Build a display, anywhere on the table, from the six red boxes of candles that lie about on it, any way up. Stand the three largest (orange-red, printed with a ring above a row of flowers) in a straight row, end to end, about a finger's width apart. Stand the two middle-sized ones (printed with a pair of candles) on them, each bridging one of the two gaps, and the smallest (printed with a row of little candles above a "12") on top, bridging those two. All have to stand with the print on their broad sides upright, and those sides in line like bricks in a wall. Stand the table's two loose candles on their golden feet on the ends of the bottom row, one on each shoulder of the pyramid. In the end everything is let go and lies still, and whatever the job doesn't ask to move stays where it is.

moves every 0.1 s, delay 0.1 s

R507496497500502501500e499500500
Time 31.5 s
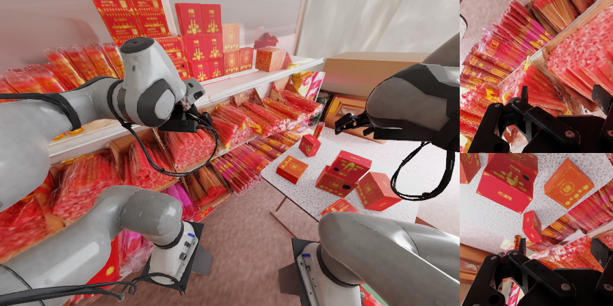C543 R605580350507589546402499517087e565535205 L459580375507588547401498517087e415534232

R525484486500506505500e497501500
R551470468499512510500e494502500
R571460445499517515500e492503499
R578460424500519517500e490505498
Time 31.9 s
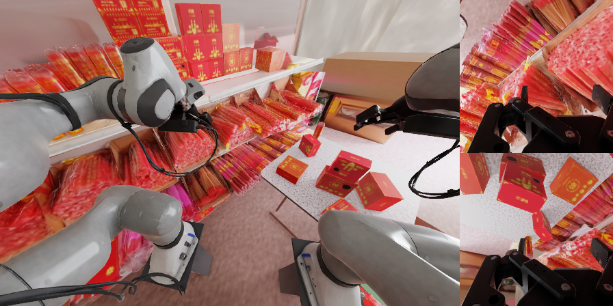C543 R623570338503589545407486534087e562536205 L459580375507588547401498517087e415534232

R575467407501520518500e488506498
R563476396502519518500e487507497
R546485398503517517500e488507498
R528493416503513513500e491506498
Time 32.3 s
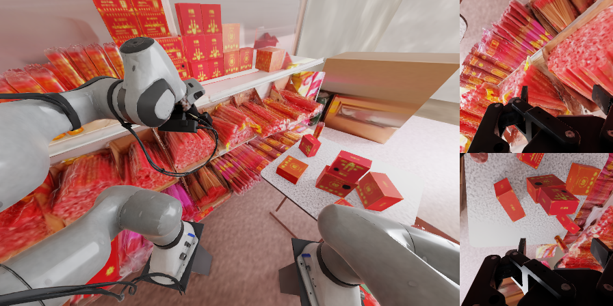C543 R650559297494587549428462558087e557538204 L459580375507588547401498517087e415534232

R514498448501508508500e495503499
R504500482499503503500e500500500
hold
R501501502
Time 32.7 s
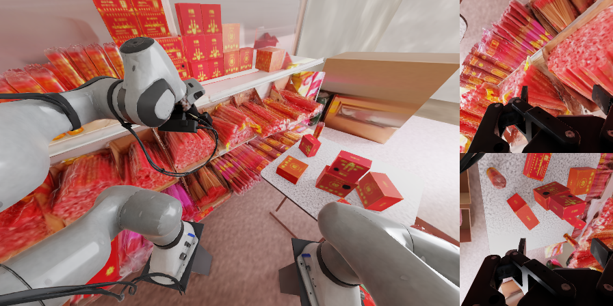C543 R653559284491586550435457562087e555540204 L459580375507588547401498517087e415534232

hold
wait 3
R501500505e502498501
R505501517498498499500e508490506
R509503536494497497500e516478515
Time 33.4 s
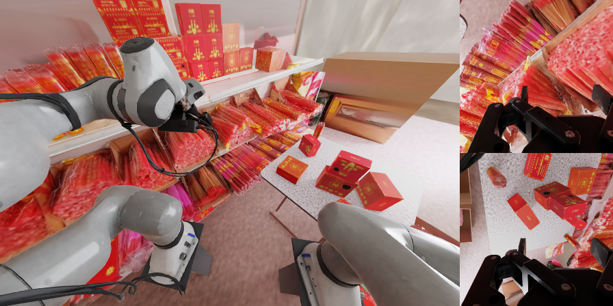C543 R654559286491586550434458562087e558536206 L459580375507588547401498517087e415534232

R512506557491495496500e525465526
R511510574489494495500e529459536
R507518586489492494500e533458545
R499526598488490493500e534459555
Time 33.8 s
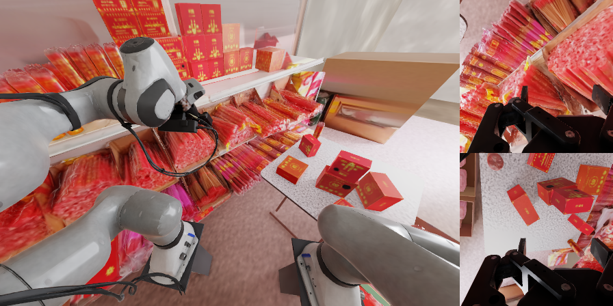C543 R658564314494593535425472560087e568524219 L459580375507588547401498517087e415534232

R487538607488487493500e533462565
R473550612489485493500e530467574
R458562610490484493500e524475580
R443572602491483494500e517484582
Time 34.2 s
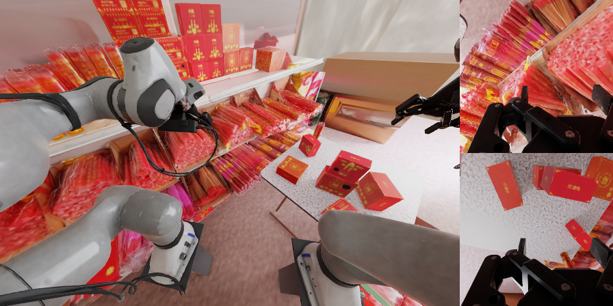C543 R649581354498598520413488548087e579512243 L459580375507588547401498517087e415534232

R431581590491482495500e510493583
R423586575492482497500e504501581
R419585559494483498500e498508574
R419580542495485499500e493513564
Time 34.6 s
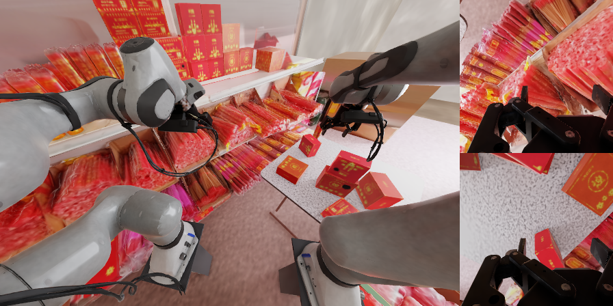C543 R615621391501600506402500519087e582510279 L459580375507588547401498517087e415534232

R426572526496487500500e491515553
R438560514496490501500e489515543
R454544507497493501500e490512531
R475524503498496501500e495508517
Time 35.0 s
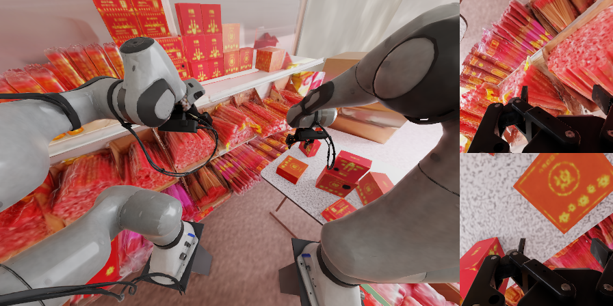C543 R590645398500600500400500504087e579514297 L459580375507588547401498517087e415534232

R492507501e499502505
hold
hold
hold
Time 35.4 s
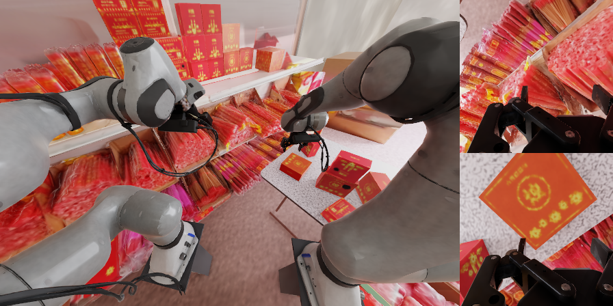C543 R586649399500600500400500502087e578516301 L459580375507588547401498517087e415534232

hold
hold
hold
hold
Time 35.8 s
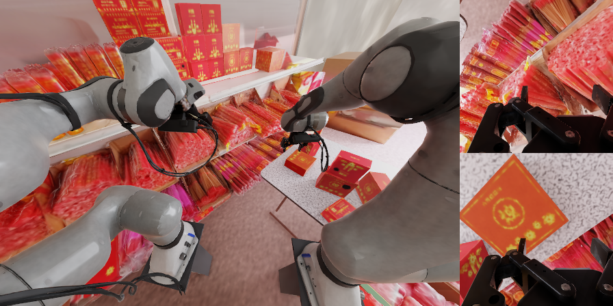C543 R586649398500600499400500502087e578516301 L459580375507588547401498517087e415534232

hold
R511503510500501499500e504505509
R536512529500503499500e513516528
R560522545500504499500e524528544
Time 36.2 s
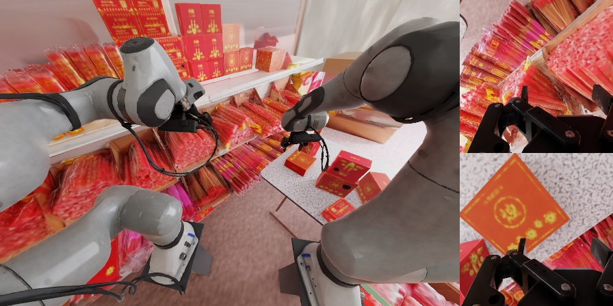C543 R589649401500600500400500503087e580517303 L459580375507588547401498517087e415534232

R554524538500503500500e524528540
R522512518e512514518
R496498502
R494496499
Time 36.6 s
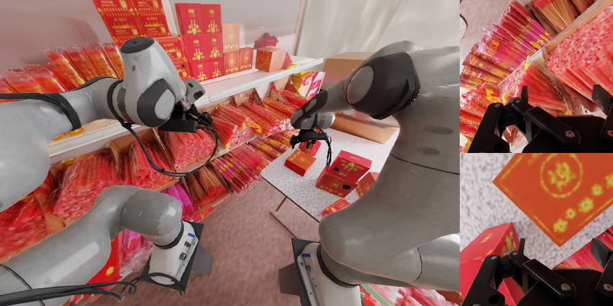C543 R604655412500600500400500506087e587525315 L459580375507588547401498517087e415534232

R503501499
R503502500
hold
hold
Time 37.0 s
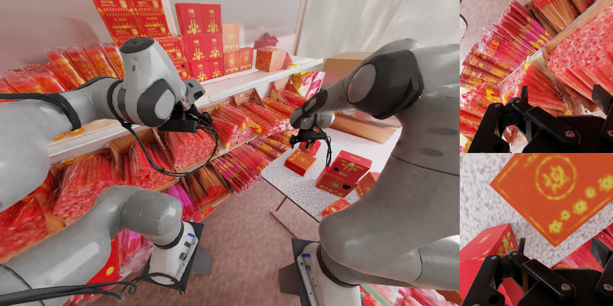C543 R604655412500600500400500506087e586525314 L459580375507588547401498517087e415534232

hold
R502501500
hold
hold
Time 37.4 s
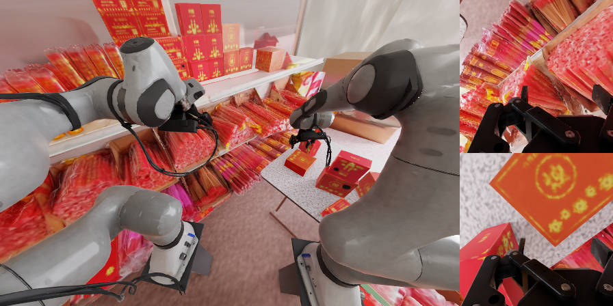C543 R605656412500600500400500507087e586526315 L459580375507588547401498517087e415534232

hold
R500511500
R499523500
R500532499
R500532499
R500518493
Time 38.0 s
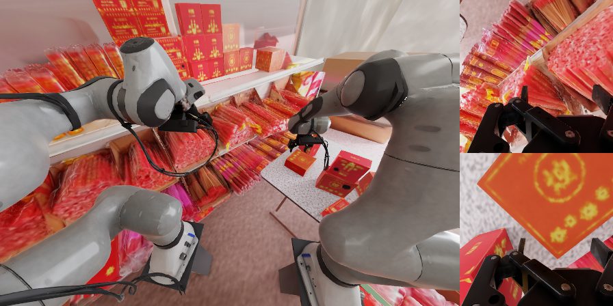C543 R604667411500600500400500507087e587528318 L459580375507588547401498517087e415534232

R499508488
R496500485
R493498486
R488499483
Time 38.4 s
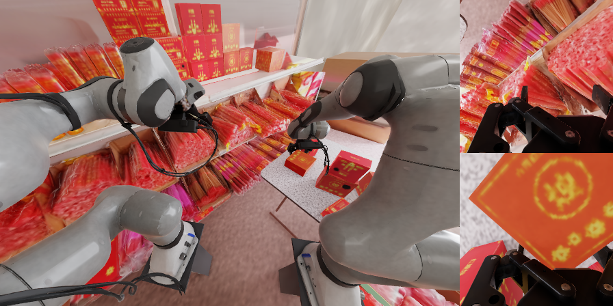C543 R604669407500600500400500506087e587528318 L459580375507588547401498517087e415534232

R485499480
R483499475
R482499474
R482499474
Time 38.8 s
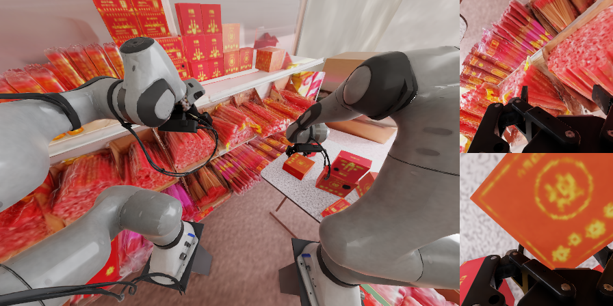C543 R597669399500600500400500506088e584524313 L459580375507588547401498517087e415534232

R482499474
R482500474
R482500474
R482500474
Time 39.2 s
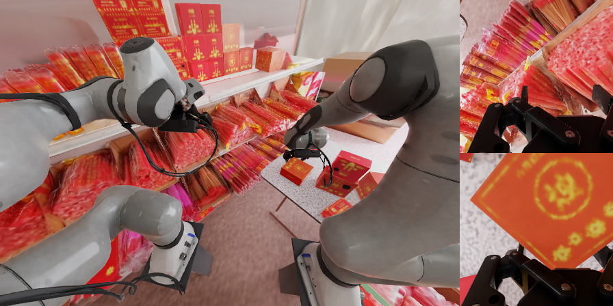C543 R590669389500600500400500506088e582520308 L459580375507588547401498517087e415534232

R482499474
R482499474
R482499474
R482499474
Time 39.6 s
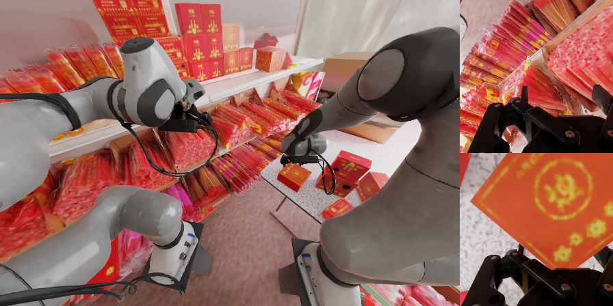C543 R584669381500600500400500506088e580517303 L459580375507588547401498517087e415534232

R482499474
R482499474
R484500477
R489500483
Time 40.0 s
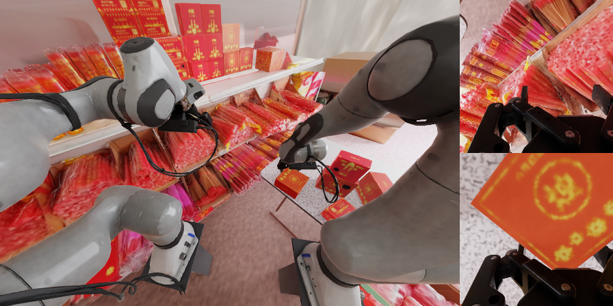C543 R576669370500600500400500506088e578515298 L459580375507588547401498517087e415534232

R492500487
R493499488
R492499487
R493499489
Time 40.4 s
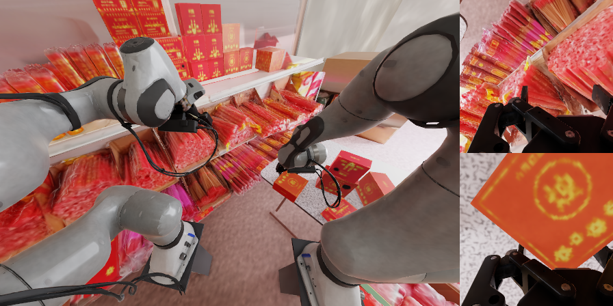C543 R574669366500600500400500506088e577514295 L459580375507588547401498517087e415534232

R496500493
R496500494
R495500493
R494500491
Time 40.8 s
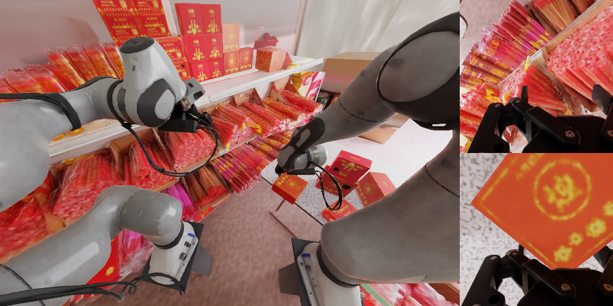C543 R572669364500600500400500506088e576513294 L459580375507588547401498517087e415534232

R494500491
R496500493
R498500496
R499499497
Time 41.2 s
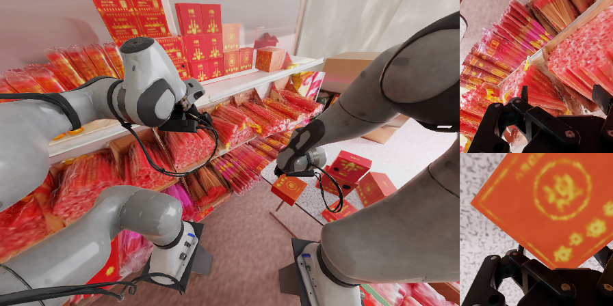C543 R571669362500600500400500506088e576513293 L459580375507588547401498517087e415534232

R500499498
R500499498
R499500498
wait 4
R501493501
R501486503
R501475505
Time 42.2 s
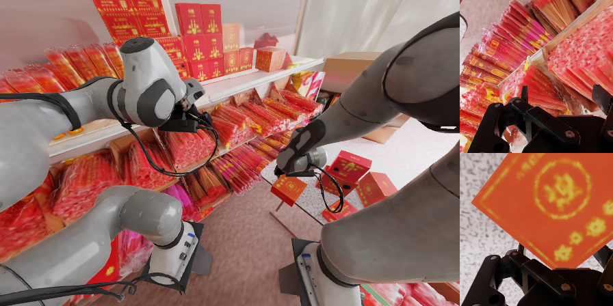C543 R571667362501600500400500507088e576512291 L459580375507588547401498517087e415534232

R500471506
R500470505
R500471503
R500483502
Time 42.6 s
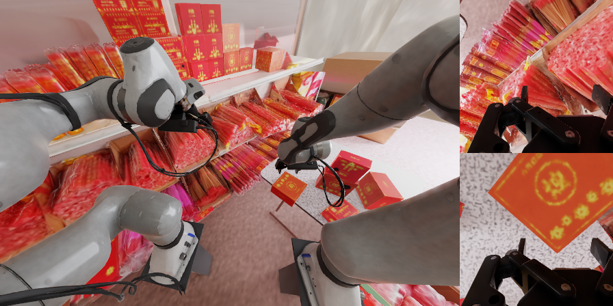C543 R571656363501600500400501507088e576509281 L459580375507588547401498517087e415534232

R500494501
R500503502
R500502503
R500500503
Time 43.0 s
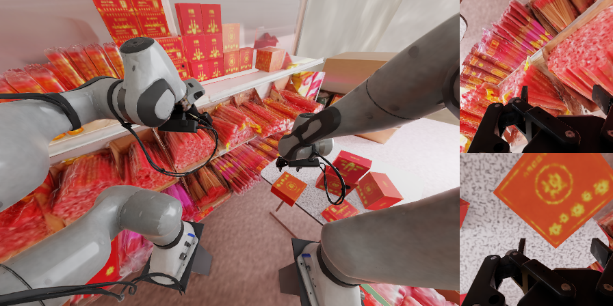C543 R571653363501600500400501507088e576509277 L459580375507588547401498517087e415534232

R500500502
hold
hold
hold
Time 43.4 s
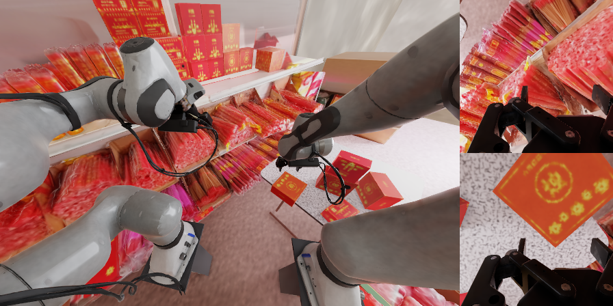C543 R571653364500600500400500507088e576509277 L459580375507588547401498517087e415534232

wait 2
R503499503499500500500e501500503
R515498509497501500500e502501509
R532495517494501499500e505503517
R551491522491501499500e509505524
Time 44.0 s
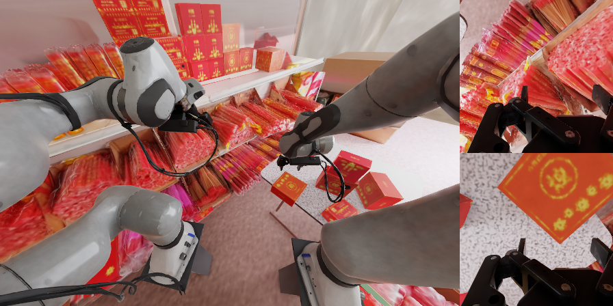C543 R575652366500600498400501507088e577509280 L459580375507588547401498517087e415534232

R567488523489502498500e514507528
R581486519487502499500e520509531
R594484512486503500500e526512531
R602482501485504501500e533514529
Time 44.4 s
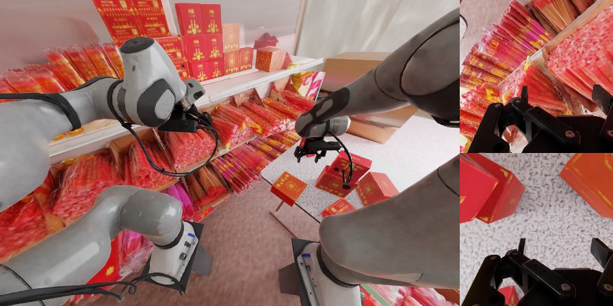C543 R604648374501598482401503511088e583512290 L459580375507588547401498517087e415534232

R605479488485505502500e536516524
R600478477485505503500e538517519
R594478467487506504500e538517514
R583479462488506504500e536516509
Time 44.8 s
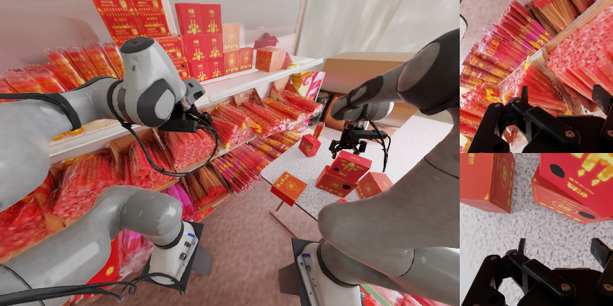C543 R652639364494592461402502519088e600519300 L459580375507588547401498517087e415534232

R565482463490505504500e530514505
R546485470492504503500e523512503
R525491482495503501500e513507501
R508495494e504502500
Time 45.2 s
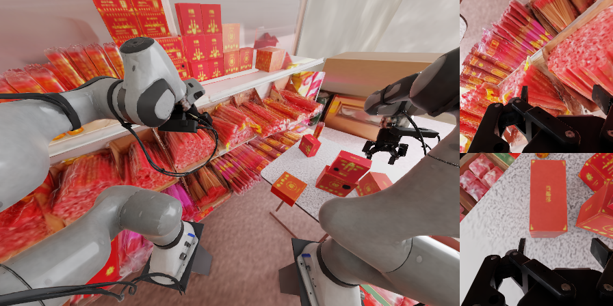C543 R674634351487587452403499526088e610524302 L459580375507588547401498517087e415534232

R499498501
R498498501
R500498498
R501498498
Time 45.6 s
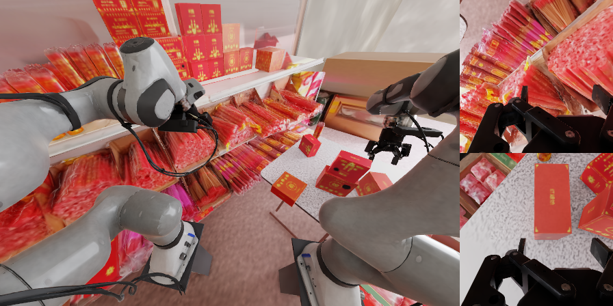C543 R673633352487587452403500526088e611525302 L459580375507588547401498517087e415534232

hold
hold
hold
hold
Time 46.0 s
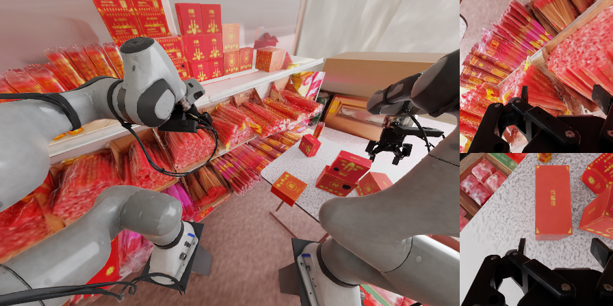C543 R674633351487586451403500526088e611525302 L459580375507588547401498517087e415534232

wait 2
R498510495
R497519490
R497528485
R497528484
R497526486
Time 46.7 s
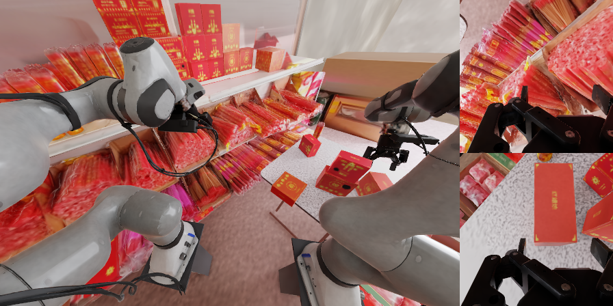C543 R672642346487586451403500526088e611524301 L459580375507588547401498517087e415534232

R497524488
R498518491
R500515493
R500510495501500500460
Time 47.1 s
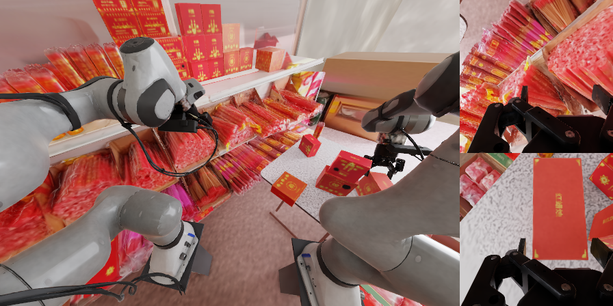C543 R671650342487586451403500526088e612524301 L459580375507588547401498517087e415534232

R500509496501500500460
R501505498500500500460
R501502500500500500460
R501500501500500500460
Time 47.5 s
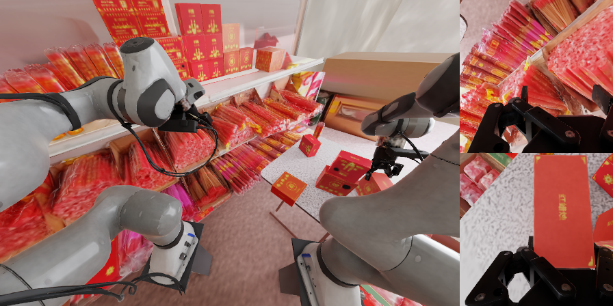C543 R670652341487587452403500526063e612525301 L459580375507588547401498517087e415534232

R501501501500500500460
R501498501500500500460
R501495501500500500460
R501489501500500500460
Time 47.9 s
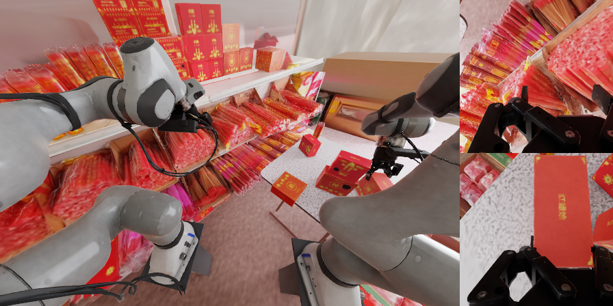C543 R671652341487587452403500526061e612524300 L459580375507588547401498517087e415534232

R500484500
R499478499
R499476500
R499484500
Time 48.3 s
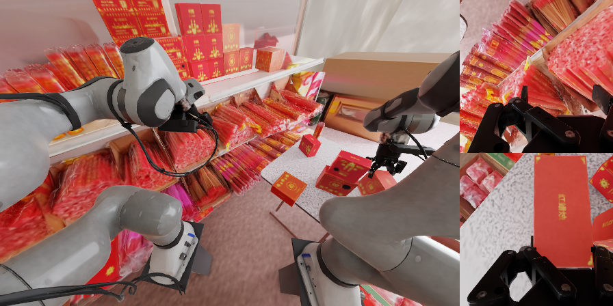C543 R671646341487587452403500526061e610523299 L459580375507588547401498517087e415534232

R500492500
hold
hold
R501498501
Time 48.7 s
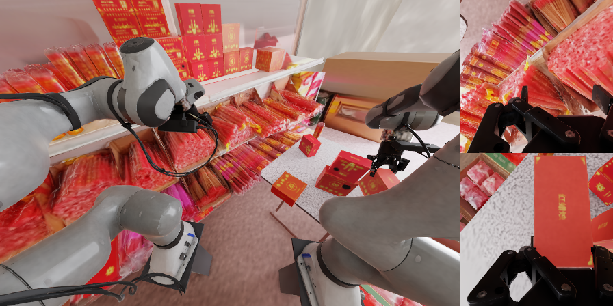C543 R670643341487586451403500526061e609522298 L459580375507588547401498517087e415534232

hold
hold
hold
hold
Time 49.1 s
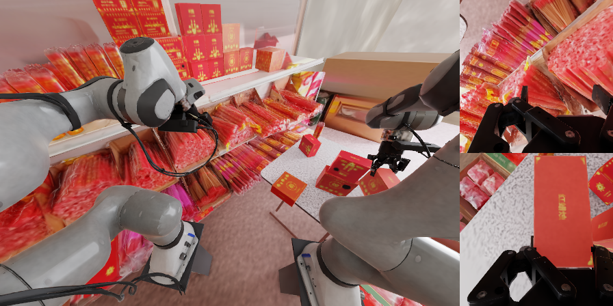C543 R671643341487587452403500526061e609522298 L459580375507588547401498517087e415534232

R496492509500497500490
R493485518500493500490
R490478526500492500490
R490477526499493500490
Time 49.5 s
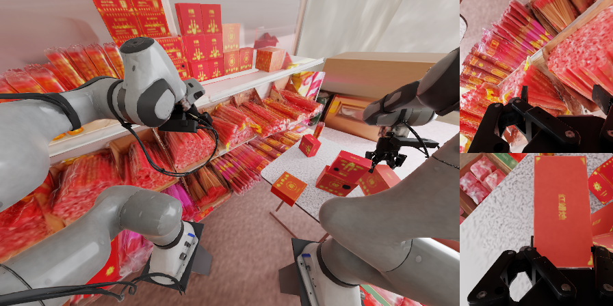C543 R669639346490587451402500520061e608522299 L459580375507588547401498517087e415534232

R490475531500492500490
R488472539500489500490
R485469543499488499490
R486469541499489499490
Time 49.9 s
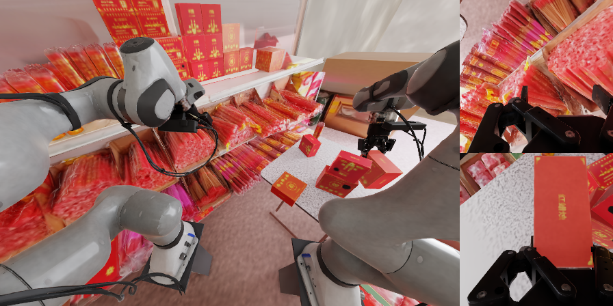C543 R662626363498587450400500503061e605522302 L459580375507588547401498517087e415534232

R488471540499490500490
R488470540500490500490
R484471541499489500490
R481473541500489500490
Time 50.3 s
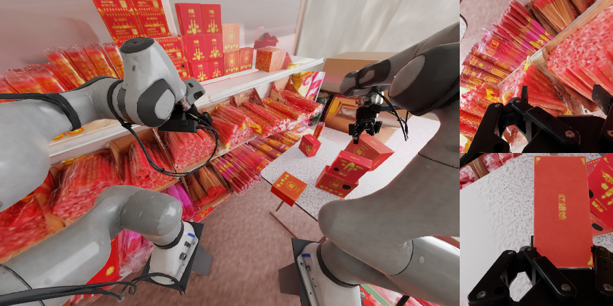C543 R657616377505587451401500490061e603525308 L459580375507588547401498517087e415534232

R478480533499491500490
R479486527500492499490
R479490522499493499490
R476492521500493499490
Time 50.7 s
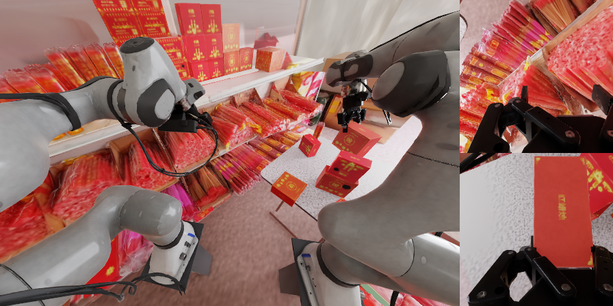C543 R647607391512587452403500475061e600528314 L459580375507588547401498517087e415534232

R473493520500493500490
R472495518500492500490
R472497516500493499490
R471499515500493499490
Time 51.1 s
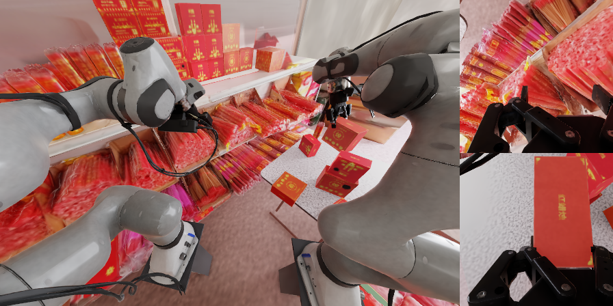C543 R634605399517587453406499465061e596529316 L459580375507588547401498517087e415534232

R469501514500493499490
R469500514500492500490
R469501514500493500490
R469502513500493499490
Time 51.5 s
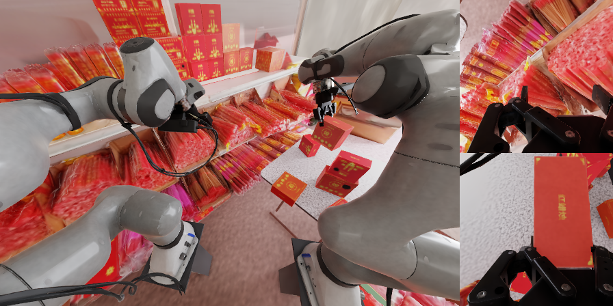C543 R622605404521587455410499456061e592529318 L459580375507588547401498517087e415534232

R469505510500493499490
R468507507500493499490
R471513500500493500490
R473517495501492499490
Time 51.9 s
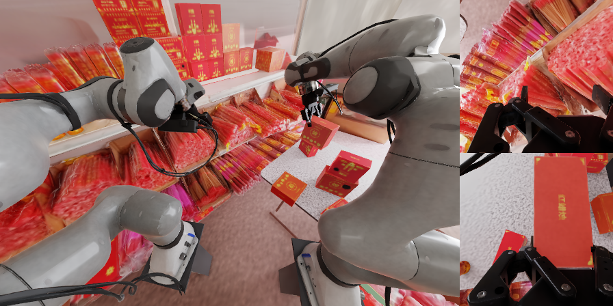C543 R607608407526586457416499446061e587529319 L459580375507588547401498517087e415534232

R477522487501492499490
R481523483501493499490
R487525479501493500490
R490526479501492500490
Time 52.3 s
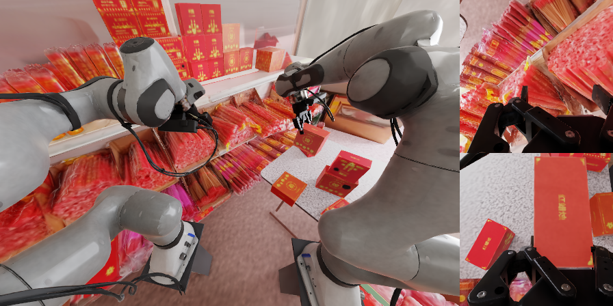C543 R598618401531586460422499437061e584524314 L459580375507588547401498517087e415534232

R492525476501492500490
R492525476501493499490
R492525477501492500490
R491526477501492500490
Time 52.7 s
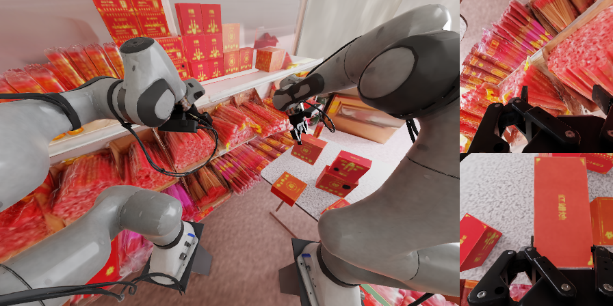C543 R595628391535586463430499429061e583520307 L459580375507588547401498517087e415534232

R491526477501492500490
R492525477501493499490
R493526478501492500490
R493526479502492500490
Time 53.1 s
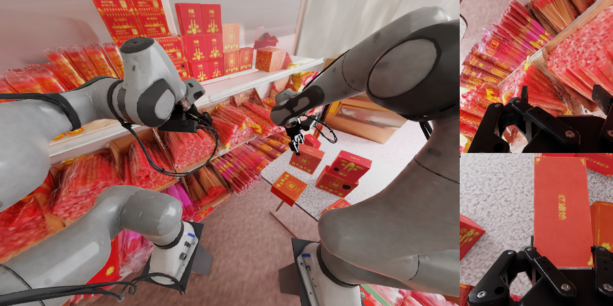C543 R591639382539586467438499422061e581517303 L459580375507588547401498517087e415534232

R495527480502493500490
R497527482501493499490
R500520491501496500490
R502514497
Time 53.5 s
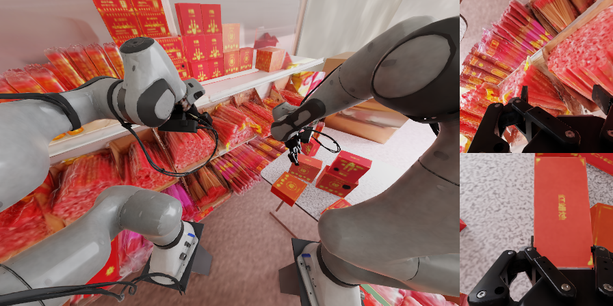C543 R589649374542586472445499417061e580516301 L459580375507588547401498517087e415534232

R502507501
R502506500
R500504501
R500502501
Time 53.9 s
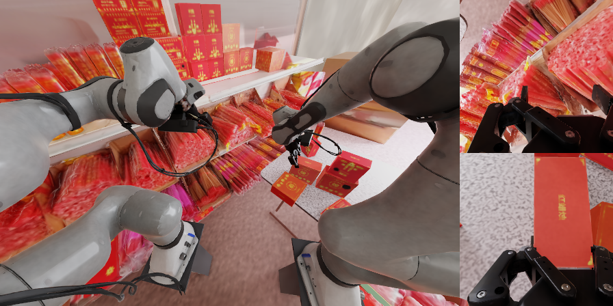C543 R590651374541587472444499417061e581517302 L459580375507588547401498517087e415534232

R500502501
R500502501
R500502501500500500527
R500501501500500500527
R500501501500500500527
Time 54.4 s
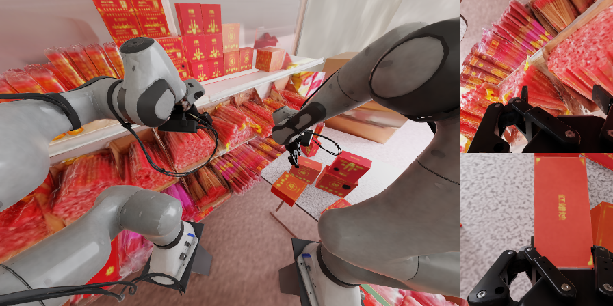C543 R590651375541587472445500417067e581517302 L459580375507588547401498517087e415534232

R500500500500500500520
R497493500500500500512
R495486501
R494474502
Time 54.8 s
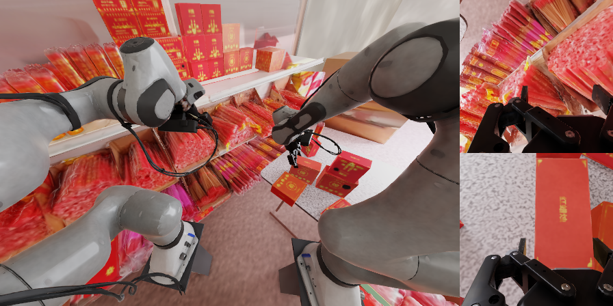C543 R590649375542587473445500417087e580516301 L459580375507588547401498517087e415534232

R493469502
R494468501
R495469500
R498468499
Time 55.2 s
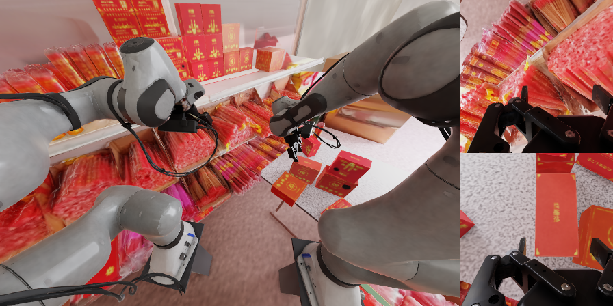C543 R588637377542587473445500417087e578514295 L459580375507588547401498517087e415534232

R499467499
R498481498
R498495498
R499504498
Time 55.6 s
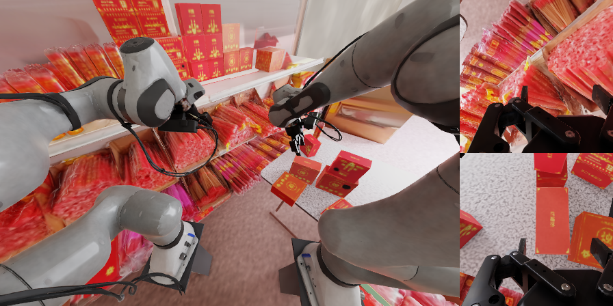C543 R588628377542587472445500417087e576512291 L459580375507588547401498517087e415534232

hold
hold
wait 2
R501501498498500499500e500501502
R507505493494501497500e503504511
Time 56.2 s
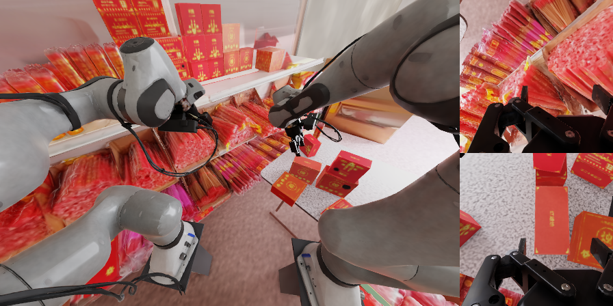C543 R588629376542586472445499417087e577513293 L459580375507588547401498517087e415534232

R516510488489503492500e505509524
R525514485484505488500e507515537
R531513482481505484500e505521545
R534509481479505480500e502526547
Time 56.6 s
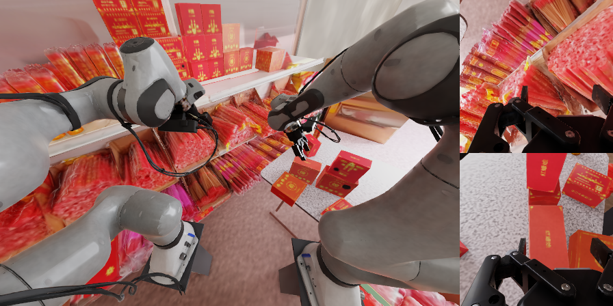C543 R597633368552571452439491421087e578518303 L459580375507588547401498517087e415534232

R536503482478504476500e498531548
R535498486479503473500e494536548
R531492491481502472500e491537543
R525487495484501474500e489535535
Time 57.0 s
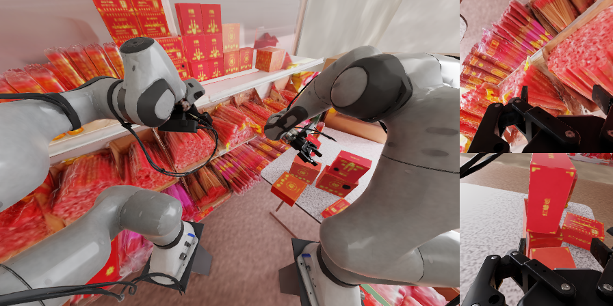C543 R610633361567535435433491426087e578529319 L459580375507588547401498517087e415534232

R518485499487501477500e489531528
R511487502490500481500e490525521
R505492502494500488500e493517513
R501497502498500496500e497507505
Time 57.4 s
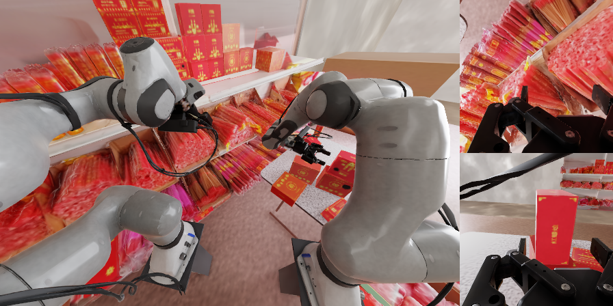C543 R617628360572500431431499428087e574540330 L459580375507588547401498517087e415534232

R500498501
R501498500
hold
hold
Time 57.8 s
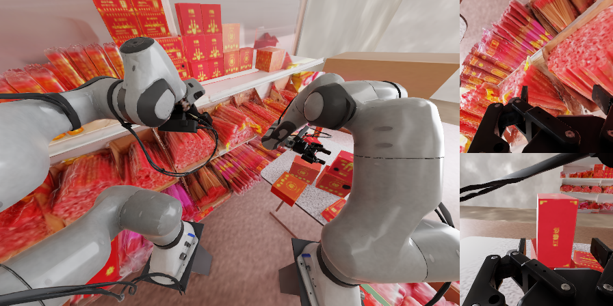C543 R617627360572500431431499428087e573541331 L459580375507588547401498517087e415534232

hold
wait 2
R507500493
R515500485
R522500479
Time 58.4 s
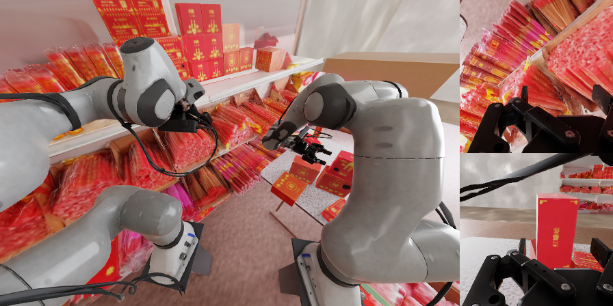C543 R619628358572500430430499428087e574540330 L459580375507588547401498517087e415534232

R522499480
R516499486
R512499489
R508499493500499500460
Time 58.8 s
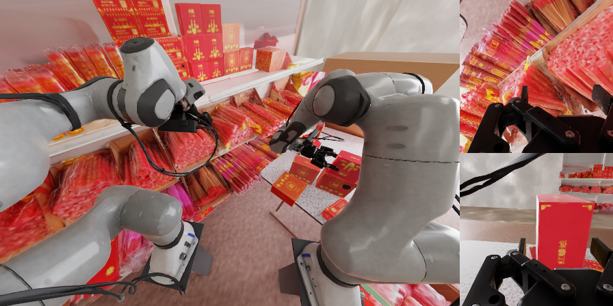C543 R626628352572500430430499428087e577536327 L459580375507588547401498517087e415534232

R507499493500499500460
R504499497500499500460
R502499499500499500460
R501499500500500500460
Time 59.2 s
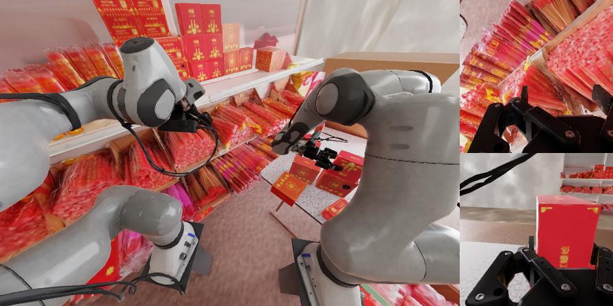C543 R628628350572500431431499428057e578535326 L459580375507588547401498517087e415534232

R501499500500500500460
R501496500500500500460
R501493500500500500460
R500487500500500500460
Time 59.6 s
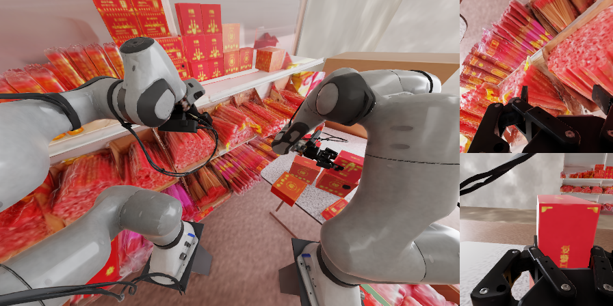C543 R628627350572500431431500428053e578534325 L459580375507588547401498517087e415534232

R500483499
R500478499
R500476499
R500483500
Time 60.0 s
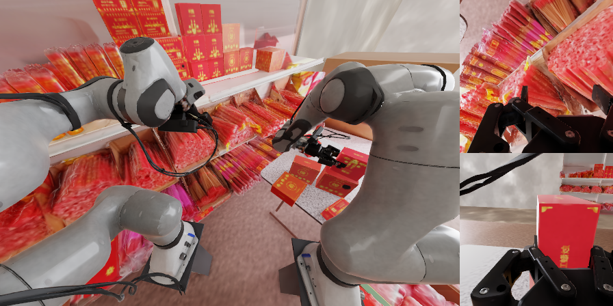C543 R628620350572501431431500428053e578532323 L459580375507588547401498517087e415534232

R500492500
R500499499
hold
R500497500
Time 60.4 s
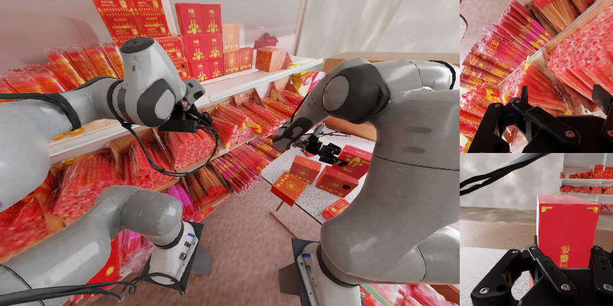C543 R628619350572500431431499428053e578530321 L459580375507588547401498517087e415534232

R500497500
hold
hold
hold
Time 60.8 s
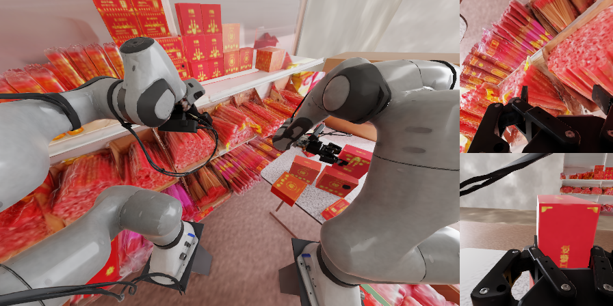C543 R628619350572500431431500428053e578530321 L459580375507588547401498517087e415534232

hold
R502491507507500495490
R504481513513500490490
R506474517515500488490
R506475517515500488490
R507478518515500488490
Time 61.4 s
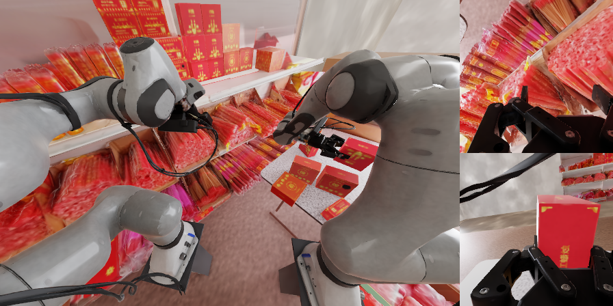C543 R631610356573502432433526430053e577528318 L459580375507588547401498517087e415534232

R507476519515501488490
R507475519515501488490
R506476518515500488490
R506477518515500488490
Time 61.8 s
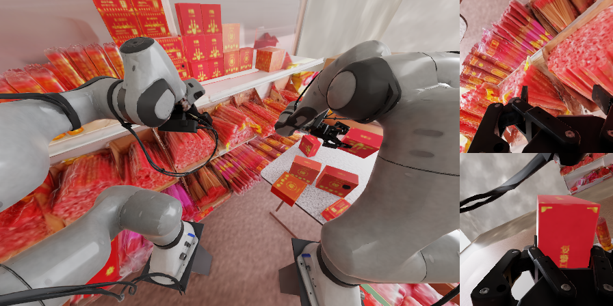C543 R633600363573505432440552439053e577527317 L459580375507588547401498517087e415534232

R507476518515500488490
R507476519515500488490
R507476519514500488490
R506476518514500488490
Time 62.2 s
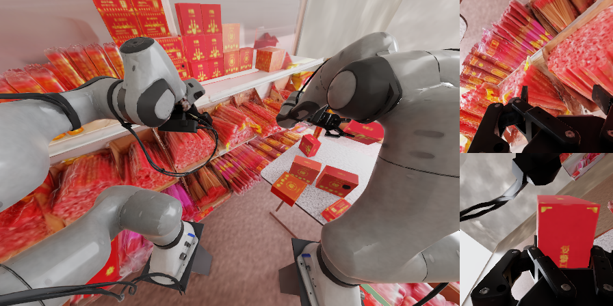C543 R636591370574507433450571451053e577526317 L459580375507588547401498517087e415534232

R507476519515501488490
R507476519515501488490
R507476520515500488490
R505477521515500488490
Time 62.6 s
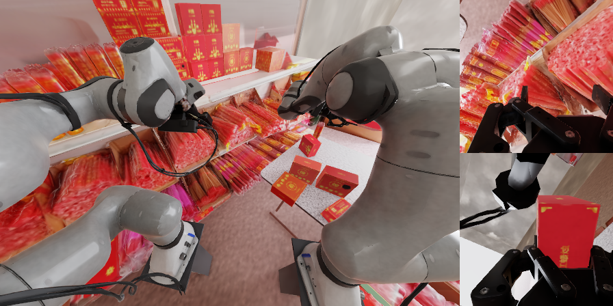C543 R639579378576508435466590472053e576527317 L459580375507588547401498517087e415534232

R504477521515500488490
R502478522515501488490
R501478523515500487490
R492485522515500487490
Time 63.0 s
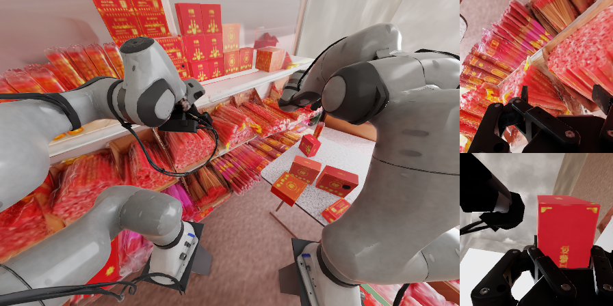C543 R640569387577509437483598494053e575529320 L459580375507588547401498517087e415534232

R484490521514500488490
R478506510514501488490
R479517501515500488490
R485527490515500488490
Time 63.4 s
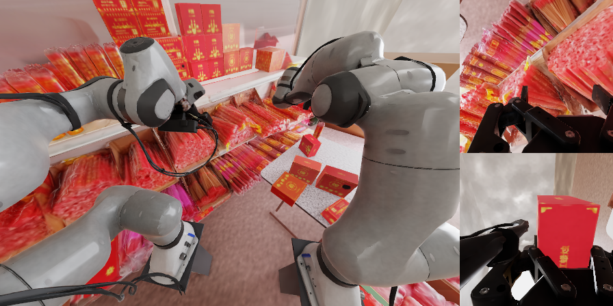C543 R632569391578508438501599515053e572531322 L459580375507588547401498517087e415534232

R488527487515499488490
R489527485516500488490
R490527485516500489490
R490527485515500489490
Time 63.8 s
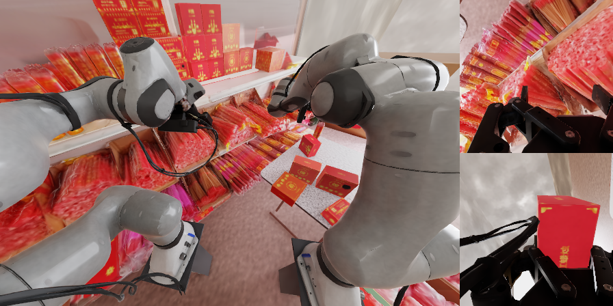C543 R627580385580508440519591536053e570530320 L459580375507588547401498517087e415534232

R491527485515499488490
R491527484516499488490
R491528484516500489490
R491526483516500489490
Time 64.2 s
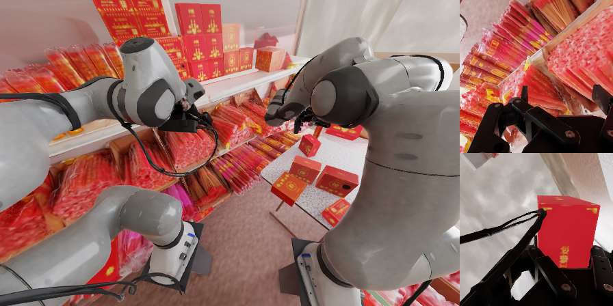C543 R623591379581506442533576556053e569528319 L459580375507588547401498517087e415534232

R492526484515500488490
R491527484515500488490
R491527484515500488490
R491527485515500488490
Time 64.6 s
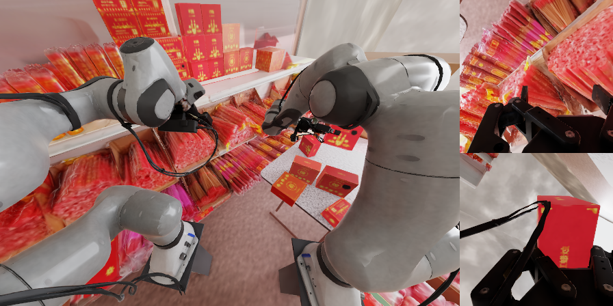C543 R619601372582504444545555570053e567528318 L459580375507588547401498517087e415534232

R491528484515500488490
R490528485516500489490
R491527485516500489490
R492527485515500488490
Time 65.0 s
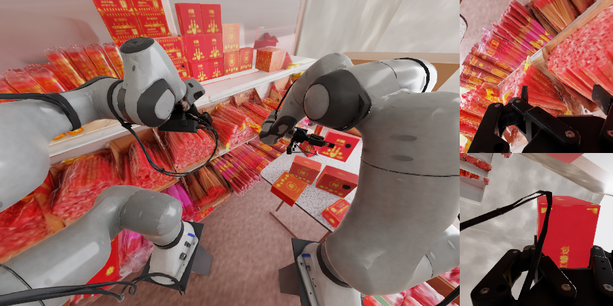C543 R615611366583503445552529580053e564530319 L459580375507588547401498517087e415534232

R493526487513500489490
R495519492509501493490
R496514495508501495490
R498512496508501495490
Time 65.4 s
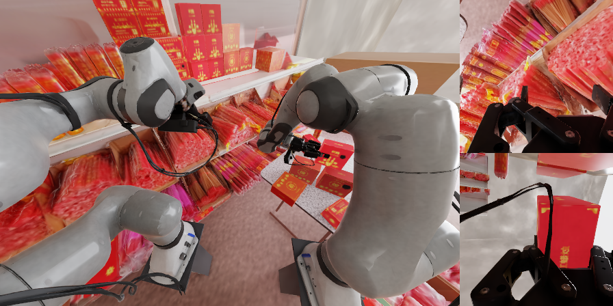C543 R613619362584500445555512583053e562532321 L459580375507588547401498517087e415534232

R498515495506500495490
R498514496505500496490
R498509498504500497490
R499507499e490504500
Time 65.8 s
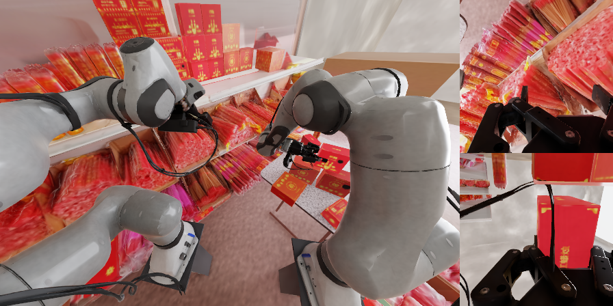C543 R612623360584500445555501584053e561534323 L459580375507588547401498517087e415534232

R500508499e488505501
R499510500
R500509500
R501507501
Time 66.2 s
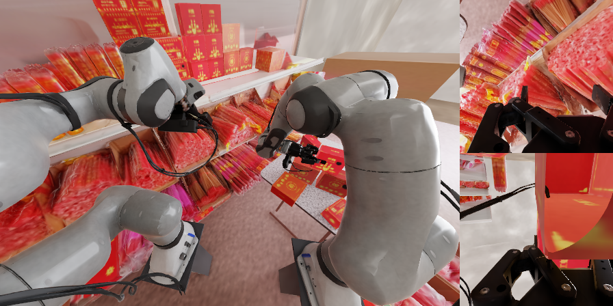C543 R612626360584499446554500584053e558536323 L459580375507588547401498517087e415534232

R501504501
R500502501e494502500
Re495501499
hold
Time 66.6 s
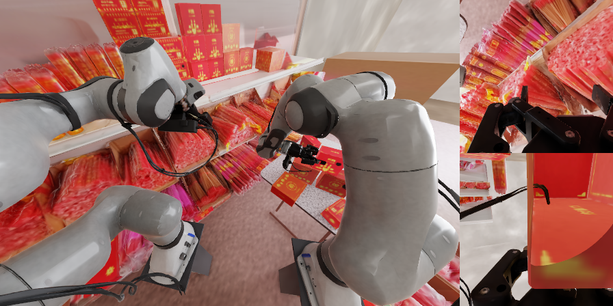C543 R612627360584500445555500584053e558536324 L459580375507588547401498517087e415534232

hold
hold
hold
hold
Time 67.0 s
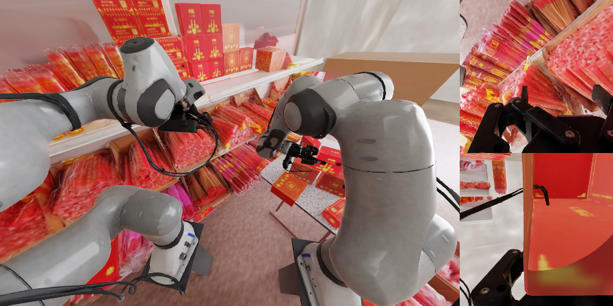C543 R612627360584500445555500584053e557537324 L459580375507588547401498517087e415534232

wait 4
R500500500500500500535
R500499500500500500535
R500499500500500500535
R500500500500500501528
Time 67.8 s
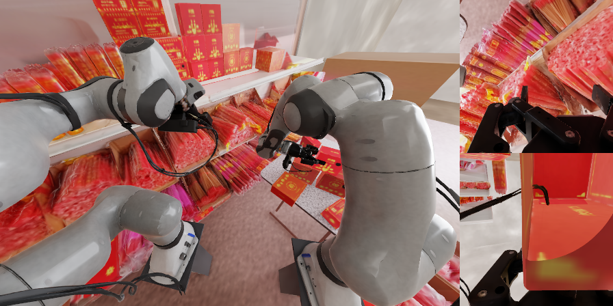C543 R612627360583499445555500583068e556536323 L459580375507588547401498517087e415534232

R492487504499499501520e491497493
R484475509498499500511e488494490
R482457507494496500500
R489452501490494499500
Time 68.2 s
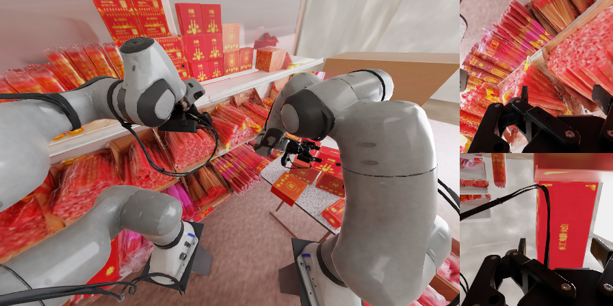C543 R606618363585497447553504585088e554533319 L459580375507588547401498517087e415534232

R505449492489493499500
R509449488489493499500
R510449486488492499500
R509449486488491499500
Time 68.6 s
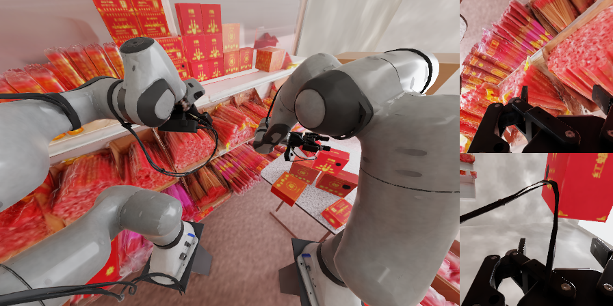C543 R609596359589488457545517588088e557523308 L459580375507588547401498517087e415534232

R508456488490492499500
R507463490491494499500
R504468490492495499500
R501468488492495499500
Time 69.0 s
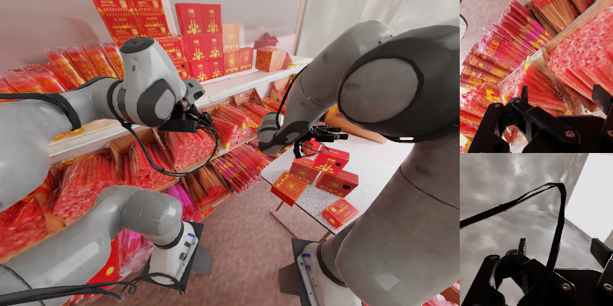C543 R612580355592481467538529588088e564514294 L459580375507588547401498517087e415534232

R494469484492494500500
R490470482492494499500
R482478480492494499500
R479483479492495499500
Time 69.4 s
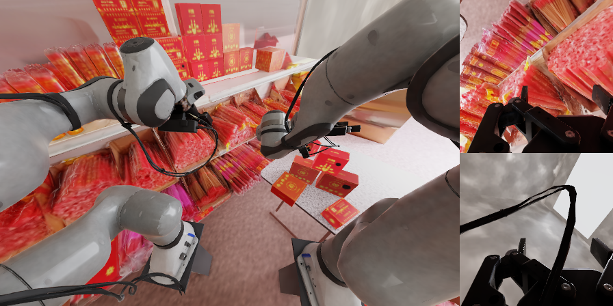C543 R607569348595478476531539587088e569510282 L459580375507588547401498517087e415534232

R474489479492495499500
R473493479493495499500
R471497480493494499500
R471498480492495499500
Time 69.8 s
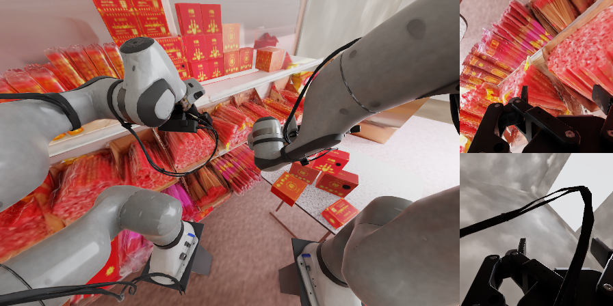C543 R596566340596475486525548584088e571509275 L459580375507588547401498517087e415534232

R471499480492495499500
R471500481493495499500
R471499481493495500500
R471498480492495500500
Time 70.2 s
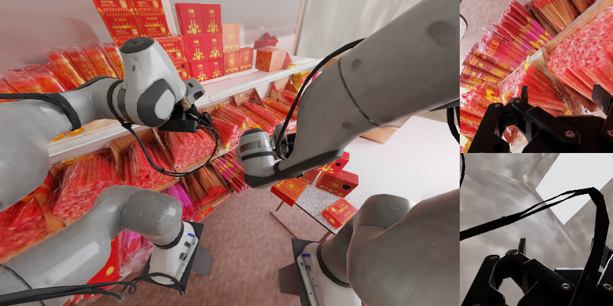C543 R584566332596472496520558579088e570508271 L459580375507588547401498517087e415534232

R471500480492495499500
R471502481492495499500
R471508483493496499500
R471511484493496499500
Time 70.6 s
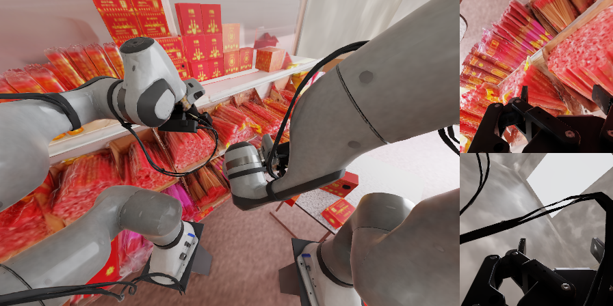C543 R572567325596472507514567573088e567509269 L459580375507588547401498517087e415534232

R474518487493495499500
R476523490492495499500
R483529496492495499500
R486533500493496499500
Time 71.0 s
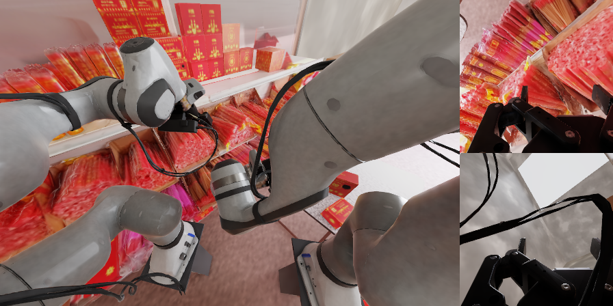C543 R562576321595472517510575565088e560510272 L459580375507588547401498517087e415534232

R492535503493495499500
R494535503493495500500
R496534505492495500500
R497535505492495499500
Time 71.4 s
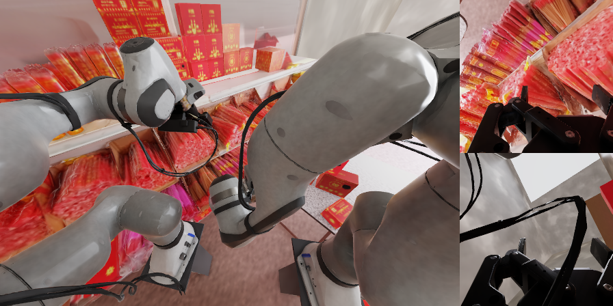C543 R559590322593474526507582557088e551513276 L459580375507588547401498517087e415534232

R497535506493495499500
R496535506493494499500
R496535507492495500500
R496535507492495499500
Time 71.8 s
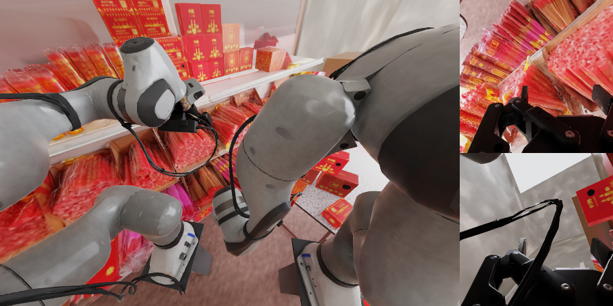C543 R558605324591477535504588548088e542518281 L459580375507588547401498517087e415534232

R496535507492495499500
R496535506493494499500
R496535506493494500500
R496535506492495500500
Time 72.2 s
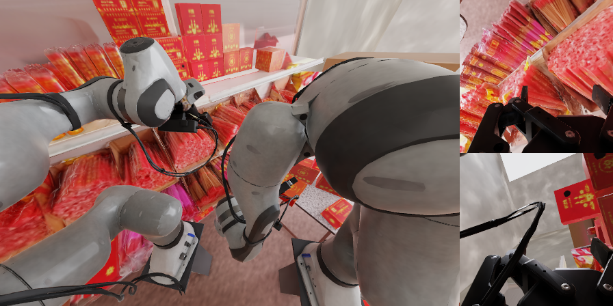C543 R557617326588479543502592539088e535522285 L459580375507588547401498517087e415534232

R496536506492495500500e484517518
R495535507492495499500e484519518
R497536507492495499500
R496536507492495500500
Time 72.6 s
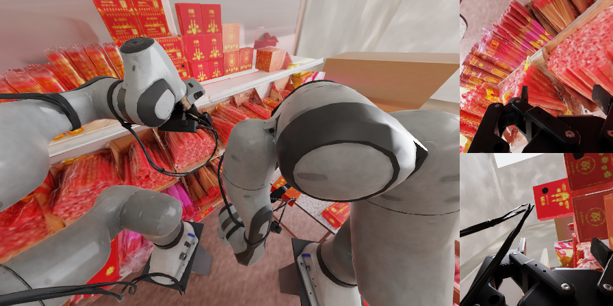C543 R556634329584485553501596527088e528530291 L459580375507588547401498517087e415534232

R495535506493495500500
R496535506493495500500
R496536506492495499500
R496535506492495499500
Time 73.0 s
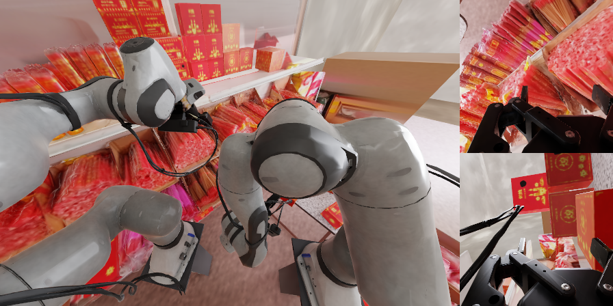C543 R554646331580490559500599517088e522537295 L459580375507588547401498517087e415534232

R497521505495497500500
R498518504496498500500
R498518504496497501500
R498522504496497500500
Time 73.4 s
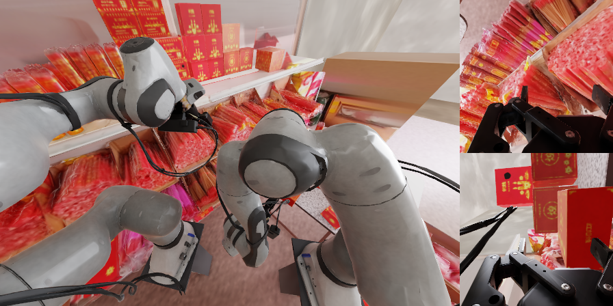C543 R553656332577494563500600509088e519543298 L459580375507588547401498517087e415534232

R499516503497498500500
R498512503497498500500
R498510502497498500500
R500510502497498500500
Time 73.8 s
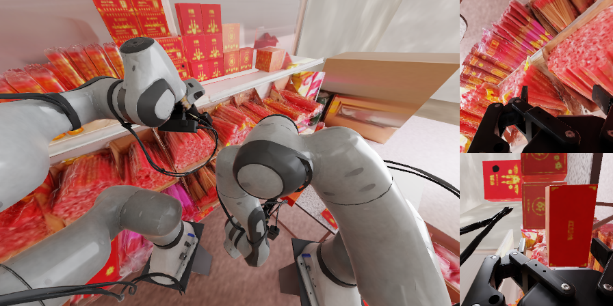C543 R552662334575497566500600504088e517547300 L459580375507588547401498517087e415534232

R500510502
R499509502498499501500
R499509502498499500500
R500509502497499500500
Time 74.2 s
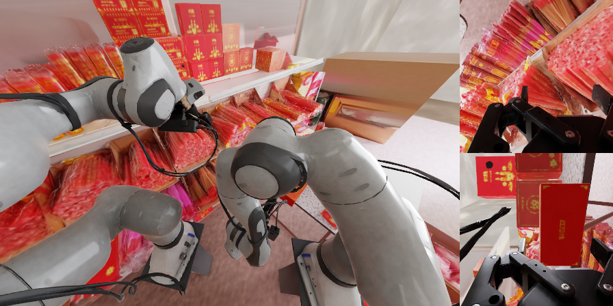C543 R552665334574499568500600501088e516549301 L459580375507588547401498517087e415534232

R500506502
R500503501
hold
hold
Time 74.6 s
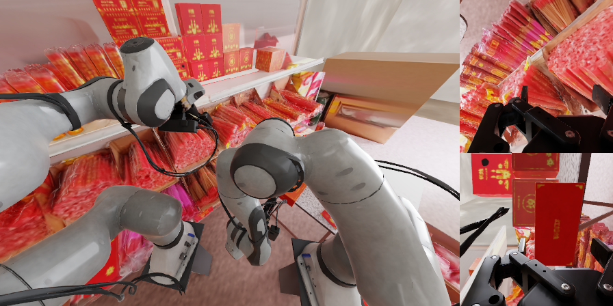C543 R552667335573500568500600500088e516549302 L459580375507588547401498517087e415534232

hold
R507500508
R515500515
R522500521
R522501520
R515500515
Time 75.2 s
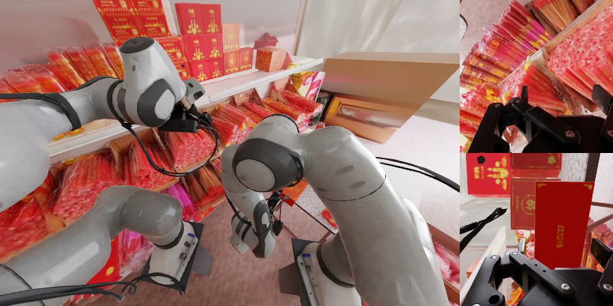C543 R559667340574500568500600500088e518549304 L459580375507588547401498517087e415534232

R511500511
R507500508500499500460
R507500506500500500460
R504500503500500501460
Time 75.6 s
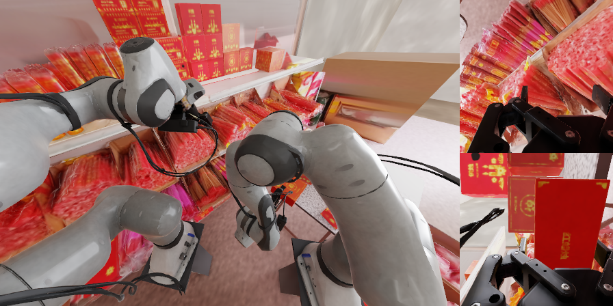C543 R563667345573499568501600500076e520548306 L459580375507588547401498517087e415534232

R501501501500500501460
R500499500500500500460
R500500500500500500460
R500496500500500500460
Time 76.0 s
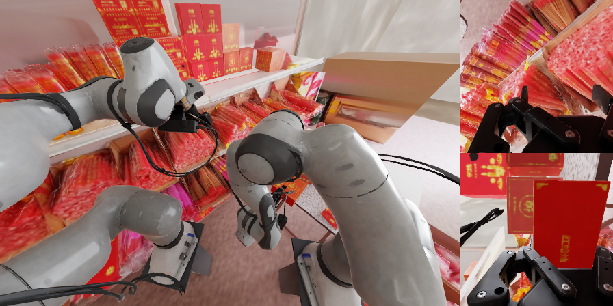C543 R563667345573500568500600500062e521548306 L459580375507588547401498517087e415534232

R501493500500500500460
R501487500
R500483501
R500478500
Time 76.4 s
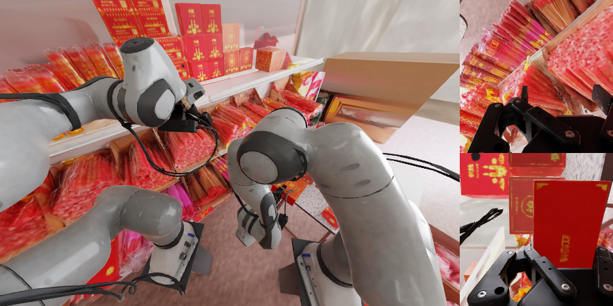C543 R563664345573501568500600499062e522544305 L459580375507588547401498517087e415534232

R500476499
R501482499
R501491500
R501498500
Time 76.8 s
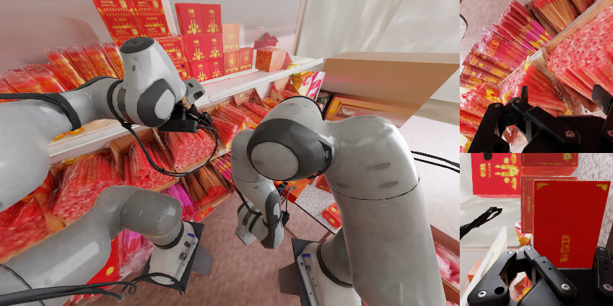C543 R563658345573501568499600499061e525539303 L459580375507588547401498517087e415534232

hold
R500498500
R500497500
R500498500
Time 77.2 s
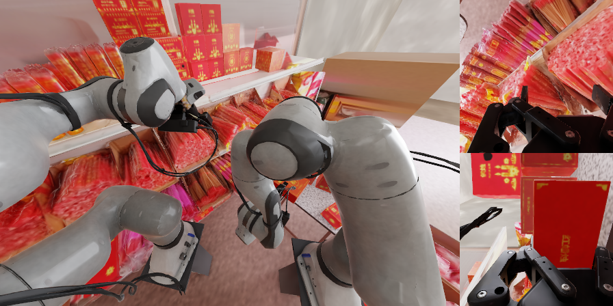C543 R564658345573500568500600499061e525539303 L459580375507588547401498517087e415534232

hold
hold
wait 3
R500488500
R500476500
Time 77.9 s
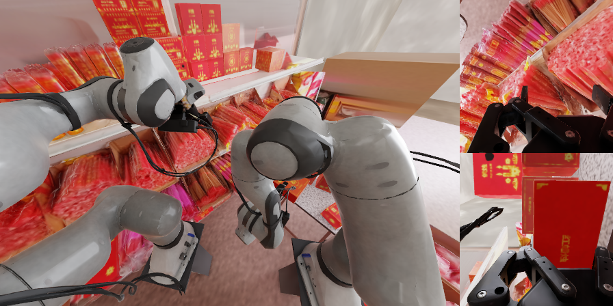C543 R564657345573500568500600500061e527537301 L459580375507588547401498517087e415534232

R500464500
R500462499
R501456499
R501450500
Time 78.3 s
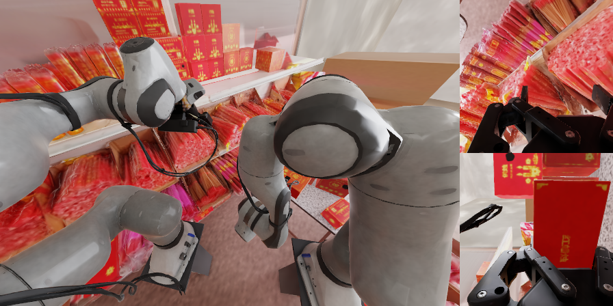C543 R563644345573500568500600500061e536527294 L459580375507588547401498517087e415534232

R501446500499505507490
R501449499498510514490
R499459499497512517490
R500466500498511515490
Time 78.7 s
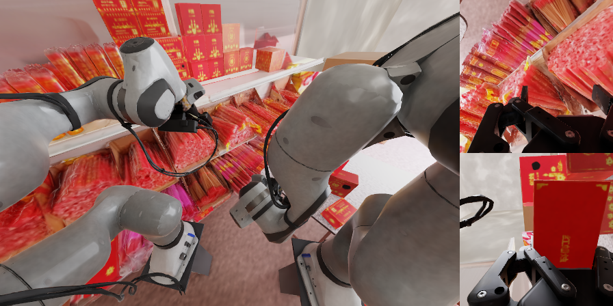C543 R564621345580512558484599500061e559511275 L459580375507588547401498517087e415534232

R500473498498511515490
R499471501498512516490
R498467501498511516490
R499468501498511515490
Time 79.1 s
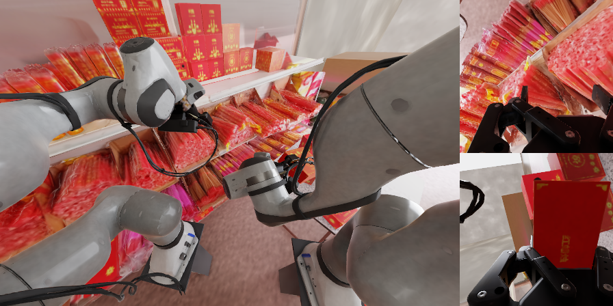C543 R564609344584532543463593503061e576508260 L459580375507588547401498517087e415534232

R501470500498511515490
R501469501498511516490
R506469500498511516490
R511470498499511515490
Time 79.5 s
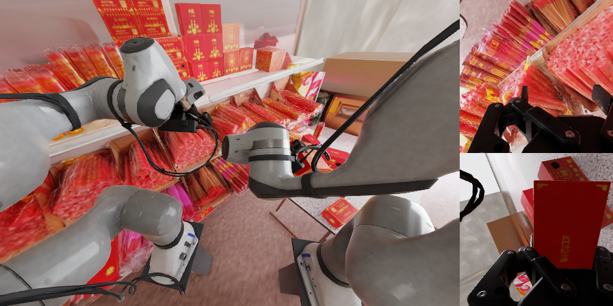C543 R566597343581552527444582510061e588510251 L459580375507588547401498517087e415534232

R517475498499511515490
R520478498499510516490
R525484497499510516490e519512473
R527488496499510516490e516513474
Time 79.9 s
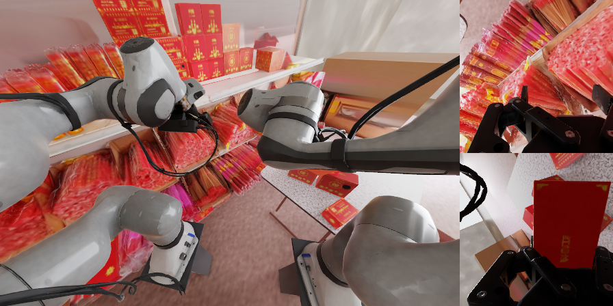C543 R574588341571569512430569520061e597514241 L459580375507588547401498517087e415534232

R528494496499511516490
R528497498499511516490
R529499498500510516490
R529499497500510516490
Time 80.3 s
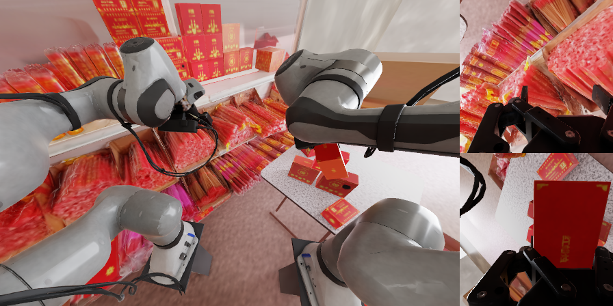C543 R587587338555583499421553532061e602519233 L459580375507588547401498517087e415534232

R529499497500510516490
R529498498500511515490
R529498498500511515490
R529498497500511516490
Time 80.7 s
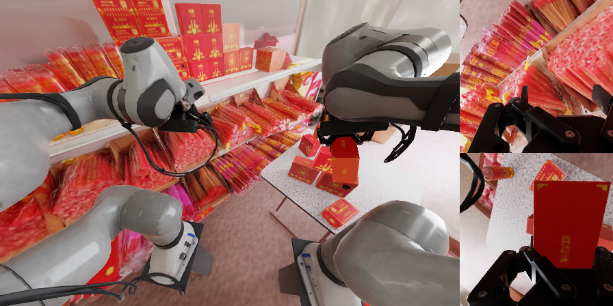C543 R599587335535593490418535546061e605523227 L459580375507588547401498517087e415534232

R530498497500511516490
R530497498500511516490
R529497498500511516490
R530498498500511516490e497499500
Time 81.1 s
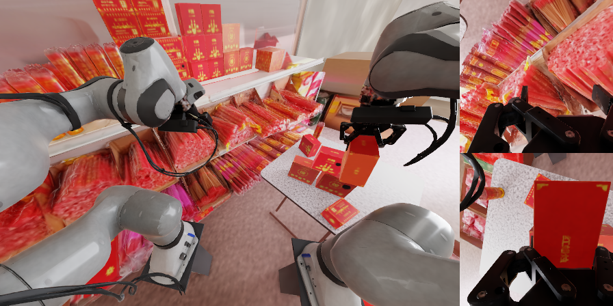C543 R611587332510598484422517560061e606525224 L459580375507588547401498517087e415534232

R530498498500511515490e496496503
R531498499500512515490
R531498499500512515490
R531498499500511516490
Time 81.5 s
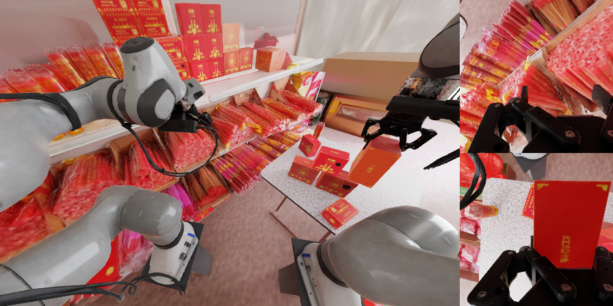C543 R623588330485597484432501573061e606524225 L459580375507588547401498517087e415534232

R531497498499511515490
R531497499499512515490
R532497500500512515490
R532498500500512516490
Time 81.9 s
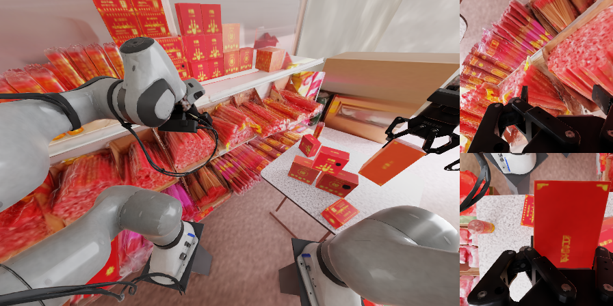C543 R635587327461591487446489584061e609522231 L459580375507588547401498517087e415534232

R532498498500512516490e509492525
R533497499499511515490e509492529
R533498499499512515490
R533499499499512515490
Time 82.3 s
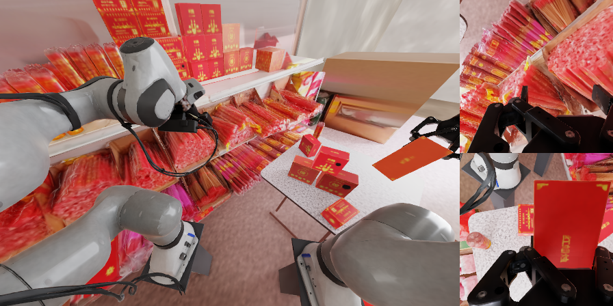C543 R648587325440580494465481592061e614522239 L459580375507588547401498517087e415534232

R533503498500512516490
R533505497500512515490
R530511499499513516490
R528516500499513515490
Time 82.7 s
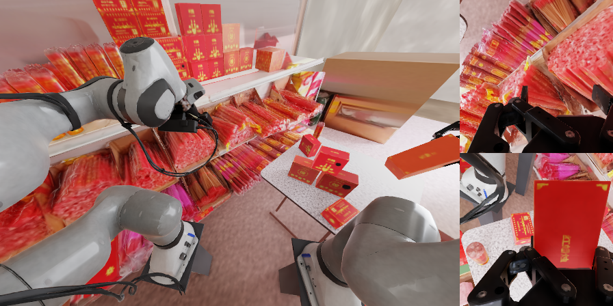C543 R660589323423564505487477596061e625527243 L459580375507588547401498517087e415534232

R523522499499513516490
R519524500499513515490
R512526502499512515490
R508529503499512515490
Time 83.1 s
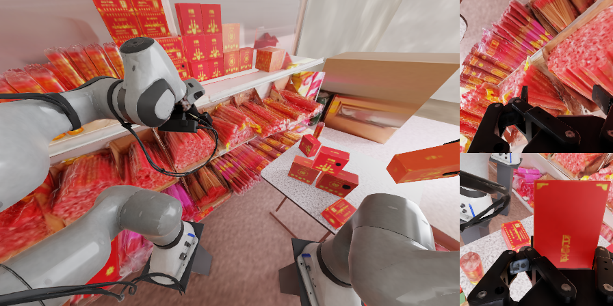C543 R667600321413545518509478597061e636539240 L459580375507588547401498517087e415534232

R504530505499513515490
R503531504499514515490
R502518503499508509490
R502516503499507507490
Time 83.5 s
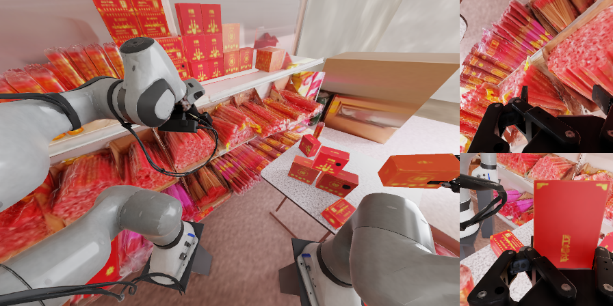C543 R667611322409527532528483594061e641548236 L459580375507588547401498517087e415534232

R502515505498507507490
R502520504499509509490
R501515502500506507490
R502508503500505504490
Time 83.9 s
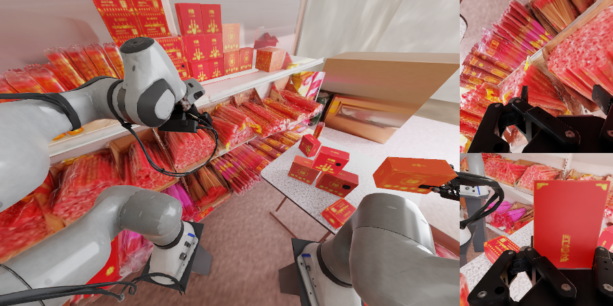C543 R667617322410519539537487592061e643552234 L459580375507588547401498517087e415534232

R502506503499504504490
R501510503499505505490
R501511502500504504490
R502508503500504503490
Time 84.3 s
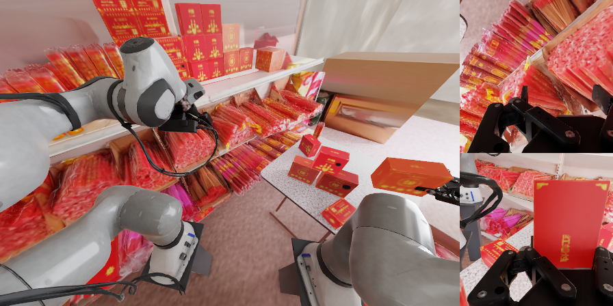C543 R667620322411513543542490590061e644555232 L459580375507588547401498517087e415534232

R502506503499504503490
R502508503499504504490
R501508502500503503490
R501504502
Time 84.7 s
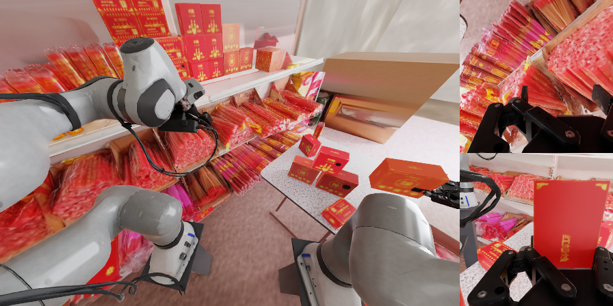C543 R667623323412509546546493589061e644558231 L459580375507588547401498517087e415534232

R502501502
R502500502
R502500502
R501500502
R501500502
hold
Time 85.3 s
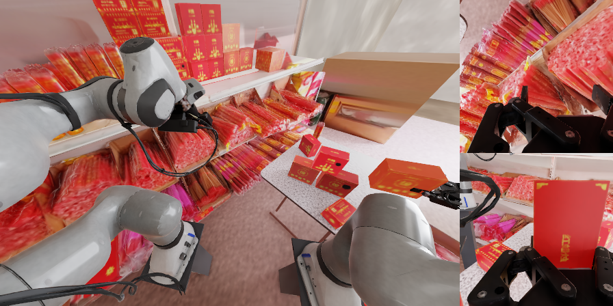C543 R668623323412509547547493588061e645559230 L459580375507588547401498517087e415534232

R500515501499504505490
R500530501499508510490
R500537501500509512490
R500536500500505506490
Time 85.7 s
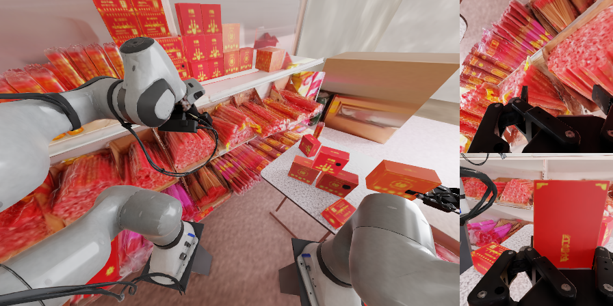C543 R668630323415502553553498585061e646562229 L459580375507588547401498517087e415534232

R502531501
R502532501
R500536502
R499535500
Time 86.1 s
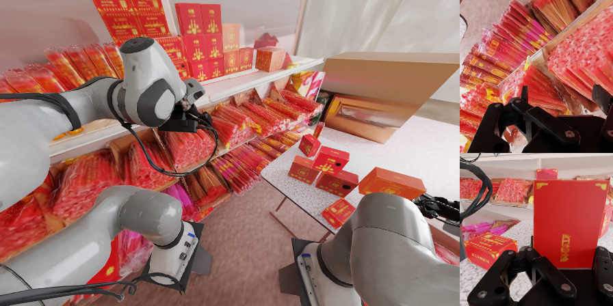C543 R668646324417500555555500583061e649572229 L459580375507588547401498517087e415534232

R500523499
R500515500
R499515501
R498517501
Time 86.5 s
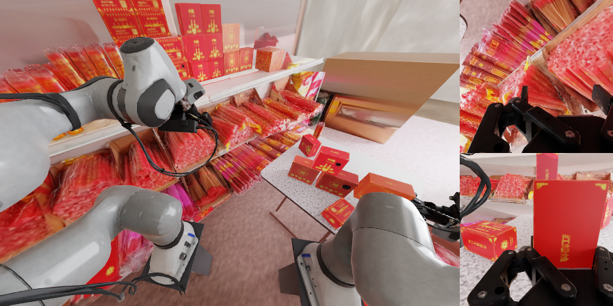C543 R667653324417500555555500583061e650578230 L459580375507588547401498517087e415534232

R498515500
R500510500
R499508500
R498509501
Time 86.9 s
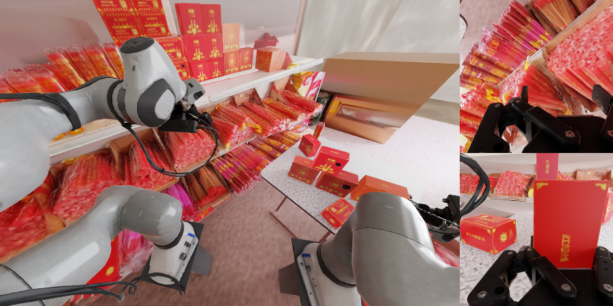C543 R667657324417500556556500583061e651581231 L459580375507588547401498517087e415534232

R497510501
R498509501
R499507501
R499504500
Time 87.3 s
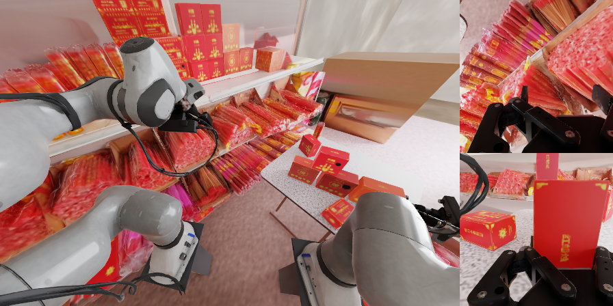C543 R666661324417500556556500583061e651583231 L459580375507588547401498517087e415534232

R499503500
R499502499
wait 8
R500500500500500500526
R500500500500500500526
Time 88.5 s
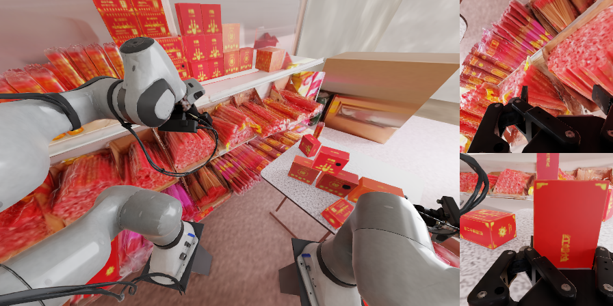C543 R666661324417500555555500583061e652583232 L459580375507588547401498517087e415534232

R500500500500500500526
R500499500500500500520
R509501495500500500512
R517501490
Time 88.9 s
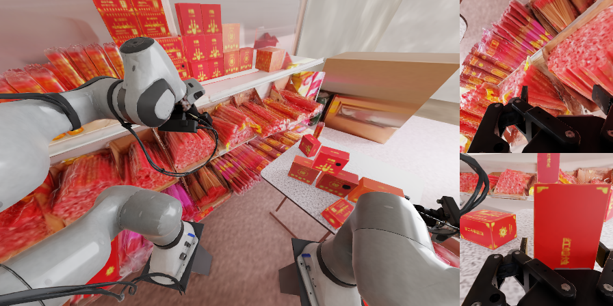C543 R667661324417500555555500583087e652584232 L459580375507588547401498517087e415534232

R523494485
R522487485
R516475490
R510467495
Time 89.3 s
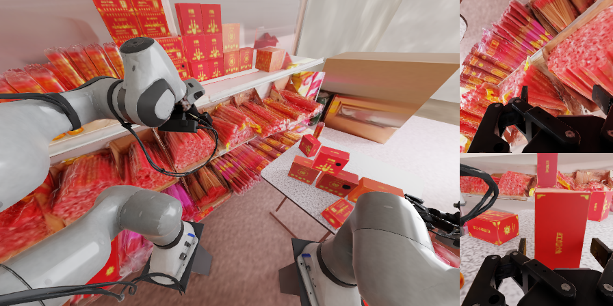C543 R675657319417500555555500583087e652585232 L459580375507588547401498517087e415534232

R503464498503494496500
R500465498505488492500
R499467501506485490500
R500467504506486490500
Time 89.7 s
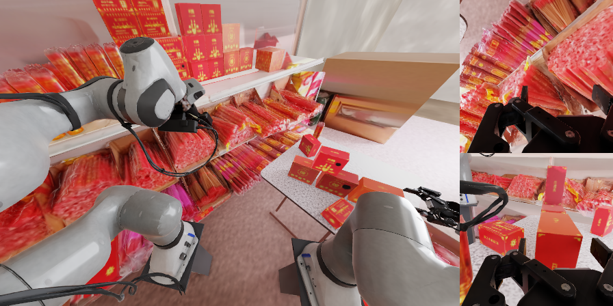C543 R676643317411503546545492589087e652579234 L459580375507588547401498517087e415534232

R497468506506487491500
R495469508506488491500
R491475517506487491500
R489480523506486490500
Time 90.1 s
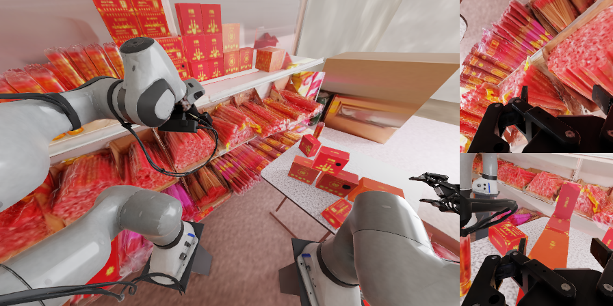C543 R674628321405513527523477594087e654572242 L459580375507588547401498517087e415534232

R487488529506486491500
R487493530506487491500
R487497529506487491500
R487499529506487490500
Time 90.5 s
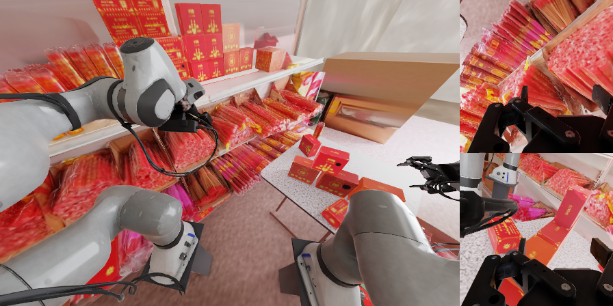C543 R668624334403524509500467594087e655569253 L459580375507588547401498517087e415534232

R487501531506487490500
R487502532506487491500
R487502531506487491500
R488502531506487491500
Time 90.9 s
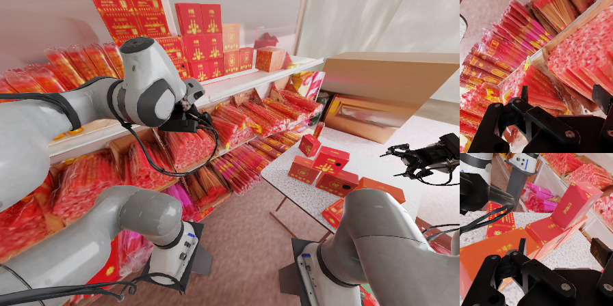C543 R662624347407537493478460589087e656567264 L459580375507588547401498517087e415534232

R488502531506487490500
R488501532506487490500
R487501532507487490500
R487501531507487491500
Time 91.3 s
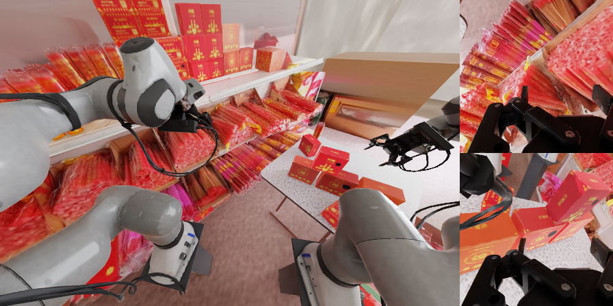C543 R657624360416550480455457578087e654566277 L459580375507588547401498517087e415534232

R488502531506487491500
R488502531506487491500
R488503533506487490500
R488503532506487490500
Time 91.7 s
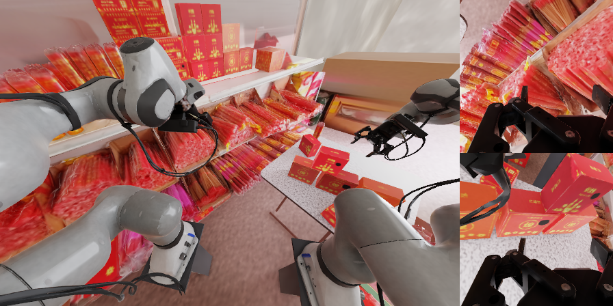C543 R651625373428563470436458564087e651564289 L459580375507588547401498517087e415534232

R488504531507487491500
R488505531507487491500
R488507532506487491500
R488507532506486491500
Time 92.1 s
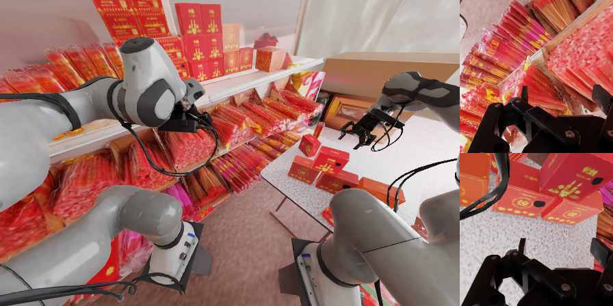C543 R645627386443574464420462547087e646563301 L459580375507588547401498517087e415534232

R488508532506486490500
R489510532507487490500
R489510531507487491500
R490510531506487491500
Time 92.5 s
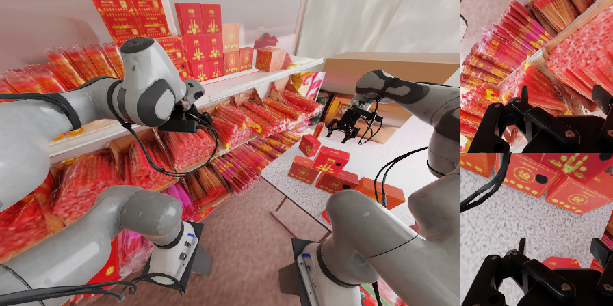C543 R640631399461584462408470526087e639563311 L459580375507588547401498517087e415534232

R489511531506487490500
R488511532507486490500
R488511531507486491500
R490511529506487491500
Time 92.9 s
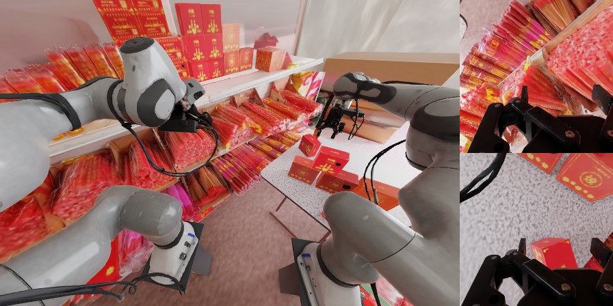C543 R635635410478591464402480508087e633563318 L459580375507588547401498517087e415534232

R494507518503492494500
R495505516503494495500
R497504516504493496500
R494506519504492495500
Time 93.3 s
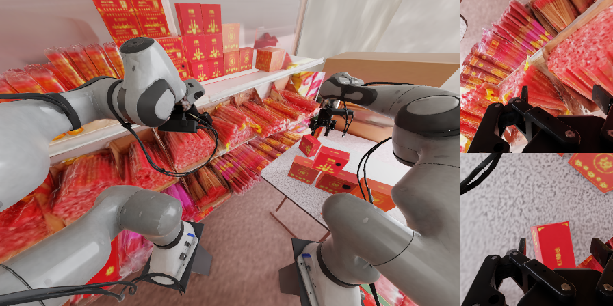C543 R633638418490594467401488495087e629563323 L459580375507588547401498517087e415534232

R492506513502494496500
R496504511502495497500
R500504509503496497500
R498504509503496497500
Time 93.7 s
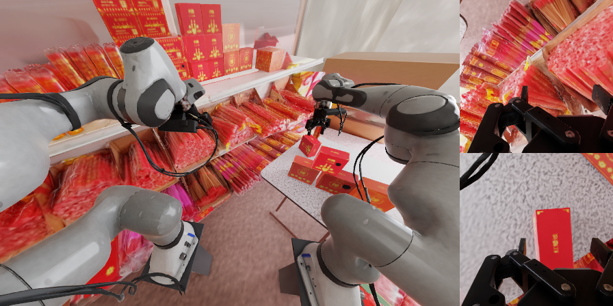C543 R631639423498595470401494486087e626563325 L459580375507588547401498517087e415534232

R496504507502496497500
R497502507502496498500
R498502507502496498500
R498503507502496497500
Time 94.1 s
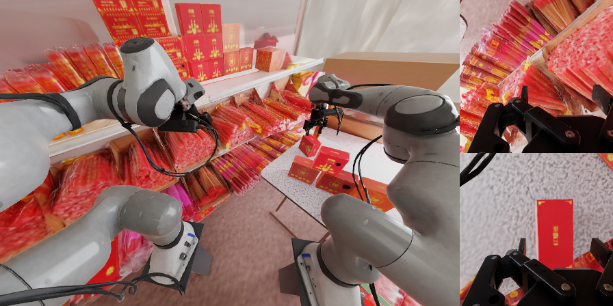C543 R629641426503596473402497481087e625563326 L459580375507588547401498517087e415534232

R498502504501497498500
R499500502
hold
hold
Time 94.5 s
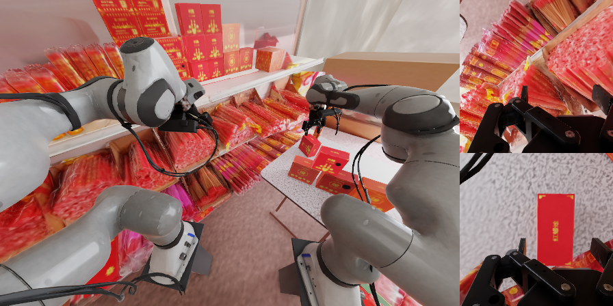C543 R629641428505597474402500479087e624563326 L459580375507588547401498517087e415534232

hold
hold
hold
hold
hold
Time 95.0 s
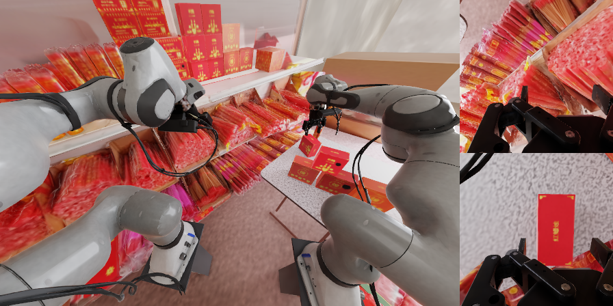C543 R629641428505597474402499478087e625563326 L459580375507588547401498517087e415534232

hold
R500511497
R500521494
R501528493
R502527494
R502520495
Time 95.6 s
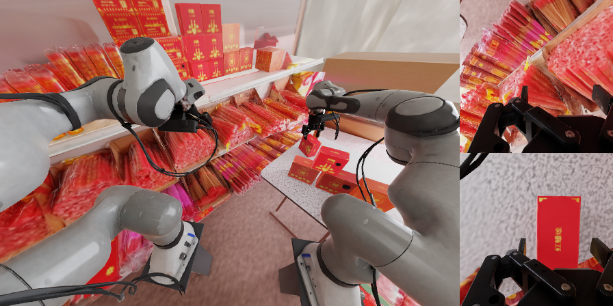C543 R629649425505596474402499478087e627565325 L459580375507588547401498517087e415534232

R500516497
R501510498501500500460
R501508499500500500460
R501505499500500500460
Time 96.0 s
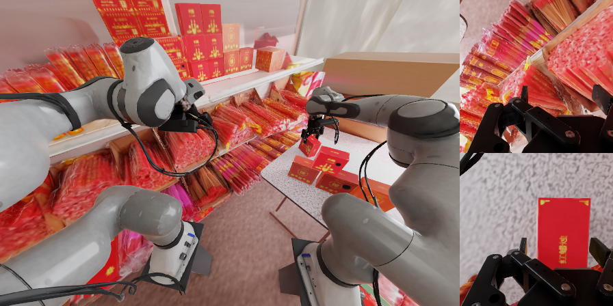C543 R629655424505596474402499478080e629566324 L459580375507588547401498517087e415534232

R500502500500500500460
R499500501501500499460
R500500501501500499460
R500497501500500500460
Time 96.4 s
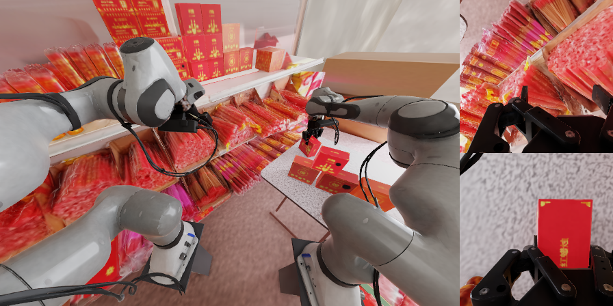C543 R629656424506596474402500478053e629566324 L459580375507588547401498517087e415534232

R500494501500500500460
R500489501500500500460
R499484500500500500460
R500478499
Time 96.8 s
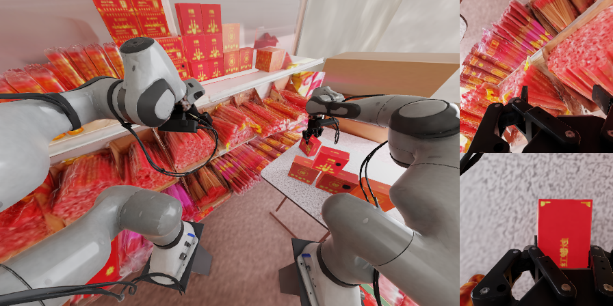C543 R630653424506597475402500478052e629565323 L459580375507588547401498517087e415534232

R500476499
R499484499
R499493500
hold
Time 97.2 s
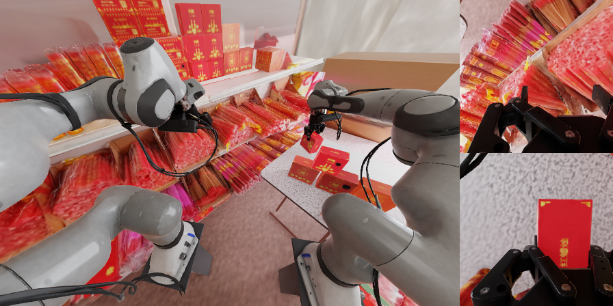C543 R630647424506597475402500478052e628563323 L459580375507588547401498517087e415534232

hold
R500498501
hold
hold
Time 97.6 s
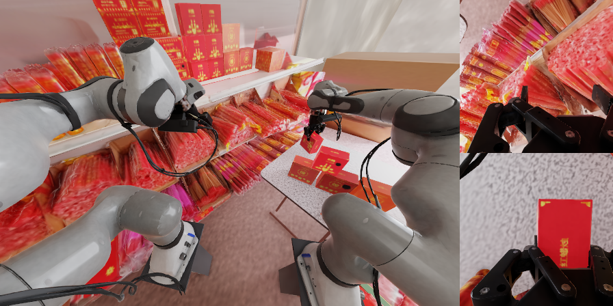C543 R630647424506597475402500478052e628563323 L459580375507588547401498517087e415534232

hold
hold
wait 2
R506493494505498504490
R513485489511495508490
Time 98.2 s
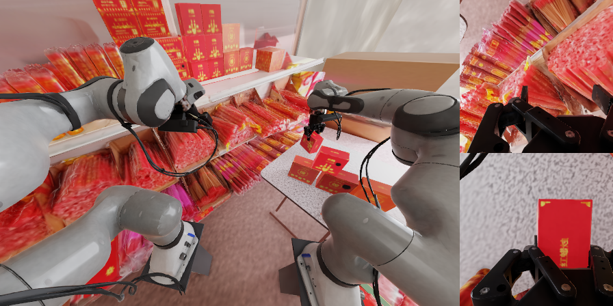C543 R630647424505597476403499477052e631562318 L459580375507588547401498517087e415534232

R521479482514495510490
R522479477513495509490
R515482482513494509490
R514481485513494509490
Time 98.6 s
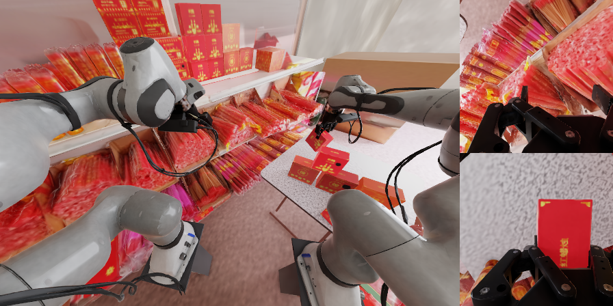C543 R639638418493600495406491468052e643557301 L459580375507588547401498517087e415534232

R518481480513495509490
R518482479513495509490
R514485478513494509490
R513486477513494510490
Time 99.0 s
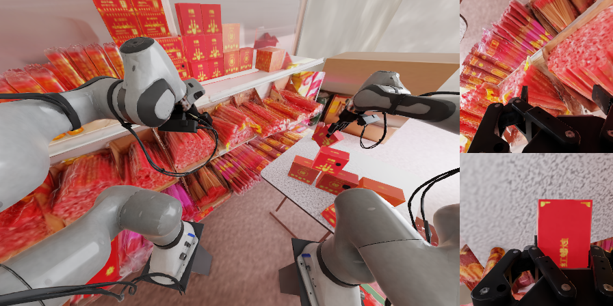C543 R647630410480597512410487458052e651559281 L459580375507588547401498517087e415534232

R513488474513494510490
R512489472514494510490
R508492470513495509490
R507493470513495510490
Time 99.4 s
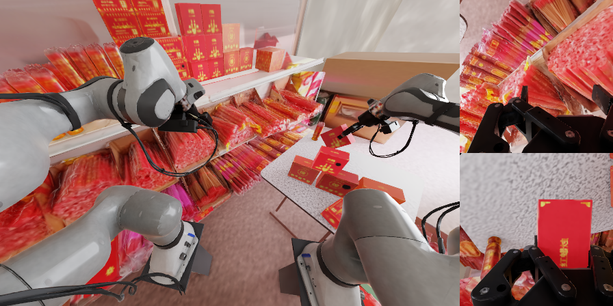C543 R653625398466590527416484448052e655566262 L459580375507588547401498517087e415534232

R506496469513494510490
R506496470514494510490
R504498469513495509490
R502498468513495509490
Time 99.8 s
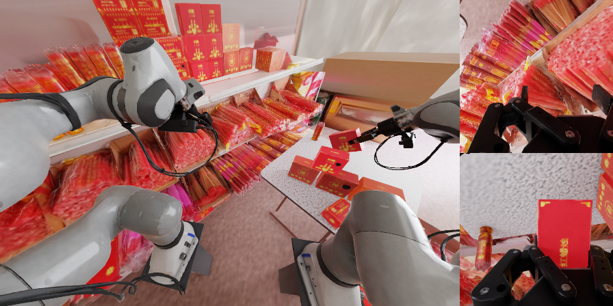C543 R657624385453579540423485438052e655577244 L459580375507588547401498517087e415534232

R502498468513494510490e489515463
R502498468513494510490e488509466
R502498468513494509490
R499498468513495509490
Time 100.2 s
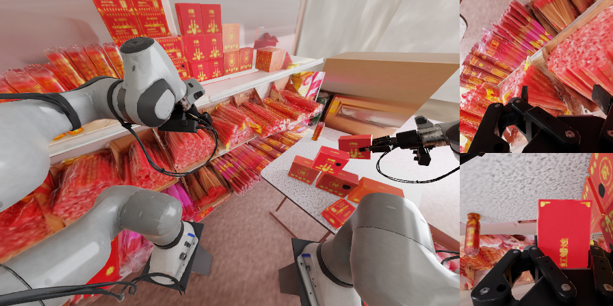C543 R659623372440564548430488429052e650585229 L459580375507588547401498517087e415534232

R496499468513494511490e486514473
R496500467513494511490e485505475
R494497468512494509490
R491495468513495509490
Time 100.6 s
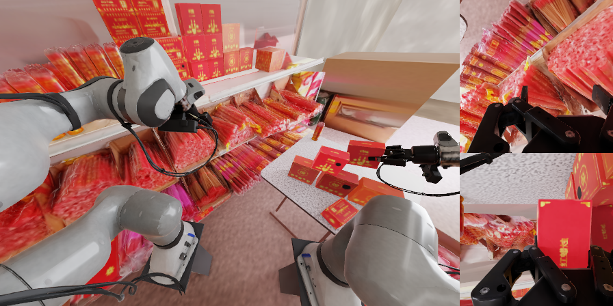C543 R659623358428546552438493422052e645591219 L459580375507588547401498517087e415534232

R487499469514495510490e484510478
R485500468514495511490e484502480
R485499469508496507490
R485497471504498504490
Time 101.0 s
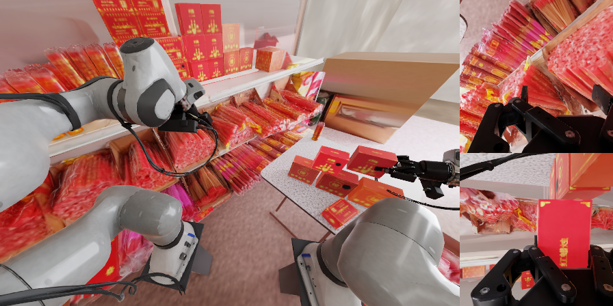C543 R654623344420528553445500417052e638593211 L459580375507588547401498517087e415534232

R486506475e483482482
R487511477e484475484
R493513488
R496508500
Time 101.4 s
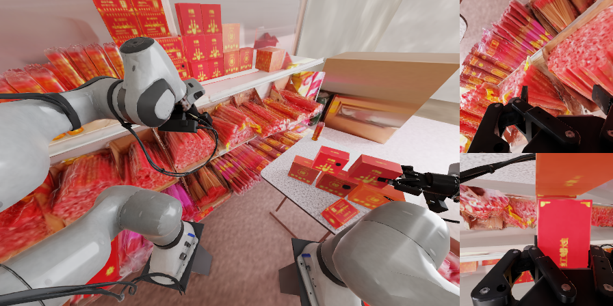C543 R650626334420527553445500416052e633588205 L459580375507588547401498517087e415534232

R498507506e505487506
R499507503e505482506
hold
hold
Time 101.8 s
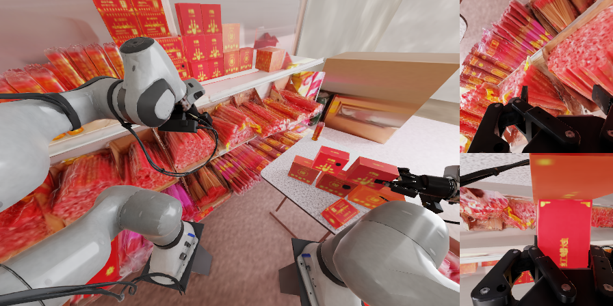C543 R650629335419527553445500416052e633584206 L459580375507588547401498517087e415534232

R499501502
R499501502
R499500501500500500536
R500499501500500500536
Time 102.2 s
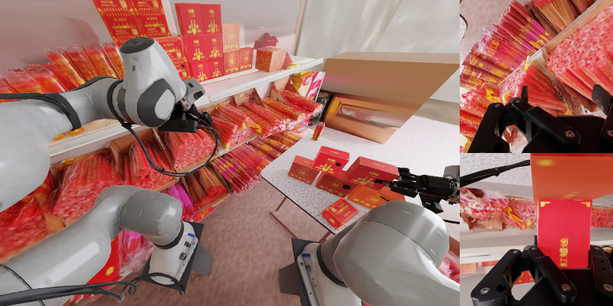C543 R649629335419525553445500417052e634583206 L459580375507588547401498517087e415534232

R500499500500500500536
R500500500499500500529e501487503
R507499494499500500520e501485504
R514497491500500499512
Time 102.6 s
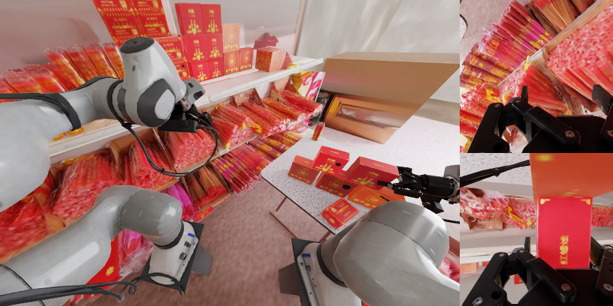C543 R650628335419526553445499417084e634581206 L459580375507588547401498517087e415534232

R513496492
R509498493
R507498495
R509497494
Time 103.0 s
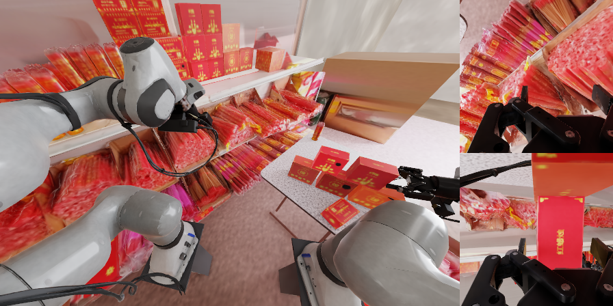C543 R655627332420526554444500417087e634578207 L459580375507588547401498517087e415534232

R508497494
R506497496
R506498496e503496503
R506497496e502495503
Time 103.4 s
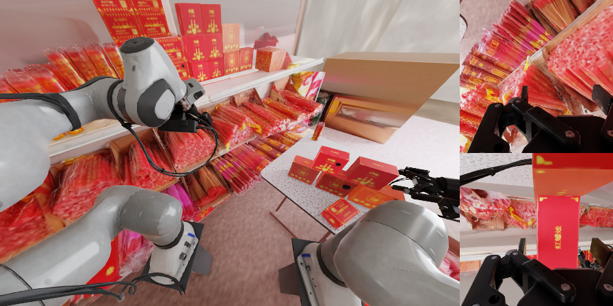C543 R657626330420526554444500417087e634578207 L459580375507588547401498517087e415534232

R506498496
R503499497
hold
hold
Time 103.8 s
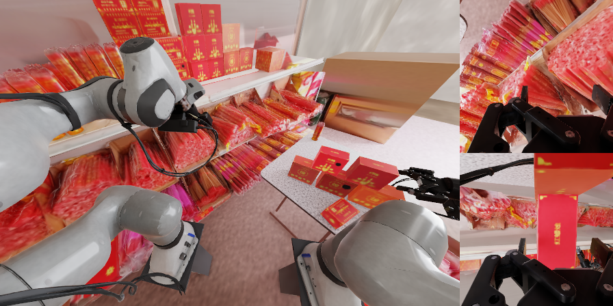C543 R659626329420526554444500417087e634576208 L459580375507588547401498517087e415534232

hold
R501499495501499496500e497495498
R502495482501497484500e485480491
R504490464500493468500e468459483
R502488448497488456500e449440480
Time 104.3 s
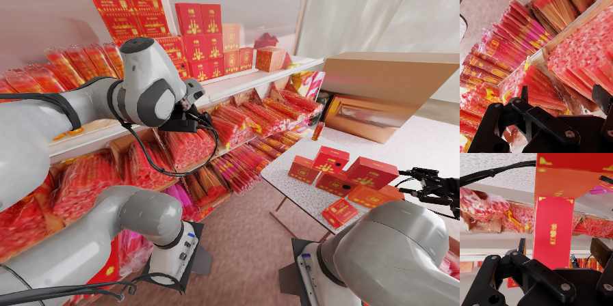C543 R661624323425543550451514414087e628568206 L459580375507588547401498517087e415534232

R501495440492483452500e437432485
R500505437487478454500e434435496
R500509438483474460500e438441507
R500510442481474469500e446449515
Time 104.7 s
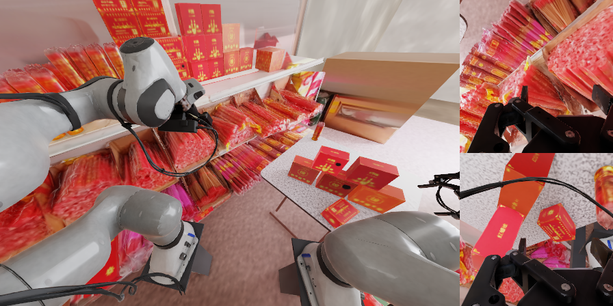C543 R662624297458589518494518402087e607545204 L459580375507588547401498517087e415534232

R500509454483478480500e459461518
R500507472489486489500e476478513
R501503489496495496500e491493505
R501500498
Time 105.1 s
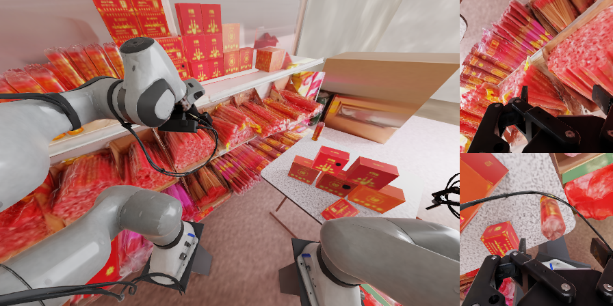C543 R661627284474596495518500402087e594532209 L459580375507588547401498517087e415534232

hold
hold
hold
R497510499500500500485
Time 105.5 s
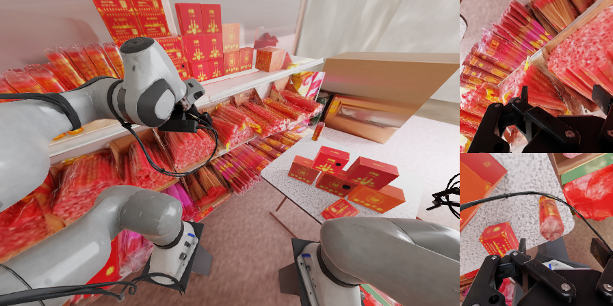C543 R662627284474597495518500402087e594532209 L459580375507588547401498517087e415534232

R494520498500500500485
R492531498500500499487
R492532499
R493529498
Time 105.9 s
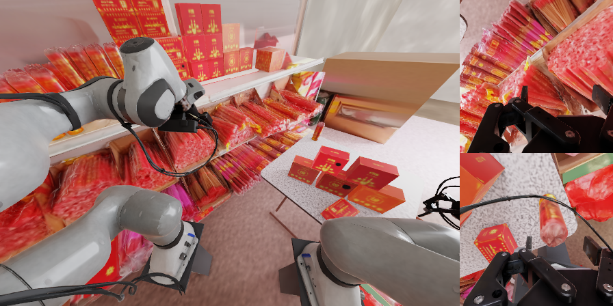C543 R658637284474596495518500402072e594533208 L459580375507588547401498517087e415534232

R495527498
R497521499
R498517500
R499511499500500500460
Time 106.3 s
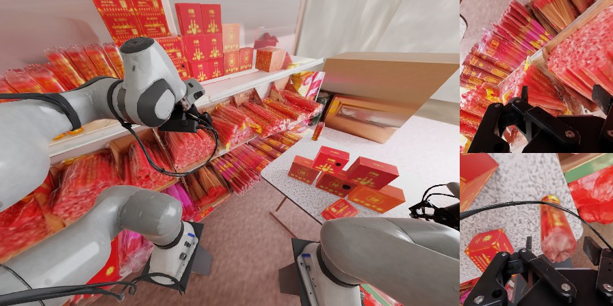C543 R656646283474597495518500402072e595534208 L459580375507588547401498517087e415534232

R499509499500500500460
R500505499500500500460
R501503500500500499460
R502501500500500499460
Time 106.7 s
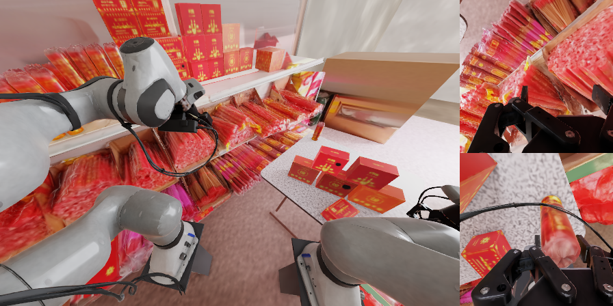C543 R655648283474596496518500402047e596534208 L459580375507588547401498517087e415534232

R501501500500500499460
R501498499499500499460
R501495499499500499460
R501489499
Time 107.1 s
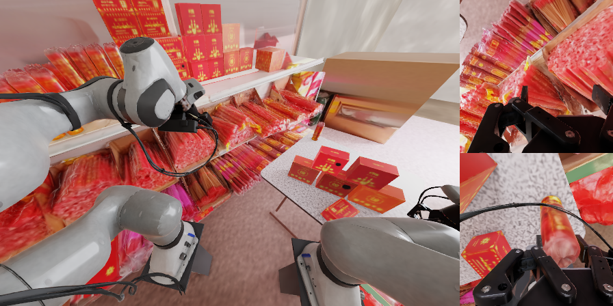C543 R656647283475597495518500402047e596534208 L459580375507588547401498517087e415534232

R500485499
R500480500
R499477500
R499484499
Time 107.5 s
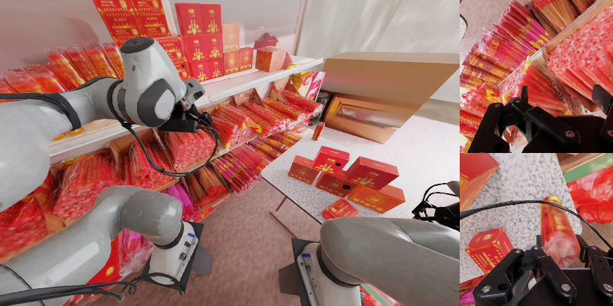C543 R656641283475597495518499402047e593533208 L459580375507588547401498517087e415534232

R499493499
hold
hold
hold
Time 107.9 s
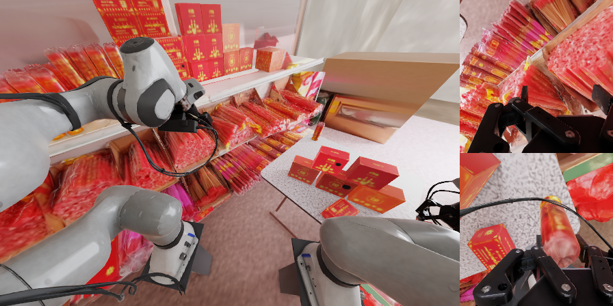C543 R656639283475597495518500402047e592533207 L459580375507588547401498517087e415534232

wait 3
R502490506500507500490
R504479513500514500490
R506470518500516500490
R504469518500516501490
R505471518500516501490
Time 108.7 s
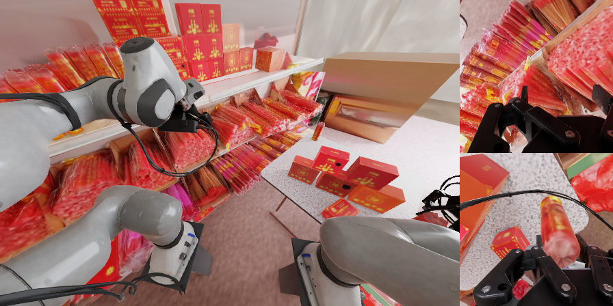C543 R658629290474597502496501400047e591532209 L459580375507588547401498517087e415534232

R505471518499516500490
R506471519499516500490
R506472521499516500490
R507474523499517500490
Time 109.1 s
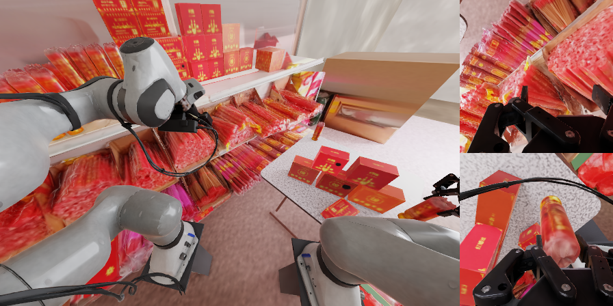C543 R660617298475597508472501404047e591529212 L459580375507588547401498517087e415534232

R507477525499517500490
R508482529500516500490
R510486531500516500490
R510493533499511500490
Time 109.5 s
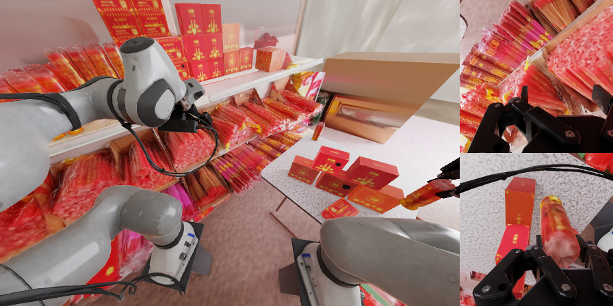C543 R663609309478596514449501414047e593524218 L459580375507588547401498517087e415534232

R510498534499506500490
R510508531
R511514527
R507516513
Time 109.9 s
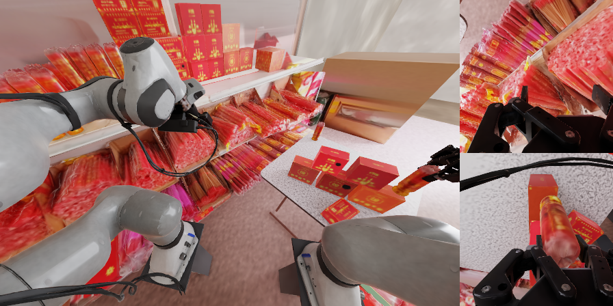C543 R667611322478597514445500417047e598520227 L459580375507588547401498517087e415534232

R504513504
R501509498
R501508499
R501504500
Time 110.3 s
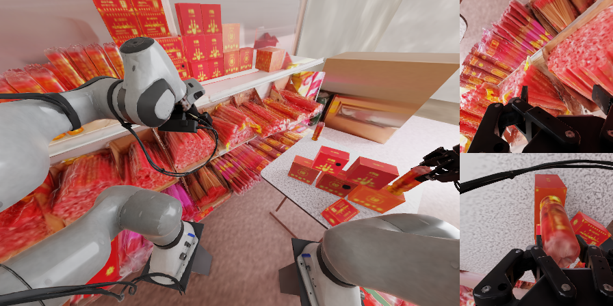C543 R667614323478596514445500417047e601519230 L459580375507588547401498517087e415534232

R502502499
R502501499
R501501499
R501501499500500500525
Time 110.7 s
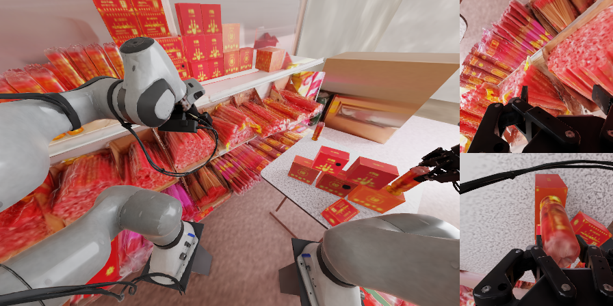C543 R667615324478596515445500417047e601519230 L459580375507588547401498517087e415534232

R501501499500500500525
R501500500500500500525
R500500500500500500519
R502492499500500500510
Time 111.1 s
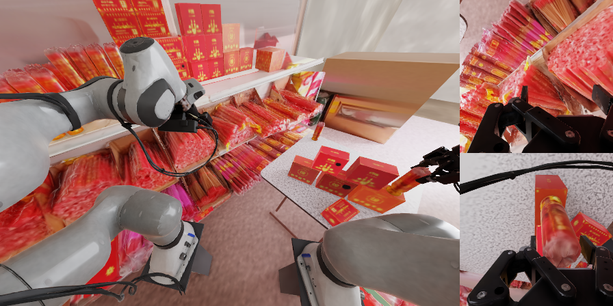C543 R668615323478597514445500417070e601519230 L459580375507588547401498517087e415534232

R503485498
R504474496
R504469495
R503467495
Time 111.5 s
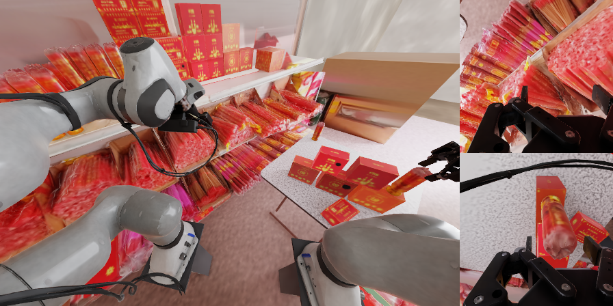C543 R669608323479597515445500417072e600519230 L459580375507588547401498517087e415534232

R501467496
R499467498
R499467499
R499467499
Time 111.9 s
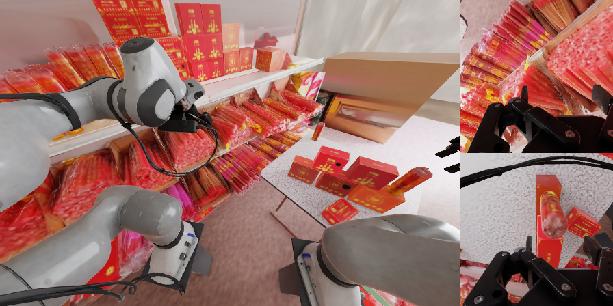C543 R671593322479597515445500417072e599519229 L459580375507588547401498517087e415534232

R498467499
R498480498
R498493498
R499503498
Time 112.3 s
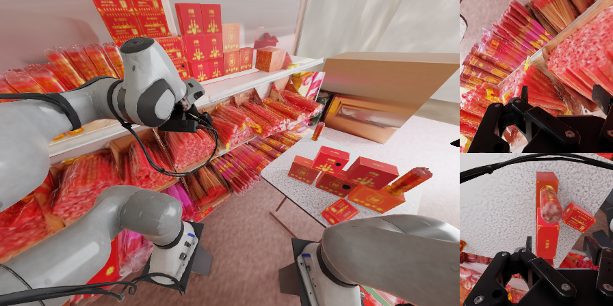C543 R670584322478597514445500417072e598519229 L459580375507588547401498517087e415534232

hold
hold
hold
hold
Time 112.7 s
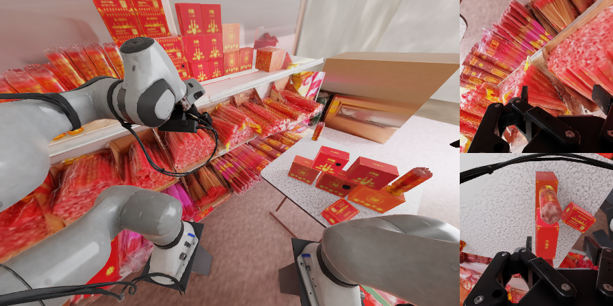C543 R670584322478596515445500417072e598519229 L459580375507588547401498517087e415534232

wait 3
R502499503500499498500e499498503
R508494512499498494500e497493513
R516487526499496489500e494486527
R523481541498493484500e491480544
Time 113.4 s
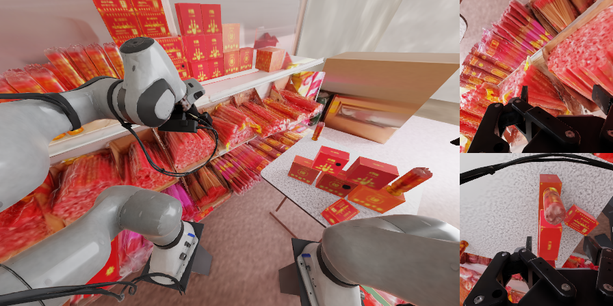C543 R673582326486598514447504415072e597517235 L459580375507588547401498517087e415534232

R526478556498490480500e489478556
R524479570498486478500e488481564
R520484584497482477500e487486573
R513493597496479477500e488492581
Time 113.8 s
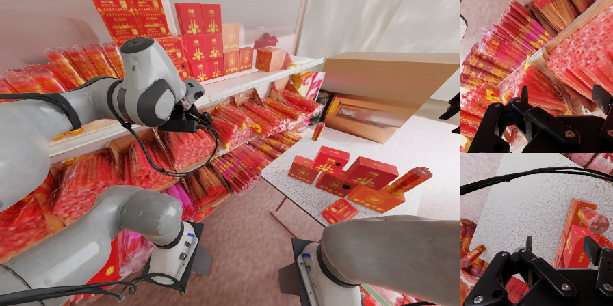C543 R683573354515598511470515406072e593511258 L459580375507588547401498517087e415534232

R504506609495476478500e489501585
R494521615495474480500e492511585
R484536616495472483500e495520583
R474551612496471486500e496528578
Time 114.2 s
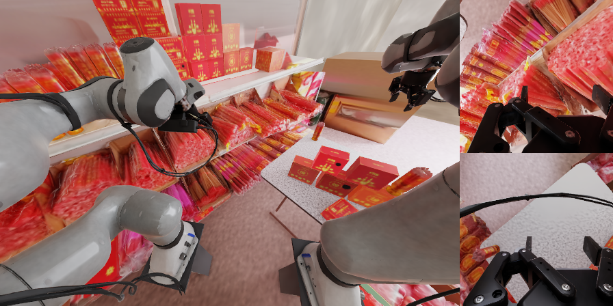C543 R680581401539591515512511401072e589514290 L459580375507588547401498517087e415534232

R467564604496472489500e497535572
R464573592497474492500e500539564
R463574577497477495500e502541555
R462568561498480497500e502538543
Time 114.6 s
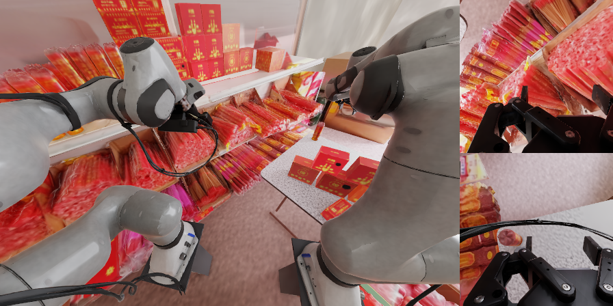C543 R666607436543587525546502411072e588526314 L459580375507588547401498517087e415534232

R467559545499484499500e502533533
R476544531500488500500e502525522
R487526517500493500500e502516513
R496509507e502506505
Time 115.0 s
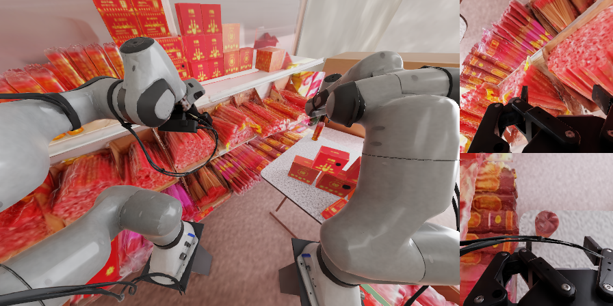C543 R653629453539587532564500423072e588538327 L459580375507588547401498517087e415534232

hold
hold
R500502500
R499502500
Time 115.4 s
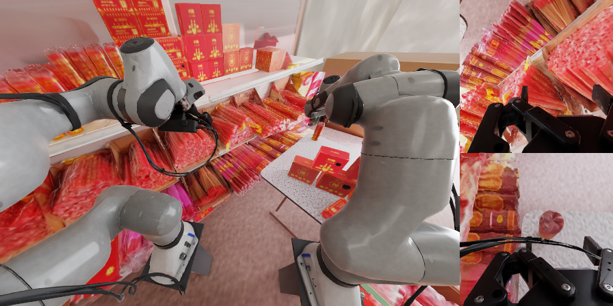C543 R653630454538586533565500424072e589539328 L459580375507588547401498517087e415534232

hold
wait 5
R504510504
R508519507
R512527511
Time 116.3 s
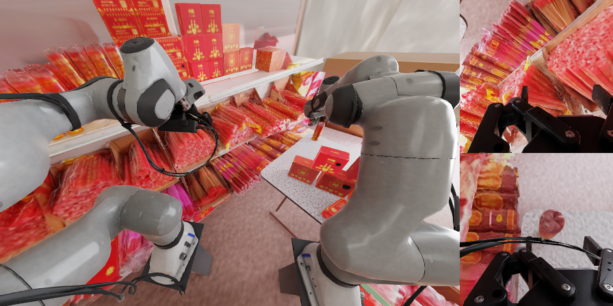C543 R653632454538587532565500424072e589541329 L459580375507588547401498517087e415534232

R512527512
R511523511
R510522510
R507517508
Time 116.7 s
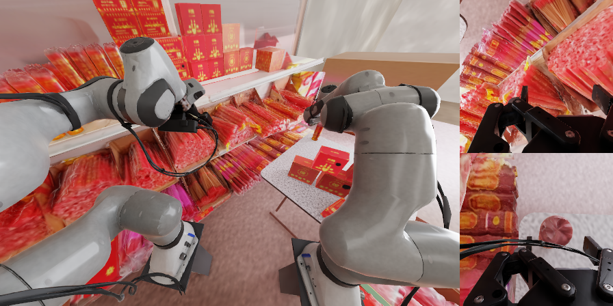C543 R659644458538587532565499424072e593550335 L459580375507588547401498517087e415534232

R505513507
R503507505500500501460
R503506504500500501460
R502503501500500500460
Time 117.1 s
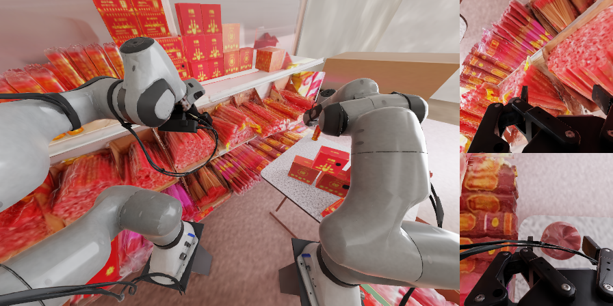C543 R661649460538587532565500424060e595555337 L459580375507588547401498517087e415534232

R499501501500500500460
R498499500500500500460
R499499500500500500460
R500496500500500500460
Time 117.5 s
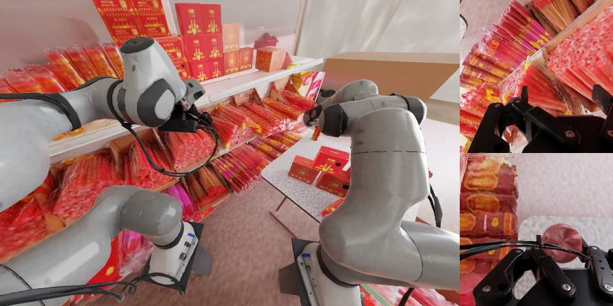C543 R661649461538587532565500424047e595556337 L459580375507588547401498517087e415534232

R500493500500500500460
R500487499
R500484499
R499480499
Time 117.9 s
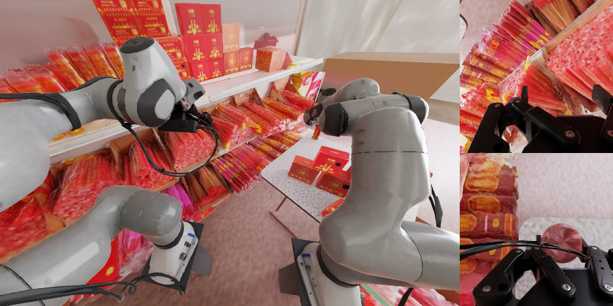C543 R661645461538587533565500424047e595554336 L459580375507588547401498517087e415534232

R499479499
R499486499
R499495499
R499502499
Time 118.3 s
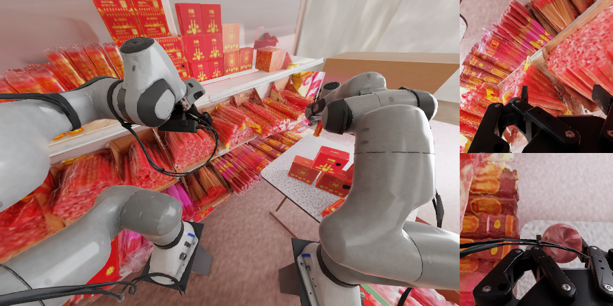C543 R661640460538587532565500424047e595551335 L459580375507588547401498517087e415534232

hold
R499498501
R499498501
hold
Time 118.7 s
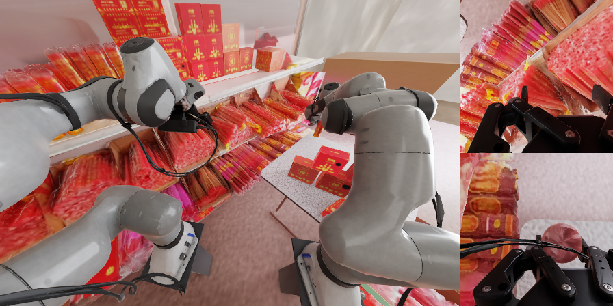C543 R661640461538587532565500424047e594551335 L459580375507588547401498517087e415534232

hold
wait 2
R493496490500501500490
R486492481500503500490
R479489473500509500490
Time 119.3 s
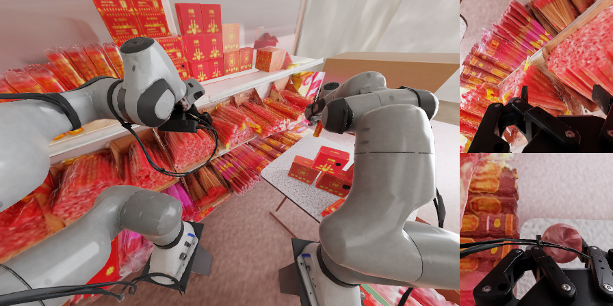C543 R658639457538587532564500423047e592548333 L459580375507588547401498517087e415534232

R478489472500514499490
R479491473499516499490
R479491473500515499490
R481490472500515499490
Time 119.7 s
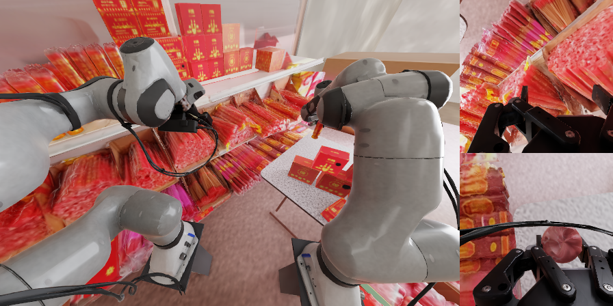C543 R650635448543587524548500412047e583539329 L459580375507588547401498517087e415534232

R481490471500516499490
R479491472499516499490
R479490473499515499490
R480490472500515499490
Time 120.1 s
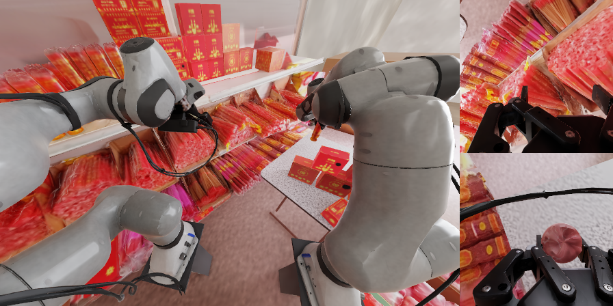C543 R642631436548587513527500404047e575532323 L459580375507588547401498517087e415534232

R480490472500515499490
R480489472500515499490
R479489473500516499490
R480489473500516499490
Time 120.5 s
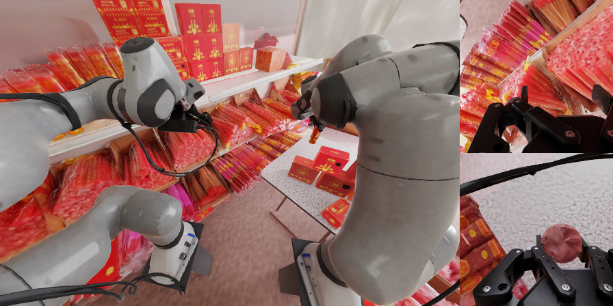C543 R632627424549587501501500400047e569526316 L459580375507588547401498517087e415534232

R480490473500515499490
R480490473500515499490
R480490473500515499490
R480489473499515499490
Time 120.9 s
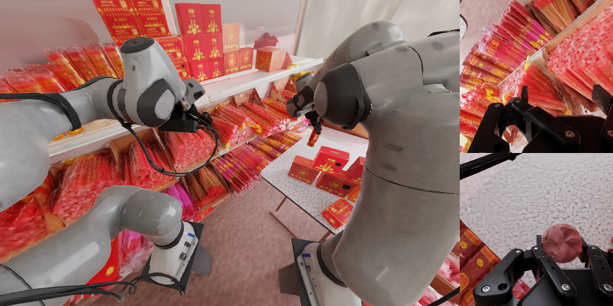C543 R623623412548587489479500402047e567522310 L459580375507588547401498517087e415534232

R480489473500515499490
R480489473500516499490
R480489474500515500490
R479489474500515500490
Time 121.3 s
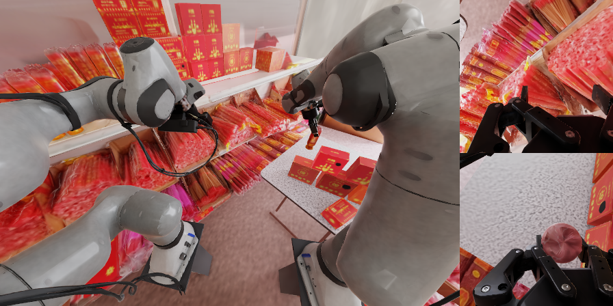C543 R615619401545587478457500410047e567518304 L459580375507588547401498517087e415534232

R479490474500515500490
R479490473500509499490
R480490474500503499490
R480489473
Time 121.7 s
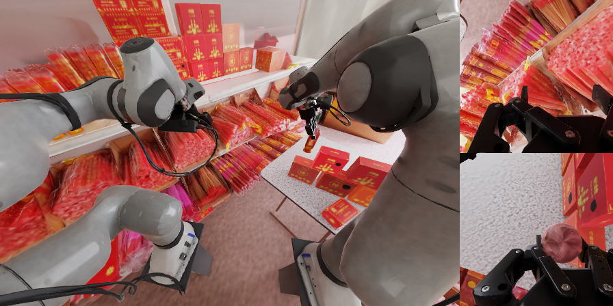C543 R605615390541587472445499416047e570515296 L459580375507588547401498517087e415534232

R481489472
R481491475
R482493478
R488495484
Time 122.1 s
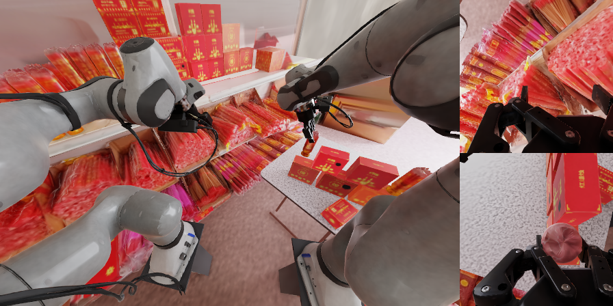C543 R597612379541587472445499417047e576511286 L459580375507588547401498517087e415534232

R492498488
R493501489
R492502490
R494500492
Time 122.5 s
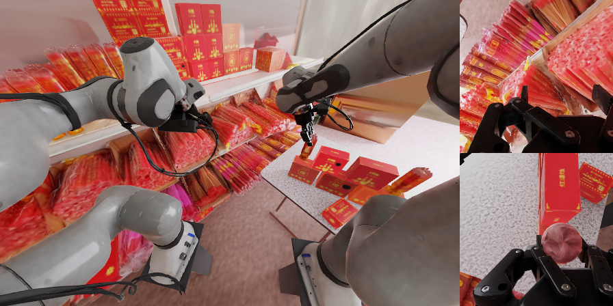C543 R594612375541587472445499417047e579510282 L459580375507588547401498517087e415534232

R497499495
R499502498
R500504501
R501506502
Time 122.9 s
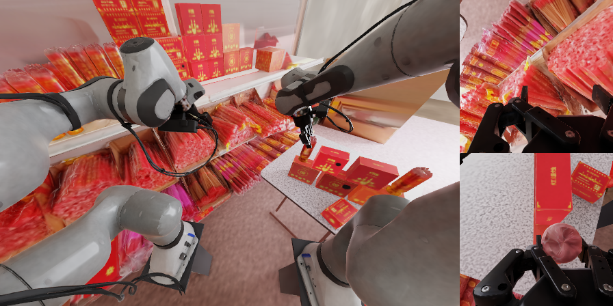C543 R592613372541587472445499417047e580509281 L459580375507588547401498517087e415534232

R501507503
R501506502
R501502502
R501500502
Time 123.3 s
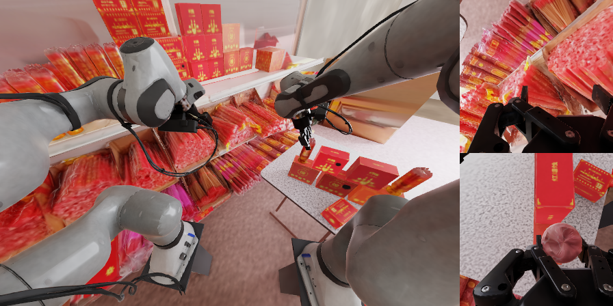C543 R592615372542587472445499416047e579509282 L459580375507588547401498517087e415534232

R501499502
R501499502
R501499502
R501499502
R501499502
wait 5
R500500500500500500540
R500499500500500500540
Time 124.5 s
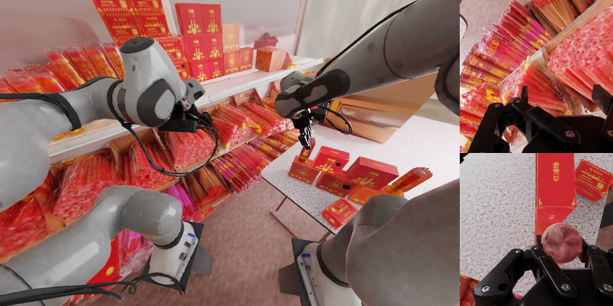C543 R592615373542587472445500417047e579509282 L459580375507588547401498517087e415534232

R500499500500500500540
R500499499500500500534
R500491499501508500525
R499482499502516500517
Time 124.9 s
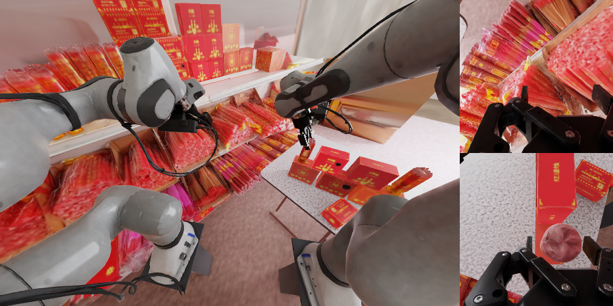C543 R593614373541587472442502419079e579509282 L459580375507588547401498517087e415534232

R500471496502519501508
R501468493502519500500
R506475481503519500500
R511482472503519501500
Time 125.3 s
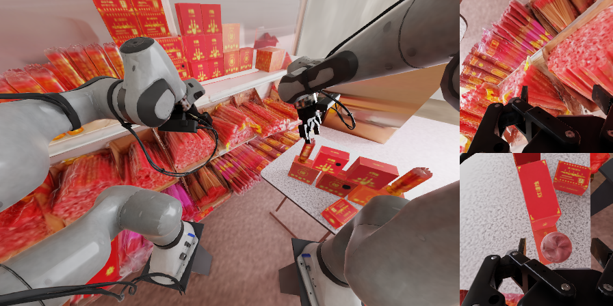C543 R594602370533588464421505439088e582509278 L459580375507588547401498517087e415534232

R514492466503518501500
R514496466503518501500
R513500467503518500500
R513501466503518500500
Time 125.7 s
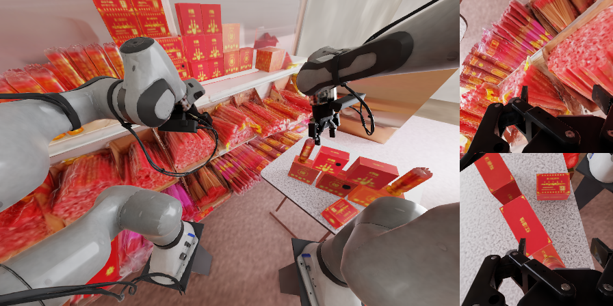C543 R600600357521589461407506463088e591509267 L459580375507588547401498517087e415534232

R514504466503518500500
R513505466503518500500
R513510468503518500500
R512514469503518500500
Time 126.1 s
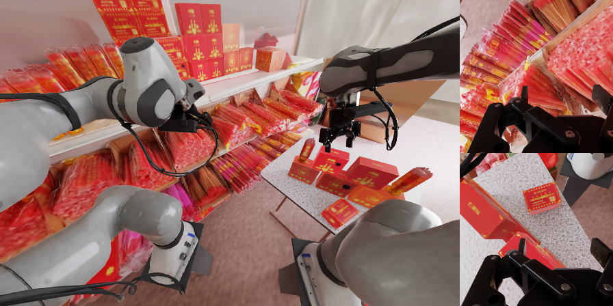C543 R605601345512591460401507487088e597511256 L459580375507588547401498517087e415534232

R511520472503518500500
R510523474504518500500
R509527478504518500500
R508529479504518500500
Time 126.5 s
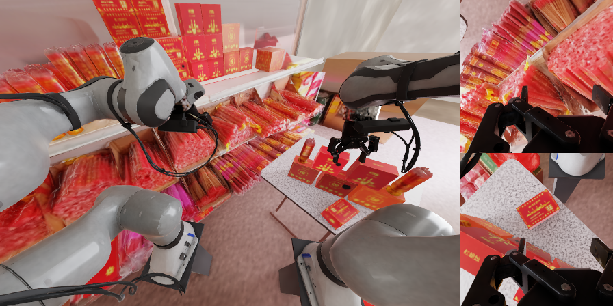C543 R610609333502592462401508515088e599513245 L459580375507588547401498517087e415534232

R507532482503518500500
R505533484503518500500
R505533486504519500500
R505533486504519500500
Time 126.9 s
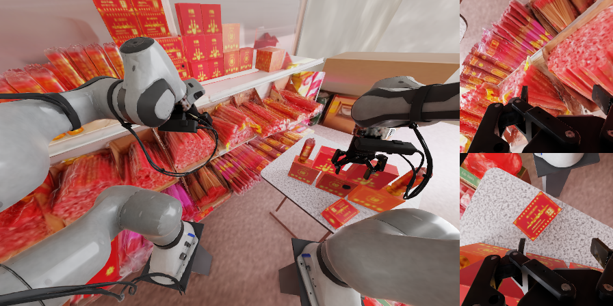C543 R613621326492594466409508541088e598515238 L459580375507588547401498517087e415534232

R505533486504518501500
R505534486503518501500
R505534486504518500500
R506533486503517499500
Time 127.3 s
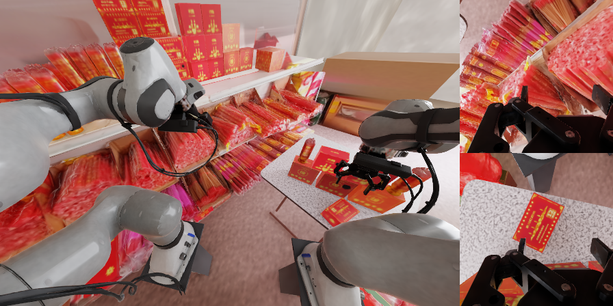C543 R616634320484595474424505565088e595516235 L459580375507588547401498517087e415534232

R503521492502510500500
R503517494502509500500
R503517495502510500500
R502521492502510501500
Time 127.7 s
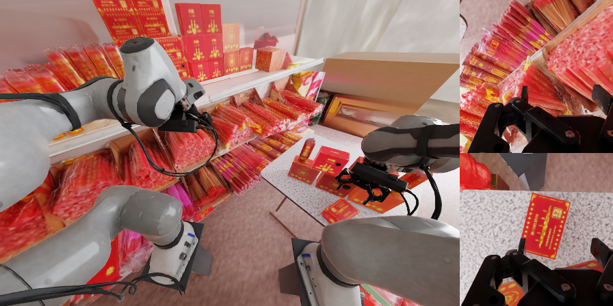C543 R618644316480596481439503579088e593515235 L459580375507588547401498517087e415534232

R501515494502507500500
R501510498501506500500
R501509497501506500500
R501510496501506500500
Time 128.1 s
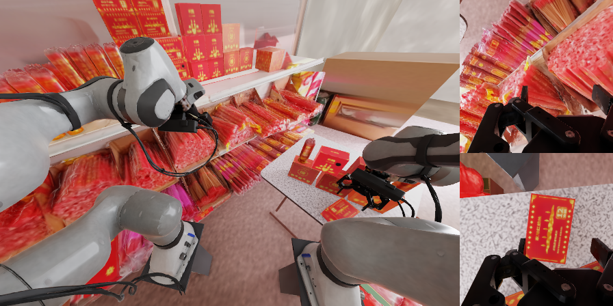C543 R619649314478596484447502585088e592514236 L459580375507588547401498517087e415534232

R500509497501505500500
R499508497501505500500e503502498
R500508498501505500500e504502498
R500508498502504500500
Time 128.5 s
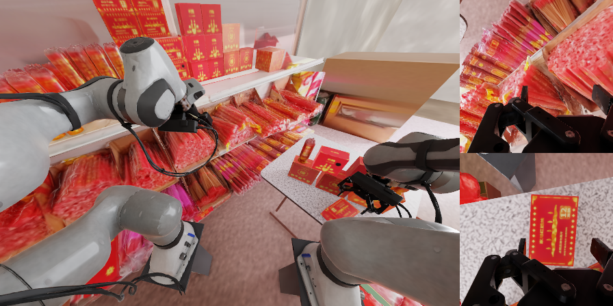C543 R620652312478597487454501589088e592514237 L459580375507588547401498517087e415534232

R499505500
R499503499
hold
hold
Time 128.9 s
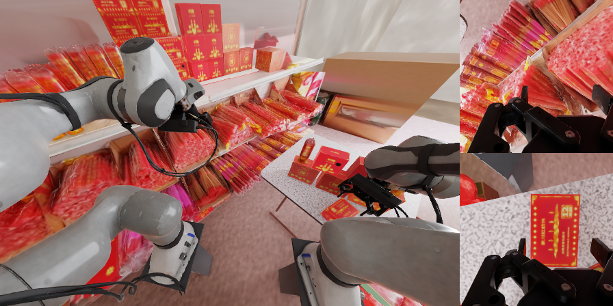C543 R620653312477597489455500590088e593514238 L459580375507588547401498517087e415534232

hold
R497511499
R494522498
R493529498
R494527499
R495520500
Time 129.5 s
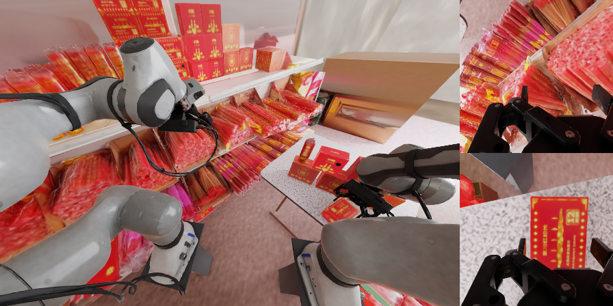C543 R617663311478597488455500589088e595512246 L459580375507588547401498517087e415534232

R496516499
R496511500500501501460
R498509500500501501460
R499505501500500500460
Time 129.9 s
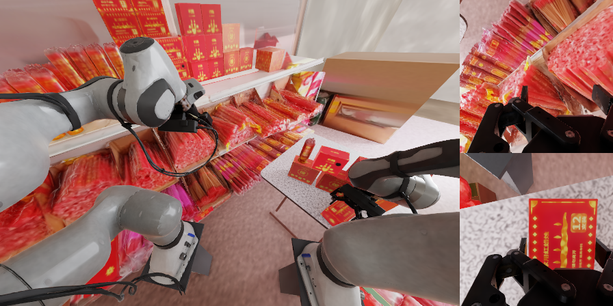C543 R616667310477597489456500590078e597511255 L459580375507588547401498517087e415534232

R500503499500499500460
R500502499500499499460
R500502499500500499460
R500499499
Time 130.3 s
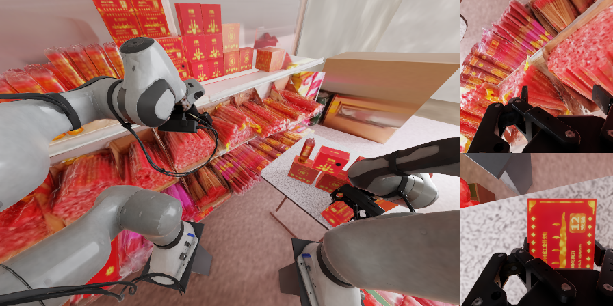C543 R616667310476597489456500590077e597511255 L459580375507588547401498517087e415534232

R500496499
R500490499
R499485500
R499480500
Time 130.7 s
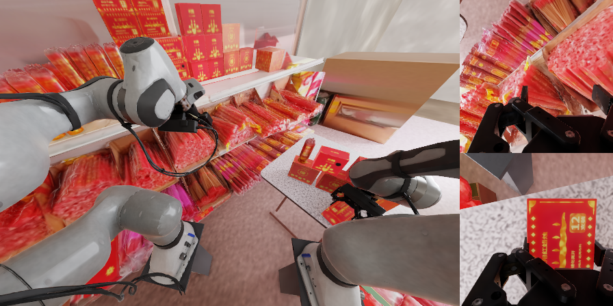C543 R616665310477597489456500590077e596511251 L459580375507588547401498517087e415534232

R500478500
R500485500
R500494500
hold
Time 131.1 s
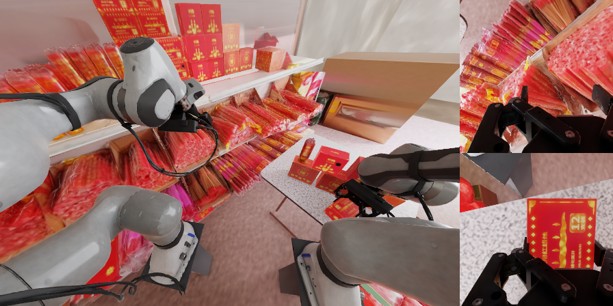C543 R616659310477597489456500590077e594513240 L459580375507588547401498517087e415534232

hold
hold
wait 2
R500488502
R501477503
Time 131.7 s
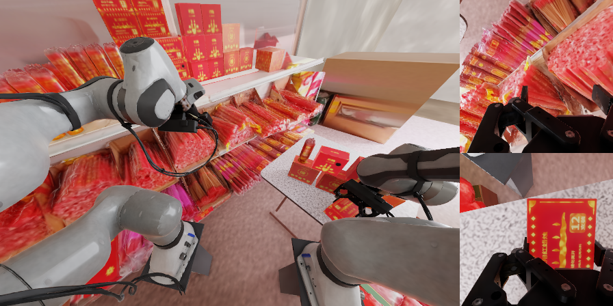C543 R616658310477597489456500590077e593514237 L459580375507588547401498517087e415534232

R501466504499500501490
R502465502498501501490
R501466503491504501490
R501466503485507501490
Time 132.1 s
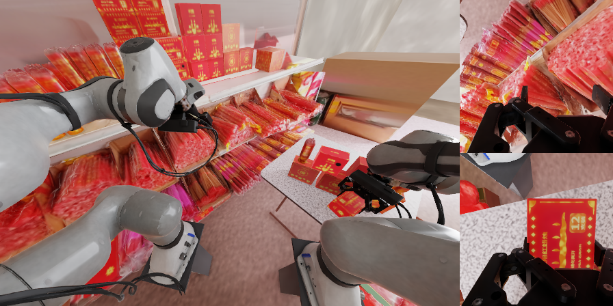C543 R617645312476596485459504591077e591516232 L459580375507588547401498517087e415534232

R501465505481508501490
R502465506482508501490
R502466504482508502490
R503466502483509502490e496489538
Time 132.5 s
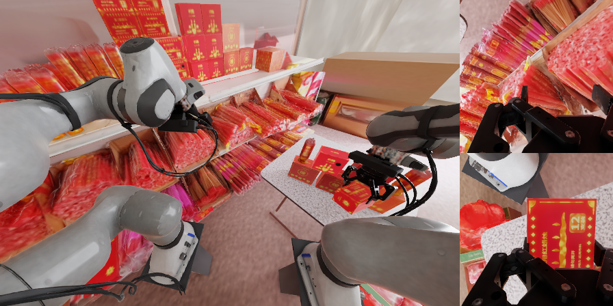C543 R617631314471589464470527591077e592512243 L459580375507588547401498517087e415534232

R503466503482509501490
R501465504483508501490
R502465503483508502490
R503464503483509502490
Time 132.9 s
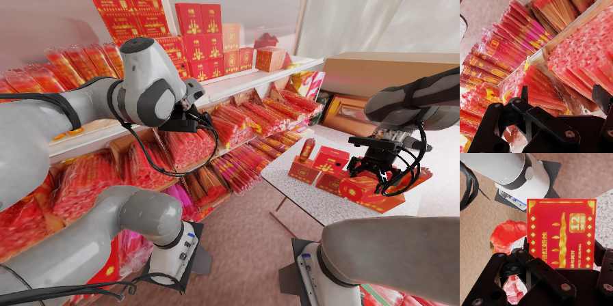C543 R617619315466579449479546586077e590509257 L459580375507588547401498517087e415534232

R503465504482509502490
R502466506482508502490
R503466507482508502490
R505465508483509501490
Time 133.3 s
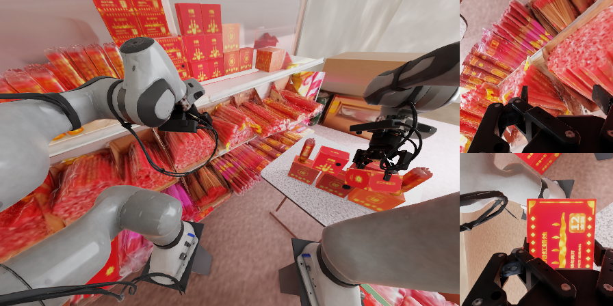C543 R617604317456561434489569572077e590510276 L459580375507588547401498517087e415534232

R506466512483509501490
R506468514483509502490
R508476521482509502490
R510482526482509502490
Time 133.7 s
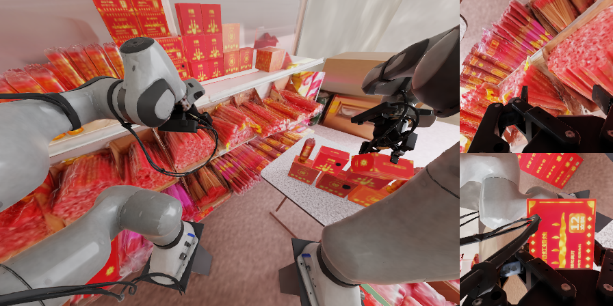C543 R619592323447543427496584554077e590515295 L459580375507588547401498517087e415534232

R512489530483509502490
R512494531483509501490
R512499531483510501490
R512501531483510502490
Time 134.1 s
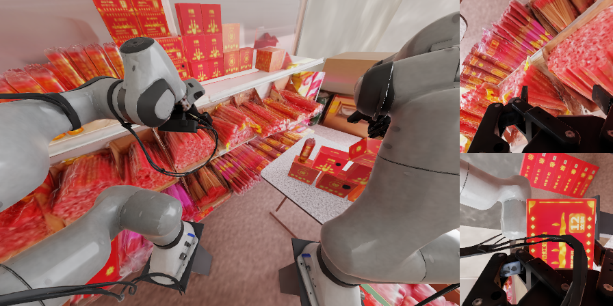C543 R623591336437524426500595531077e594530317 L459580375507588547401498517087e415534232

R511507529483509502490
R510509524485508501490
R506506516490505500490
R505505510492505500490
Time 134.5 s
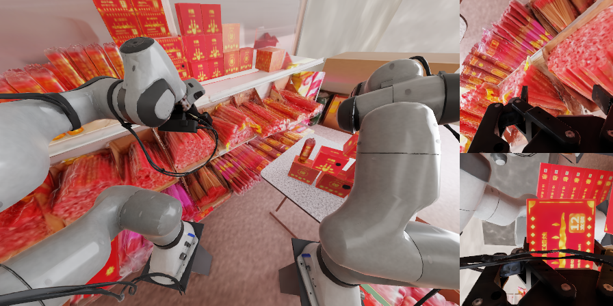C543 R626596345430509429500599512077e601546330 L459580375507588547401498517087e415534232

R504505507493505500490
R504509506493505501490
R504509504494503501490
R502502504495502500490
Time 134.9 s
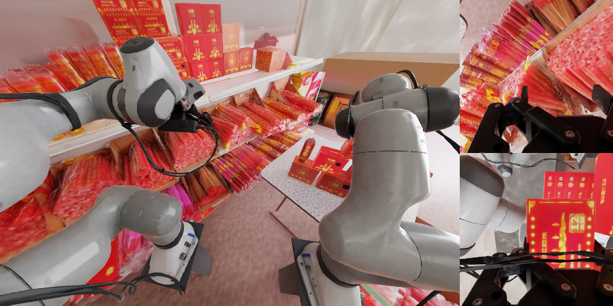C543 R627600348426501433500600502077e605555333 L459580375507588547401498517087e415534232

R501501502
R502503500
R502505499
R501505499
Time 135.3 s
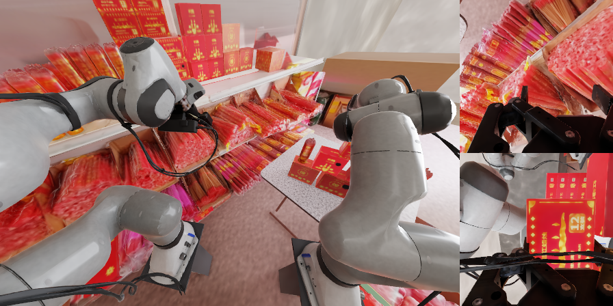C543 R627602349425500433500600500077e606557334 L459580375507588547401498517087e415534232

R501503499
R501500498
R501498498
R501498499
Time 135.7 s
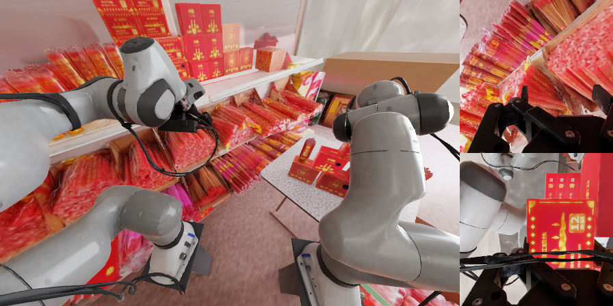C543 R627603349425500434500600500077e606558335 L459580375507588547401498517087e415534232

R501498499
R501498499
R501498499
R501498499
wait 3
R500499500500500500514
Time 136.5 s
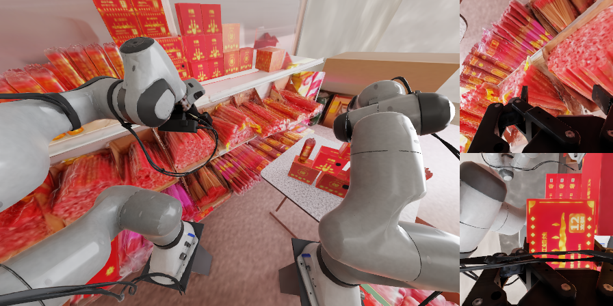C543 R628603349425500434500600499077e606558334 L459580375507588547401498517087e415534232

R500499500500500500510
R500499500501500500510
R500500500500500500506
R503501503
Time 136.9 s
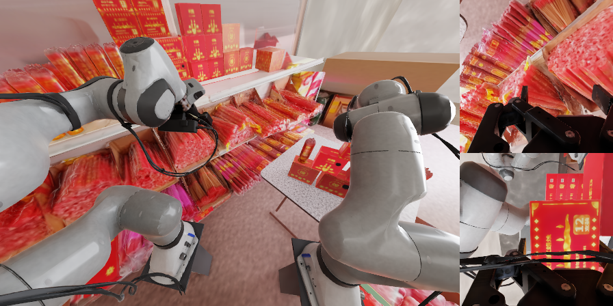C543 R627602349425500434500600500087e607558334 L459580375507588547401498517087e415534232

R506502506
R509501510501500499500
R511501513
R513501516503502492500
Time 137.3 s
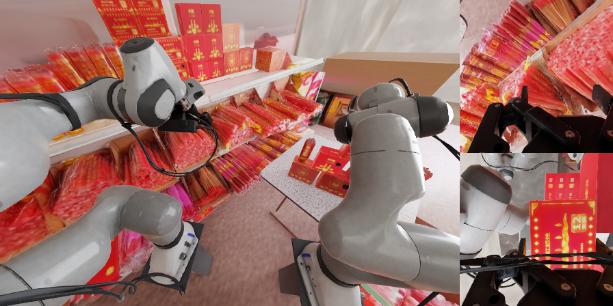C543 R630603351425501434501600500087e609561334 L459580375507588547401498517087e415534232

R515503518505504486500
R516495519507505482500
R515487517507505482500
R510481512506505483500
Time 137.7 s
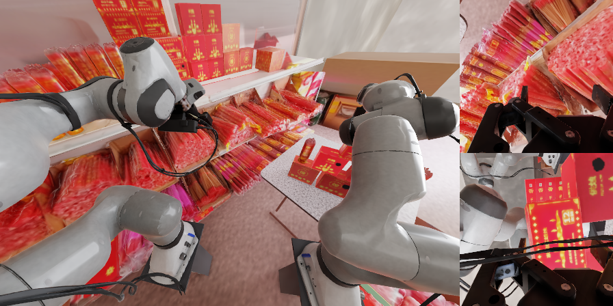C543 R636602357424520438521598506087e612560333 L459580375507588547401498517087e415534232

R507477507506505483500
R504475504506505483500
R503476504506504482500
R503477502506504483500
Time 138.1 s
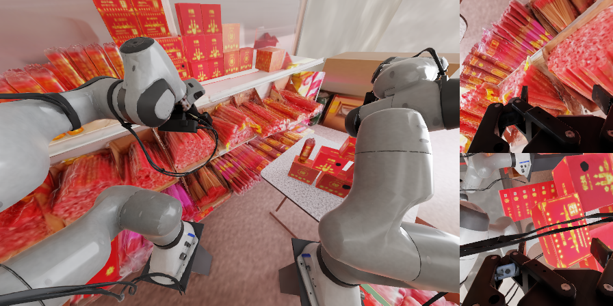C543 R640590360429547447549587512087e607547328 L459580375507588547401498517087e415534232

R504477502506504483500
R502487501504503490500
R500497501501501497500e493498501
R501508501e500508507
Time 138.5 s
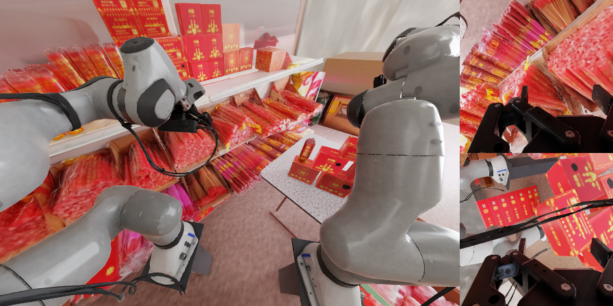C543 R640583360436560453562577514087e600538324 L459580375507588547401498517087e415534232

R502506502
R500499502
R500497500
hold
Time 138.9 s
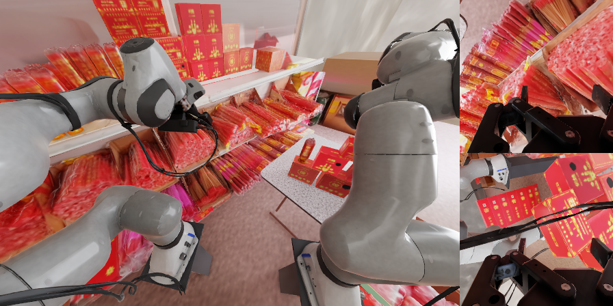C543 R641584361436560452562577514087e600540326 L459580375507588547401498517087e415534232

R500503501
R500502502
R501499501
hold
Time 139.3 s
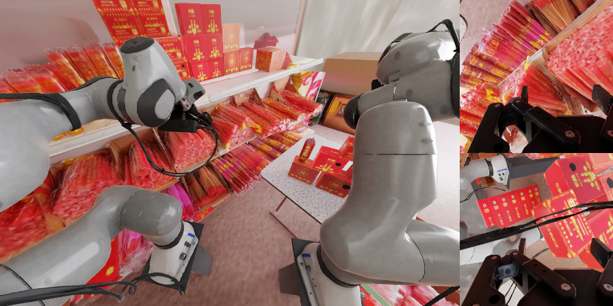C543 R641584361436560452561578514087e600540326 L459580375507588547401498517087e415534232

hold
hold
hold
hold
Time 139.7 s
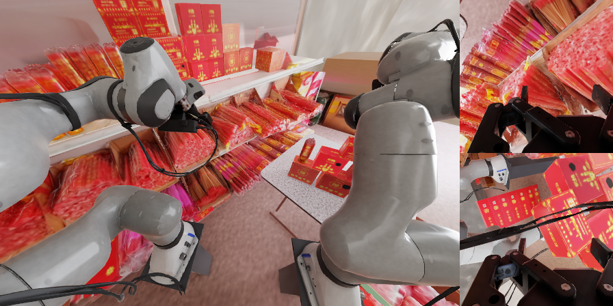C543 R641584361436560452562578514087e600540326 L459580375507588547401498517087e415534232

hold
hold
hold
hold
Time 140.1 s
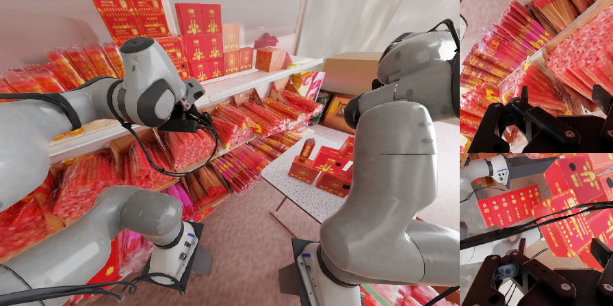C543 R641584361436560452561578514087e600540326 L459580375507588547401498517087e415534232

hold
hold
hold
hold
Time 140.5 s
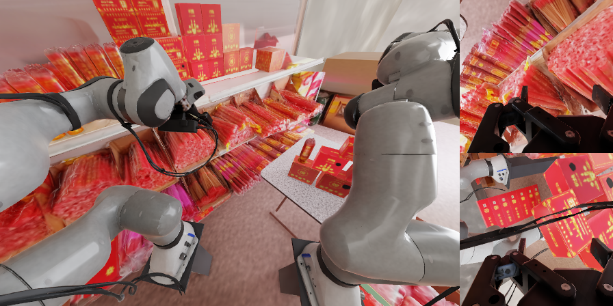C543 R641584361436560452561578514087e600540326 L459580375507588547401498517087e415534232

hold
hold
hold
hold
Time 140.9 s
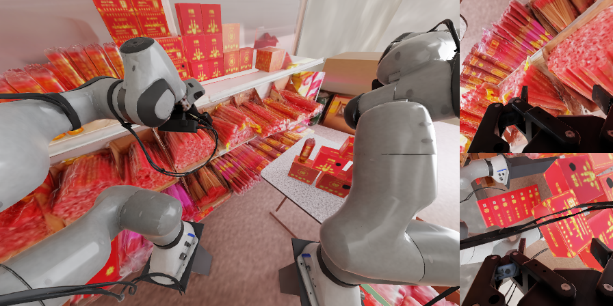C543 R641584361436560452561578514087e600540326 L459580375507588547401498517087e415534232

done
